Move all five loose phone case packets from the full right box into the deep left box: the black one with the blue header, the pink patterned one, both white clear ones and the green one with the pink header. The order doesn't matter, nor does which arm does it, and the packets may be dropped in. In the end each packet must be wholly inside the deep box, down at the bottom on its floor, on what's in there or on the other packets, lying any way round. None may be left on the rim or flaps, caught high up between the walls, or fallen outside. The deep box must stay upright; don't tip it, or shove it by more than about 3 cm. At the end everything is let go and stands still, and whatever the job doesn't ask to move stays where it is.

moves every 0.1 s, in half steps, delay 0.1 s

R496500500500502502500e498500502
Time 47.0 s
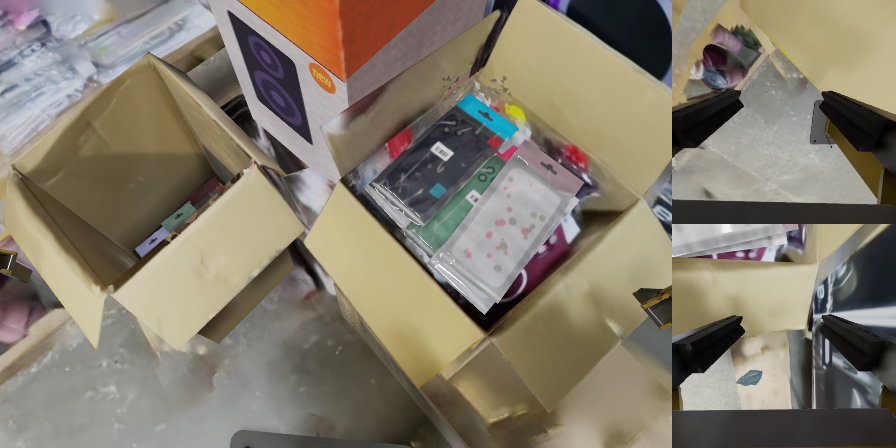C567 R586672300503596529582481554092e631627266 L349707321502600502599498486091e306662305

R482498504499506506500e495496505
R465498508495514511500e487490512
R451498512492520515500e482486516
R439498513490526517500e478484519
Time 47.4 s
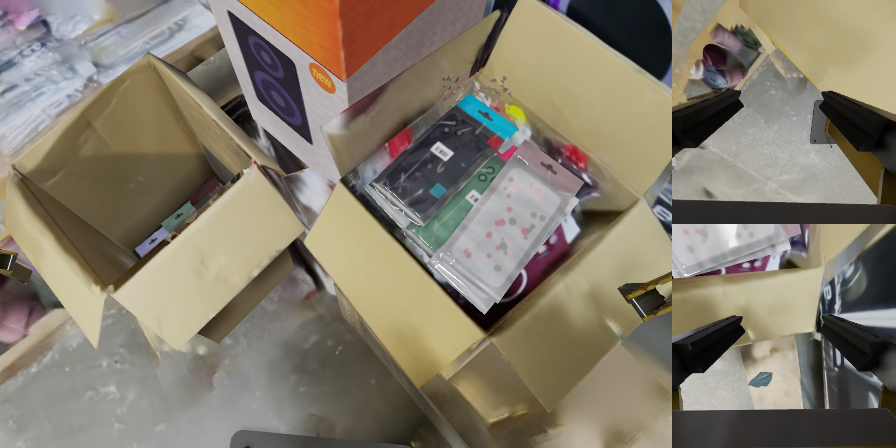C567 R581673301499597526588489547092e629626267 L349707321502600501599498486091e306662305

R431498516488534520500e474480521
R426496521488536520500e472476521
R428496525486542518500e468470520
R433498528486548516500e466466520
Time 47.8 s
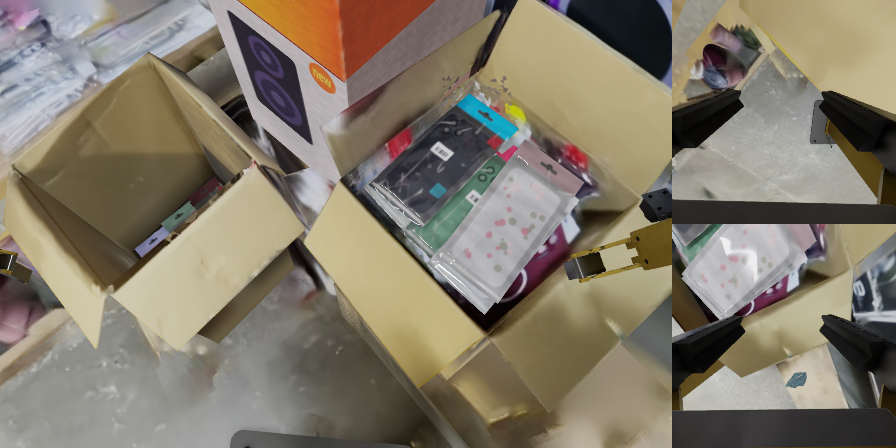C567 R566673305489598518598507519092e624622271 L349707321502600501599498486091e306662305

R438498534487550512500e466464518
R446500539489552509500e466460516
R457500543491554507500e467460512
R467498546493552505500e469460510
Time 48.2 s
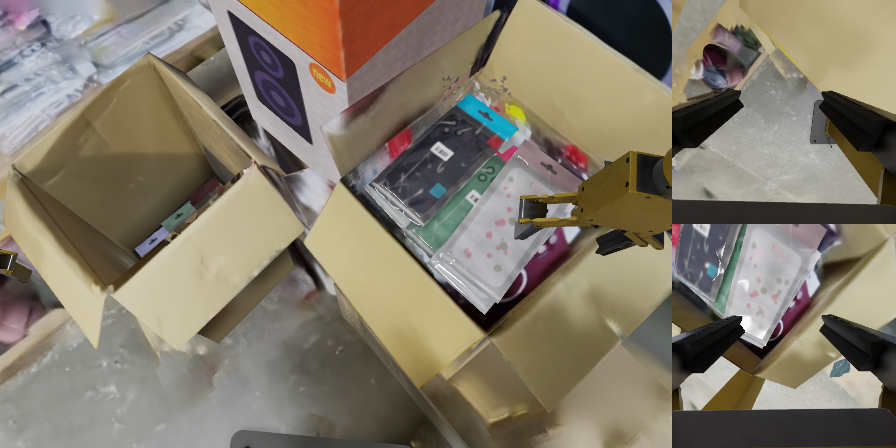C567 R553674313485598512596518476092e618615275 L349707321502600501599498486091e306662305

R477498547496548502500e472462505
R485496546500542502500e476466503
R493496541502534502500e482472500
R498496531502526500500e484478500
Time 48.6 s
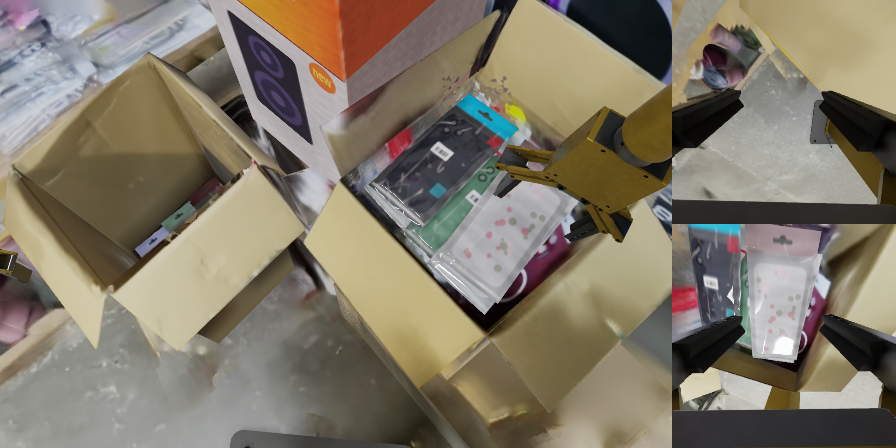C567 R548674323486598514580520443092e613608276 L349707321502600501599498486091e306662305

R500494518500514498500e488484501
R499494506e494492501
R500496502
hold
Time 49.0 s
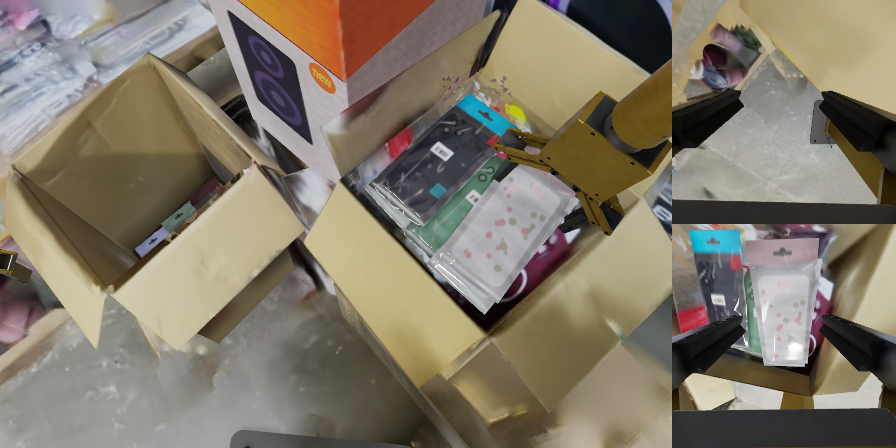C567 R548674326487598515574520436092e611606276 L349707321502600501599498486091e306662305

hold
hold
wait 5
R498508500
R498516500
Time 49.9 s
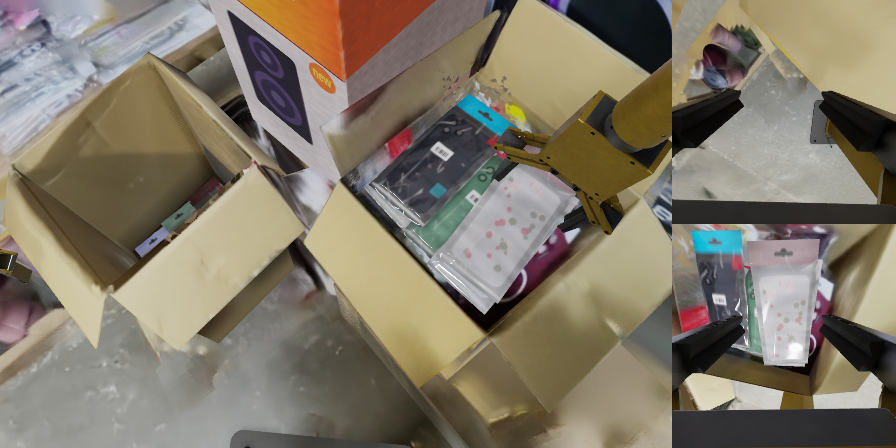C567 R548674326487598516574520436092e611606276 L349707321502600501599498486091e306662305

R498518500
R498520498
R498520498
R500520500
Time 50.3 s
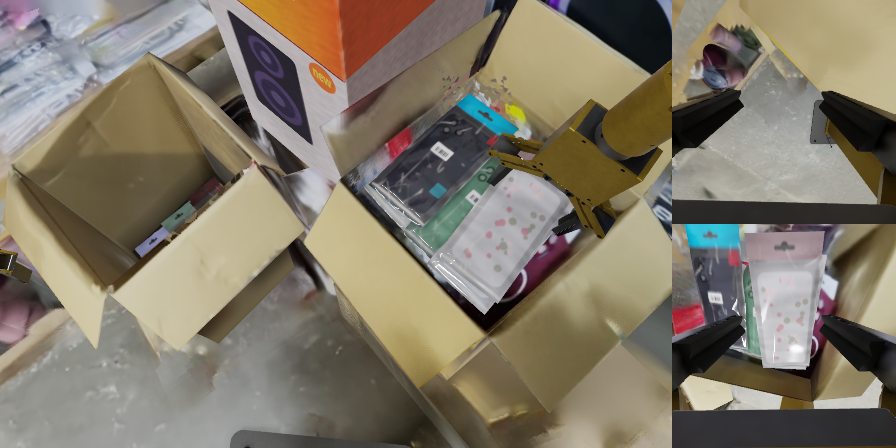C567 R547677326487598516575520437092e611607277 L349707321502600501599498486091e306662305

R500518500500498500500
R498518500
R498518498
R498516498
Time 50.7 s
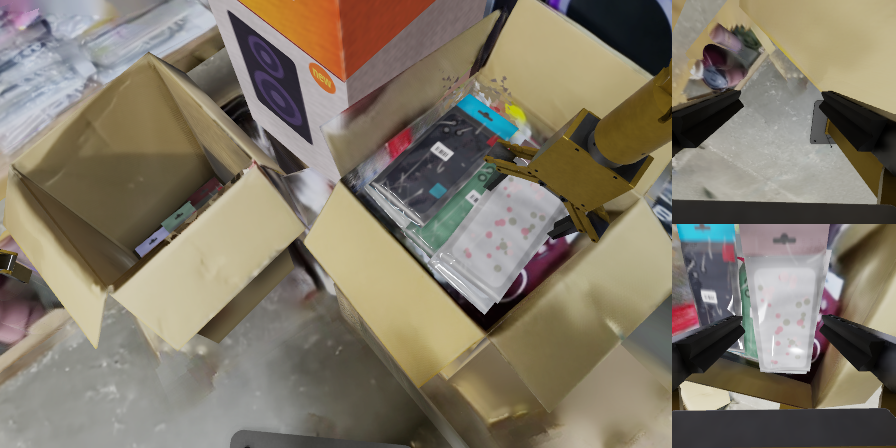C567 R546681326487598516575520437092e612609277 L349707321502600501599498486091e306662305

R500514500
R500514500
R500512500
R500512500
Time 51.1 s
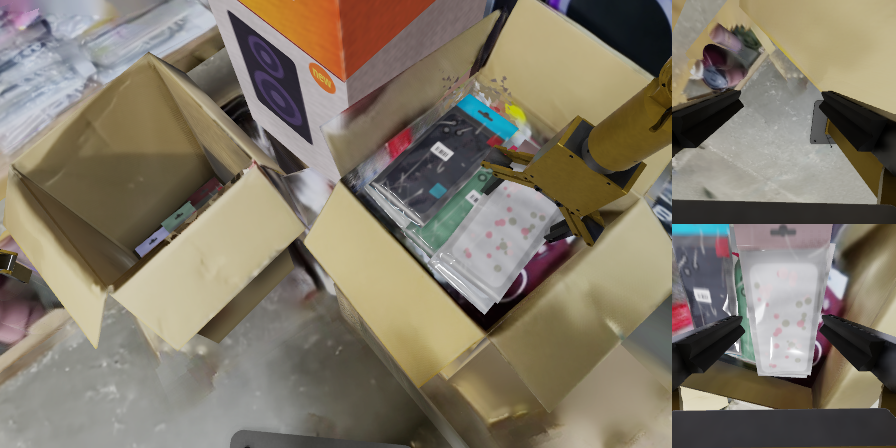C567 R546684326487598516575520437092e612610277 L349707321502600501599498486091e306662305

R498510500
R498510498
R500508500500498498500
R500508500
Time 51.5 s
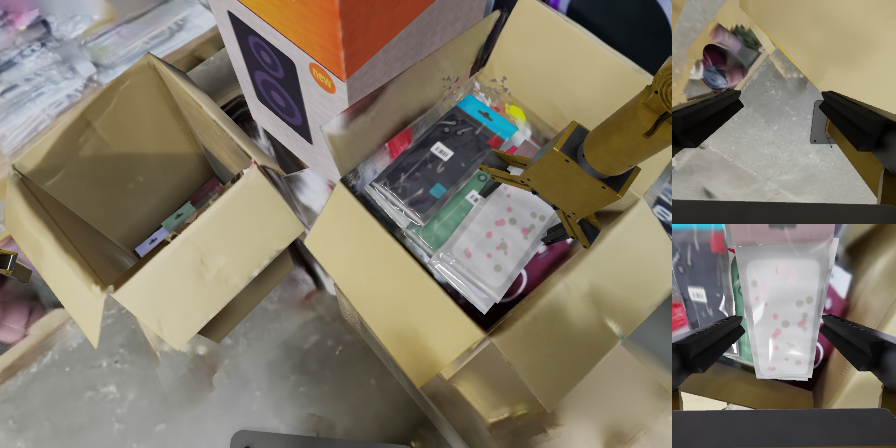C567 R546686326487598516576520438092e612611277 L349707321502600501599498486091e306662305

R500506498
R500504500
R500504502
R500506500
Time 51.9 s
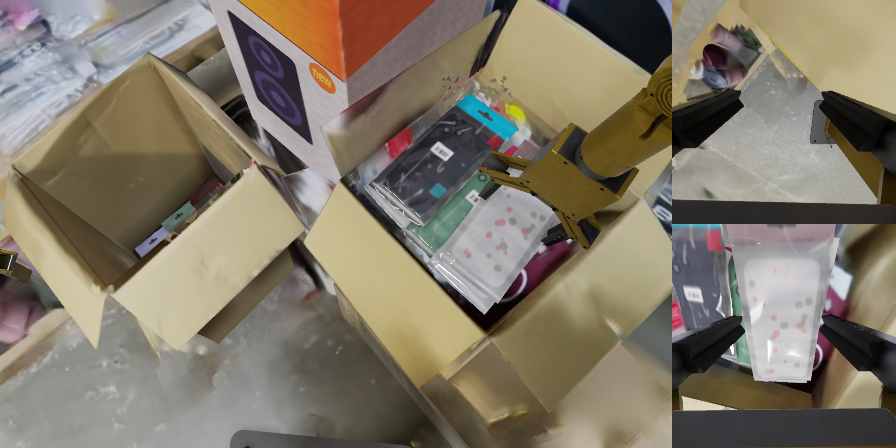C567 R546687326488598516576519438092e612612278 L349707321502600501599498486091e306662305

R500506500
R500506500
R498504500
R500504500
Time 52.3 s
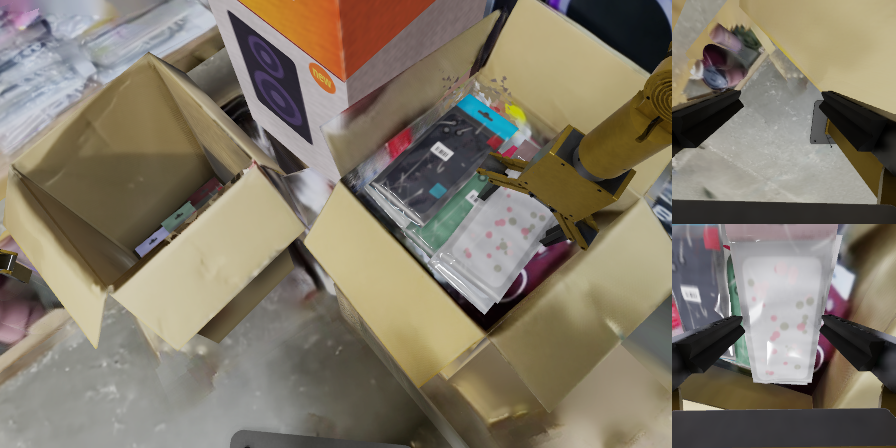C567 R546688326488598516576519438092e612612278 L349707321502600501599498486091e306662305

R500506500
R500506502
R500506502
R500504500
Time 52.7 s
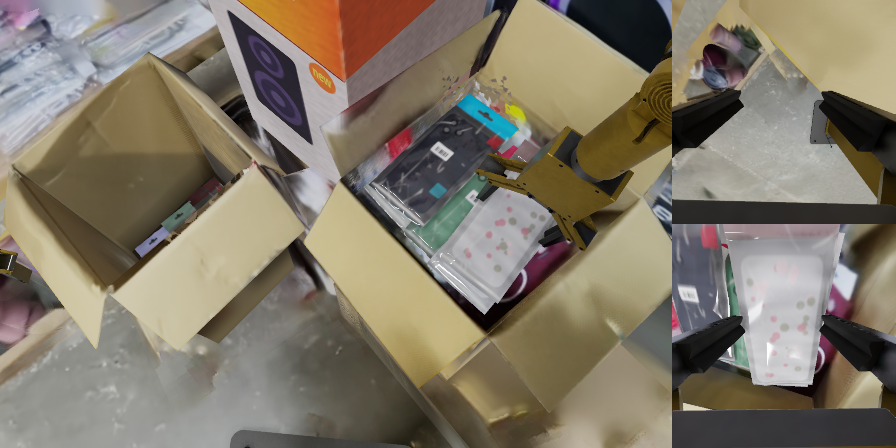C567 R546689327488598516576519438092e612612278 L349707321502600501599498486091e306662305

R500504500
hold
hold
hold
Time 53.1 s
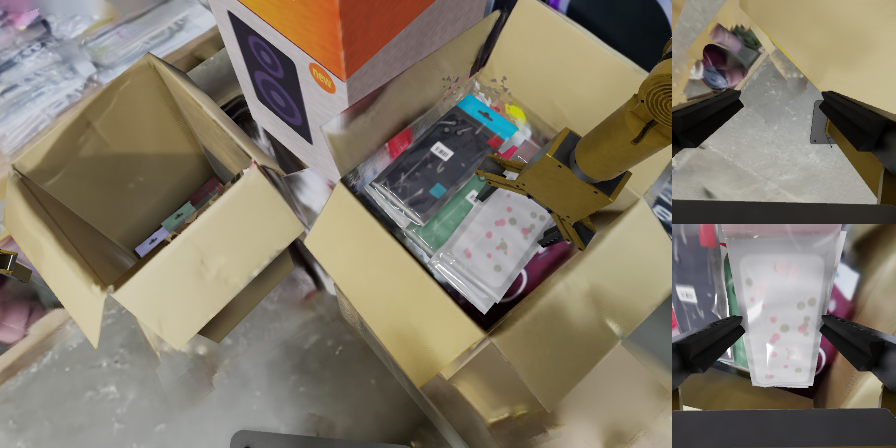C567 R545690327488598516576519438092e612613278 L349707321502600501599498486091e306662305

hold
R500500500500500502476
R500500500500500500476
R500500500500502500483
R498500500500500500487
R500500500500500500487
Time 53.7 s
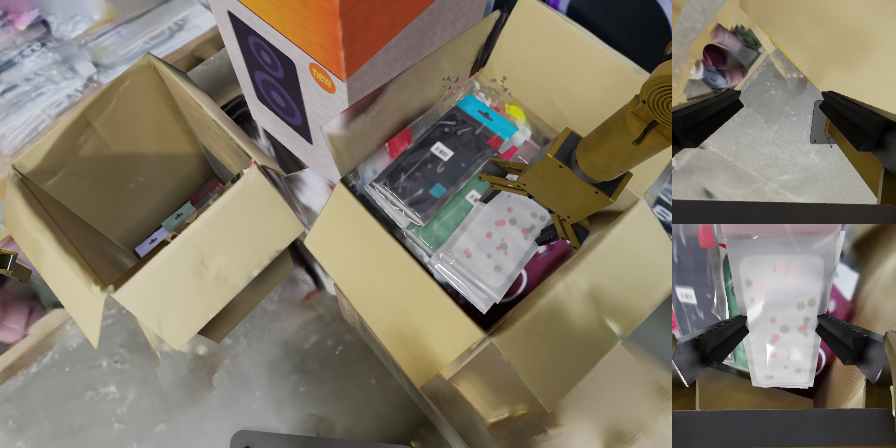C567 R546690327488598516576519438081e612613278 L349707321502600501599498486091e306662305

R500500500500500500487
R500484500
R500468500
R483436494
R467410490
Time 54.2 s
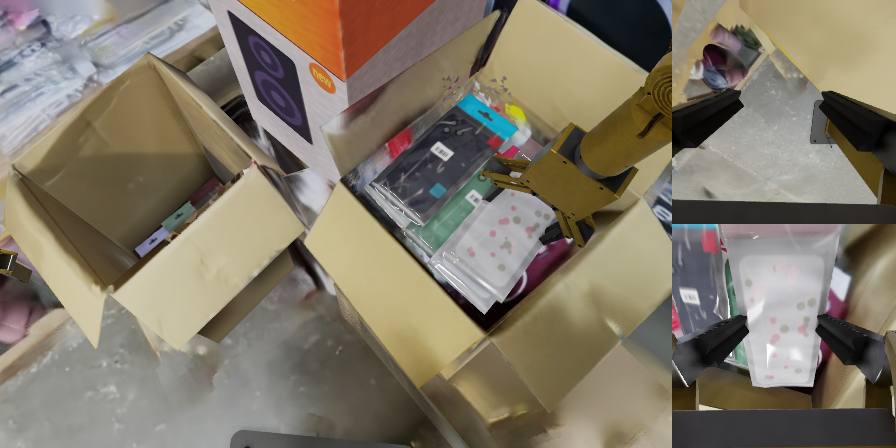C567 R546686326489598515576518437081e611610278 L349707321502600501599498486091e306662305

R440414483510498501490
R420428473520498498490
R416436470522498495490
R414436470522496495490
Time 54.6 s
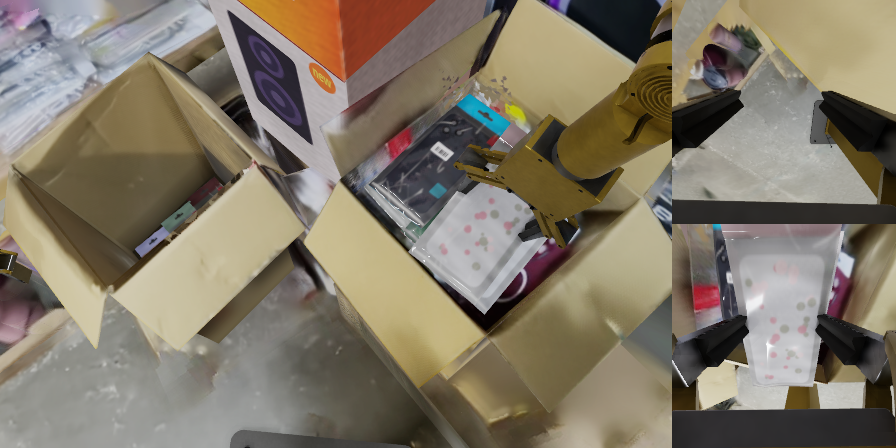C567 R533669322489597523575523438081e602600279 L349707321502600501599498486091e306662305

R414436468520496496490
R413436466520496496490
R413436466522496495490
R414436468522496495490
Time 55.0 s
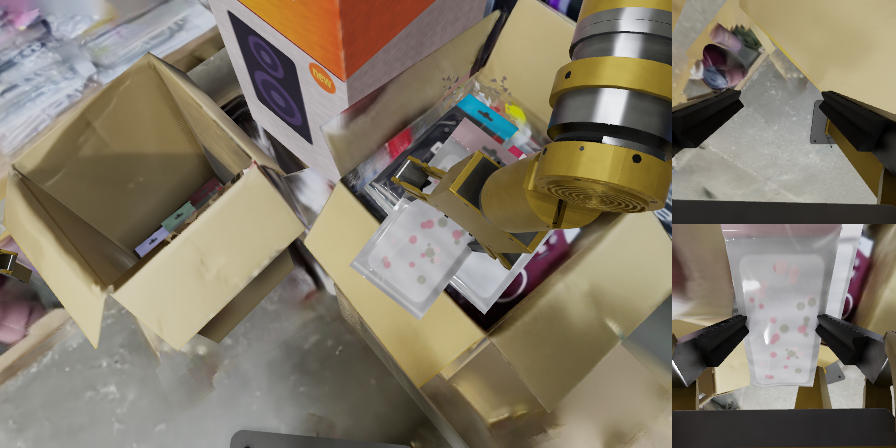C567 R515656315492593536576530442081e586588277 L349707321502600501599498486091e306662305

R411436466522496495490
R411438464522498495490
R447464478512498497490
R485490492
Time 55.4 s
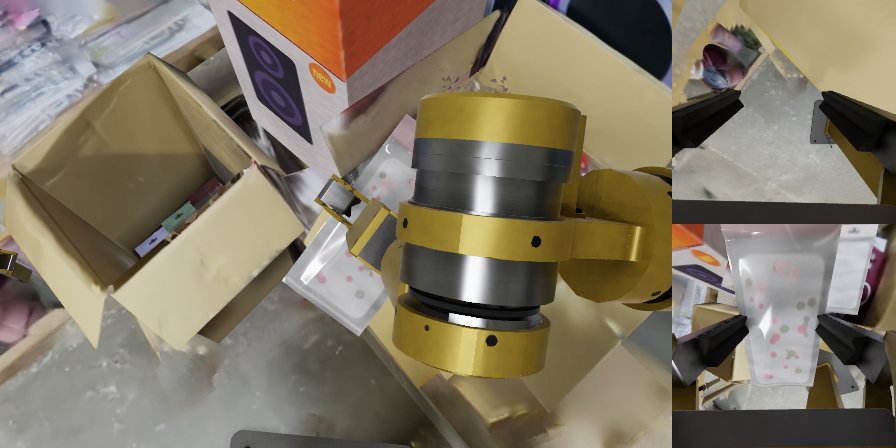C567 R498643308493587549578536448081e569578272 L349707321502600501599498486091e306662305

R500500500
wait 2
R487502510502496500490e494504503
R447508532504490503490e477512511
R398516559509482507490e454524518
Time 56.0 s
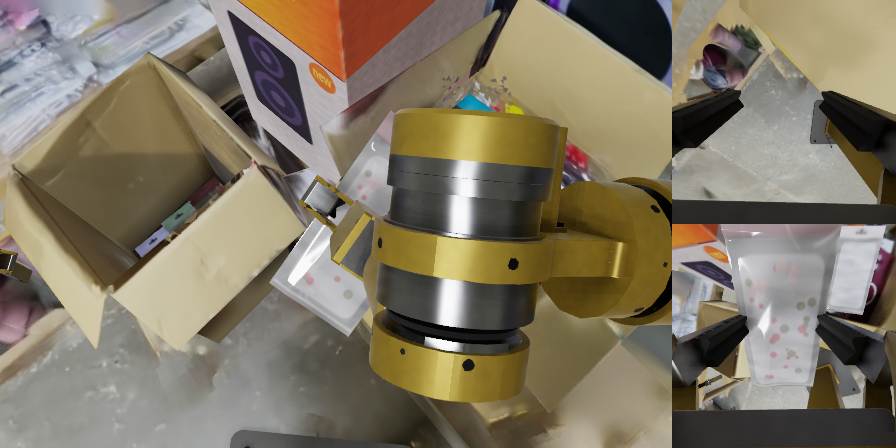C567 R494642310491586551579537451081e565578272 L349707321502600501599498486091e306662305

R361522581515474506490e432536522
R336528596521470506490e416548524
R323530602527466503490e408558521
R323532600532464498490e403566516
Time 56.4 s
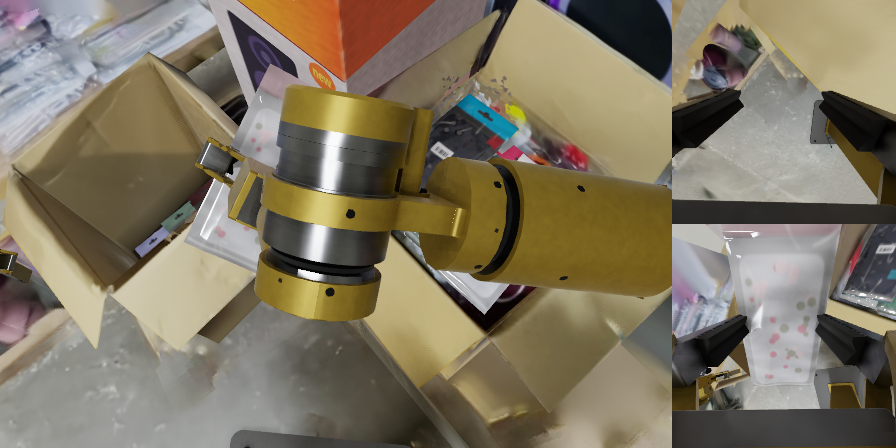C567 R462645330475576560585547475081e552586276 L349707321502600501599498486091e306662305

R329534589536464496490e404570507
R341532571537464492490e411568501
R361530553537466488490e421564493
R385526532533470488490e434556490
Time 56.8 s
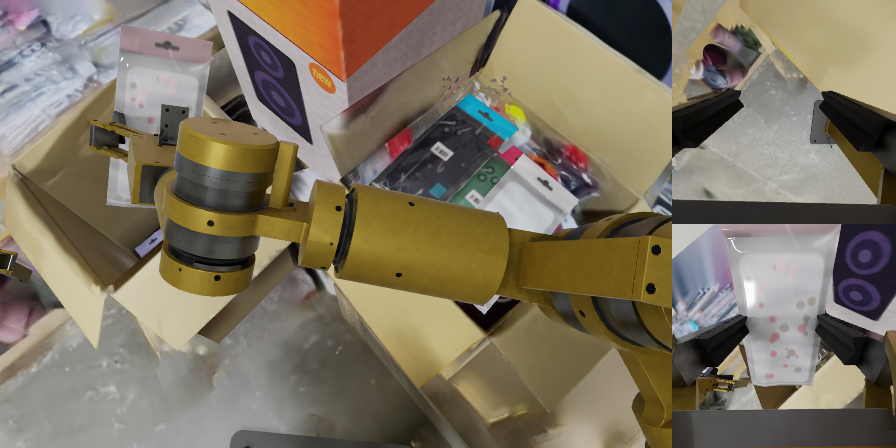C567 R428648351460558571588545513081e533599277 L349707321502600501599498486091e306662305

R415520514525478491490e452542490
R450514504513488494490e469526492
R480510498504496498490e485512496
R496504497
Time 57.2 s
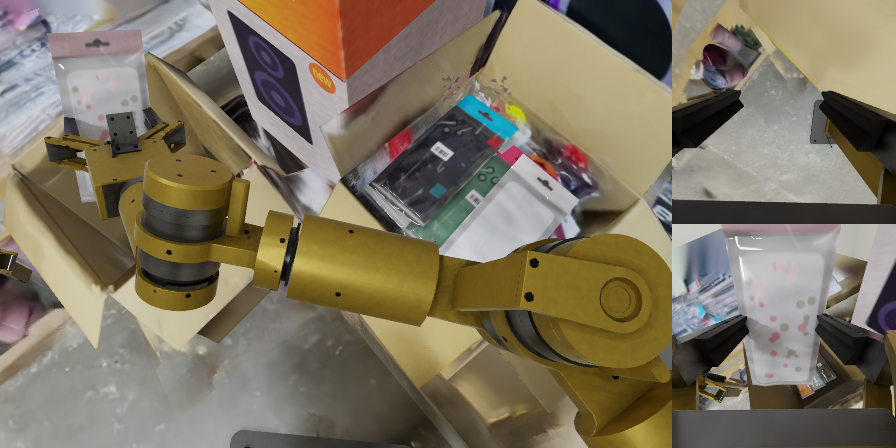C567 R413651355454549574588536532081e524606276 L349707321502600501599498486091e306662305

hold
hold
hold
R500500500500500500514
R500500500500500500510
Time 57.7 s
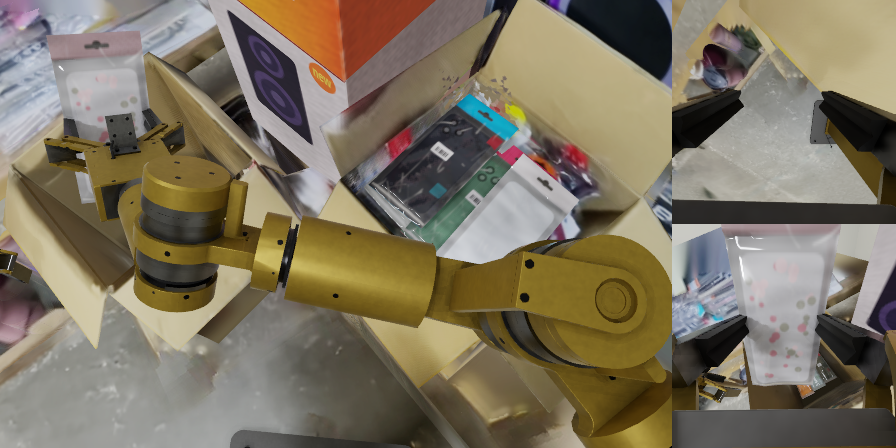C567 R413652355454549574588536532082e524607276 L349707321502600501599498486091e306662305

R500500500500500500508
hold
hold
hold
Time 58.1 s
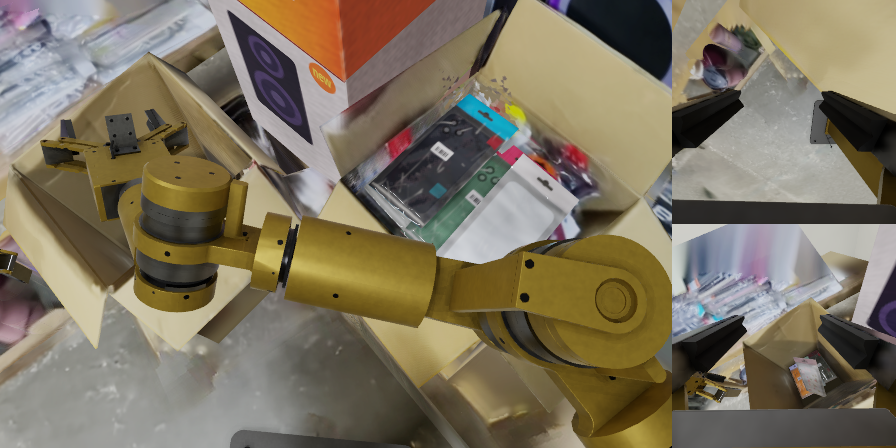C567 R413652355454549574588536532089e524607276 L349707321502600501599498486091e306662305

hold
R541476487494504501500
R580450474488508499500
R594430479488512501500
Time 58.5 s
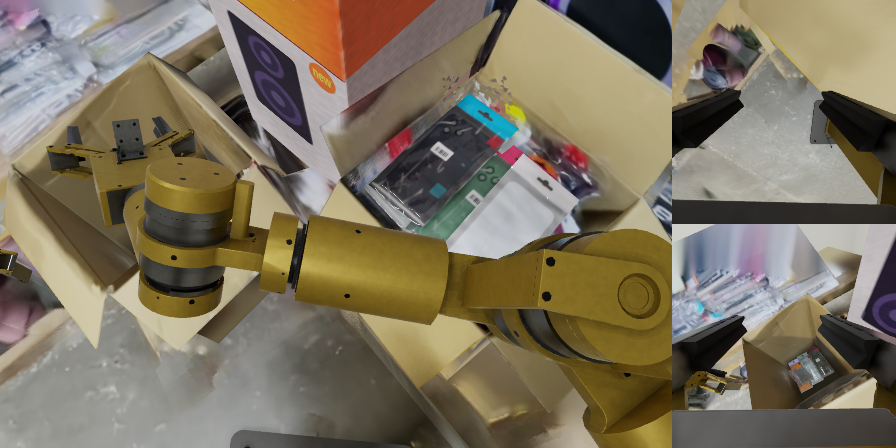C567 R418650351455552573589536529089e528604277 L349707321502600501599498486091e306662305

R594430479488512503500
R596432478490510501500
R596430478488510501500
R594430477488510501500
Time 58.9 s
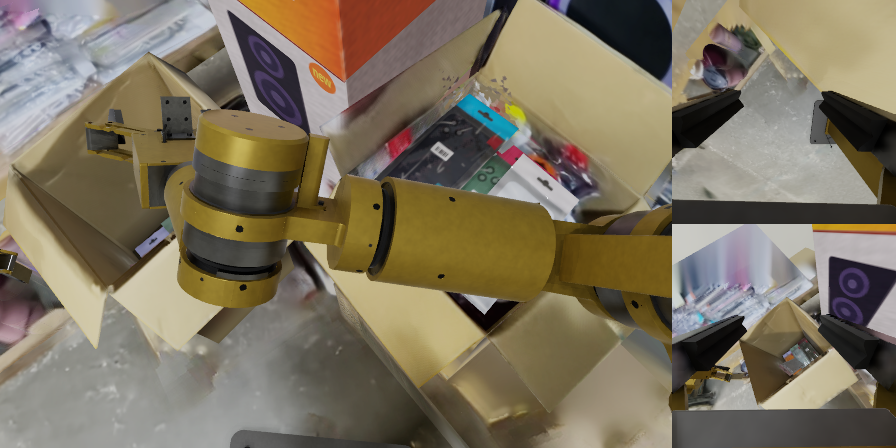C567 R438637345461559570590539518089e542592277 L349707321502600501599498486091e306662305

R594432475488512501500
R594432475488512501500
R594432475488510503500e555468487
R553458488494506503500e532486496
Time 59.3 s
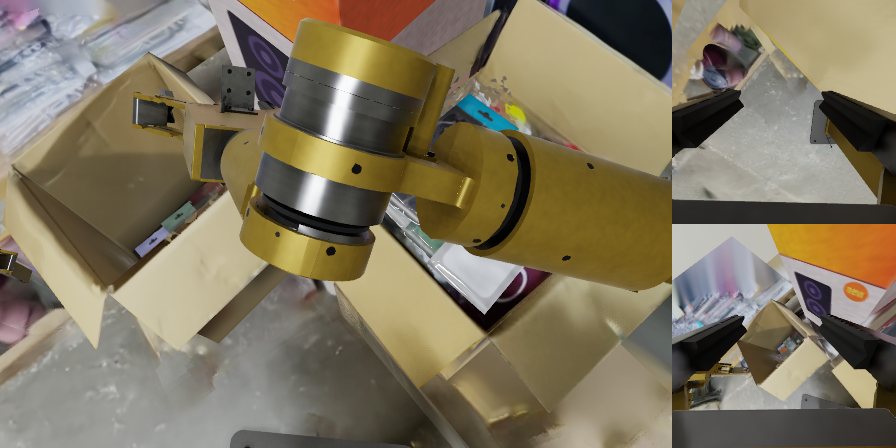C567 R458625339466566567591540506089e553583275 L349707321502600501599498486091e306662305

R512484501
hold
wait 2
R519512508498502498500e515502504
R576546527488512499500e550506512
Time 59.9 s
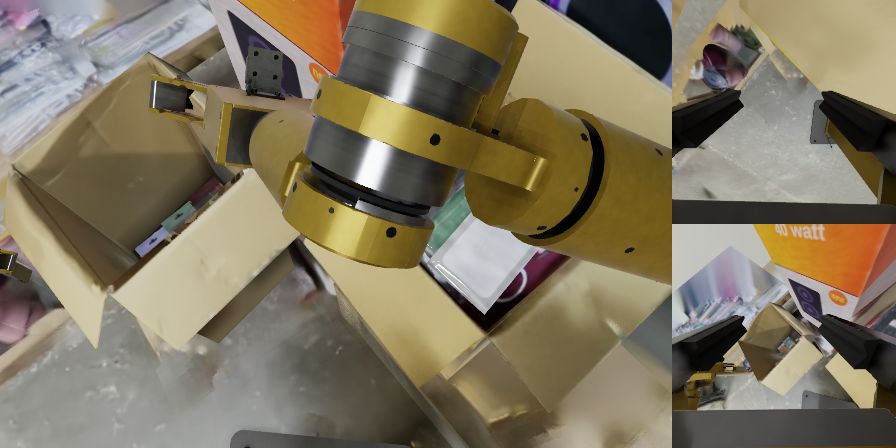C567 R463620338467567566591542504089e559582275 L349707321502600501599498486091e306662305

R644590543474524499500e593516519
R704630542464534498500e629526519
R740662518454542500500e652536510
R751678480446546502500e661546495
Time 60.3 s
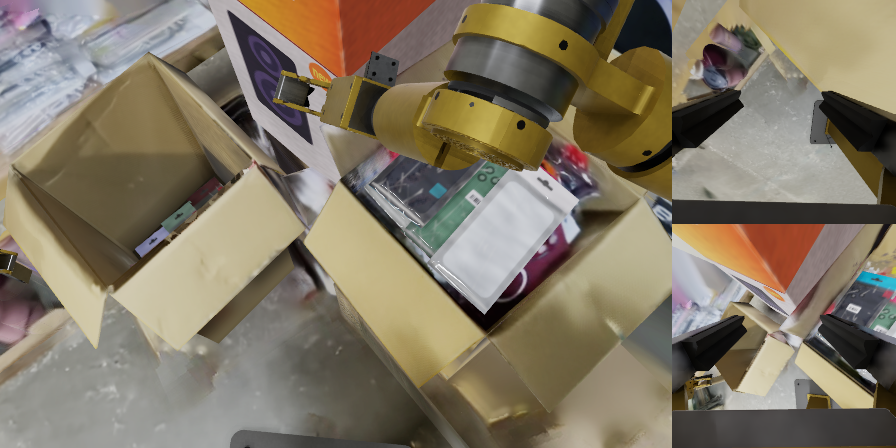C567 R488638343476578558590540483089e574585277 L349707321502600501599498486091e306662305

R734676440442546505500e655552479
R697656412446542506500e635550470
R642618410457534507500e603542468
R581570440472520505500e562528477
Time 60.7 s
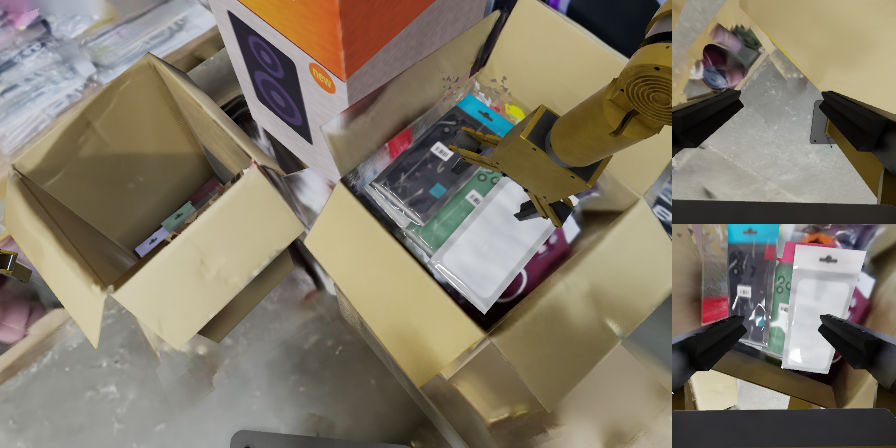C567 R539678329488597523576524439089e606595274 L349707321502600501599498486091e306662305

R531526476490508501500e523512491
R507504495
hold
hold
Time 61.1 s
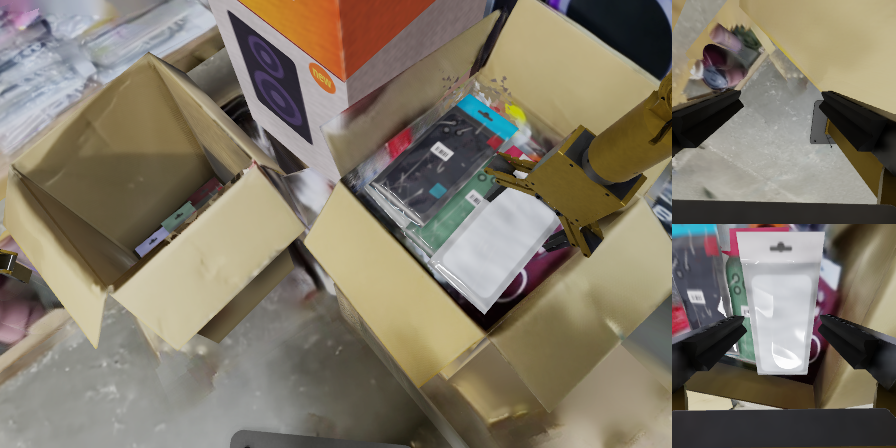C567 R546684324488598516571520432089e612598271 L349707321502600501599498486091e306662305

hold
R496508498
R494514499
R494516499
R494514497
R496514497
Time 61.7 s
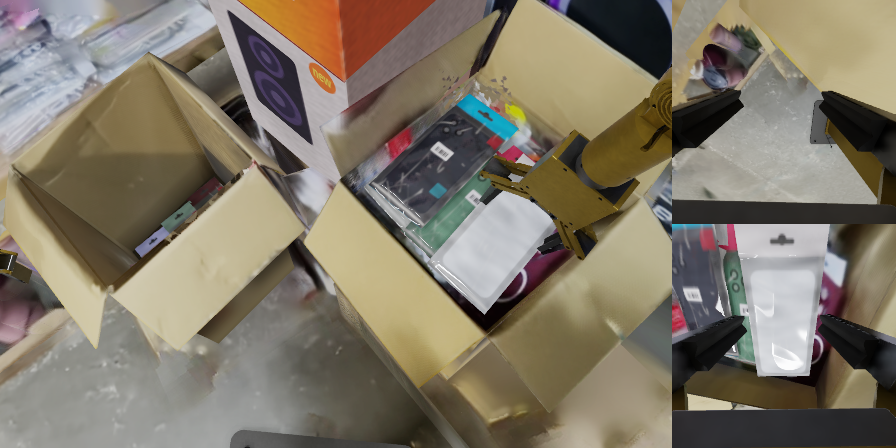C567 R545686323488598516571520432089e612599272 L349707321502600501599498486091e306662305

R496512498498500500500
R496510498
R496510498
R496508498
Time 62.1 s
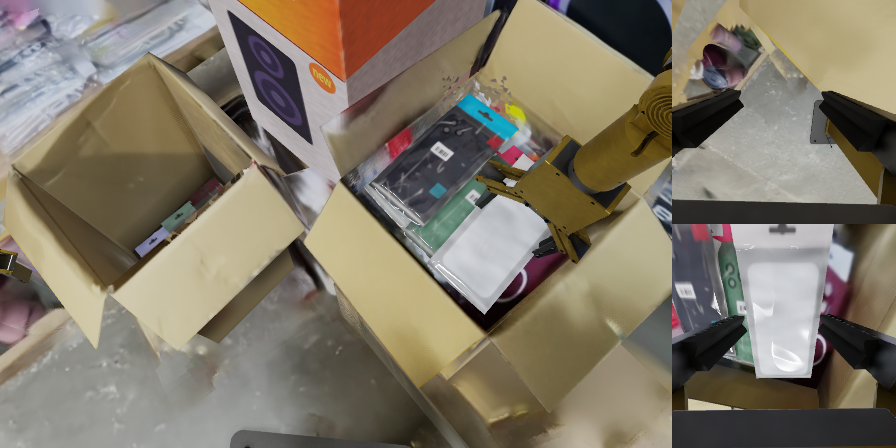C567 R544689323488598515571520432089e612600273 L349707321502600501599498486091e306662305

R498508498
R498508498
R498506498
R498504500
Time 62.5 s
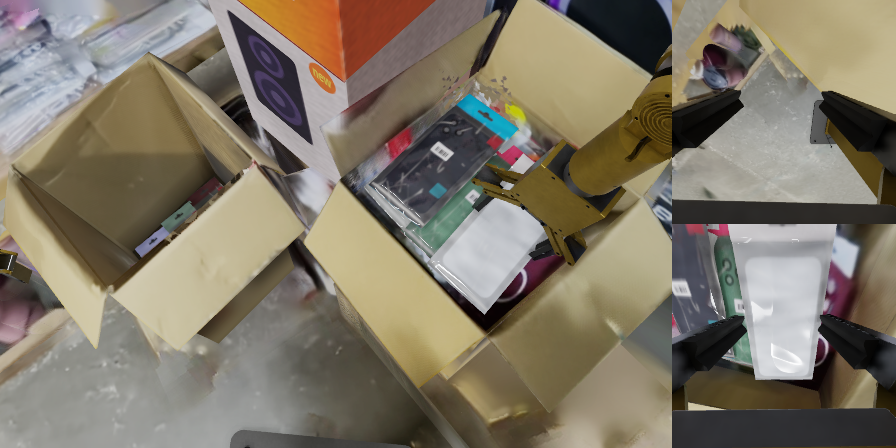C567 R543690323487598515571520432089e612600273 L349707321502600501599498486091e306662305

R500506502
R500506500
R500504500
R500504500
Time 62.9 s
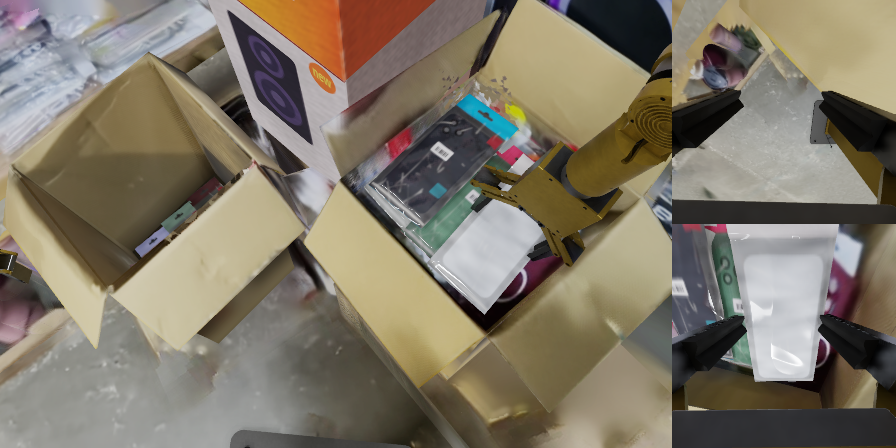C567 R543691323488598515571520432089e611601273 L349707321502600501599498486091e306662305

R500506500
R500506500
R500504500
R500504502
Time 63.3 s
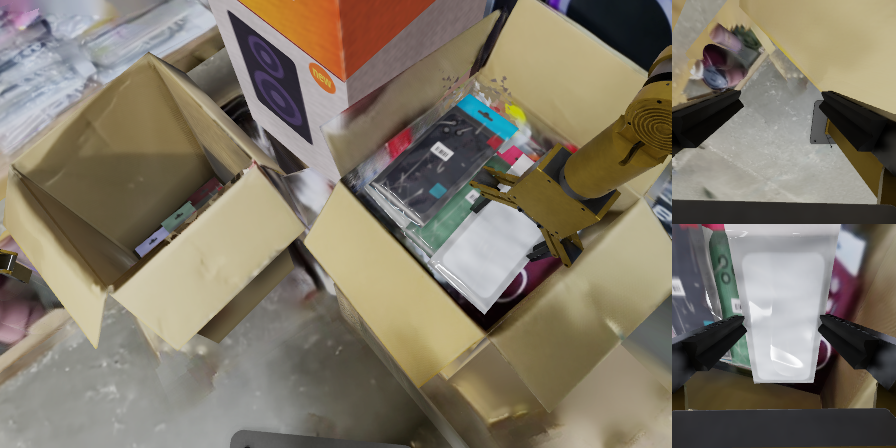C567 R543692323488598515571520432089e611601274 L349707321502600501599498486091e306662305

R500506502
R498506500
R500504500
hold
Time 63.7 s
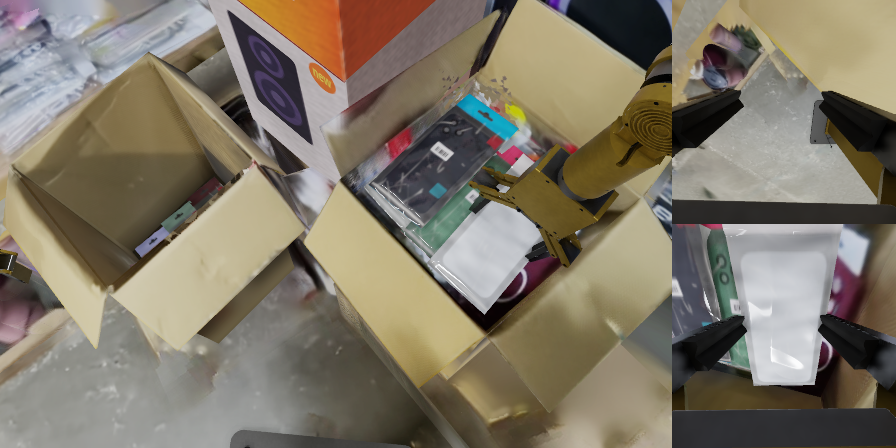C567 R543693323488598515571520432089e611601274 L349707321502600501599498486091e306662305

hold
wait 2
R500500500500500500479
R500500500500500500479
R500500500500500500484
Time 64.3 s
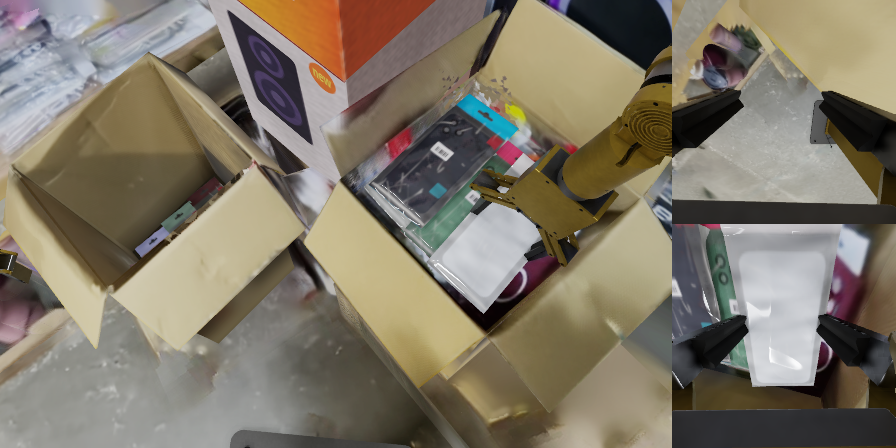C567 R543693323488598515571520432083e611601274 L349707321502600501599498486091e306662305

R500500500500500500487
R500500500500500500487
R500500500498500500487
R500484500
R500470500
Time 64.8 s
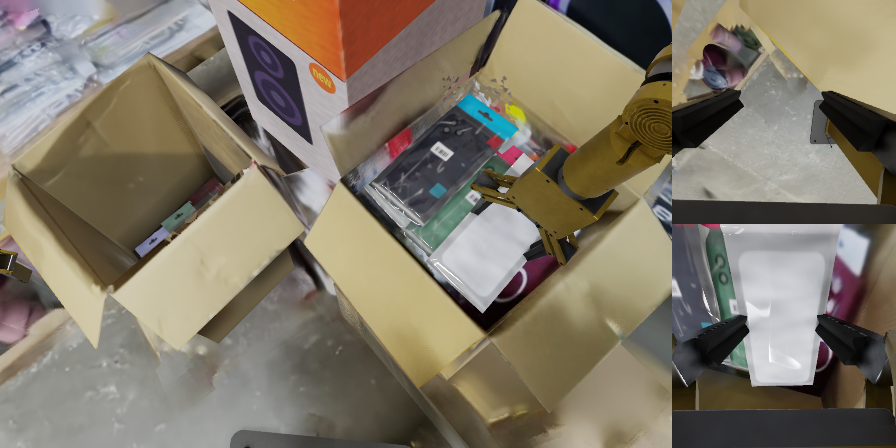C567 R543693323487598515571519432081e611602274 L349707321502600501599498486091e306662305

R490434517
R482404532
R453404514512498499490
R430414488520496498490
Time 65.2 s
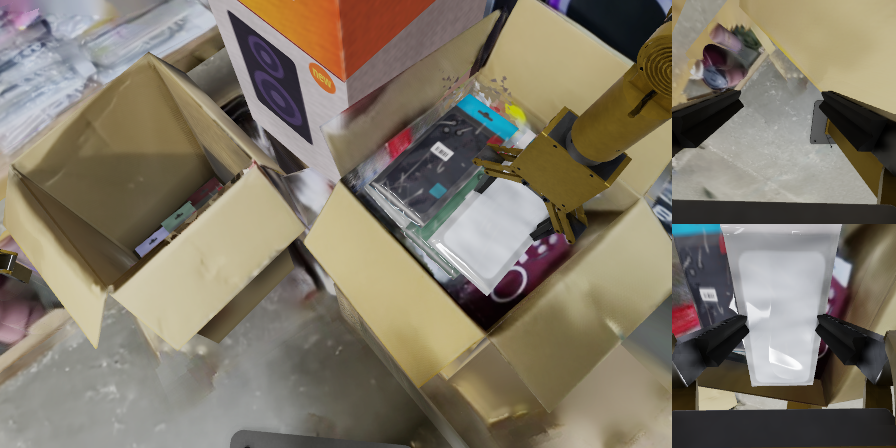C567 R541679326489598515571519432081e606596274 L349707321502600501599498486091e306662305

R420422473522492495490
R417430466522494495490
R415432462522494495490
R415432462521492493490
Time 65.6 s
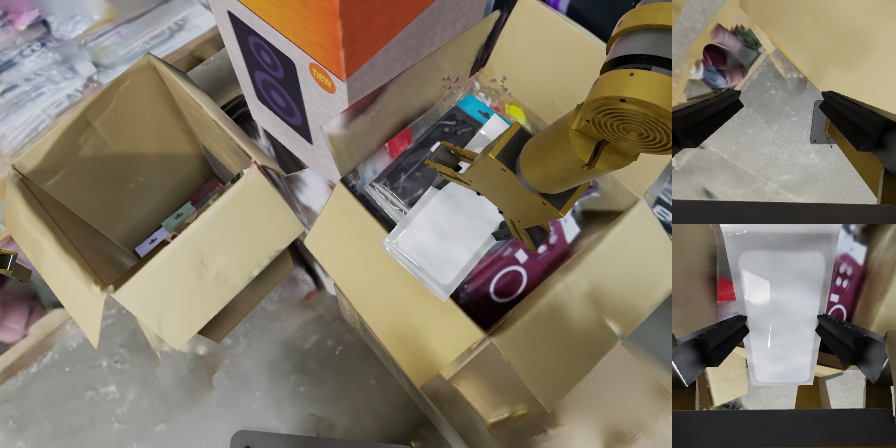C567 R524663321491595530573527437081e595584271 L349707321502600501599498486091e306662305

R415434462521492493490
R415434460521494493490
R415434460521494493490
R413434460522494495490
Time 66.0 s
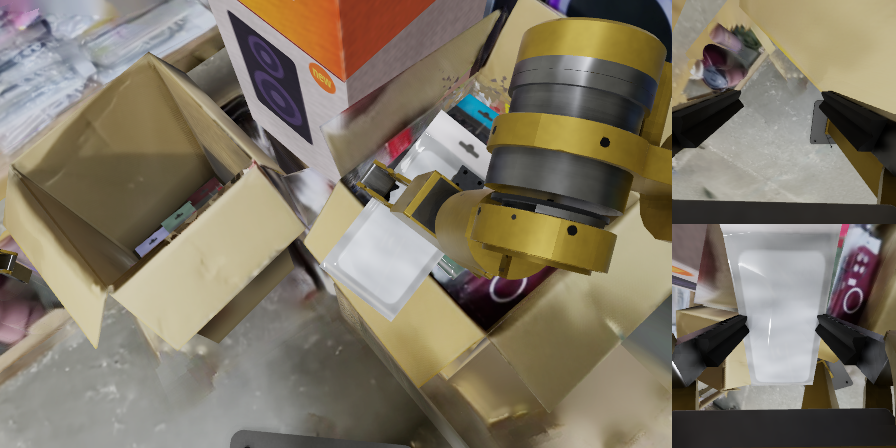C567 R509651314493590542576532443081e581573266 L349707321502600501599498486091e306662305

R449462476512496497490
R487490491
hold
hold
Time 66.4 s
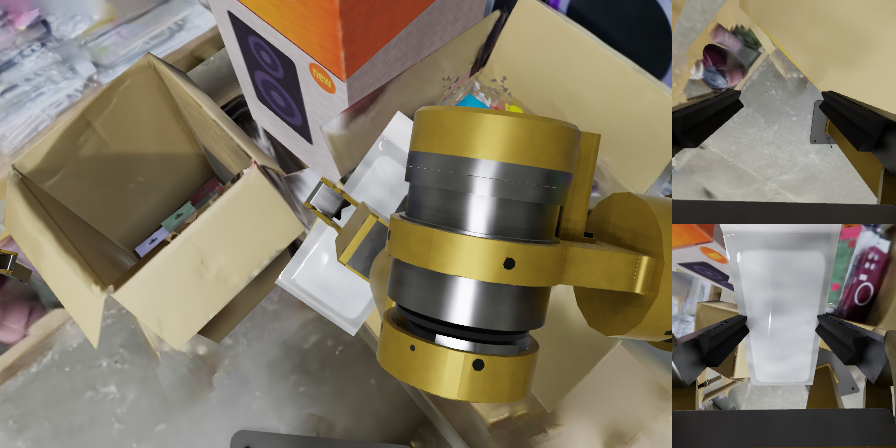C567 R497642308493586550578536449081e569568260 L349707321502600501599498486091e306662305

hold
R483502512502496502490e495504505
R440506541506488503490e474512517
R392512577513478505490e446526533
R349520605521468506490e425542543
R323528616527462503490e407558547
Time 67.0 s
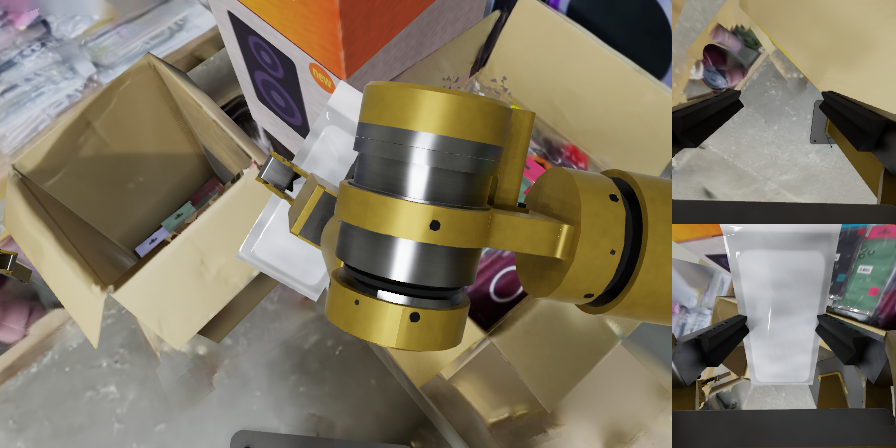C567 R484642318486583555582541459081e565570263 L349707321502600501599498486091e306662305

R308536614530458500490e395572545
R304540600534456498490e394582539
R316540580537458493490e399586528
R333542552535460492490e407584515
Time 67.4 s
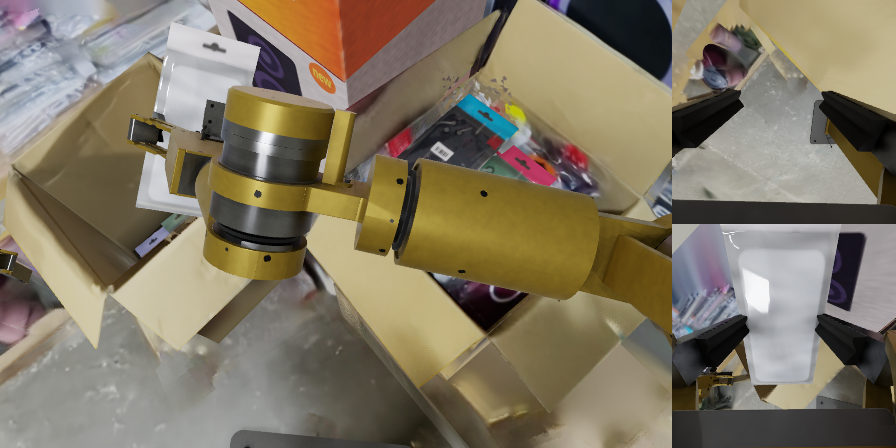C567 R444646345465566567588548499081e544584272 L349707321502600501599498486091e306662305

R358538527531464492490e424572505
R395530511525474493490e444556501
R438522501514486496490e464536498
R475514495502494500490e486514500
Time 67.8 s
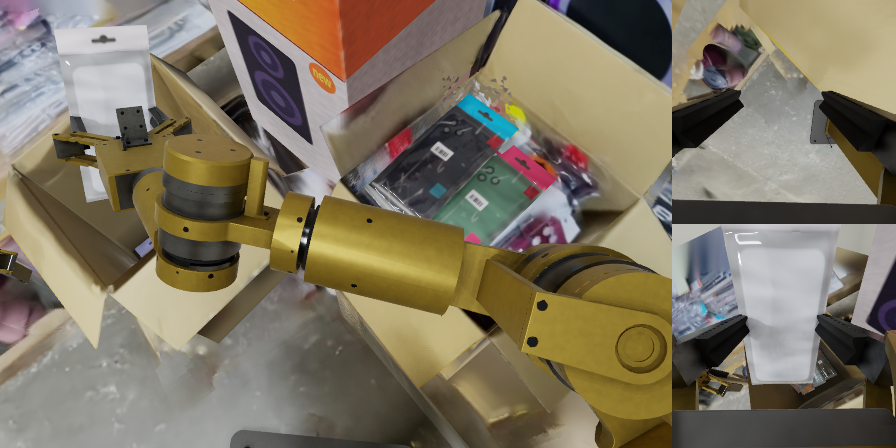C567 R414652355450550571586538534081e528599274 L349707321502600501599498486091e306662305

R496506498
hold
hold
hold
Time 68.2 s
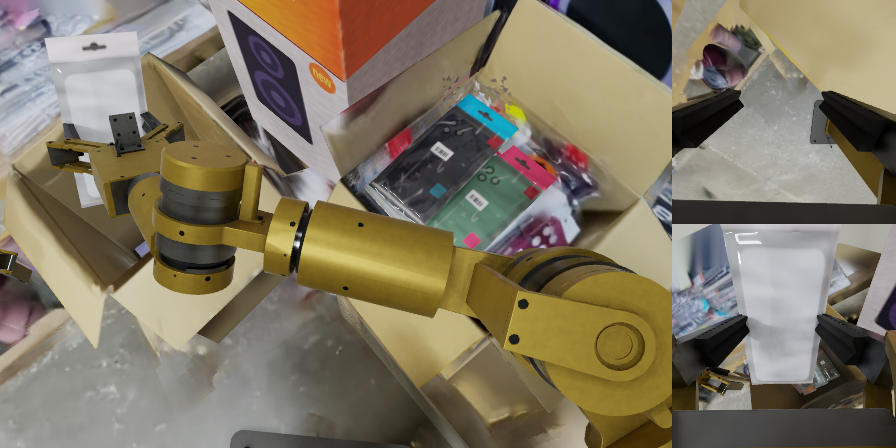C567 R412653354449550570586538536081e527601274 L349707321502600501599498486091e306662305

hold
R500500500500500500514
R500500500500500500510
R500500500500500500508
hold
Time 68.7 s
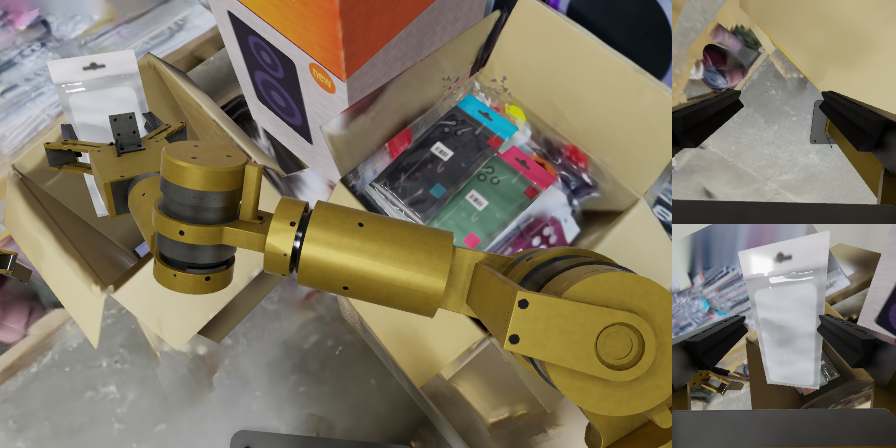C567 R412653354449550570586537536087e527601274 L349707321502600501599498486091e306662305

hold
hold
hold
R533474472496506498500
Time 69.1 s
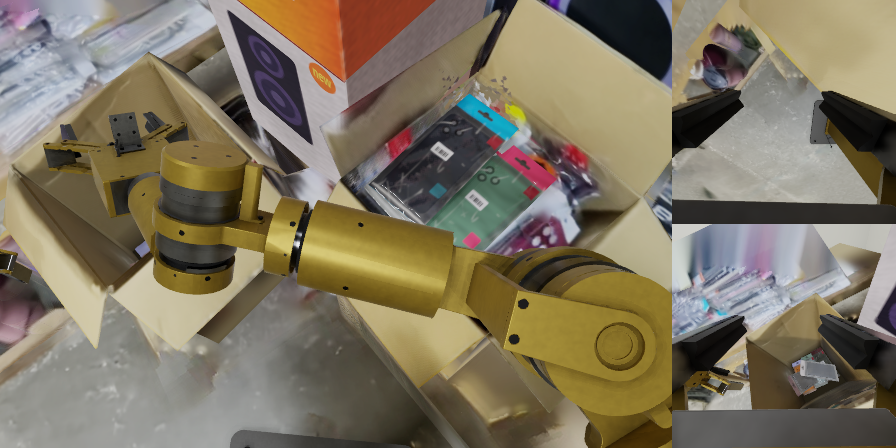C567 R412653354449550570586537536089e527599274 L349707321502600501599498486091e306662305

R564450444490510499500
R571430439490510499500
R574428443490512499500
R572428441490512501500e546450484
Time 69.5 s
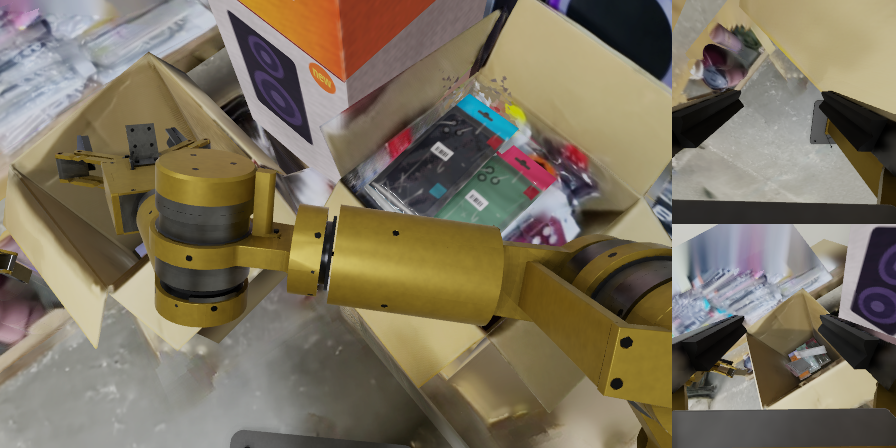C567 R424645342455556569589538526089e534589272 L349707321502600501599498486091e306662305

R571430439490510501500e546456484
R569432437488510501500
R572430441490512499500
R571430439490512499500
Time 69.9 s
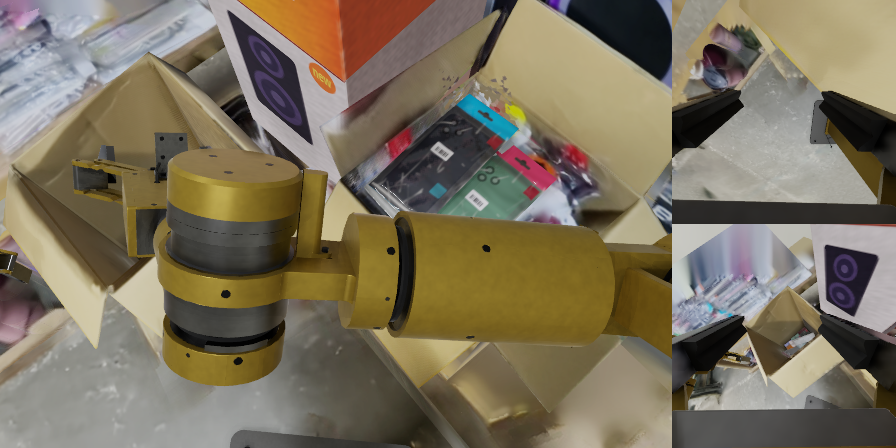C567 R440632328461563567591540515089e543579267 L349707321502600501599498486091e306662305

R571432439490512501500
R540458467494506501500
R507484495
hold
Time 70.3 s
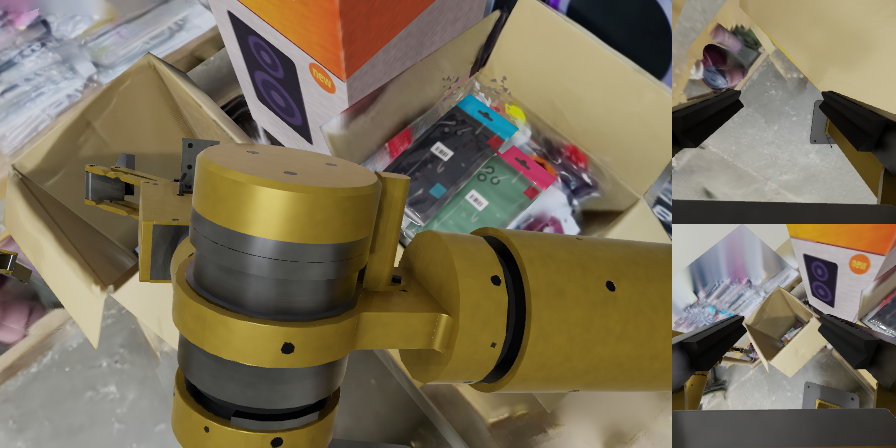C567 R450621318465567565591541507089e549571261 L349707321502600501599498486091e306662305

hold
hold
R536528518490510501500e520506514
R629602555464534500500e562526549
R736690570433560498500e610556581
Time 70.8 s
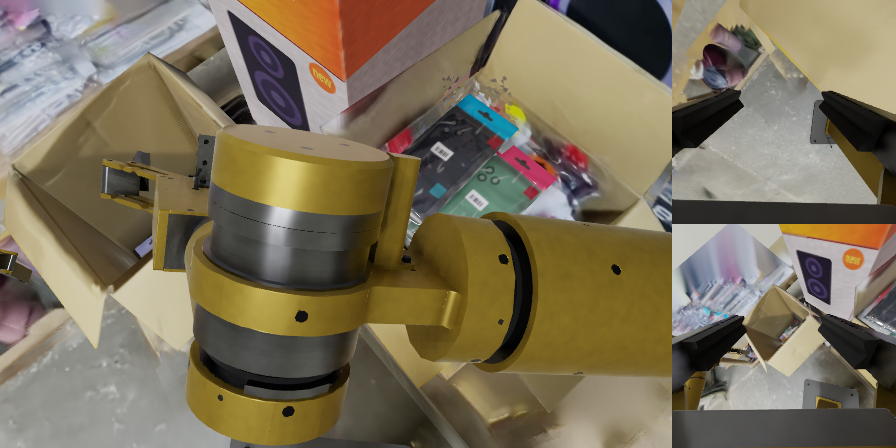C567 R457627321469572562591541498089e552573264 L349707321502600501599498486091e306662305

R660630541454542500500e577542555
R682652508445548496500e589558552
R759722457419570494500e626586561
R670640470449546496500e587560538
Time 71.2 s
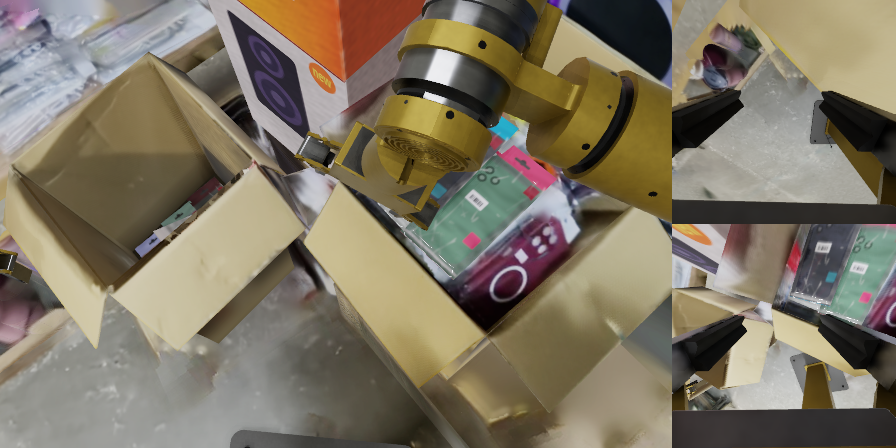C567 R501664326491595530580525446089e571583276 L349707321502600501599498486091e306662305

R627604451459536495500e567552520
R615594436459534495500e560548515
R561548471479518496500e533526508
R511508495496504498500
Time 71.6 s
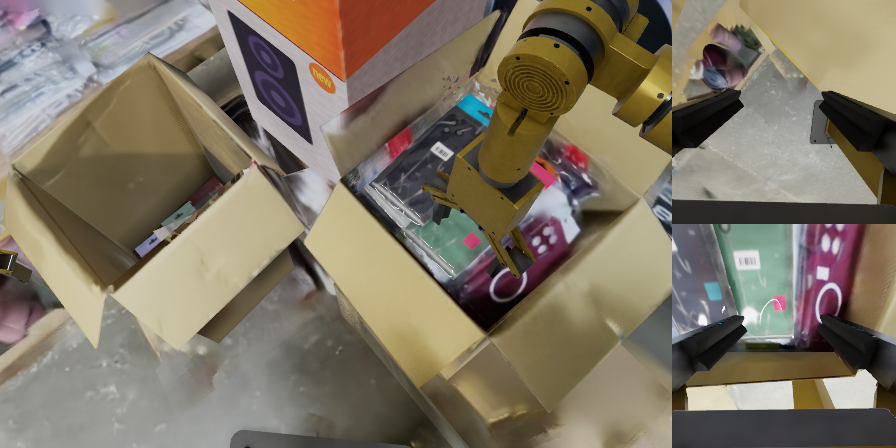C567 R528686316499600502563502423089e587595282 L349707321502600501599498486091e306662305

hold
hold
hold
R491502495500500500471
R482504488500500500471
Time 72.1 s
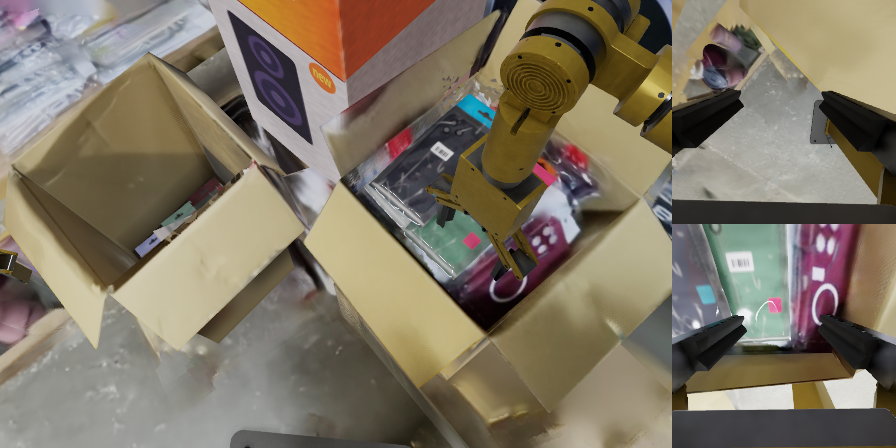C567 R530687315500600500562500422089e587595282 L349707321502600501599498486091e306662305

R480504486500500500479
R480504486
R480504486
R480504484
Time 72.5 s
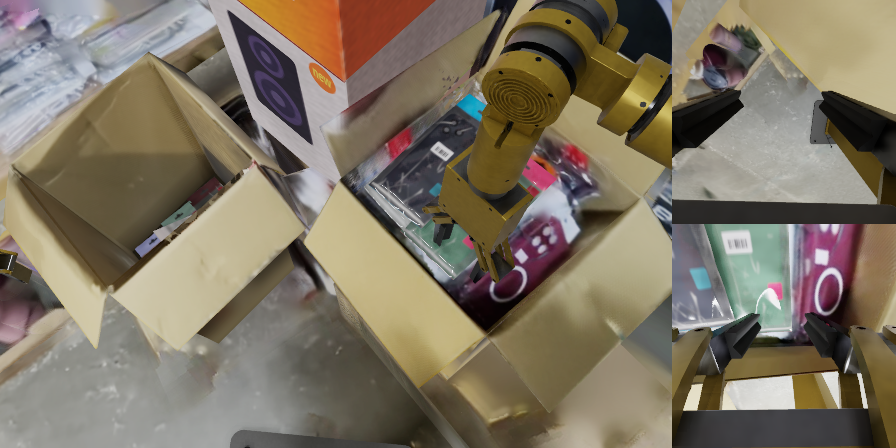C567 R526688312500600500562500421058e585595282 L349707321502600501599498486091e306662305

R480506484
R480506486
R485512490
R491518493
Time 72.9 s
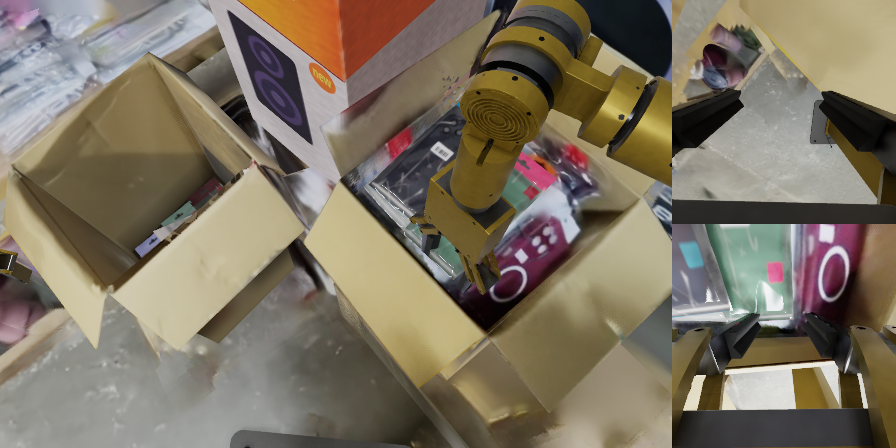C567 R521689310500600500562500421058e583595283 L349707321502600501599498486091e306662305

R496520497
R500522498
R502514500
R506508503
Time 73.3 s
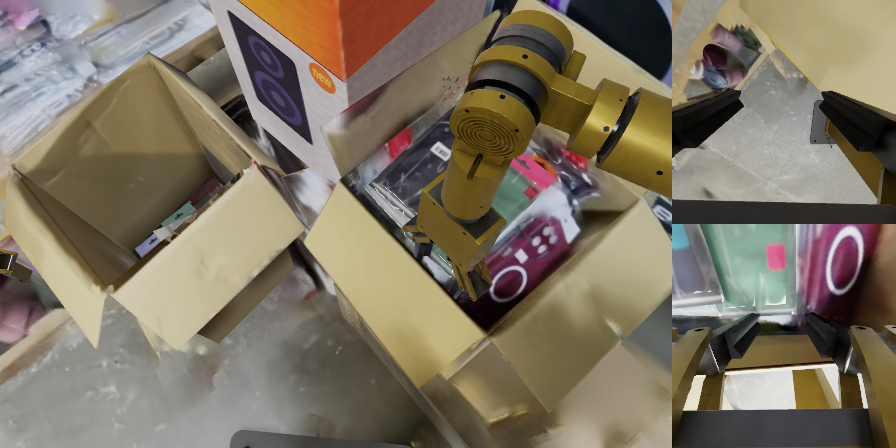C567 R520693309499600500562500422058e582596284 L349707321502600501599498486091e306662305

R513504510
R520500516
R522500517
R522500517
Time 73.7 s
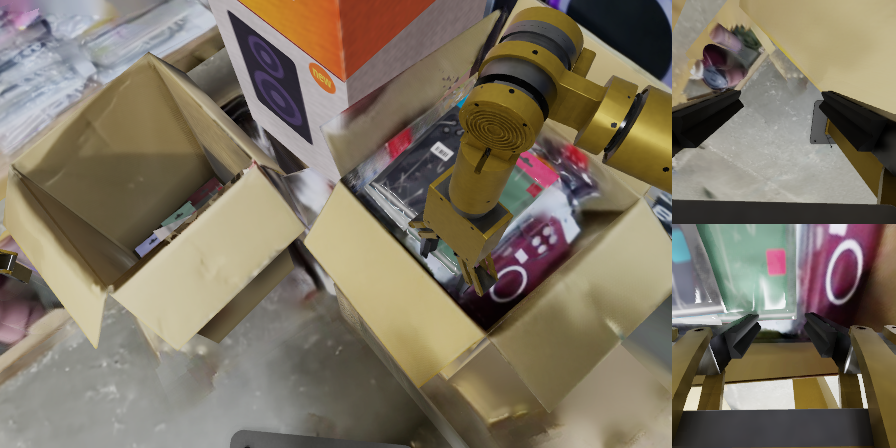C567 R522694311499600500563500422058e584597284 L349707321502600501599498486091e306662305

R522500517
R522500517
R522500517
R522500517
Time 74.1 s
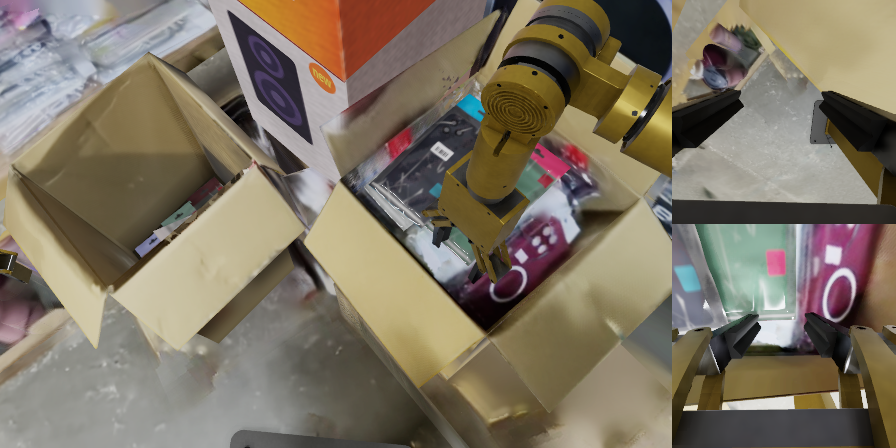C567 R526693314499600500563501422058e586598283 L349707321502600501599498486091e306662305

R513500509
R508502501
R508502501
R510500497
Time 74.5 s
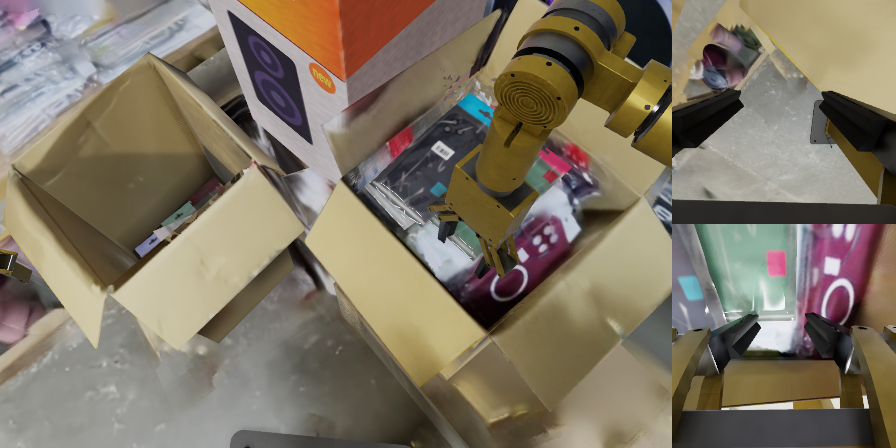C567 R529693316499600500564501423059e588598283 L349707321502600501599498486091e306662305

R509500491
R513500488
R514500486
R514500486
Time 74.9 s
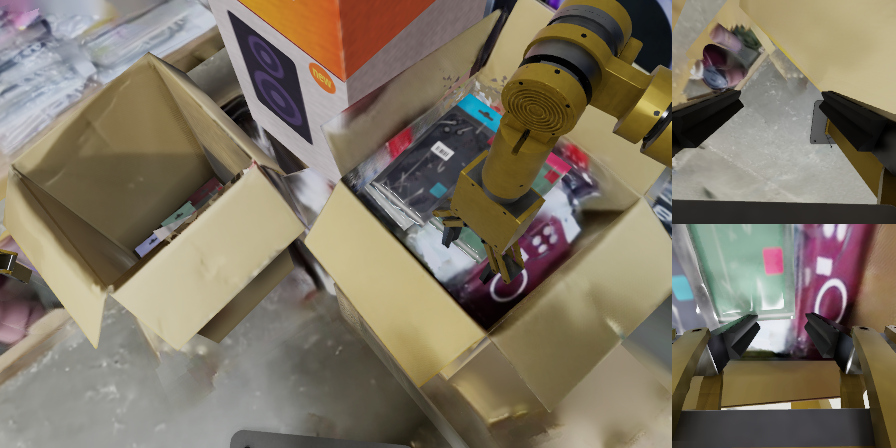C567 R530694313499600500564501423060e590598282 L349707321502600501599498486091e306662305

R514500486
R504500485
R494500487
R488498487
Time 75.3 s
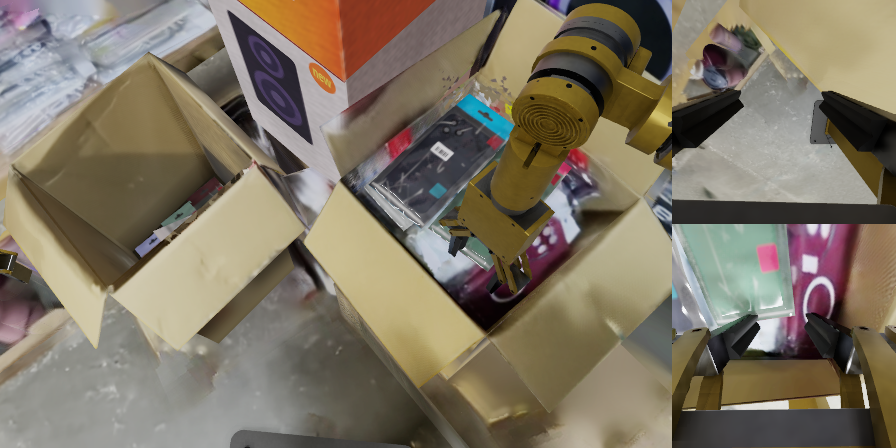C567 R532694310499600499563500423060e593598281 L349707321502600501599498486091e306662305

R484494488
R489480491
R493466495
R509458527500492502500
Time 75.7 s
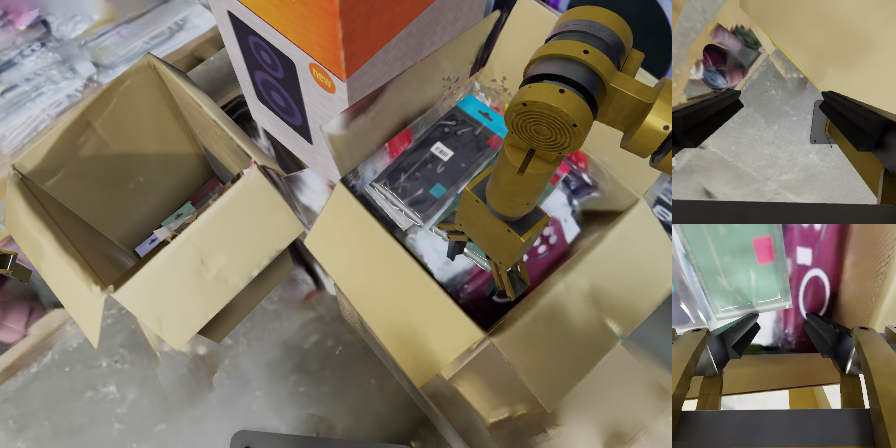C567 R531691308500600499562499421060e591596281 L349707321502600501599498486091e306662305

R525454555500486502500
R530454565500488500500
R530454565502488500500
R528454563502488500500
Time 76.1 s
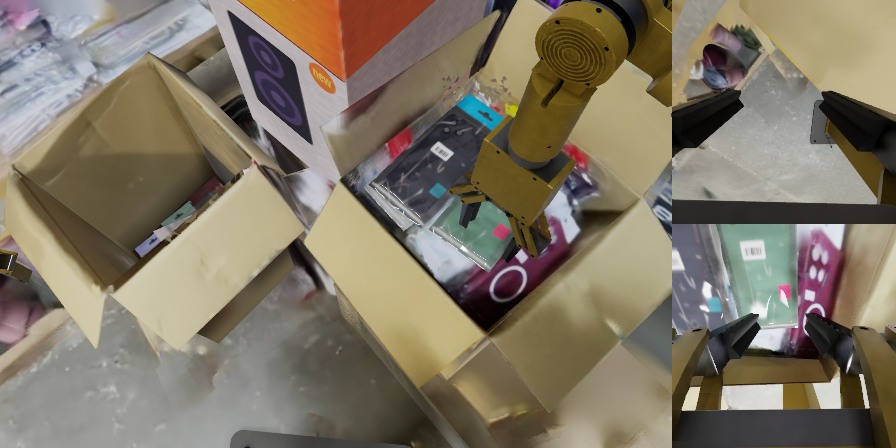C567 R536682319500600499570500429060e590594281 L349707321502600501599498486091e306662305

R528452563500486500500
R512472537500494502500
R499494508
hold
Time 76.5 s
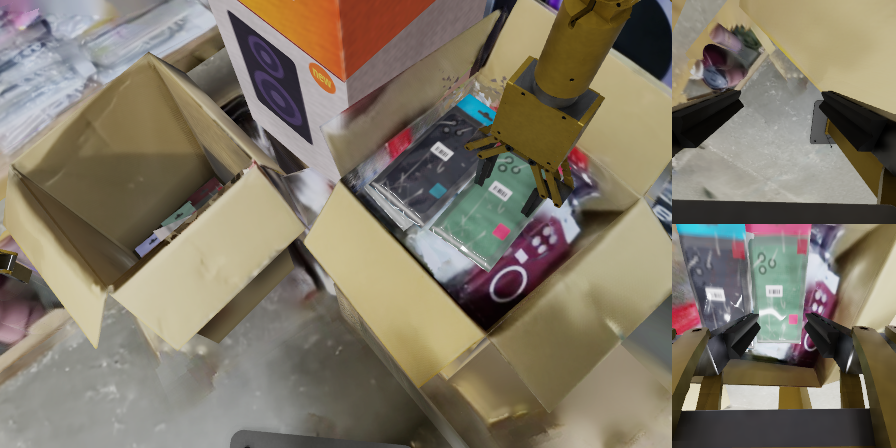C567 R541674329499600500575501434060e585593281 L349707321502600501599498486091e306662305

hold
hold
R500508504500500500531
R503514506500500500531
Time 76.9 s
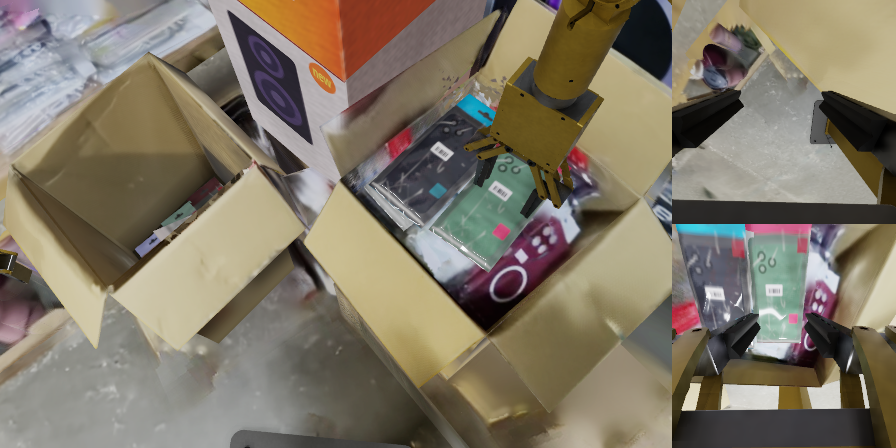C567 R541674329499600500575501434060e585593281 L349707321502600501599498486091e306662305

R505516505500500500521
R507518507500500500505
R505518507
R505518505
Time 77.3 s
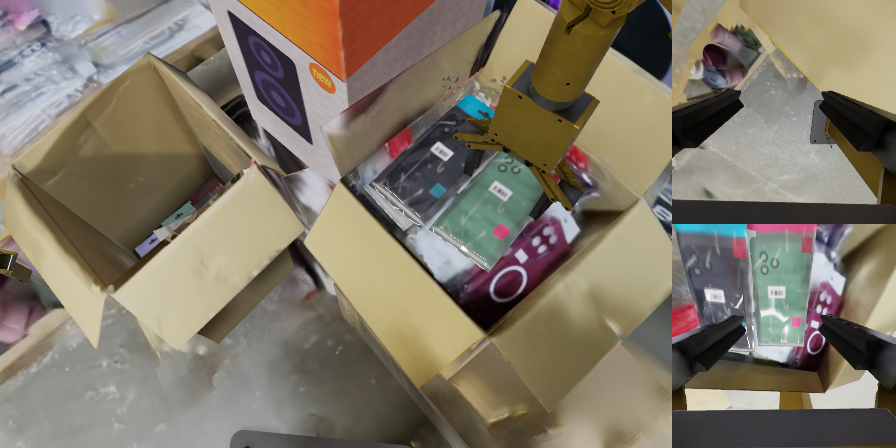C567 R541677331499600501575501434090e586595282 L349707321502600501599498486091e306662305

R505518505
R505518507
R505516507
R507516505
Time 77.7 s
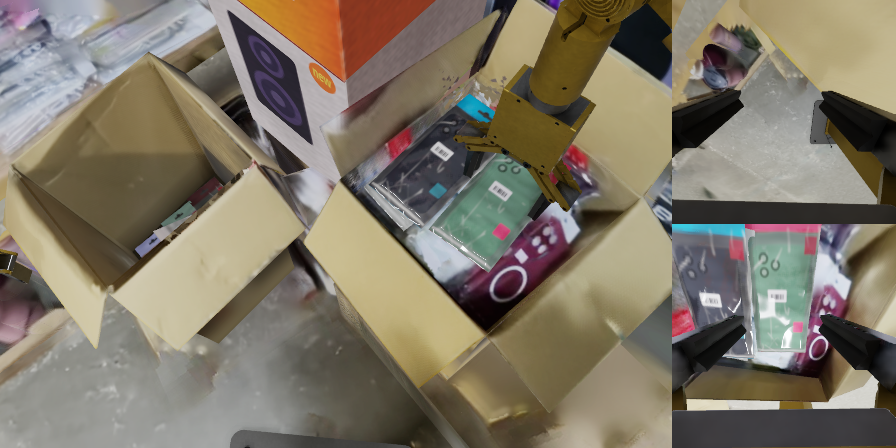C567 R541681332499600501575501434090e587597283 L349707321502600501599498486091e306662305

R505516505
R505518507
R505518505
R507518505
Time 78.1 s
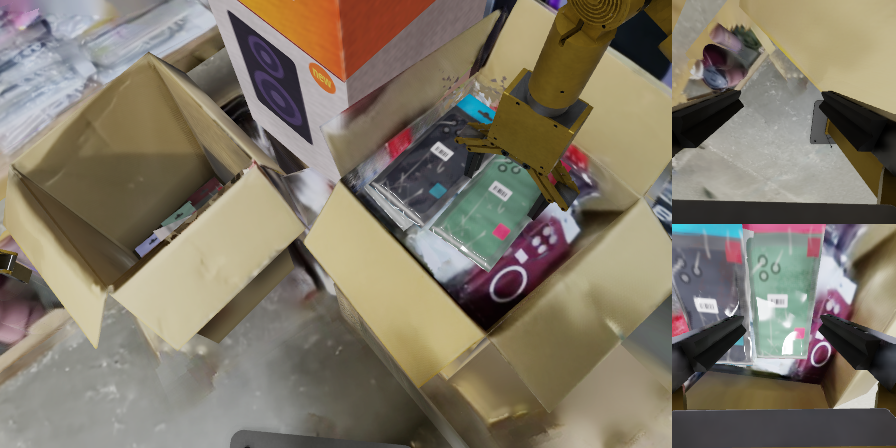C567 R542684334499600501575501434090e587599284 L349707321502600501599498486091e306662305

R507516507
R505518505
R503518506
R505516505
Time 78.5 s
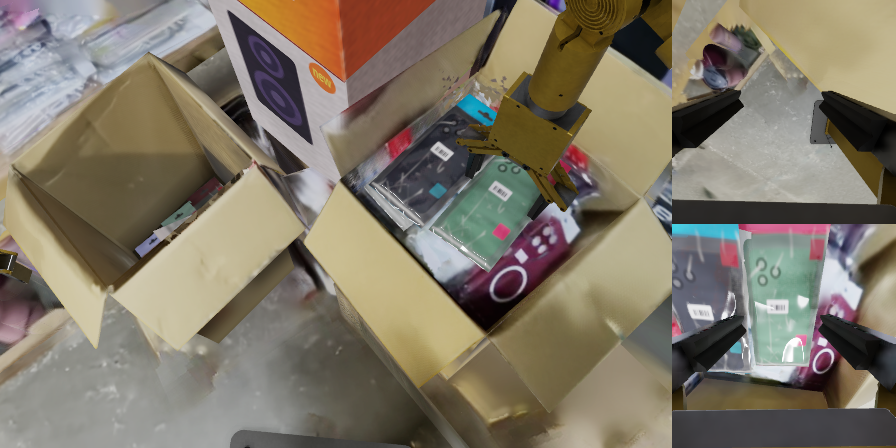C567 R543688335499600501575501434090e588601284 L349707321502600501599498486091e306662305

R505514505
R505512505
R504510503
R502510504500502498500
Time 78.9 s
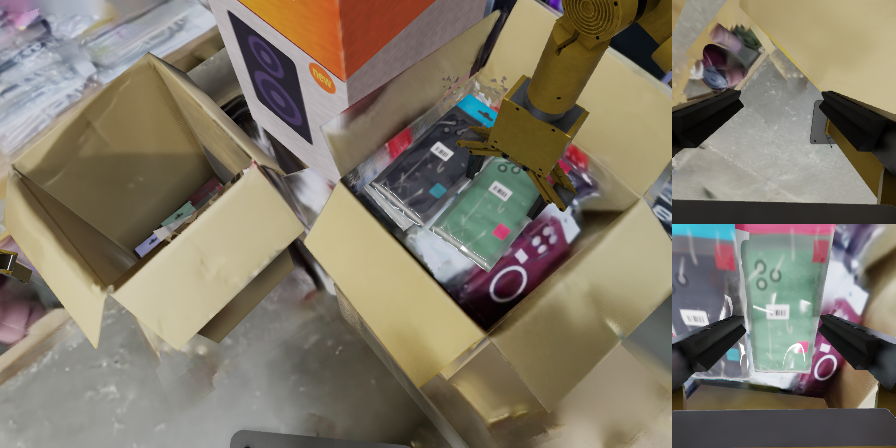C567 R544691336499600501575501434090e588602285 L349707321502600501599498486091e306662305

R502508504
R502508502
R502508502
R502506502
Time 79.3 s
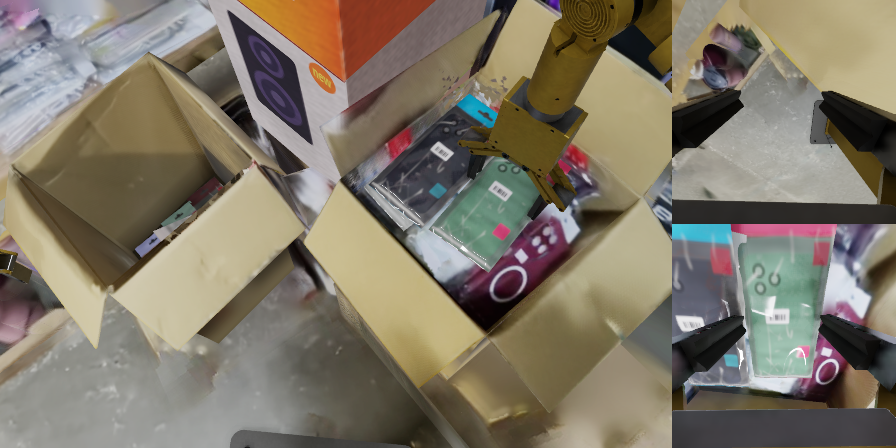C567 R545692337499600501575501433090e588603285 L349707321502600501599498486091e306662305

R502504502
R500504502
R500506500
R502506500
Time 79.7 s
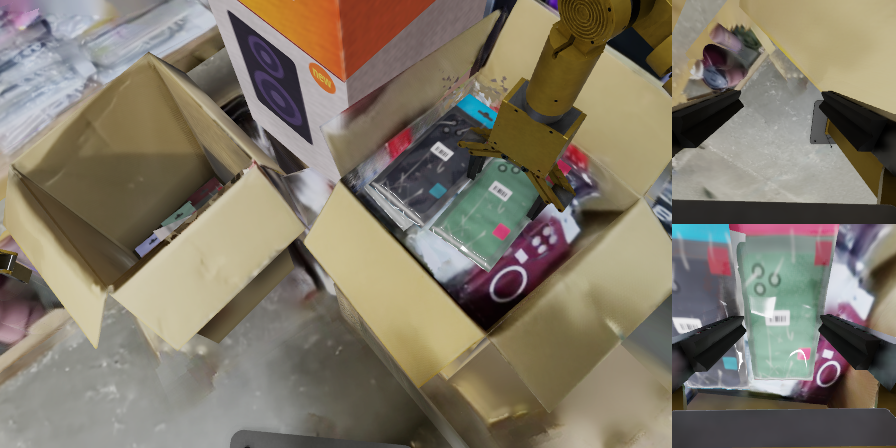C567 R545694337499600501575501433090e588603286 L349707321502600501599498486091e306662305

R502504500
R500504500
R500506500
R502506500
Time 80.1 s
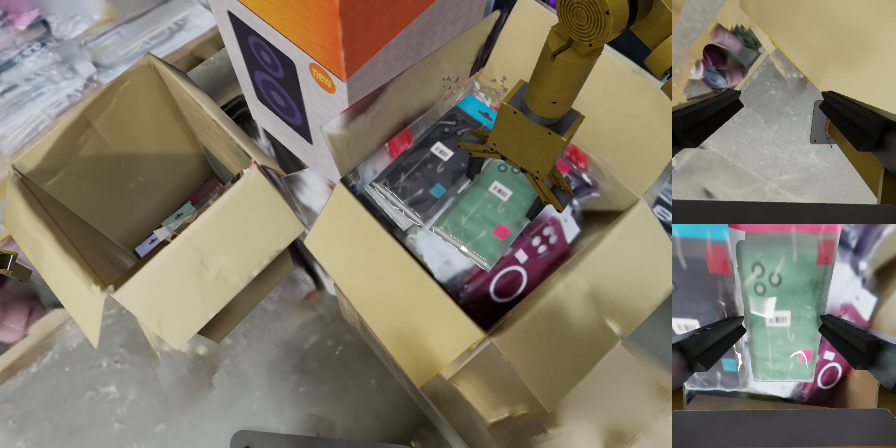C567 R545694337499600501575501434090e588604286 L349707321502600501599498486091e306662305

R502504500
R500504500
R500506500
R500506500
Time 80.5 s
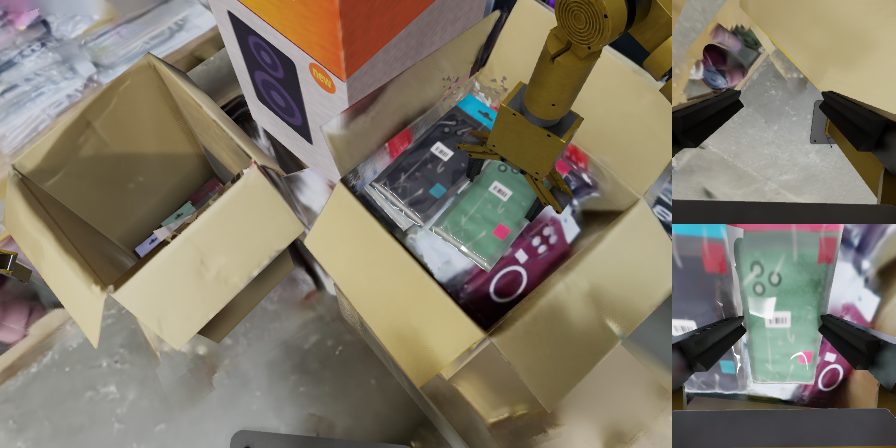C567 R545695337499600501575501434090e588604286 L349707321502600501599498486091e306662305

R502504500
hold
hold
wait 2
R500500500500500500478
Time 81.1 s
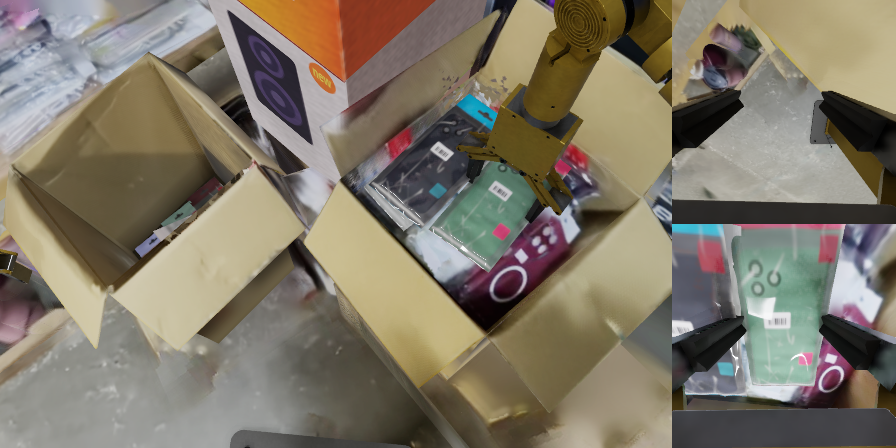C567 R545696337499600501575501434090e588605286 L349707321502600501599498486091e306662305

R500500500500500500478
R500500500500500500484
R500500500500500500487
R500500500500500500487
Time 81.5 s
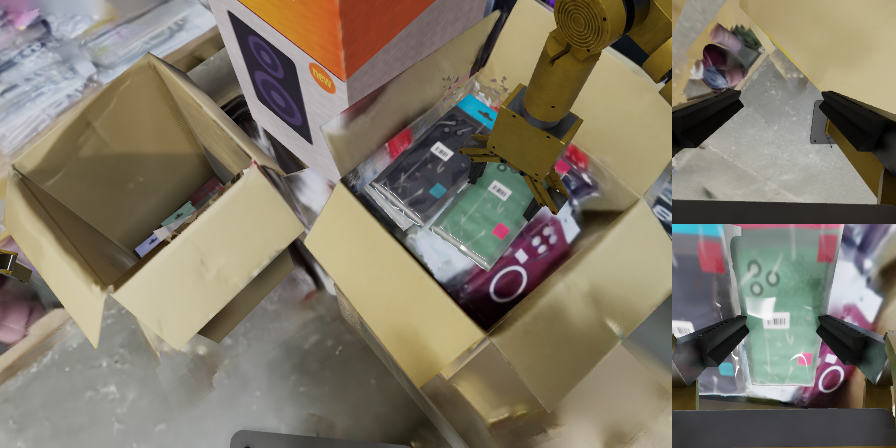C567 R545696337499600501575501434081e588604286 L349707321502600501599498486091e306662305

R500500500500500500487
R496484497
R493468495
R485436494
R477410493
R458410485510498503490
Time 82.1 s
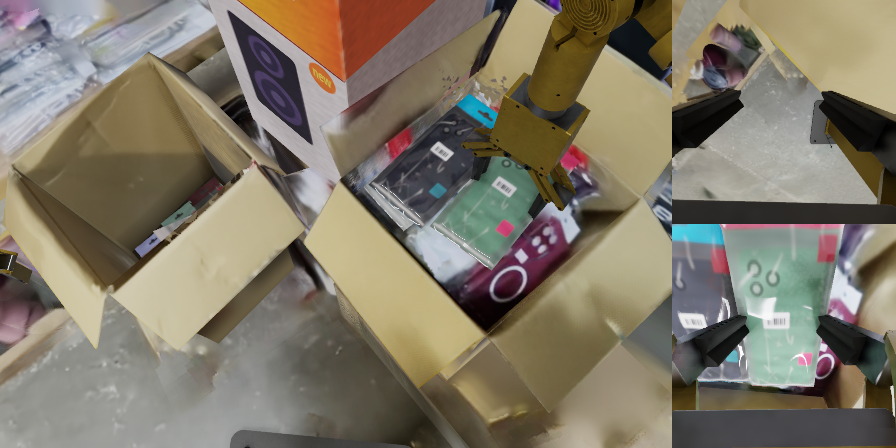C567 R544687336500600499574499433081e587600284 L349707321502600501599498486091e306662305

R442420473521496504490
R437428463524494501490
R435434459524494501490
R432438458524494501490
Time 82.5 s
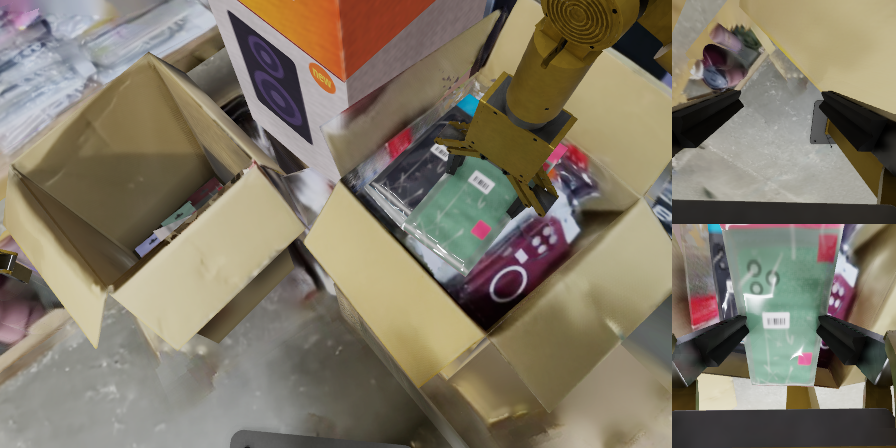C567 R532671329499599513575510435081e586589278 L349707321502600501599498486091e306662305

R432438458524494501490
R432438458524494501490
R431438458524494501490
R430438456524494501490
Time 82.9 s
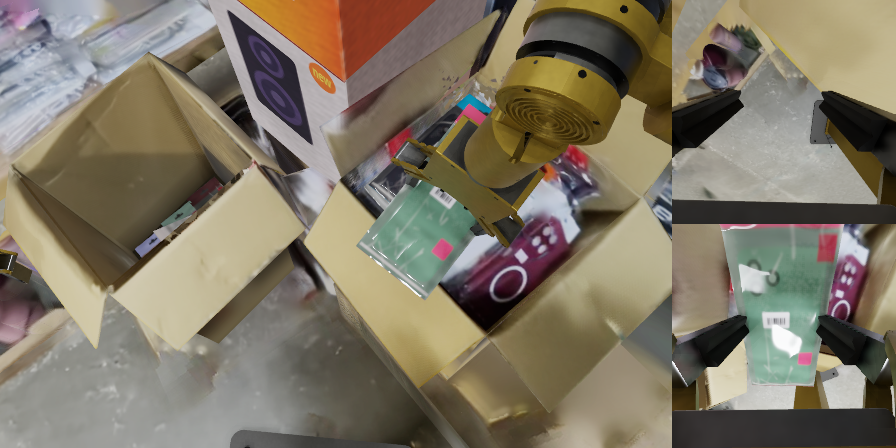C567 R517659320496595530576522439081e583579271 L349707321502600501599498486091e306662305

R430438456524494501490
R430438456524494501490
R428438456524494501490
R459464475516496500490
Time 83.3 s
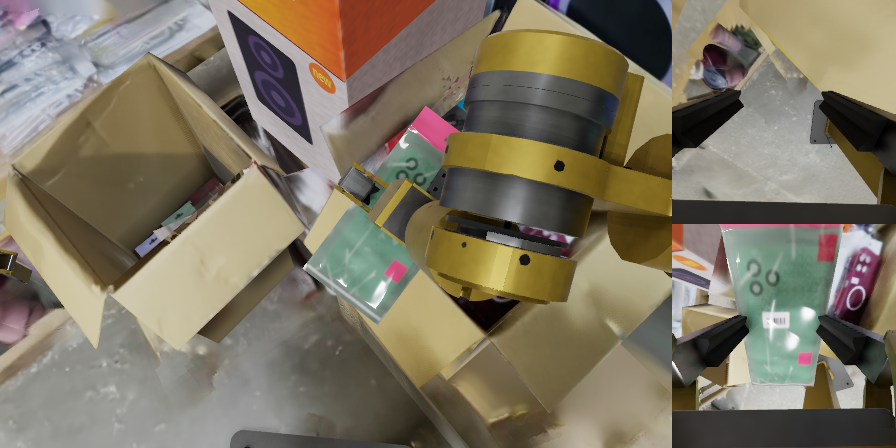C567 R502646311494589546577534446081e575570262 L349707321502600501599498486091e306662305

R489490491
hold
hold
hold
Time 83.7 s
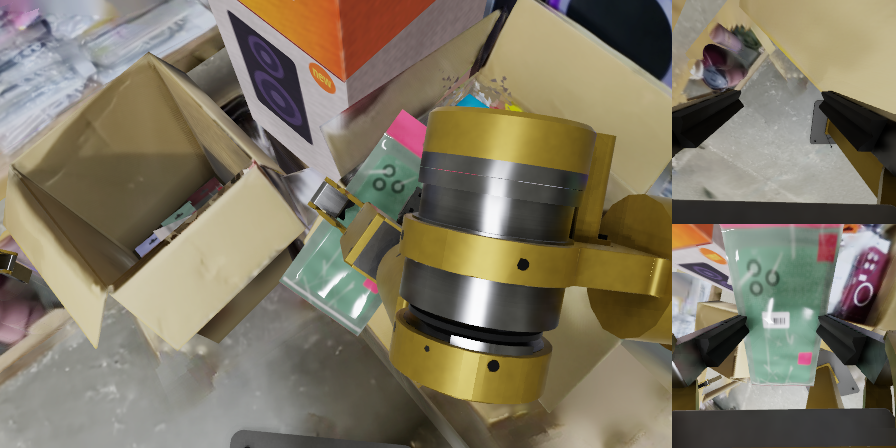C567 R498643308492586550578536449081e571567259 L349707321502600501599498486091e306662305

R485502512502498500490e491504505
R443506543506488503490e470512520
R390512578513476505490e446526535
R351520604521470504490e421542544
R321528616527462503490e403556548
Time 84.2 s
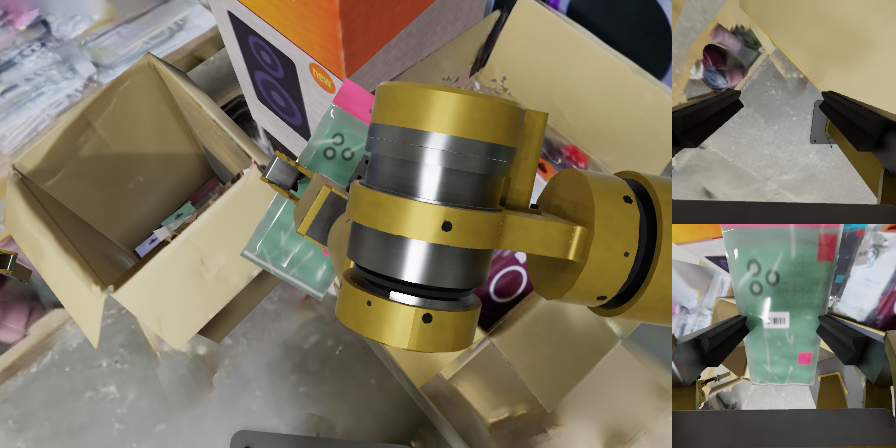C567 R481642322483581556582543463081e563571263 L349707321502600501599498486091e306662305

R306534614530456500490e395570547
R305538602534456498490e392580539
R312540579537458493490e395586529
R331540550537460492490e405584517
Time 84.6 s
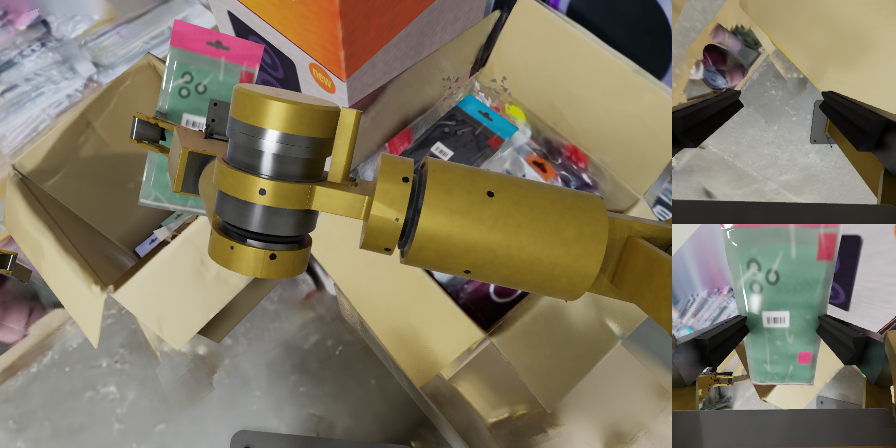C567 R441646347463563568588547504081e543584272 L349707321502600501599498486091e306662305

R354540526531464492490e422574507
R393532511523472493490e442558501
R437522499514484496490e466536498
R475512497504496500490e486514498
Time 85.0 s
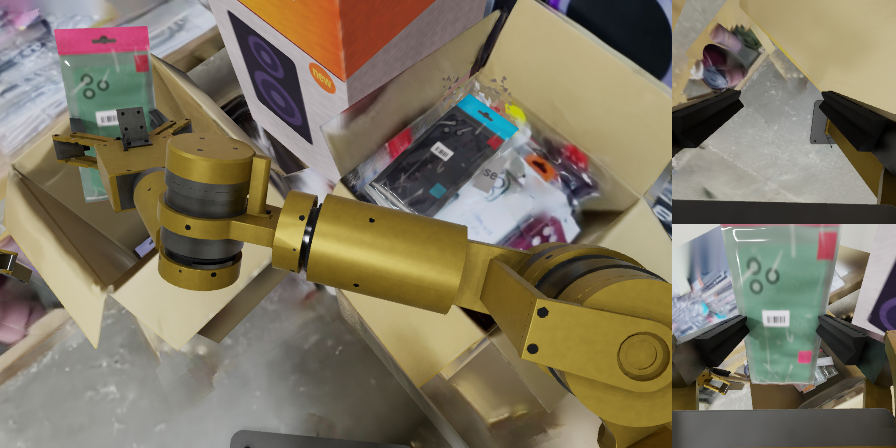C567 R414652354450550570586538534081e528598274 L349707321502600501599498486091e306662305

R494504497
hold
hold
hold
R500500500500500500514
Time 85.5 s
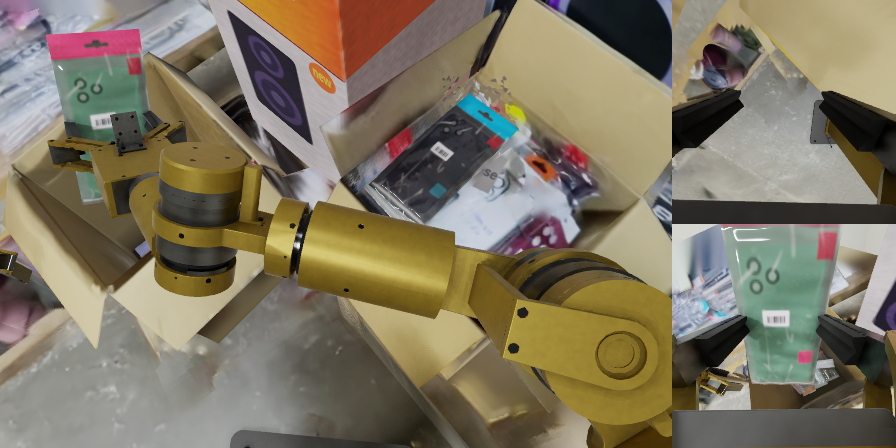C567 R412653354449549571586537535081e527600274 L349707321502600501599498486091e306662305

R500500500500500500510
R500500500500500500508
hold
hold
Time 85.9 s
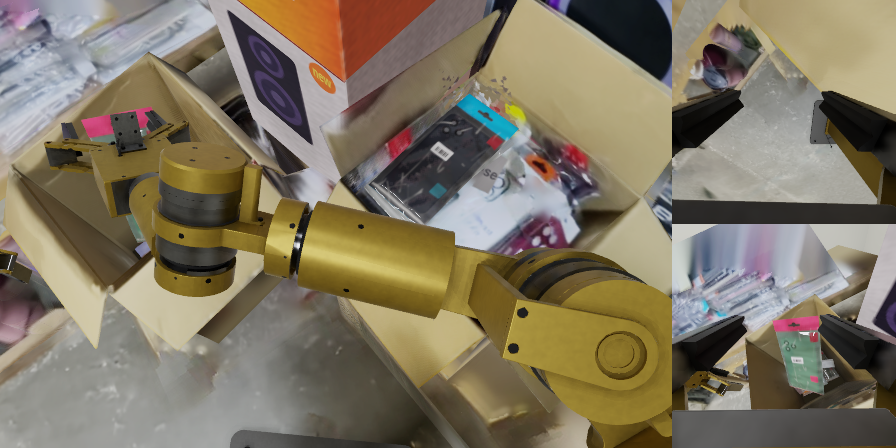C567 R412653354449549571586537535089e527600274 L349707321502600501599498486091e306662305

hold
hold
R538476479492508499500
R574450459482514498500
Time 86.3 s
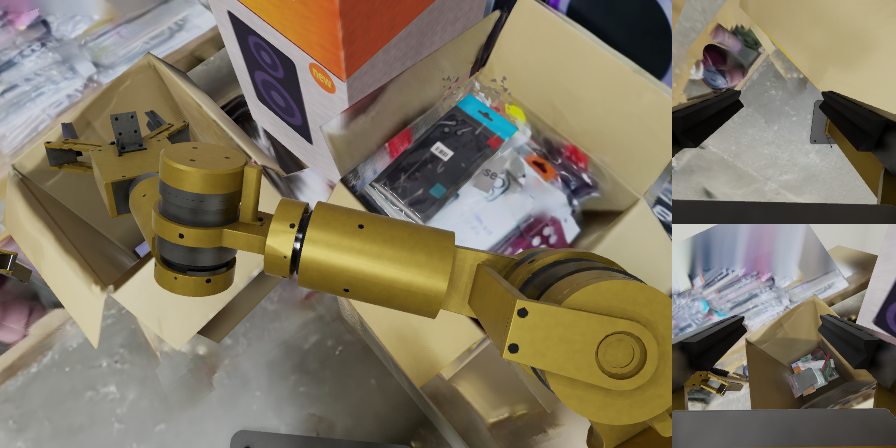C567 R412653354449549571586537535089e527600274 L349707321502600501599498486091e306662305

R584430458482516498500
R586428460484518500500
R583428456484518500500
R585430456484518498500e537458486
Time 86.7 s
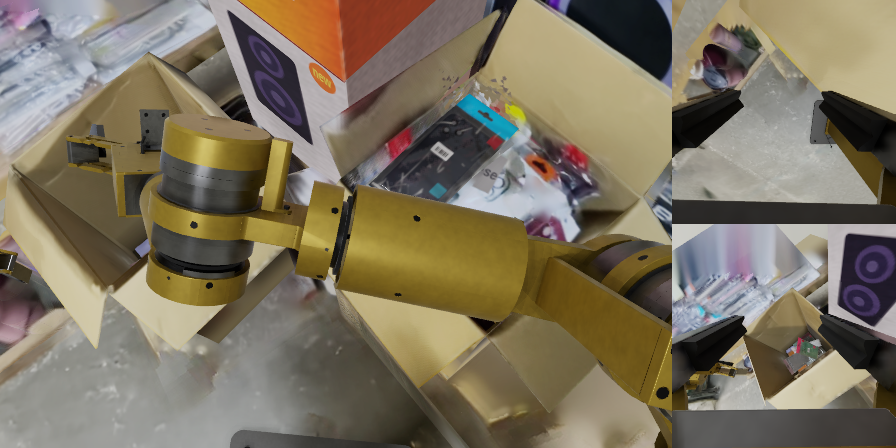C567 R431641342460562567590540516089e536586270 L349707321502600501599498486091e306662305

R583432456482516500500e534464484
R579434454482516502500
R584432458484518500500
R581432454482518500500
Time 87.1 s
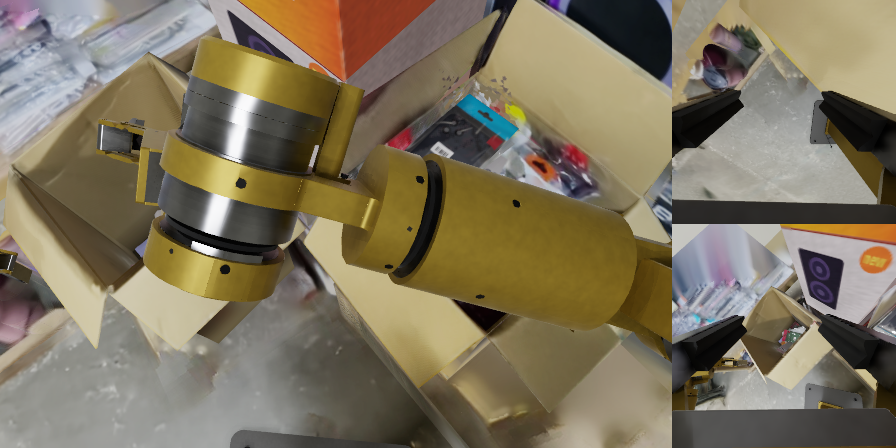C567 R450629332470572562592540499089e543577266 L349707321502600501599498486091e306662305

R581434454482518500500
R581434454482516500500
R583434454482516500500
R583436452482518500500
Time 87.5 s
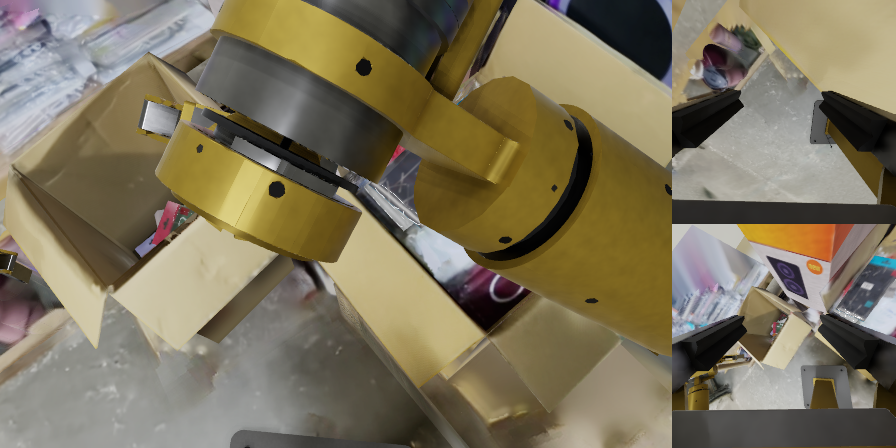C567 R468616321478581554591537481089e546570259 L349707321502600501599498486091e306662305

R543462473490510499500
R505486495
hold
hold
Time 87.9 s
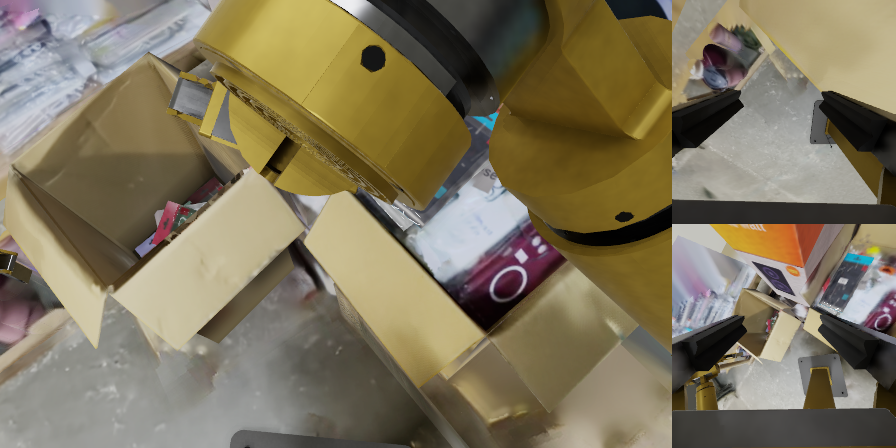C567 R476609317482585550589536473089e546567254 L349707321502600501599498486091e306662305

hold
R509516511496504500500e510506513
R539562540484514502500e525522543
R575622570470526504500e548546579
R610678581458536503500e565570603
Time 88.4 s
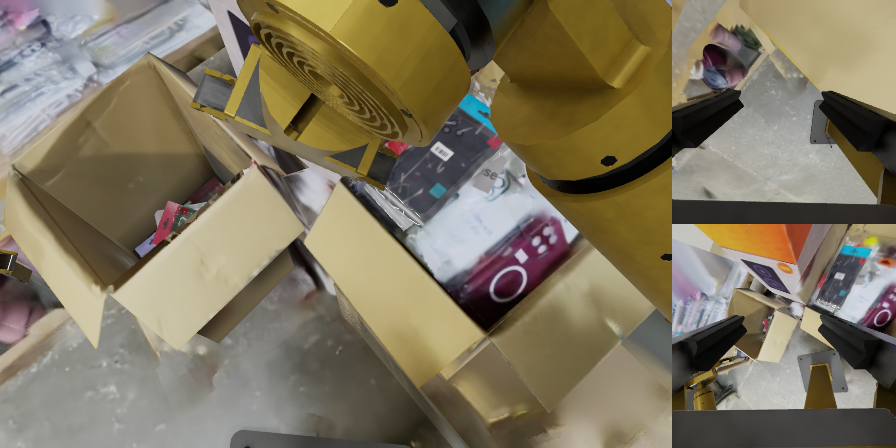C567 R479614320483587546588535468089e547569257 L349707321502600501599498486091e306662305

R633720567451540498500e576592610
R644740539449542494500e576606600
R638730506451540492500e572606580
R617688484461532491500e559590557
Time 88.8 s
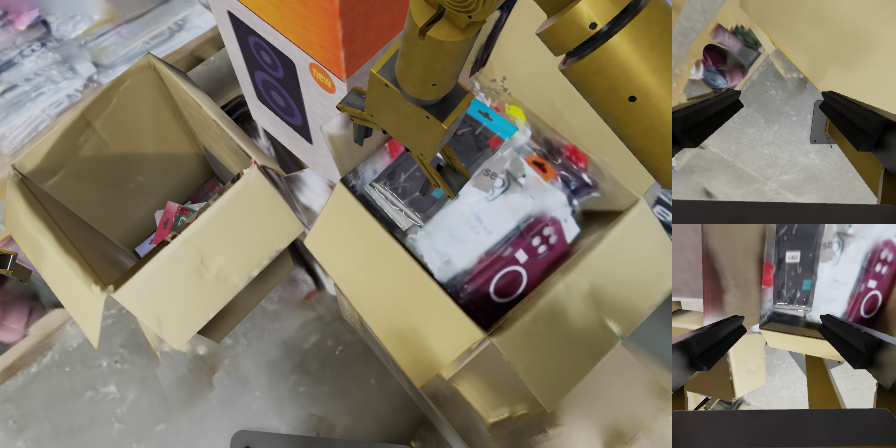C567 R508663333494599515571514431089e563588280 L349707321502600501599498486091e306662305

R574618481475520493500e540558531
R531546490490508497500e516524512
R506510497
hold
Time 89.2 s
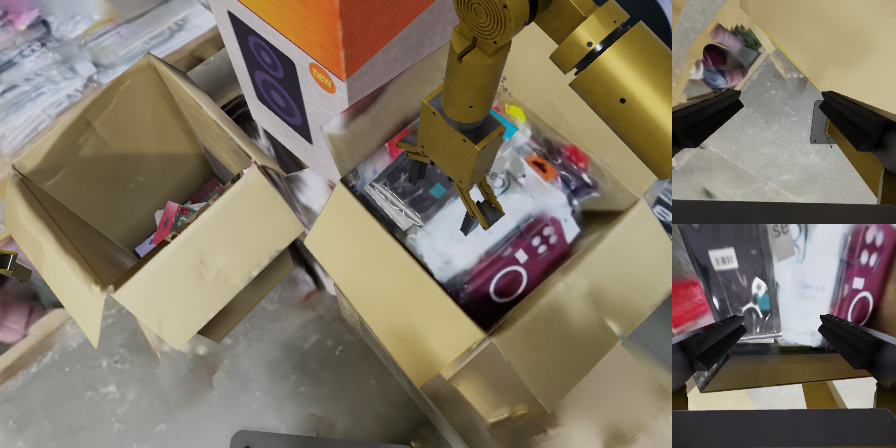C567 R521684330500600500562500422089e570599286 L349707321502600501599498486091e306662305

hold
hold
R491504495
R482510488
R480514486
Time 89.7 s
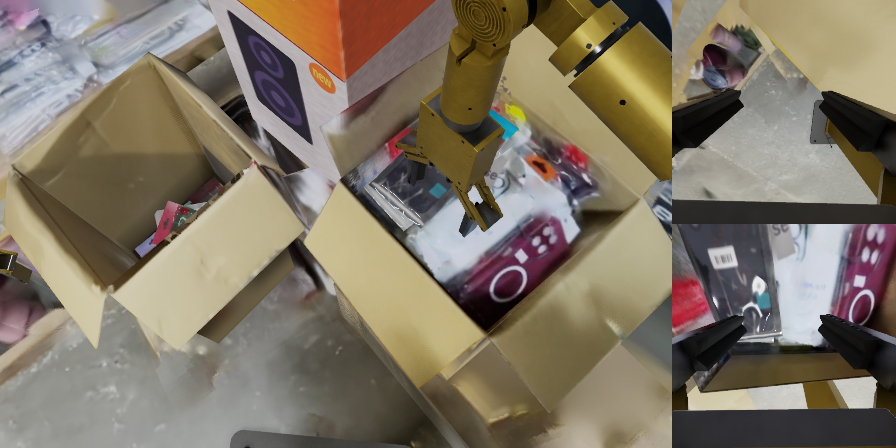C567 R521684330500600500562500421089e570599286 L349707321502600501599498486091e306662305

R484512488
R482512486
R480512486
R480514486
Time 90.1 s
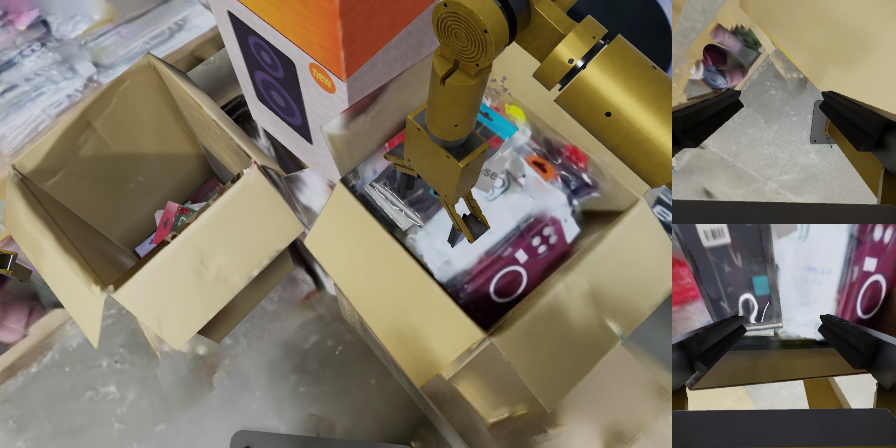C567 R517687327500600500561500421089e569600287 L349707321502600501599498486091e306662305

R482512486
R489514489
R491520493
R496522497
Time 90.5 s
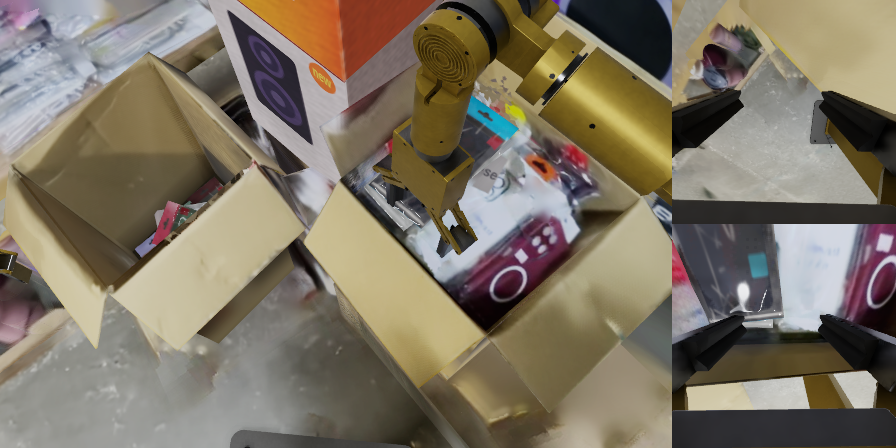C567 R513689325500600500562500421089e568601287 L349707321502600501599498486091e306662305

R500522498
R504514502
R506508503
R511504509
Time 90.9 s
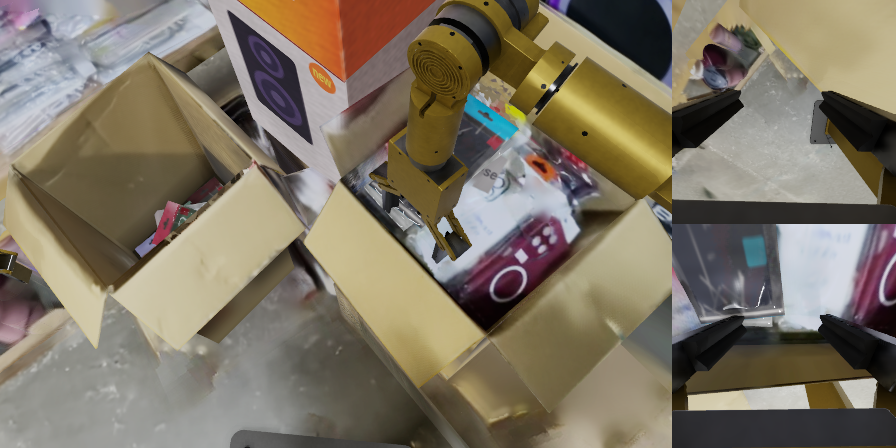C567 R512693324499600500562500422089e569603288 L349707321502600501599498486091e306662305

R518500514
R520500516
R520500516
R520500516
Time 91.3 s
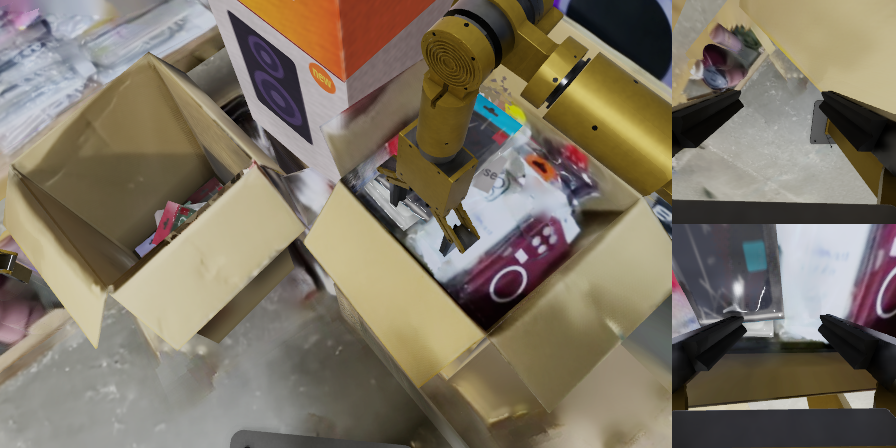C567 R515693327499600500563501422089e570603288 L349707321502600501599498486091e306662305

R520500516
R515502508
R512502501
R513502494
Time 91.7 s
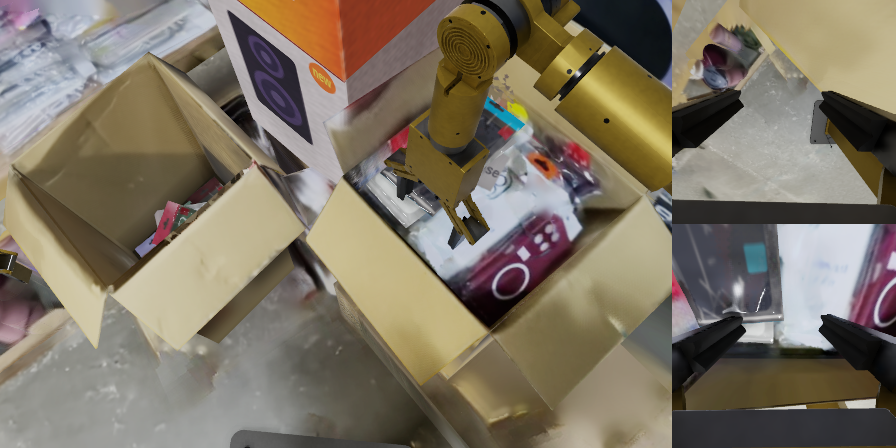C567 R518693329498600500564501423091e572604288 L349707321502600501599498486091e306662305

R513500492
R515500488
R516500486
R516500486
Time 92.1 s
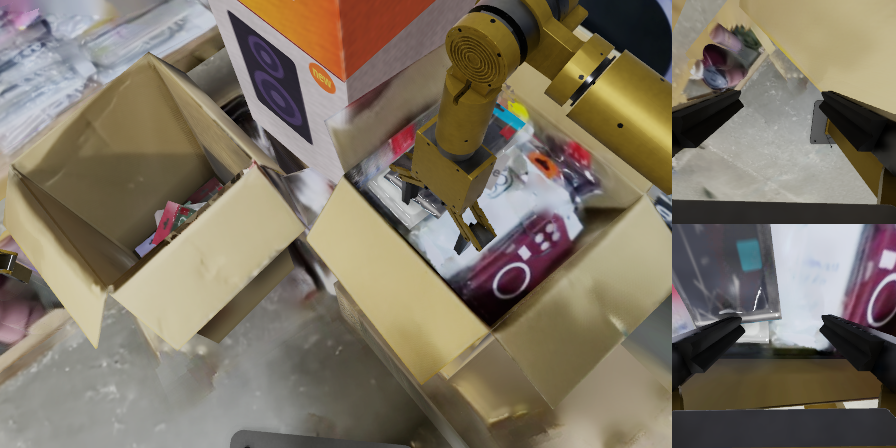C567 R520693326498600500564501423091e575603288 L349707321502600501599498486091e306662305

R518502486
R518500486
R520500485
R519500488
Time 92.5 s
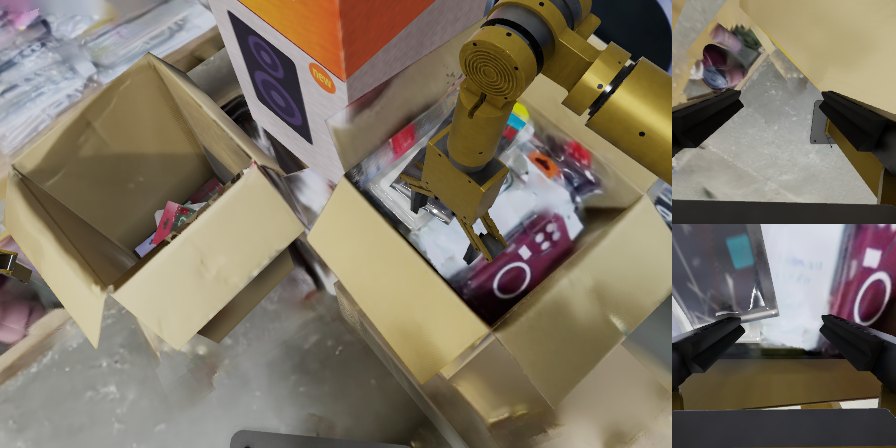C567 R523694323498600499564500423091e580603287 L349707321502600501599498486091e306662305

R519500488
R509500487
R494500487
R488498487
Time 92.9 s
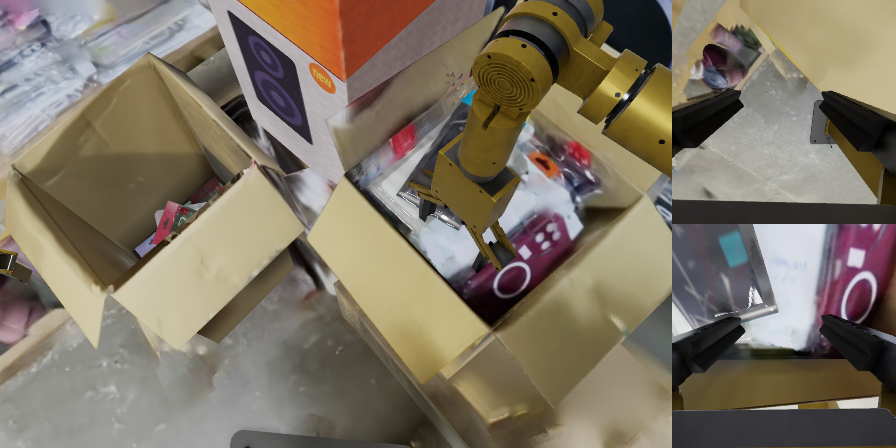C567 R525694320499600499563500423091e583602286 L349707321502600501599498486091e306662305

R486494488
R489480491
R493466495
R500466518504486502500
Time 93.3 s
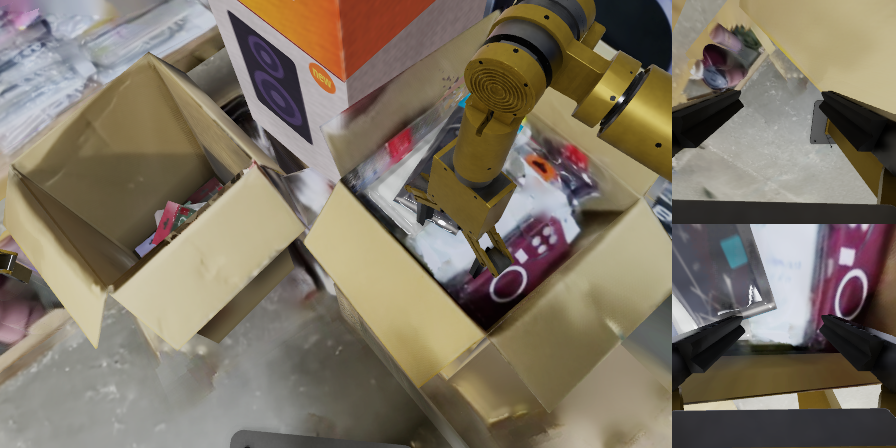C567 R524691318500600499562500421091e582600286 L349707321502600501599498486091e306662305

R503470538506474501500
R505472542506474501500
R505472542508474501500
R505472542508474501500
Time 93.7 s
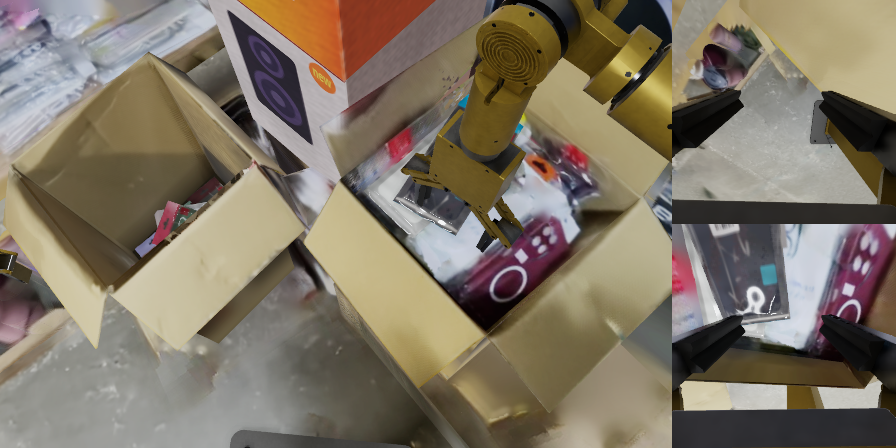C567 R524686324499600503574503433091e581598285 L349707321502600501599498486091e306662305

R507472541506474501500
R503484522504486502500
R498496504
hold
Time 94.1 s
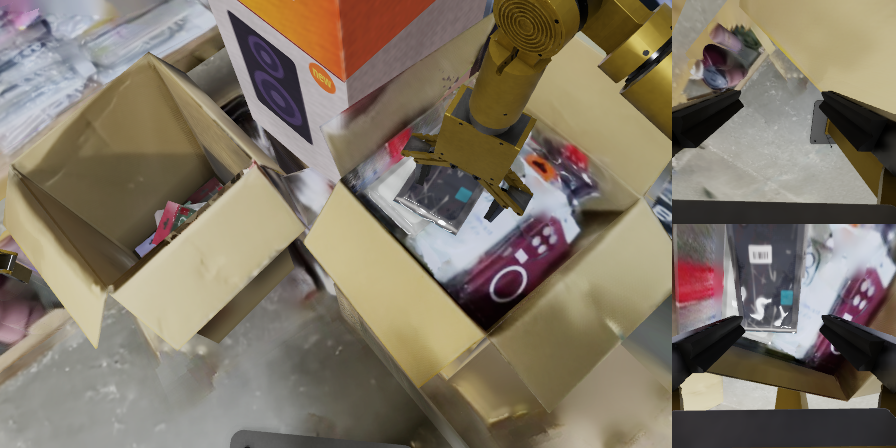C567 R525681331497600507584506446091e580597284 L349707321502600501599498486091e306662305

hold
hold
R501506506
R499512512
R499512512500502500500
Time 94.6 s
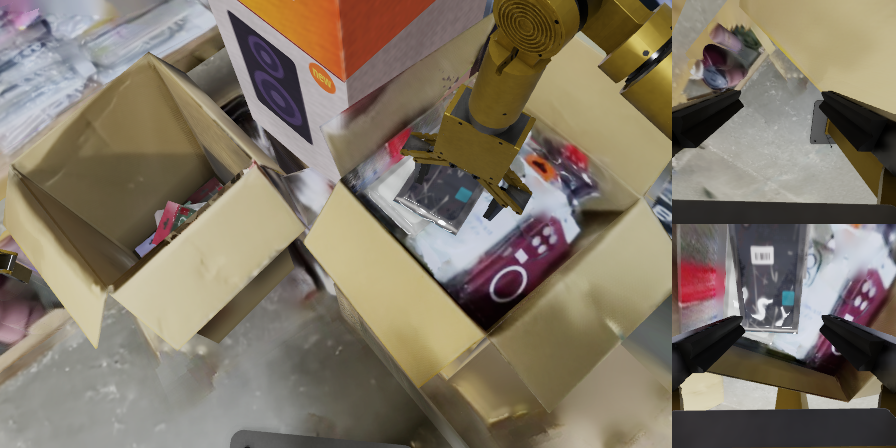C567 R525681332497600508584507446091e580597284 L349707321502600501599498486091e306662305

R499514510
R499514512
R499514512500502502500
R497514512
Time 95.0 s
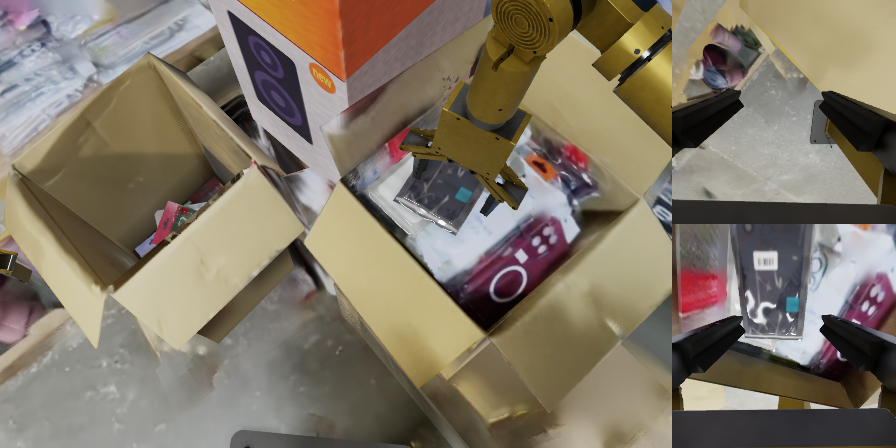C567 R525683335496600508583508445091e579599285 L349707321502600501599498486091e306662305

R499514510
R499514510
R499514512
R499514512500502502500
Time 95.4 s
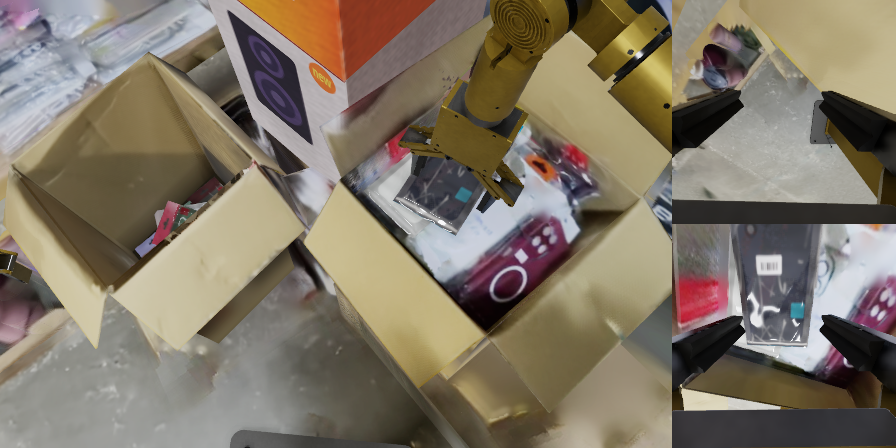C567 R525686338495600508583508445091e579601286 L349707321502600501599498486091e306662305

R499514510
R499512508
R499510508
R499510508
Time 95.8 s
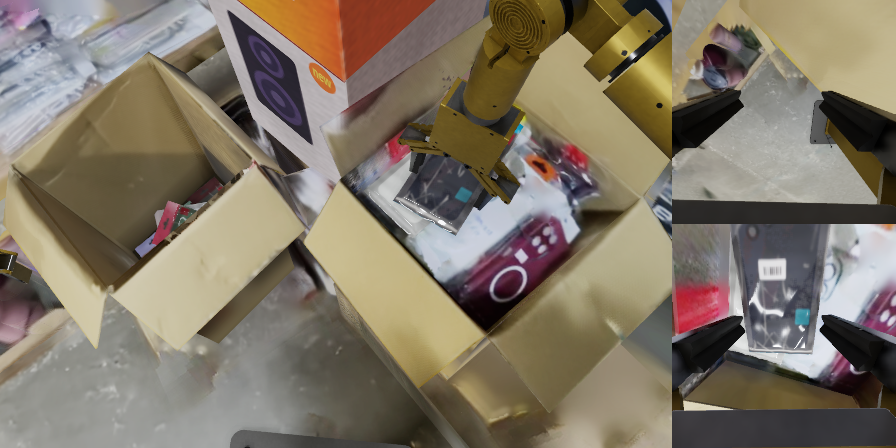C567 R524689340495599508582509444091e578603287 L349707321502600501599498486091e306662305

R499508506502502500500
R501508506
R501506506
R500506504
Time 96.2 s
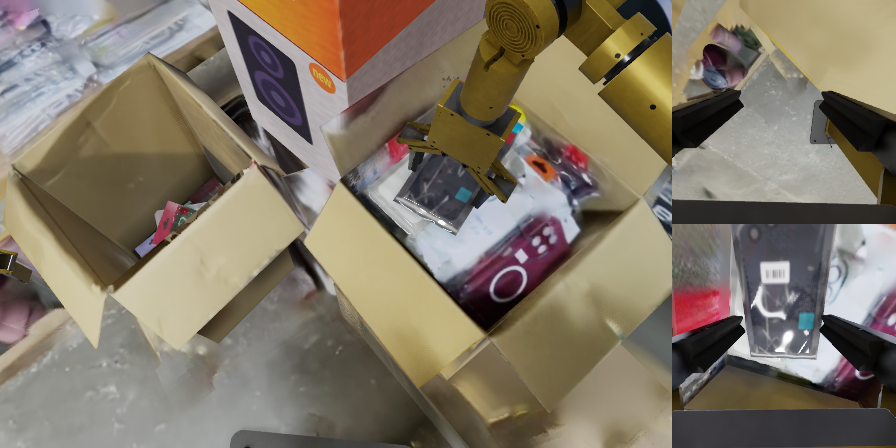C567 R524690341495599509582510443091e578603288 L349707321502600501599498486091e306662305

R500506504
R498504502
R498504500
R500506500
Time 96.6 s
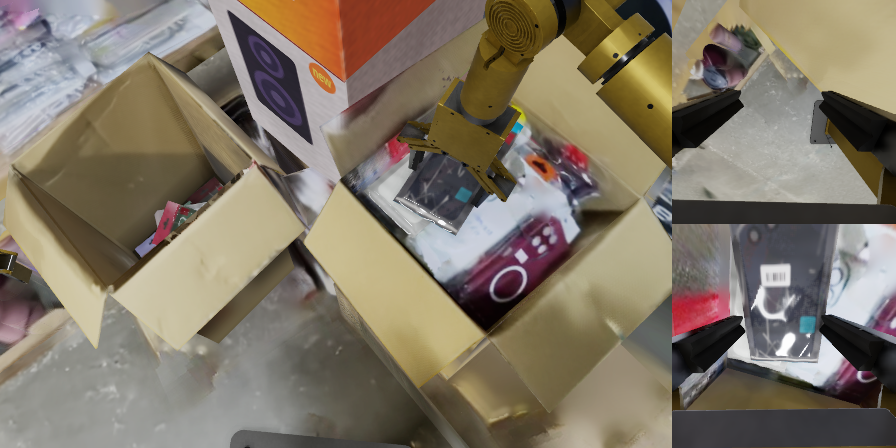C567 R524691342495599509582510443091e577604288 L349707321502600501599498486091e306662305

R500506500
R500506502
R500506502
R500506500
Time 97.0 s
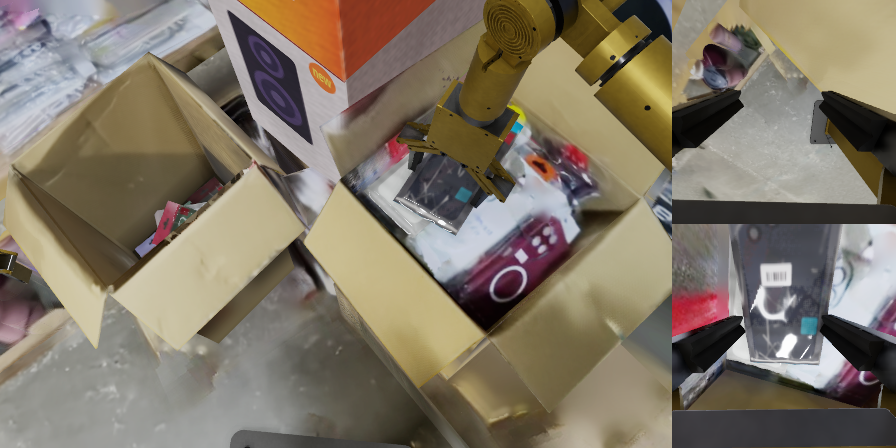C567 R524692342495599509582510443091e577605288 L349707321502600501599498486091e306662305

R500504500
R500504500
R500506500
R500506500
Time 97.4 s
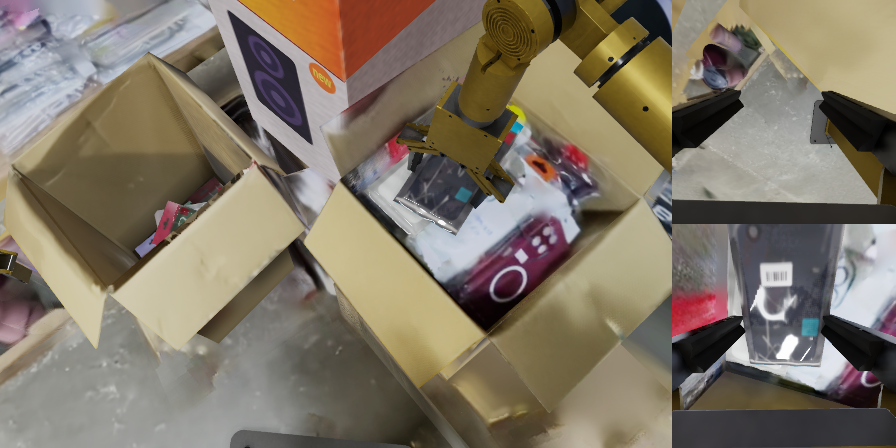C567 R524693343495599509582510443091e577605288 L349707321502600501599498486091e306662305

R500506500
R500504500
hold
hold
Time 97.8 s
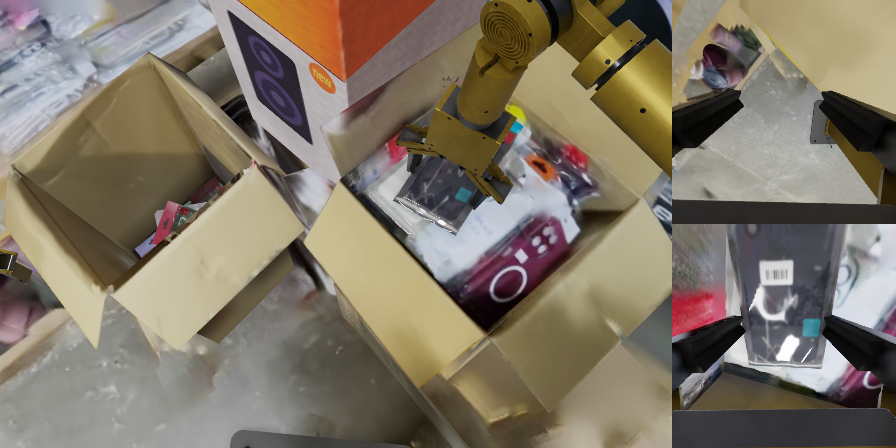C567 R524694343495599509582510443091e577605288 L349707321502600501599498486091e306662305

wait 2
R500500500500500500476
R500500500500500500476
R500502500500500500484
R500500500500500500486
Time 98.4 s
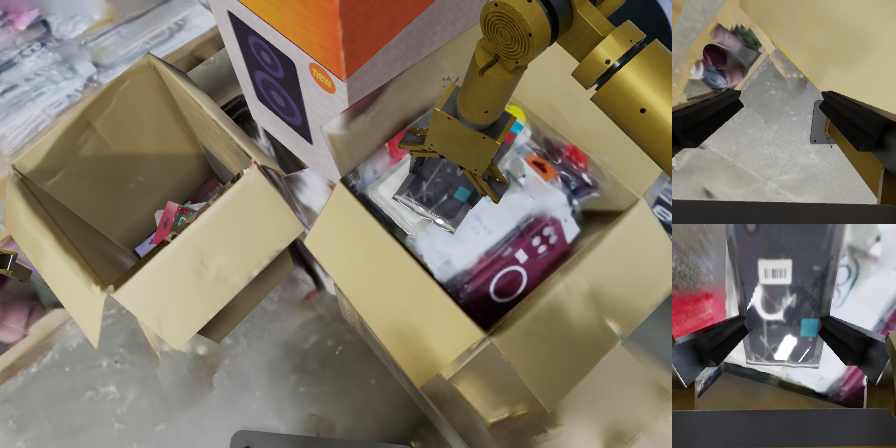C567 R524694343495599509582510443082e577605288 L349707321502600501599498486091e306662305

R500500500500500500486
R500500500500500500486
R500484498
R500468500
R497442476
R492422453
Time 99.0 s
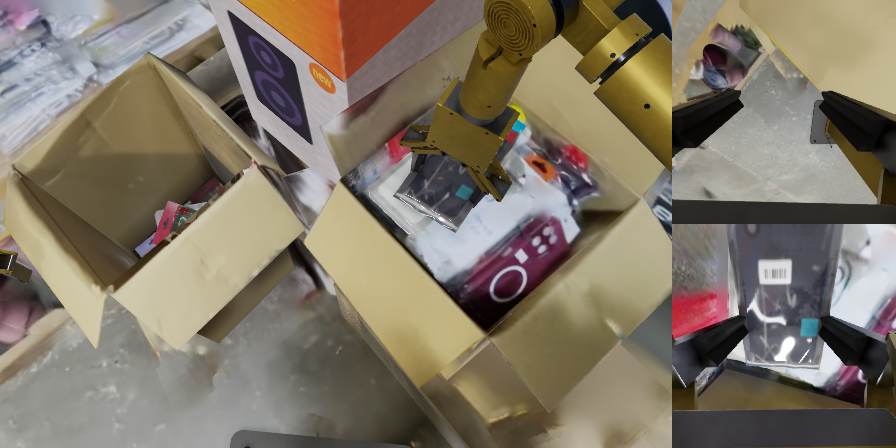C567 R524690341495600509582509443082e578603287 L349707321502600501599498486091e306662305

R484414450510500503490
R478414450521502504490
R470418449524500501490
R460422450524500501490
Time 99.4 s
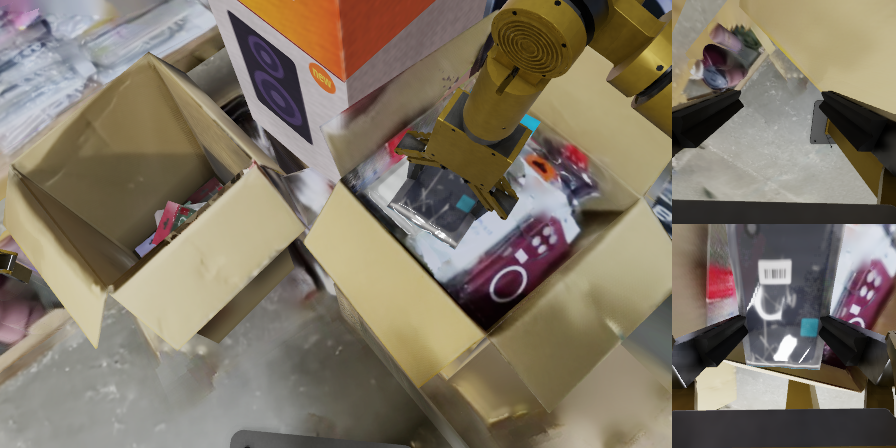C567 R520674330495598518580515442082e582592281 L349707321502600501599498486091e306662305

R452424449524500501490
R450426450524500501490
R448426450524500501490
R448426450524500501490
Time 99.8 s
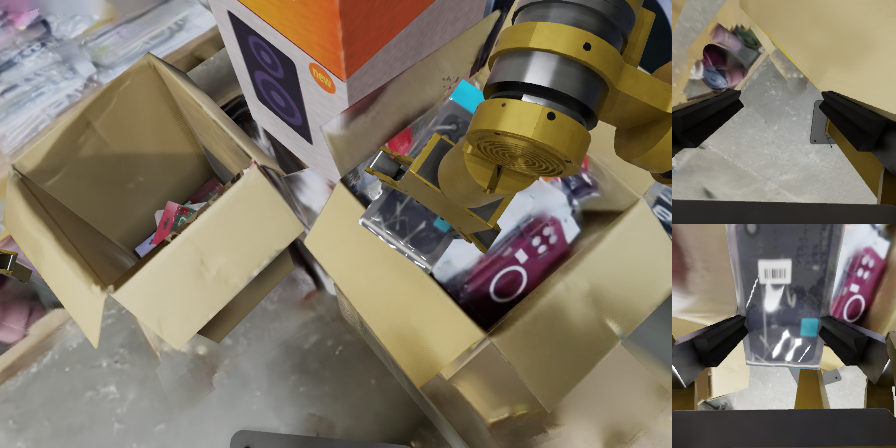C567 R512660320494595532579524443082e581581273 L349707321502600501599498486091e306662305

R447426448526500501490
R447426448526500499490
R468458470514498498490
R489488493
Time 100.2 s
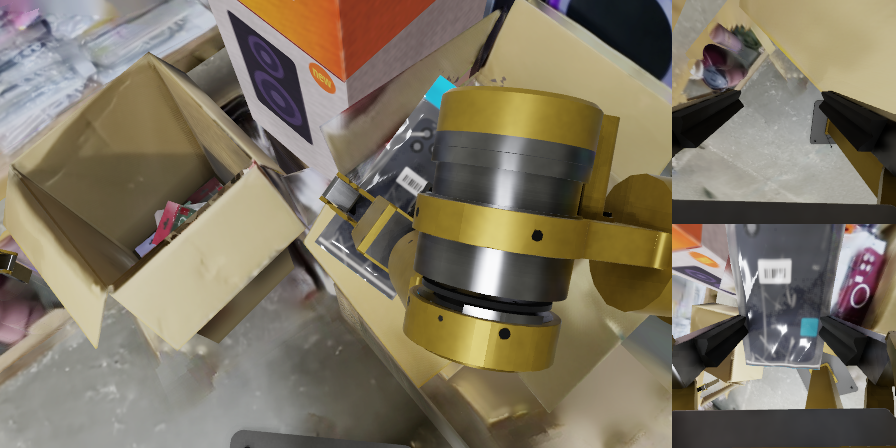C567 R499644308493587549578536448082e573569262 L349707321502600501599498486091e306662305

hold
hold
hold
R494500501e498502502
R474504505498492502490e493506509
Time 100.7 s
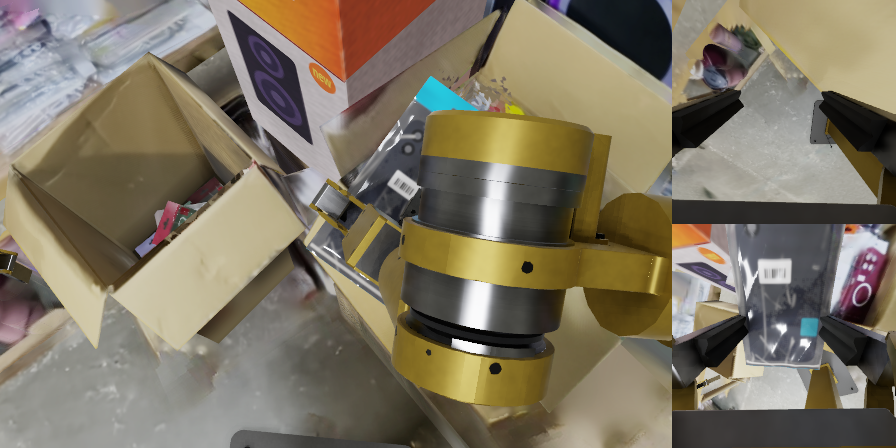C567 R498643308493586550578536449082e571568261 L349707321502600501599498486091e306662305

R447508512498482504490e488512518
R424512519497478506490e477520525
R404514522497472508490e468528534
R388518525497468508490e462536539
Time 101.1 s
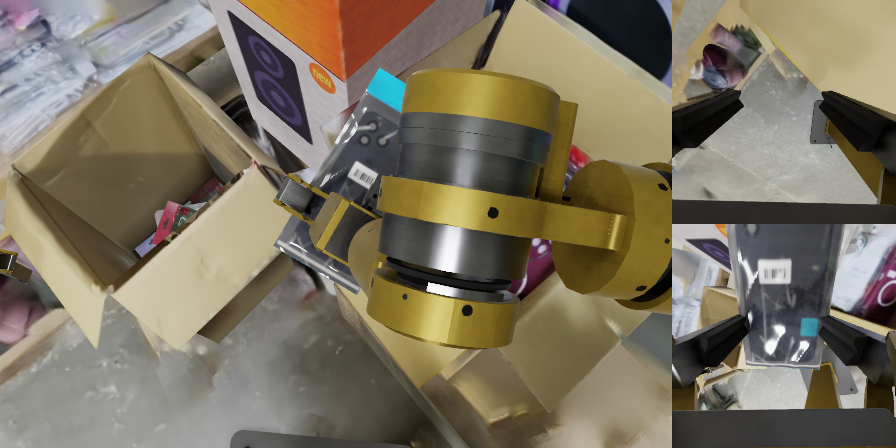C567 R486644312483586547584538461082e568572265 L349707321502600501599498486091e306662305

R377520529497466510490e455542542
R369520534501464512490e455550542
R365522536504462514490e453556542
R366524540506464515490e450562540
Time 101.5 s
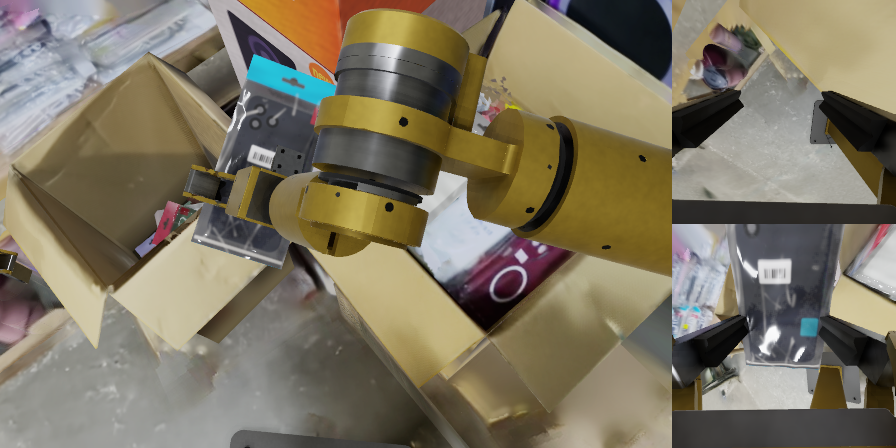C567 R459647320463583542588546486082e559581274 L349707321502600501599498486091e306662305

R374526543508466515490e450566536
R382528544510468513490e449568532
R391532549512474513490e449570526
R401536548512478513490e450570522
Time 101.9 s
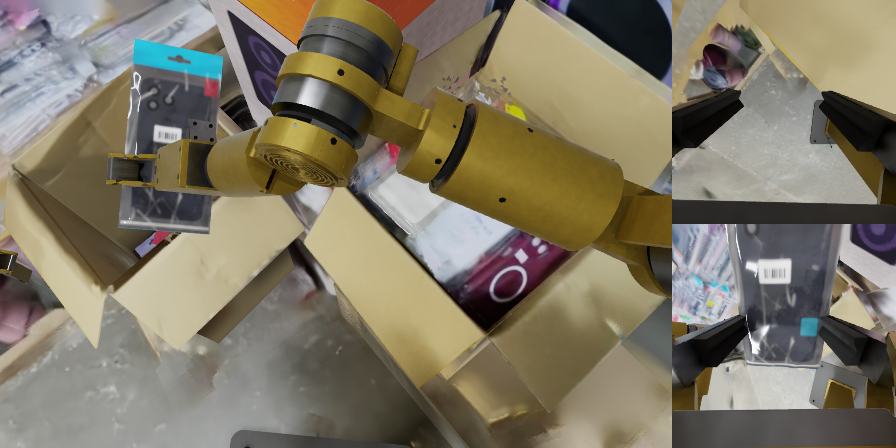C567 R432650331444574537582555513082e549594281 L349707321502600501599498486091e306662305

R417540546513480510490e456568517
R431542543513482509490e461564513
R442542539513486505490e463556507
R454540534511492505490e468548504
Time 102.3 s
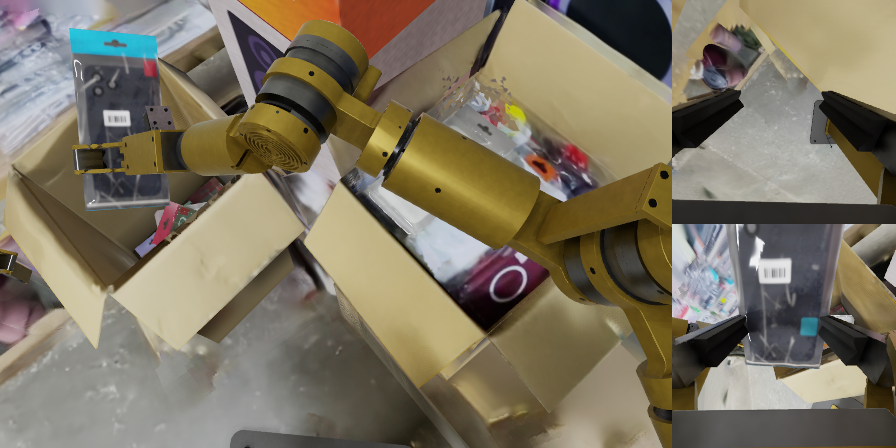C567 R415657342434566536575557533082e541608285 L349707321502600501599498486091e306662305

R465534524508494503490e478540503
R478528519508494501490e484530502
R485516508e492518501
R496508502e496506500
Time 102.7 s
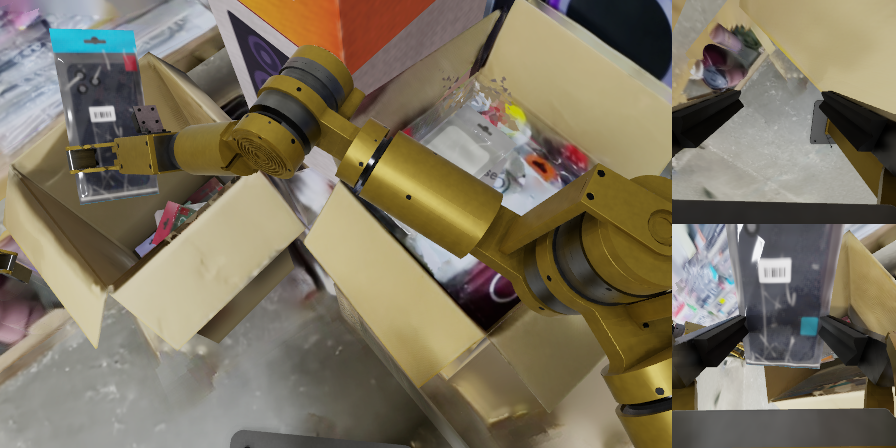C567 R409663348431562538572556540082e536615285 L349707321502600501599498486091e306662305

hold
hold
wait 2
R500500500500500500514
R500500500500500500509
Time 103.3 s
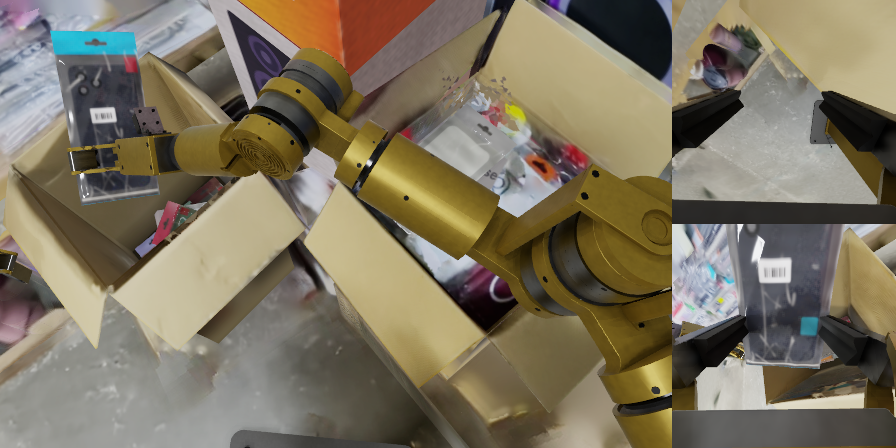C567 R408664348431562538572556540082e535616285 L349707321502600501599498486091e306662305

R500500500500500500508
hold
hold
hold
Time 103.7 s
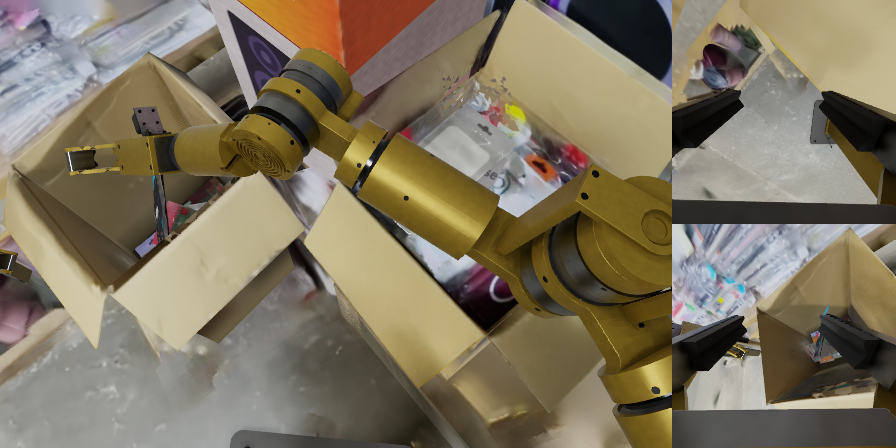C567 R408664348431562538572556540089e536616285 L349707321502600501599498486091e306662305

hold
R538474481496506498500
R574450461491512495500
R590434465495512495500
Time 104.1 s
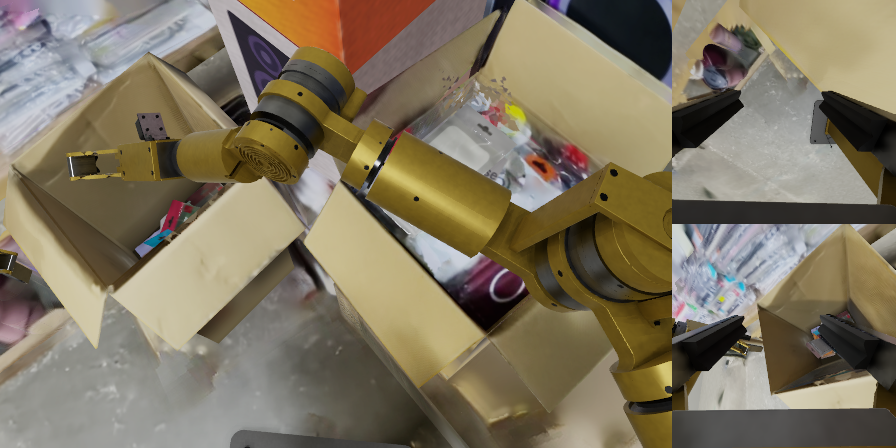C567 R413661343432564537574557535089e540612285 L349707321502600501599498486091e306662305

R590432465493512495500
R592432465493512495500
R588432461493512495500
R588432461493512495500
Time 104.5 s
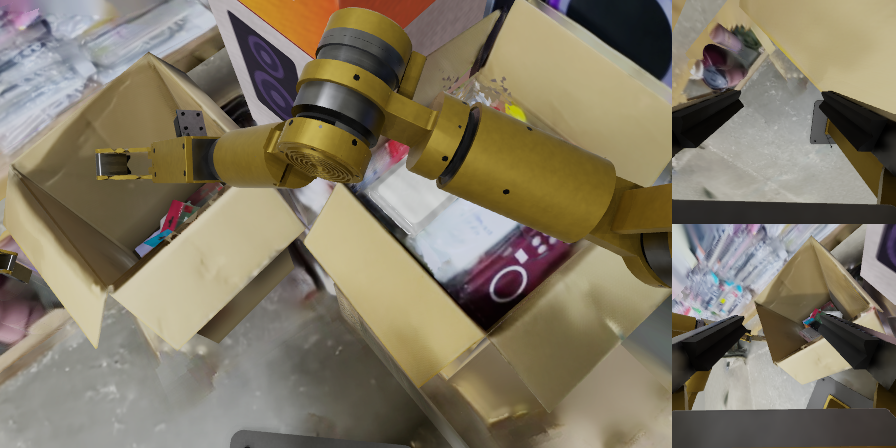C567 R431648334439569538579556525089e554597284 L349707321502600501599498486091e306662305

R588432461494514497500
R588432463493514495500
R586432461493512495500
R586432460492512497500
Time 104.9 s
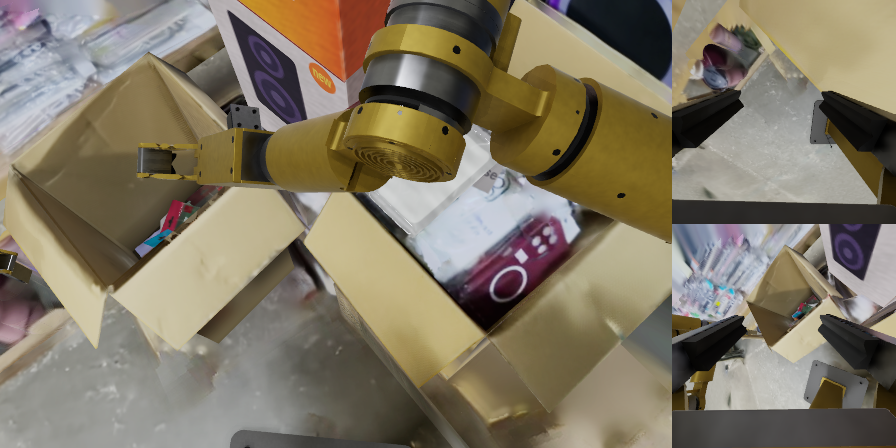C567 R451636324446575539584553513089e565586278 L349707321502600501599498486091e306662305

R588434459492514497500
R586434460492514497500
R584434458493512495500
R548458478496508498500
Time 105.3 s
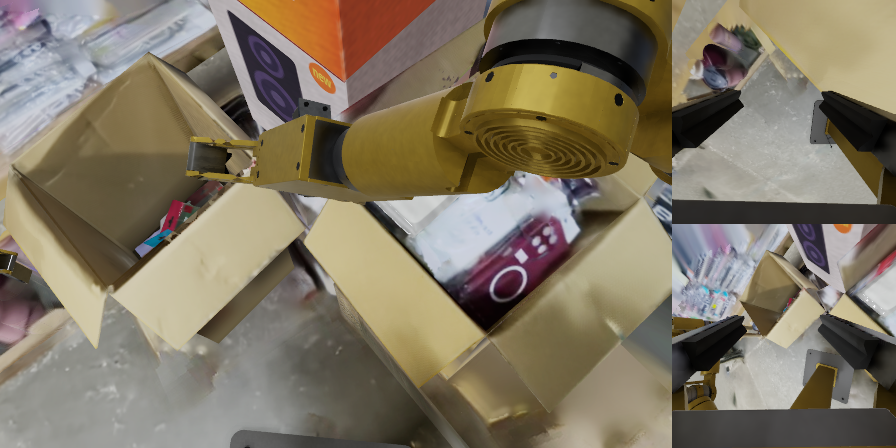C567 R469624314453580538586550501089e573577271 L349707321502600501599498486091e306662305

R510484497
hold
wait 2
R509518509496504498500e498504504
R532564532481518494500e494516515
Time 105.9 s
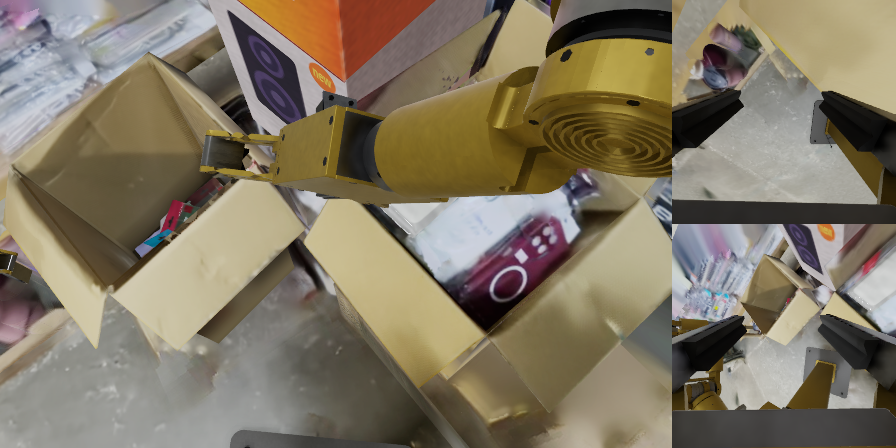C567 R473620312454580538586551498089e575575269 L349707321502600501599498486091e306662305

R563622555466534486500e487530530
R592668563455544481500e485542540
R616690557451552478500e487552546
R634690546454556473500e485558546
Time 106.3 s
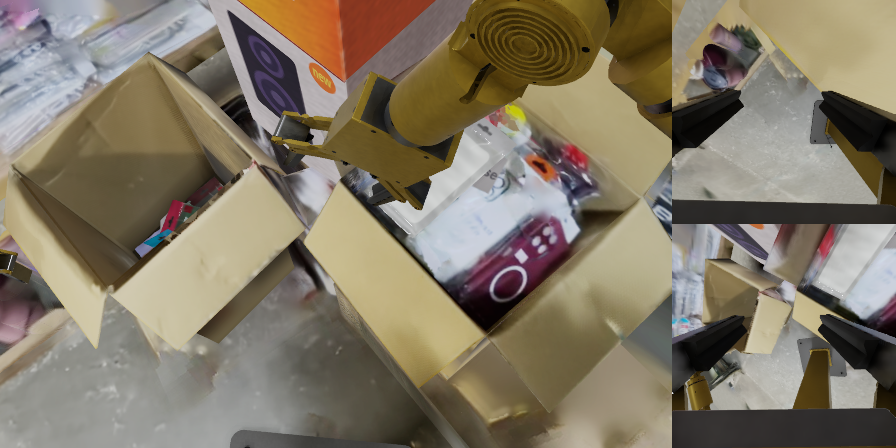C567 R489647324471593525585536462089e573582275 L349707321502600501599498486091e306662305

R635674530460554473500e485556542
R623644518467548476500e486550534
R598606508475536479500e487540526
R559562503486522488500e492526515
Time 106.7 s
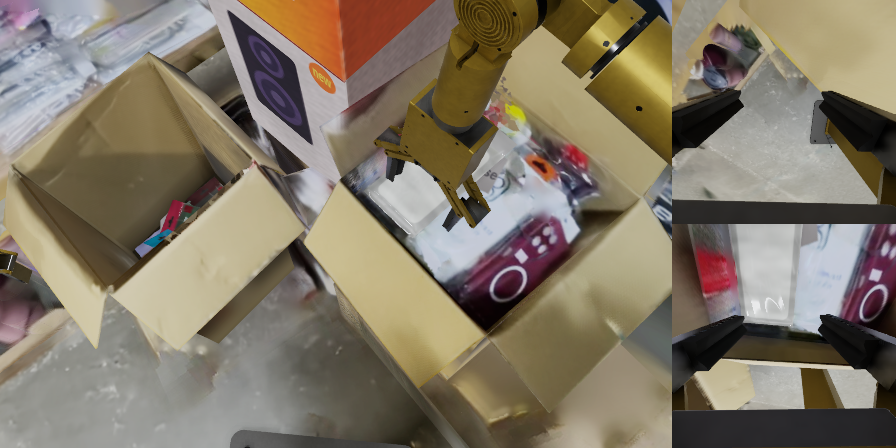C567 R516681330495600504567506426089e571592283 L349707321502600501599498486091e306662305

R520524500495508495500e499510506
R504506500
hold
hold
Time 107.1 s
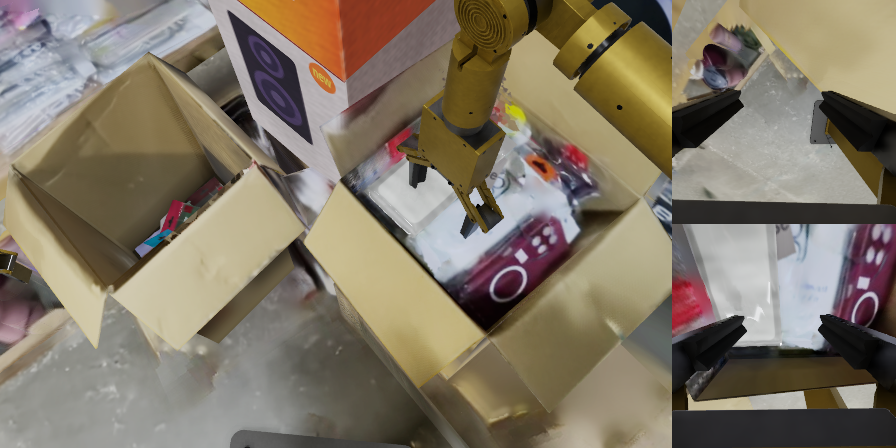C567 R522687330500600500562500422089e569595284 L349707321502600501599498486091e306662305

hold
R491504493
R482508488
R480510484
R478512485
R480510486
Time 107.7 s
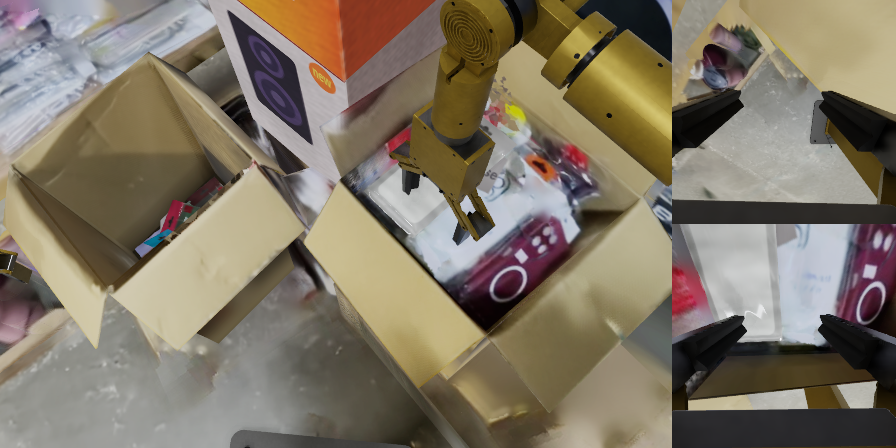C567 R518688328500600500562500421089e569595284 L349707321502600501599498486091e306662305

R482510486
R480512484
R478512485
R478510485
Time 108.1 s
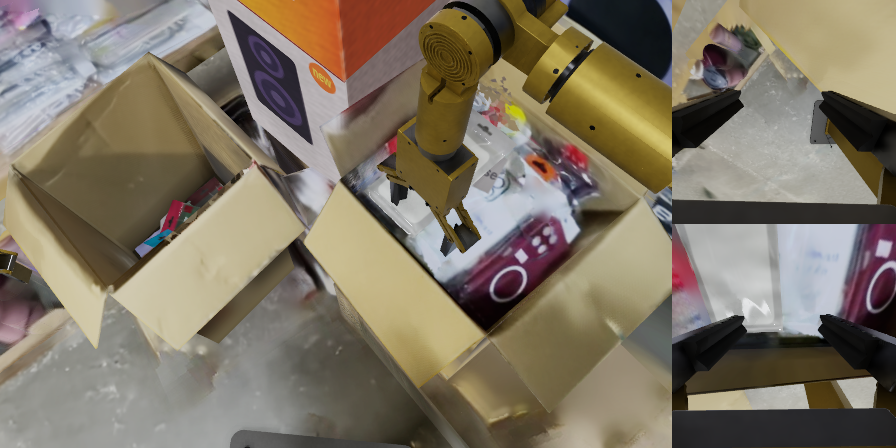C567 R514691325500600500562500421089e567595285 L349707321502600501599498486091e306662305

R482510484
R489514489
R491520493
R496522497
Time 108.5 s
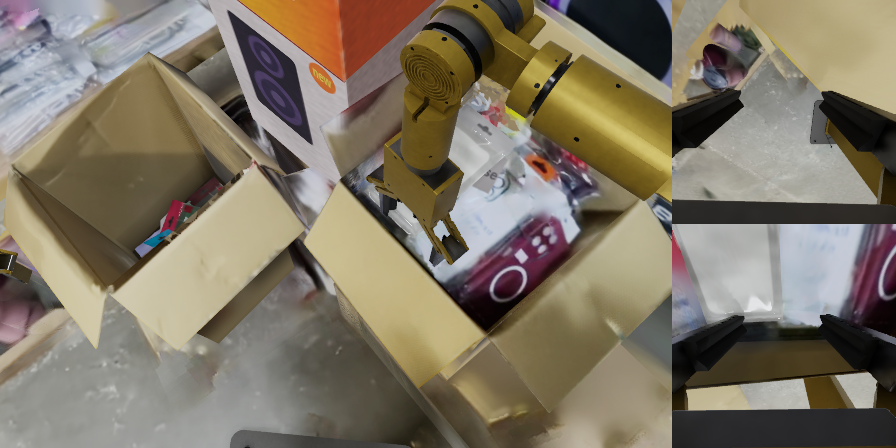C567 R511693323500600500562500421089e566596285 L349707321502600501599498486091e306662305

R500522498
R502514502
R504508503
R513504509
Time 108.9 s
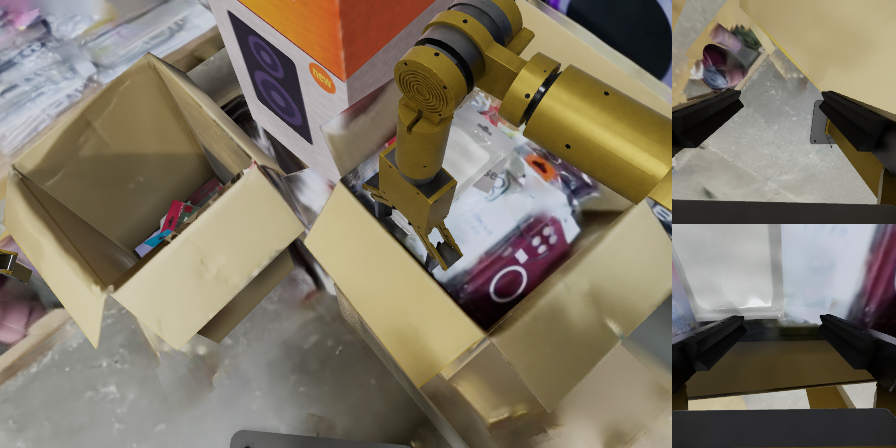C567 R509697322499600500562500422089e566597286 L349707321502600501599498486091e306662305

R520500514
R522500517
R522500517
R522500517
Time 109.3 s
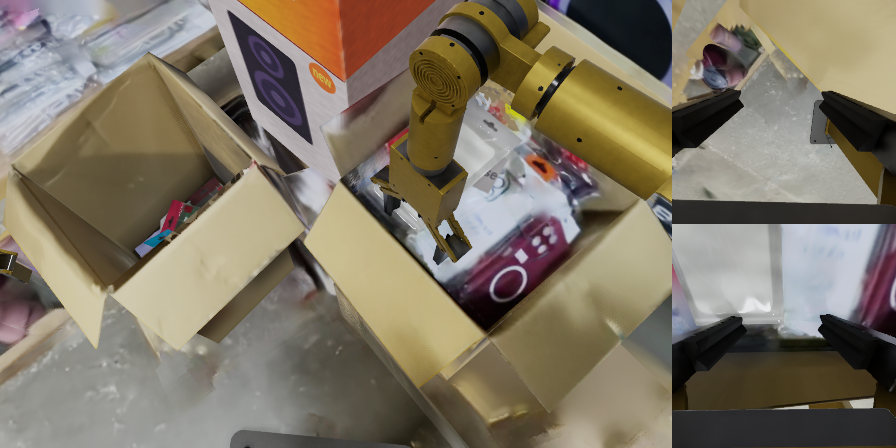C567 R513697325499600500563500422089e567598286 L349707321502600501599498486091e306662305

R522500517
R522502517
R522502517
R517500510
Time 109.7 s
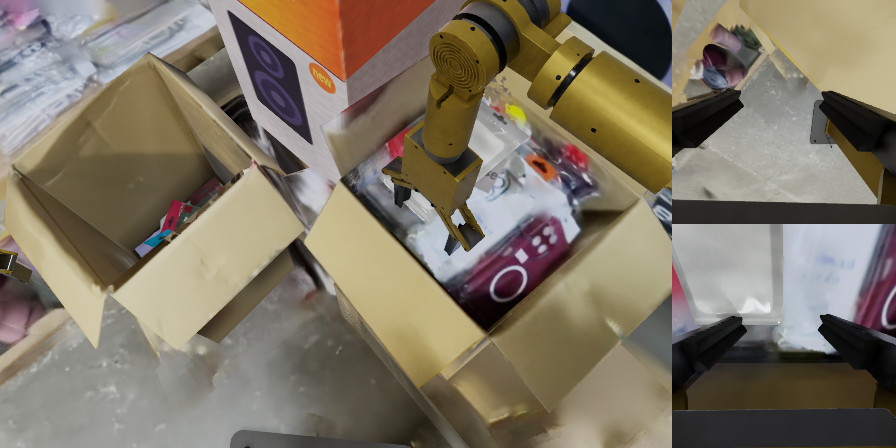C567 R517697328499600499564500423090e569599286 L349707321502600501599498486091e306662305

R512500503
R512502497
R511502491
R512500486
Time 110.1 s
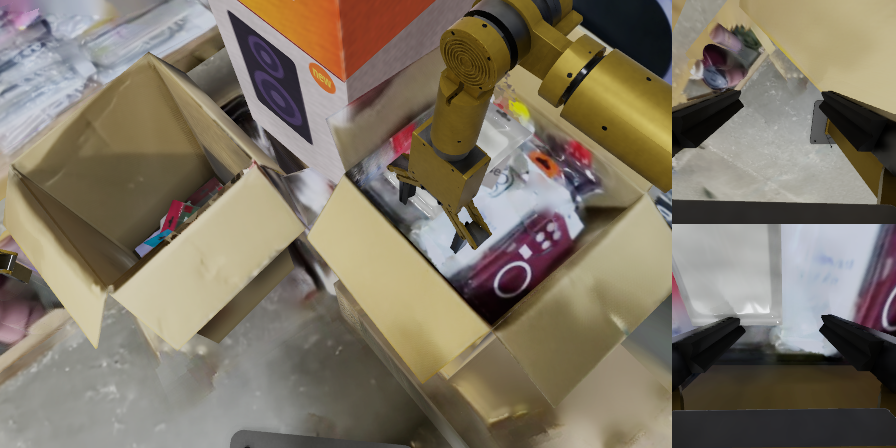C567 R519697328499600499564501423091e572599286 L349707321502600501599498486091e306662305

R514500486
R516500486
R516500486
R516500486
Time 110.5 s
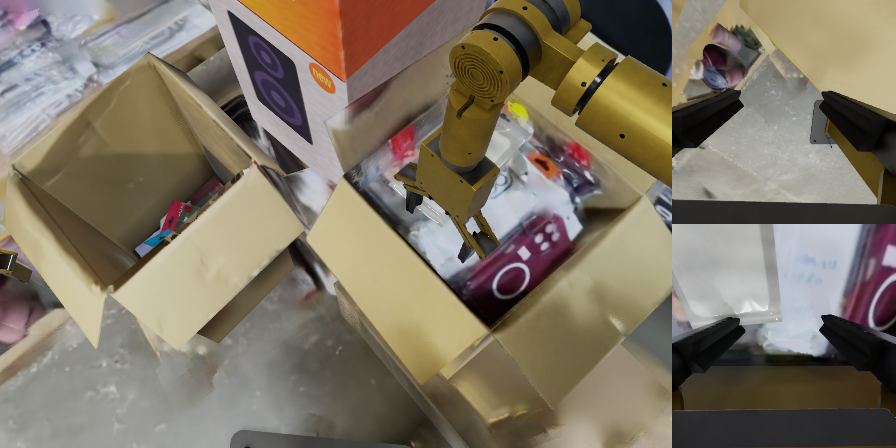C567 R521697325499600499564500423091e575597285 L349707321502600501599498486091e306662305

R516500486
R516500486
R516500486
R519500488
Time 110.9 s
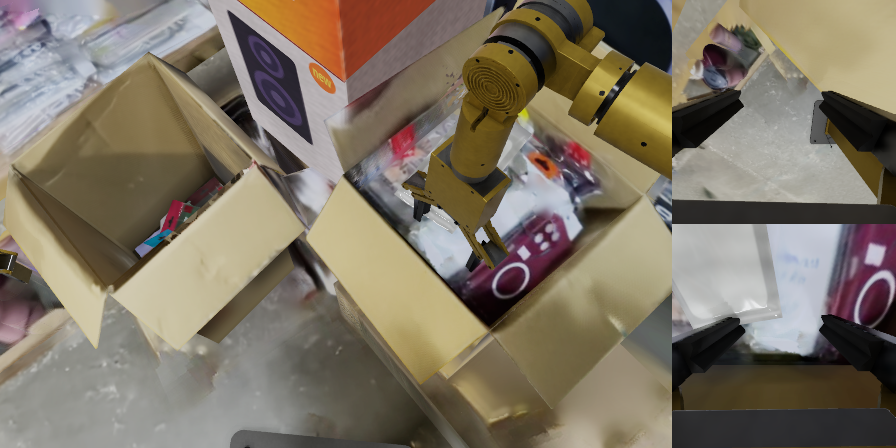C567 R524697321499600499564500423091e579596284 L349707321502600501599498486091e306662305

R519500488
R519500488
R519500488
R507500487
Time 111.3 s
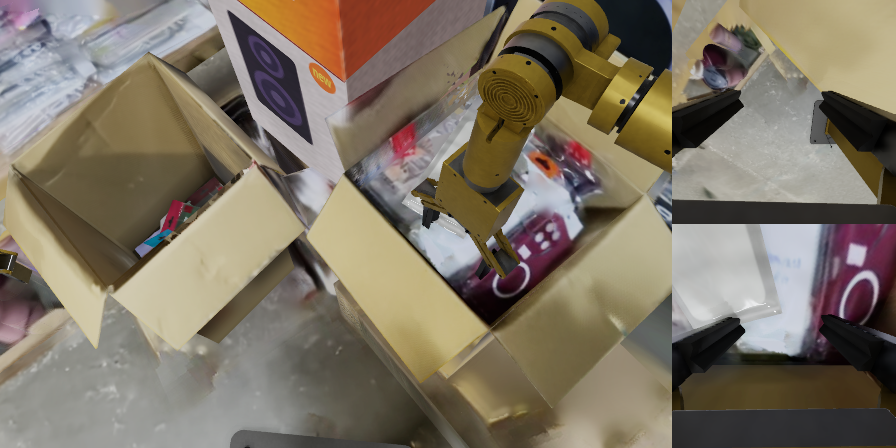C567 R527697318499600499564500423091e583595283 L349707321502600501599498486091e306662305

R496500484
R488498485
R486494488
R489480491
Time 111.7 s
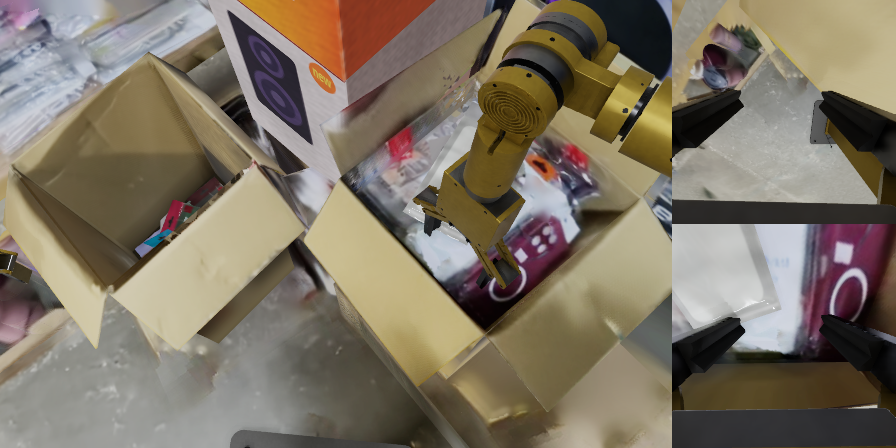C567 R526697315499600499562500422091e584593282 L349707321502600501599498486091e306662305

R493466495
R503462526502486500500
R508460551504474500500
R511462557504474498500
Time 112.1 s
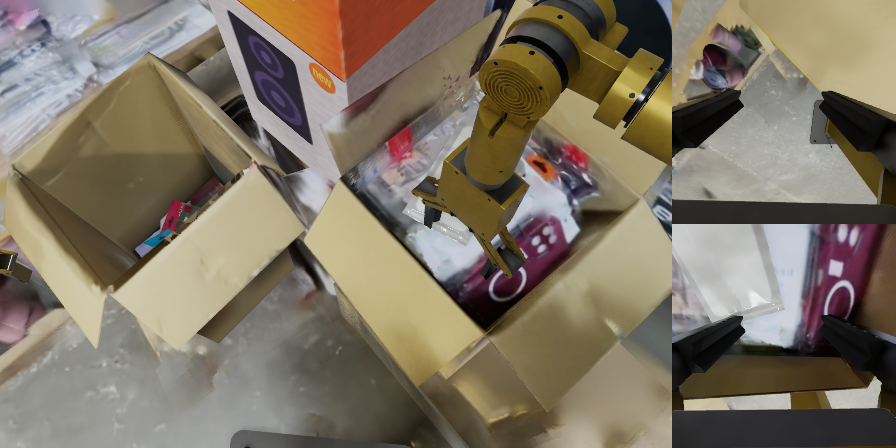C567 R527690318500600500568500427091e582592281 L349707321502600501599498486091e306662305

R511462557504472498500
R509462557504472498500
R509462557504474498500
R504480532502488500500
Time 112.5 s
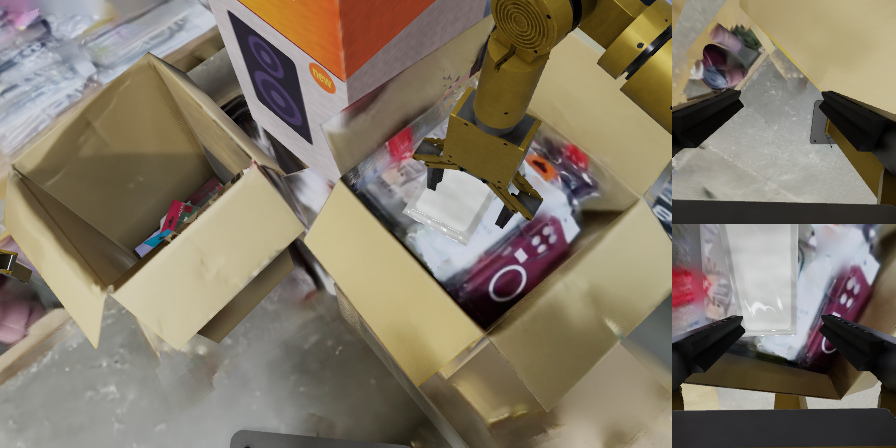C567 R530683330502600503582500442091e577591282 L349707321502600501599498486091e306662305

R499496506
hold
hold
R499508506
R499514510
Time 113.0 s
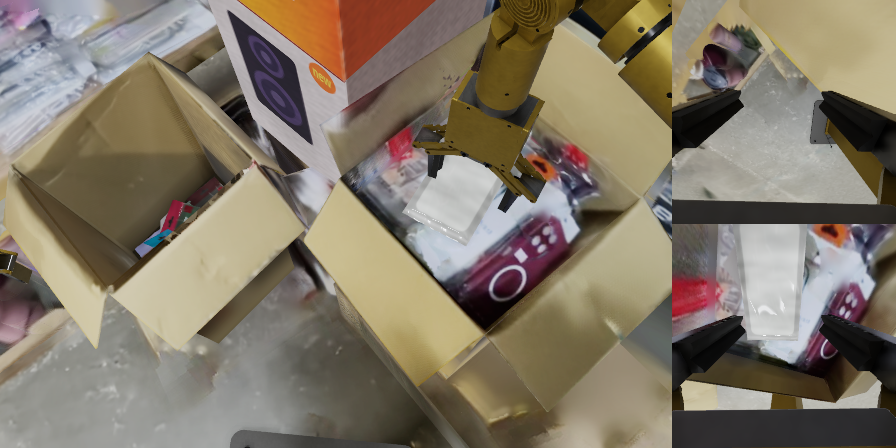C567 R530680334502600504584501446091e575592282 L349707321502600501599498486091e306662305

R501516510
R501516510498500500500
R501516508
R501516508498502500500
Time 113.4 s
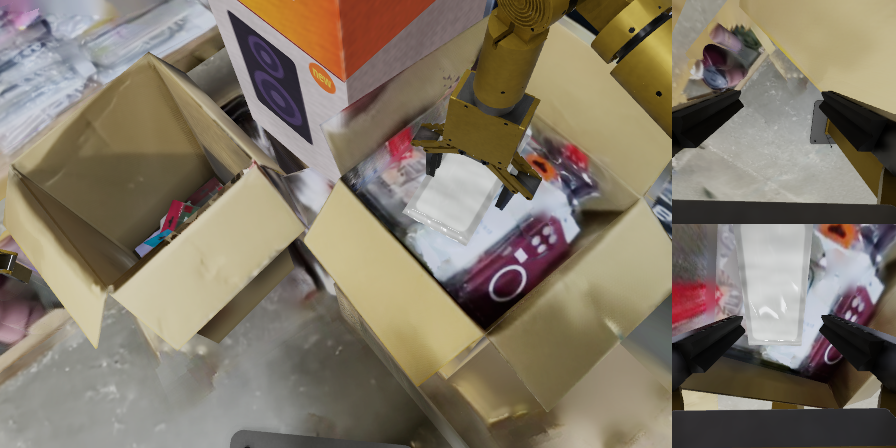C567 R530683336501600504584501446091e574594284 L349707321502600501599498486091e306662305

R501516510
R499518510498500502500
R499512506
R501512506
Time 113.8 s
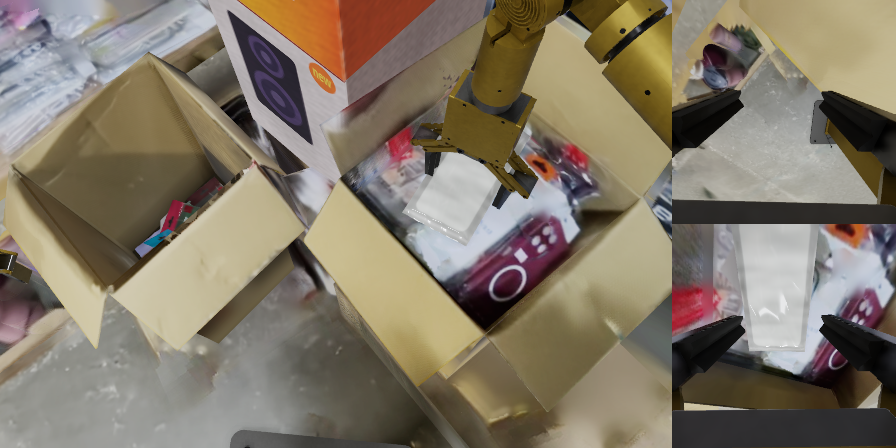C567 R530686338500600502584501446091e573597285 L349707321502600501599498486091e306662305

R501514510498502500500
R501516510
R499516508
R501514506
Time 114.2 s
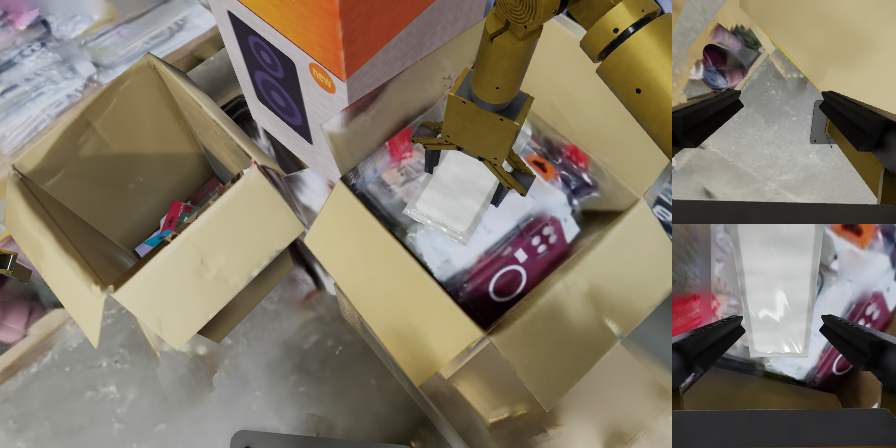C567 R530689340500600502584501445091e571599286 L349707321502600501599498486091e306662305

R501512506498500500500
R501510506
R501510506
R501510506
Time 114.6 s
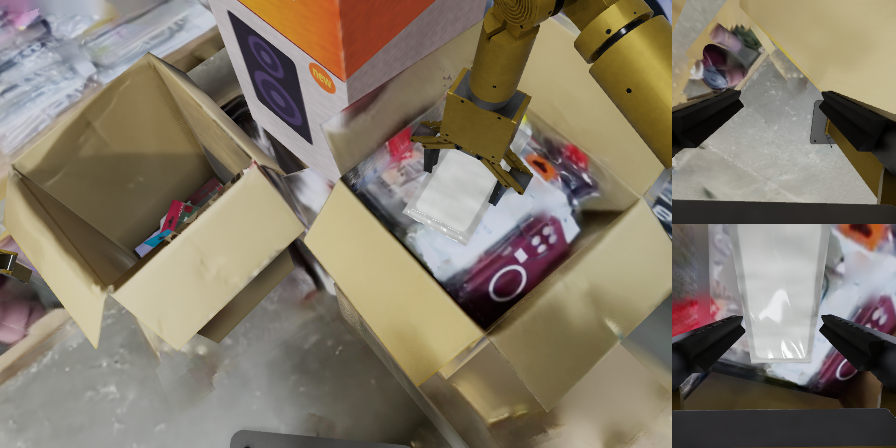C567 R530691341500600501583501445091e570601287 L349707321502600501599498486091e306662305

R500508504498500502500
R500506504
R500506504
R500506502
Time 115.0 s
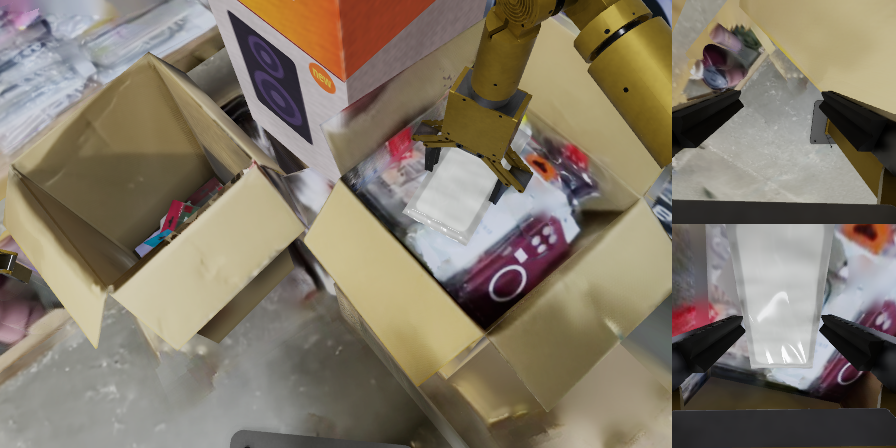C567 R531693343499600500583501445091e570602288 L349707321502600501599498486091e306662305

R500506502
R500506500
R500504500
R500504500
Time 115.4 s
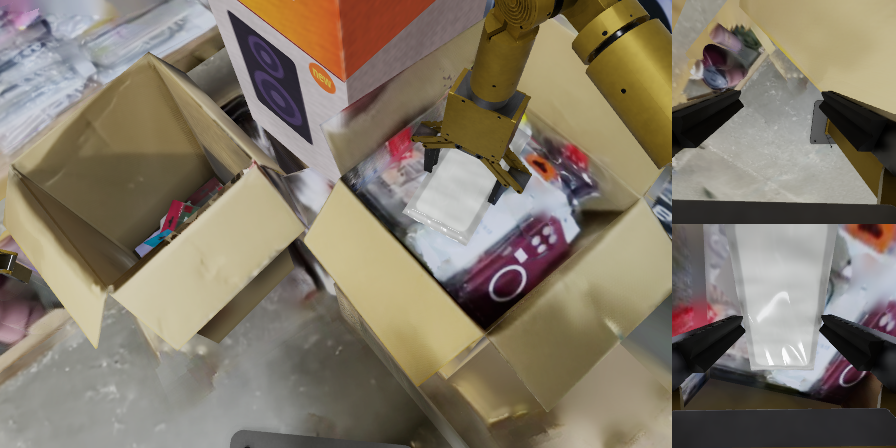C567 R531694343499600500583501445091e570603288 L349707321502600501599498486091e306662305

R500506500
R500506500
R500504500
R500504500
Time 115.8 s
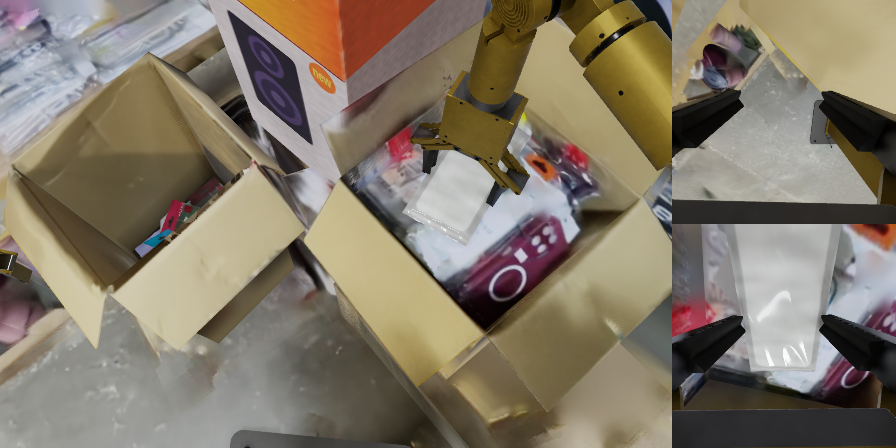C567 R530695343499600500584501445091e570603288 L349707321502600501599498486091e306662305

R500506500
R502506500
R502504500
R500504500
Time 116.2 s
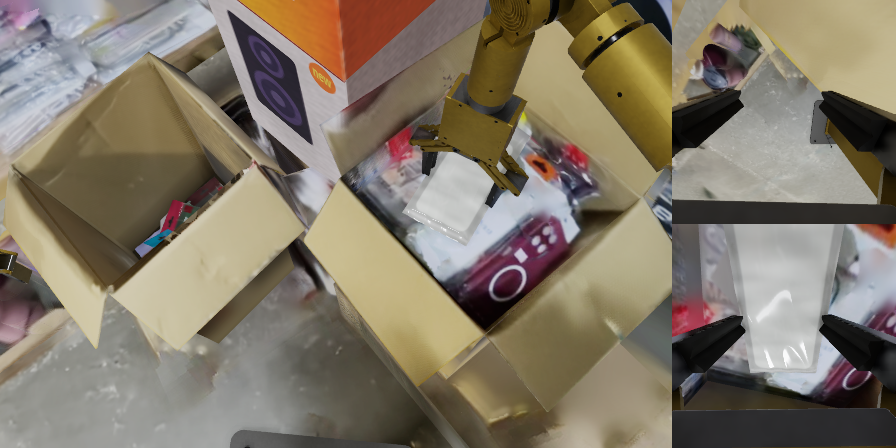C567 R530696343499600500584501445091e570604288 L349707321502600501599498486091e306662305

hold
hold
hold
hold
R502500500500502500476
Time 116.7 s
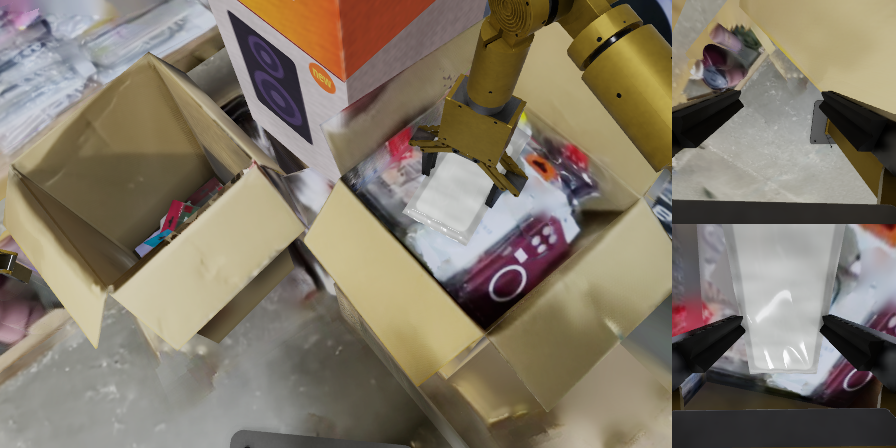C567 R530696343499600500584501445091e570604289 L349707321502600501599498486091e306662305

R502500500500502500476
R500500500500500500484
R500500500500500500487
R500500500500500500487
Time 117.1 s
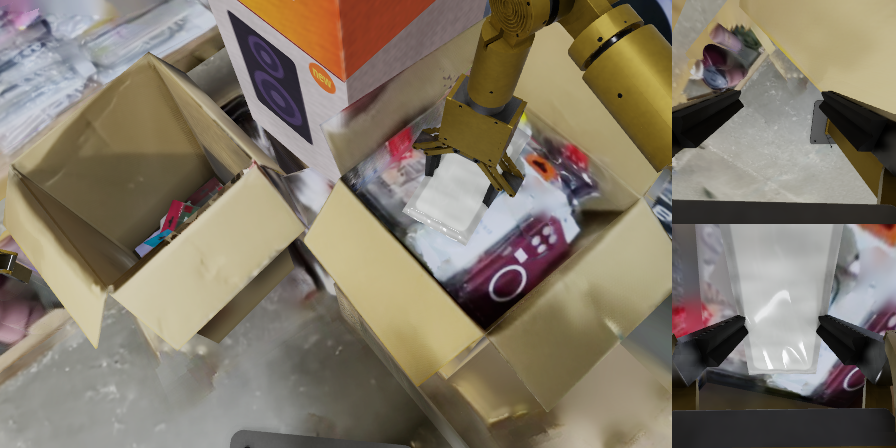C567 R530696343499600500583501445081e570604288 L349707321502600501599498486091e306662305

R500500500500500500487
R500484500
R500468500
R497432490
R496402480
R478400468514502502490
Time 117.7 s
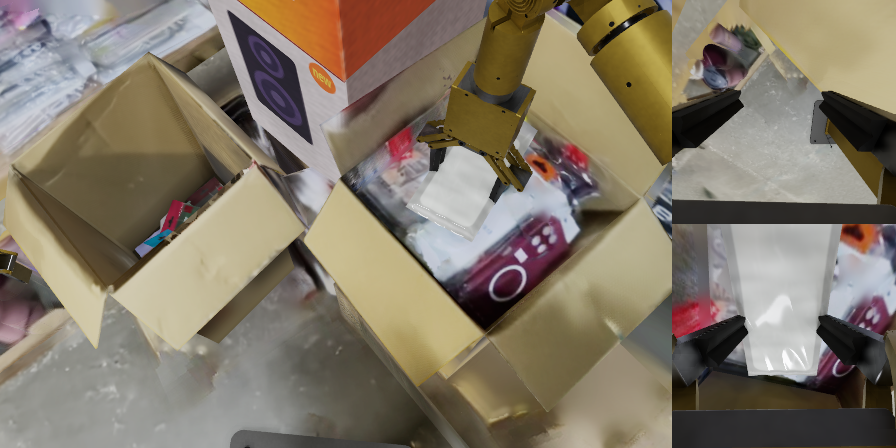C567 R531690341500600499583500444081e569601287 L349707321502600501599498486091e306662305

R459408459527502503490
R457412447529500505490
R449420444529502505490
R447424442529500503490
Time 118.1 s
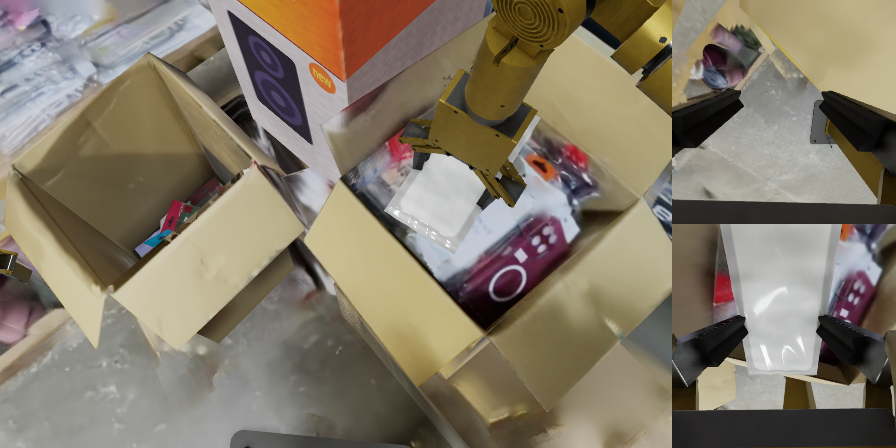C567 R522669331497599516581512442081e577583276 L349707321502600501599498486091e306662305

R443426440529500503490
R443428440529500505490
R443428440529500503490
R442426438531500502490
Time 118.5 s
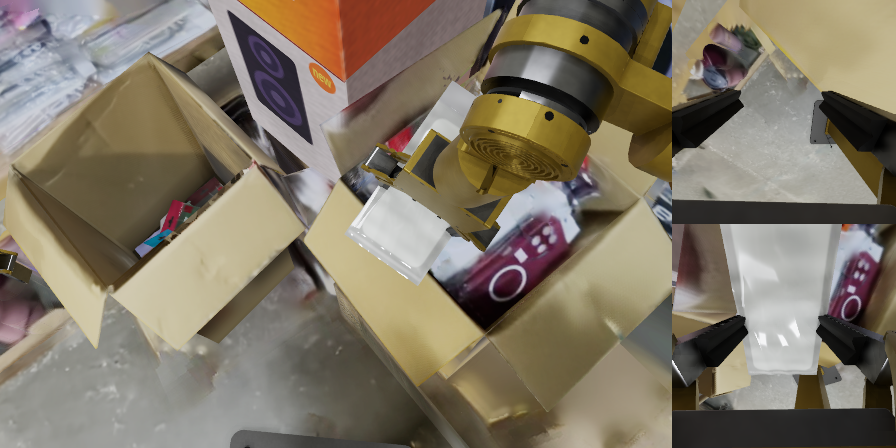C567 R509654318495593536579526444081e577570262 L349707321502600501599498486091e306662305

R438428439531500502490
R466456466518500500490
R491486491
hold
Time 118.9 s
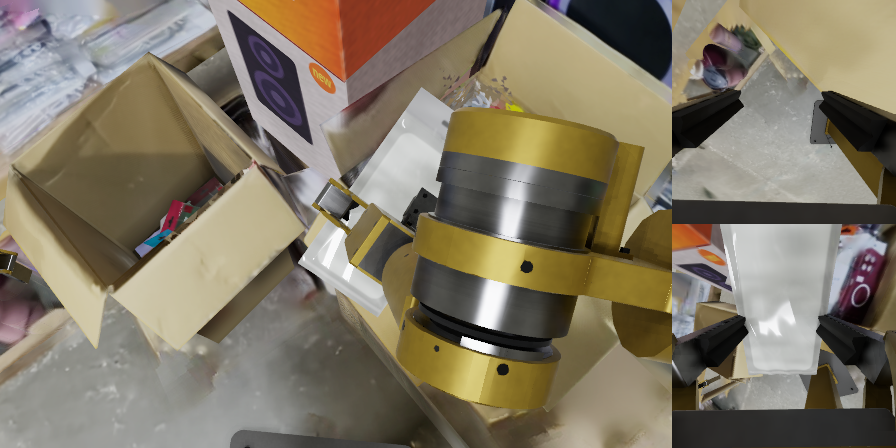C567 R499642308493586550578536449081e572561250 L349707321502600501599498486091e306662305

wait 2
R489502507500496502490e499504508
R457502525502486504490e489512524
R415506546506474503490e469524542
R377512563509466505490e455536558
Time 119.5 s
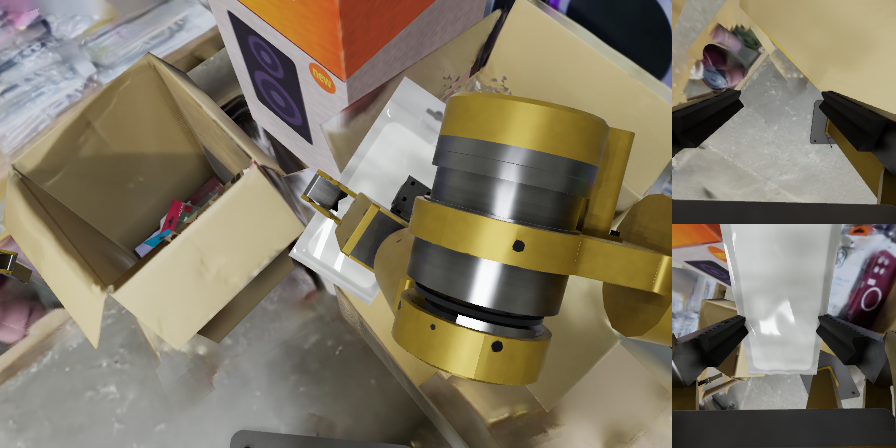C567 R493642313488585552581538456081e570563254 L349707321502600501599498486091e306662305

R349518570513458507490e444550569
R332524575515454508490e438566574
R321530572517452508490e430578575
R323534568519454508490e428590571
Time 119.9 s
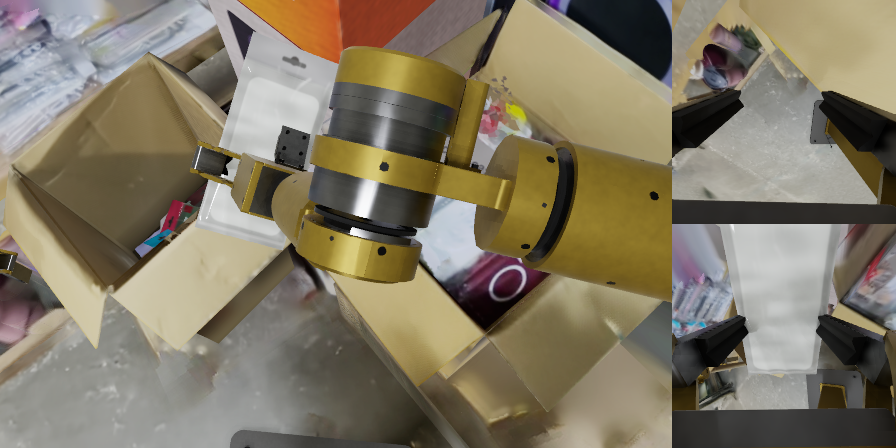C567 R460644330466576555588546491081e558575267 L349707321502600501599498486091e306662305

R334540560521458508490e431598563
R351548554521464508490e436600552
R373552545519468506490e440598539
R396552537519474504490e449590528
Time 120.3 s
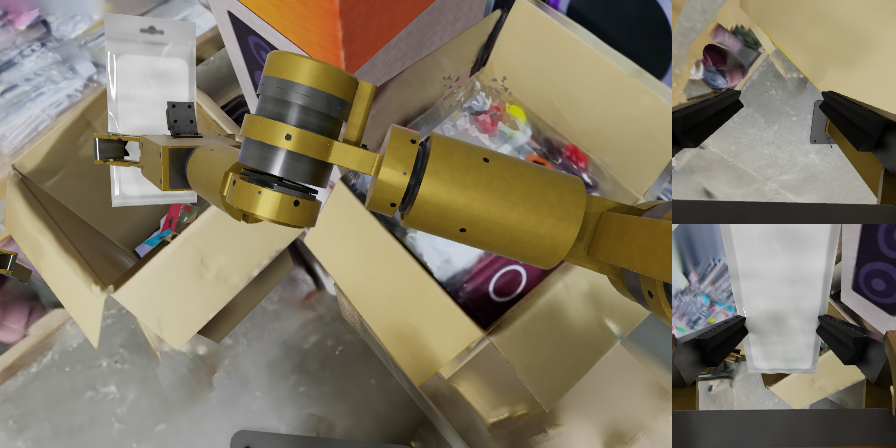C567 R426650345446563555583548527081e545594279 L349707321502600501599498486091e306662305

R419548528515482504490e458578519
R443542515510488503490e467558510
R468530506506494499490e480534504
R488514501e490514501
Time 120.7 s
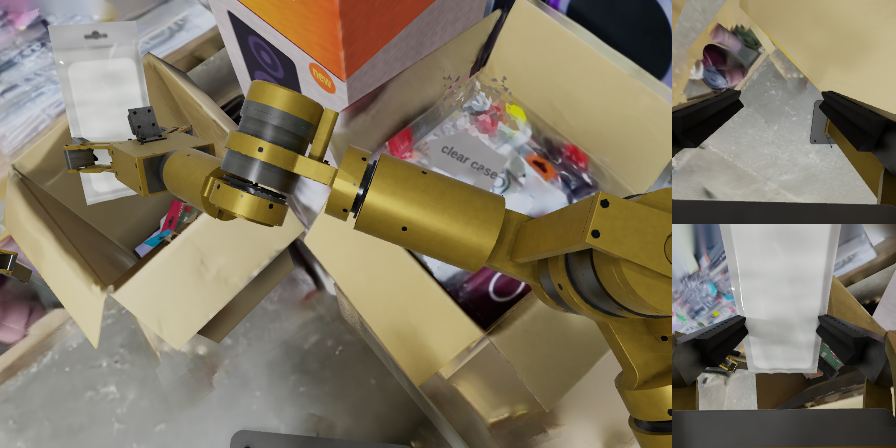C567 R411658351438556555578546542081e537608283 L349707321502600501599498486091e306662305

R496502498
hold
hold
hold
R500500500500500500514
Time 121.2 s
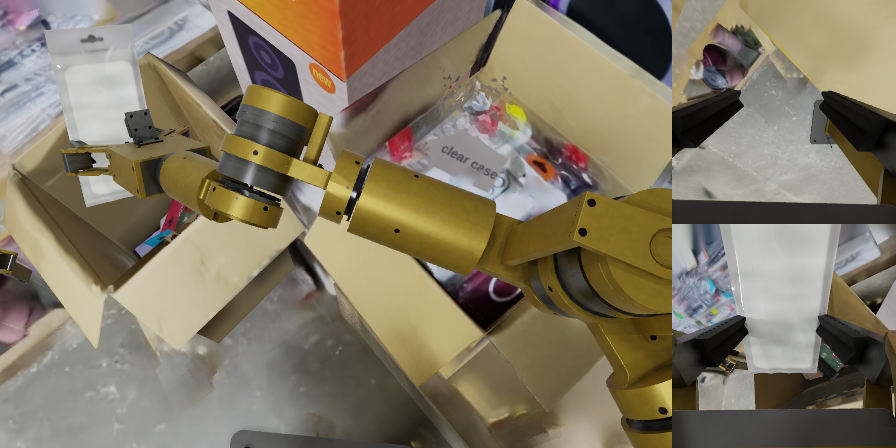C567 R410659351438556554578545543081e535609283 L349707321502600501599498486091e306662305

R500500500500498500510
R500500500500500500508
hold
hold
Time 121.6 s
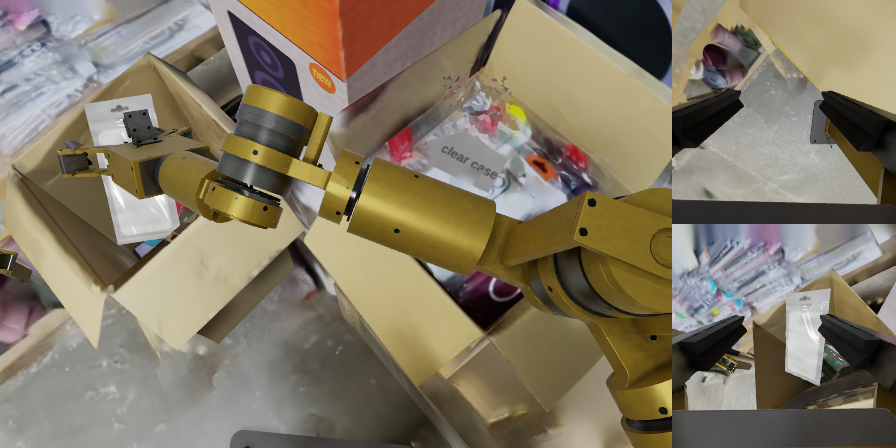C567 R410659351437556554578545543089e535609283 L349707321502600501599498486091e306662305

hold
hold
hold
hold
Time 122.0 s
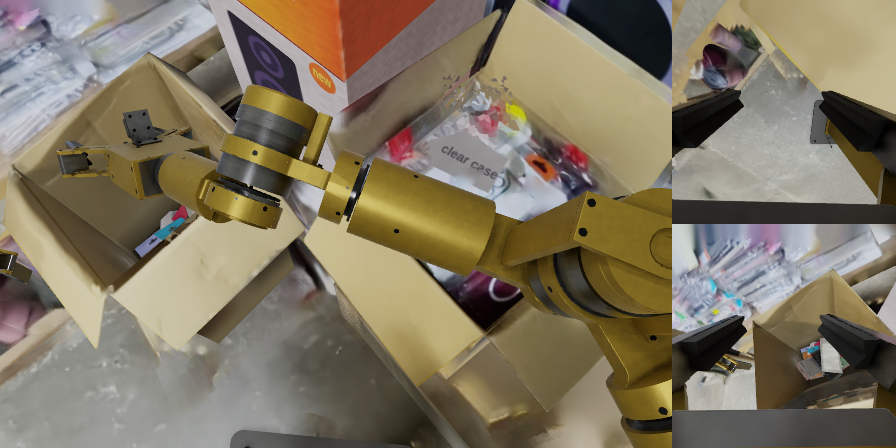C567 R410659351437556554578545543089e536609283 L349707321502600501599498486091e306662305

R518468496
R535436492
R543420493
R546420495
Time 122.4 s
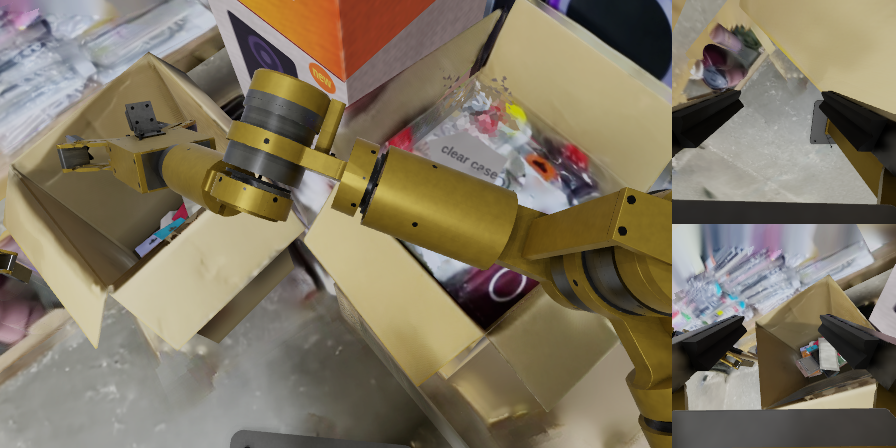C567 R413653349438557554578545543089e538606283 L349707321502600501599498486091e306662305

R544420495
R544420495
R526452497
R506484501
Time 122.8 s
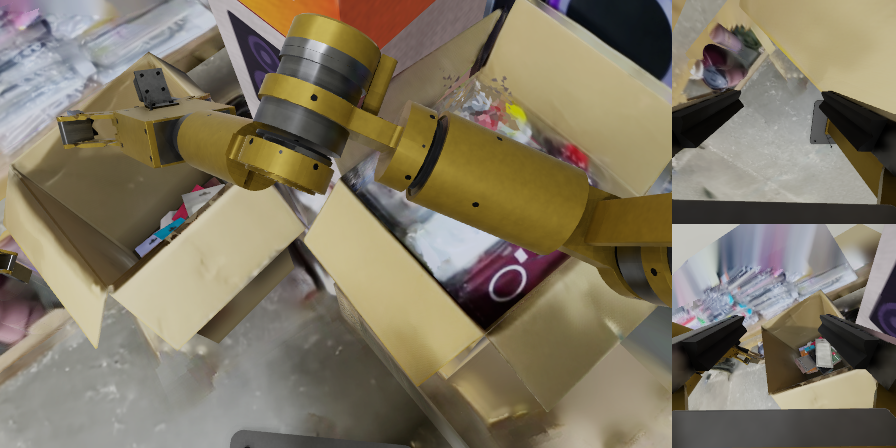C567 R423636347437556554578545543089e547597282 L349707321502600501599498486091e306662305

hold
hold
hold
hold
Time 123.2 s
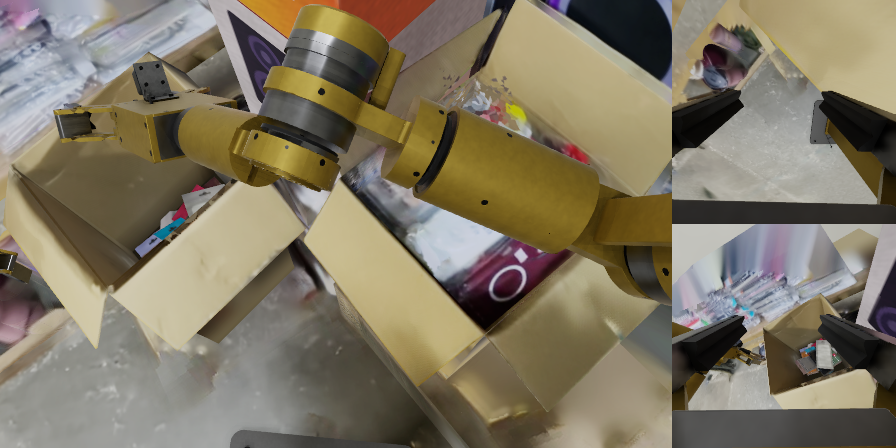C567 R423634347437555554578545544089e548596282 L349707321502600501599498486091e306662305

hold
hold
hold
hold
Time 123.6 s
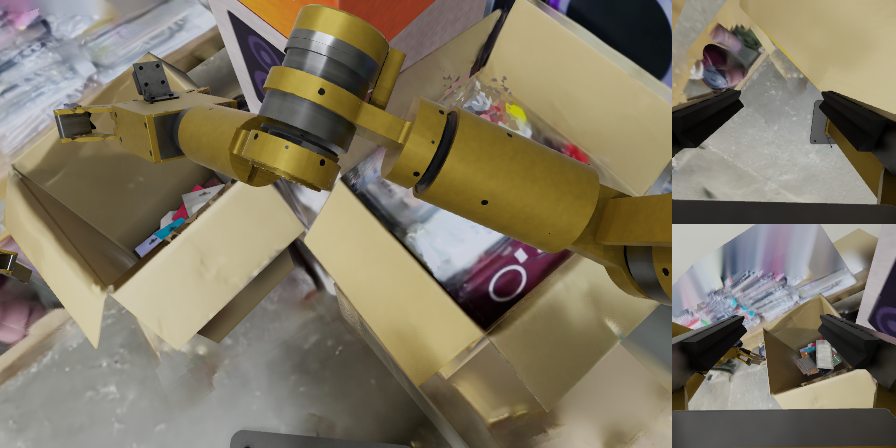C567 R423634347437555554578545544089e548596282 L349707321502600501599498486091e306662305

hold
hold
hold
hold
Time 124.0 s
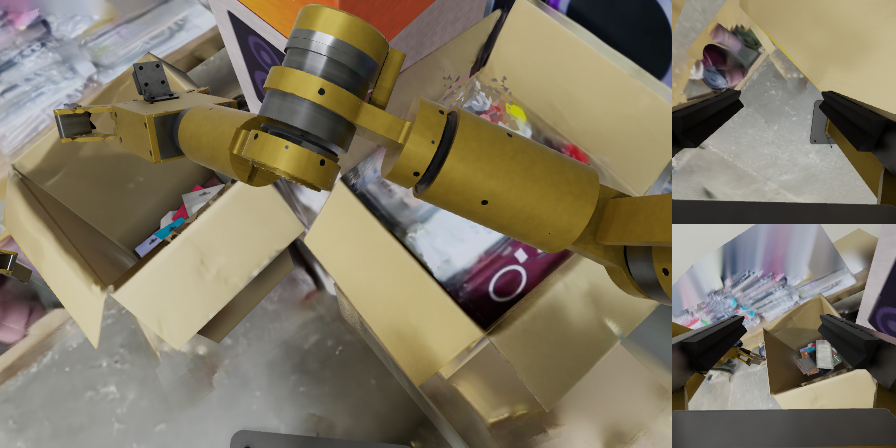C567 R423634347437555554578545544089e548596282 L349707321502600501599498486091e306662305

done
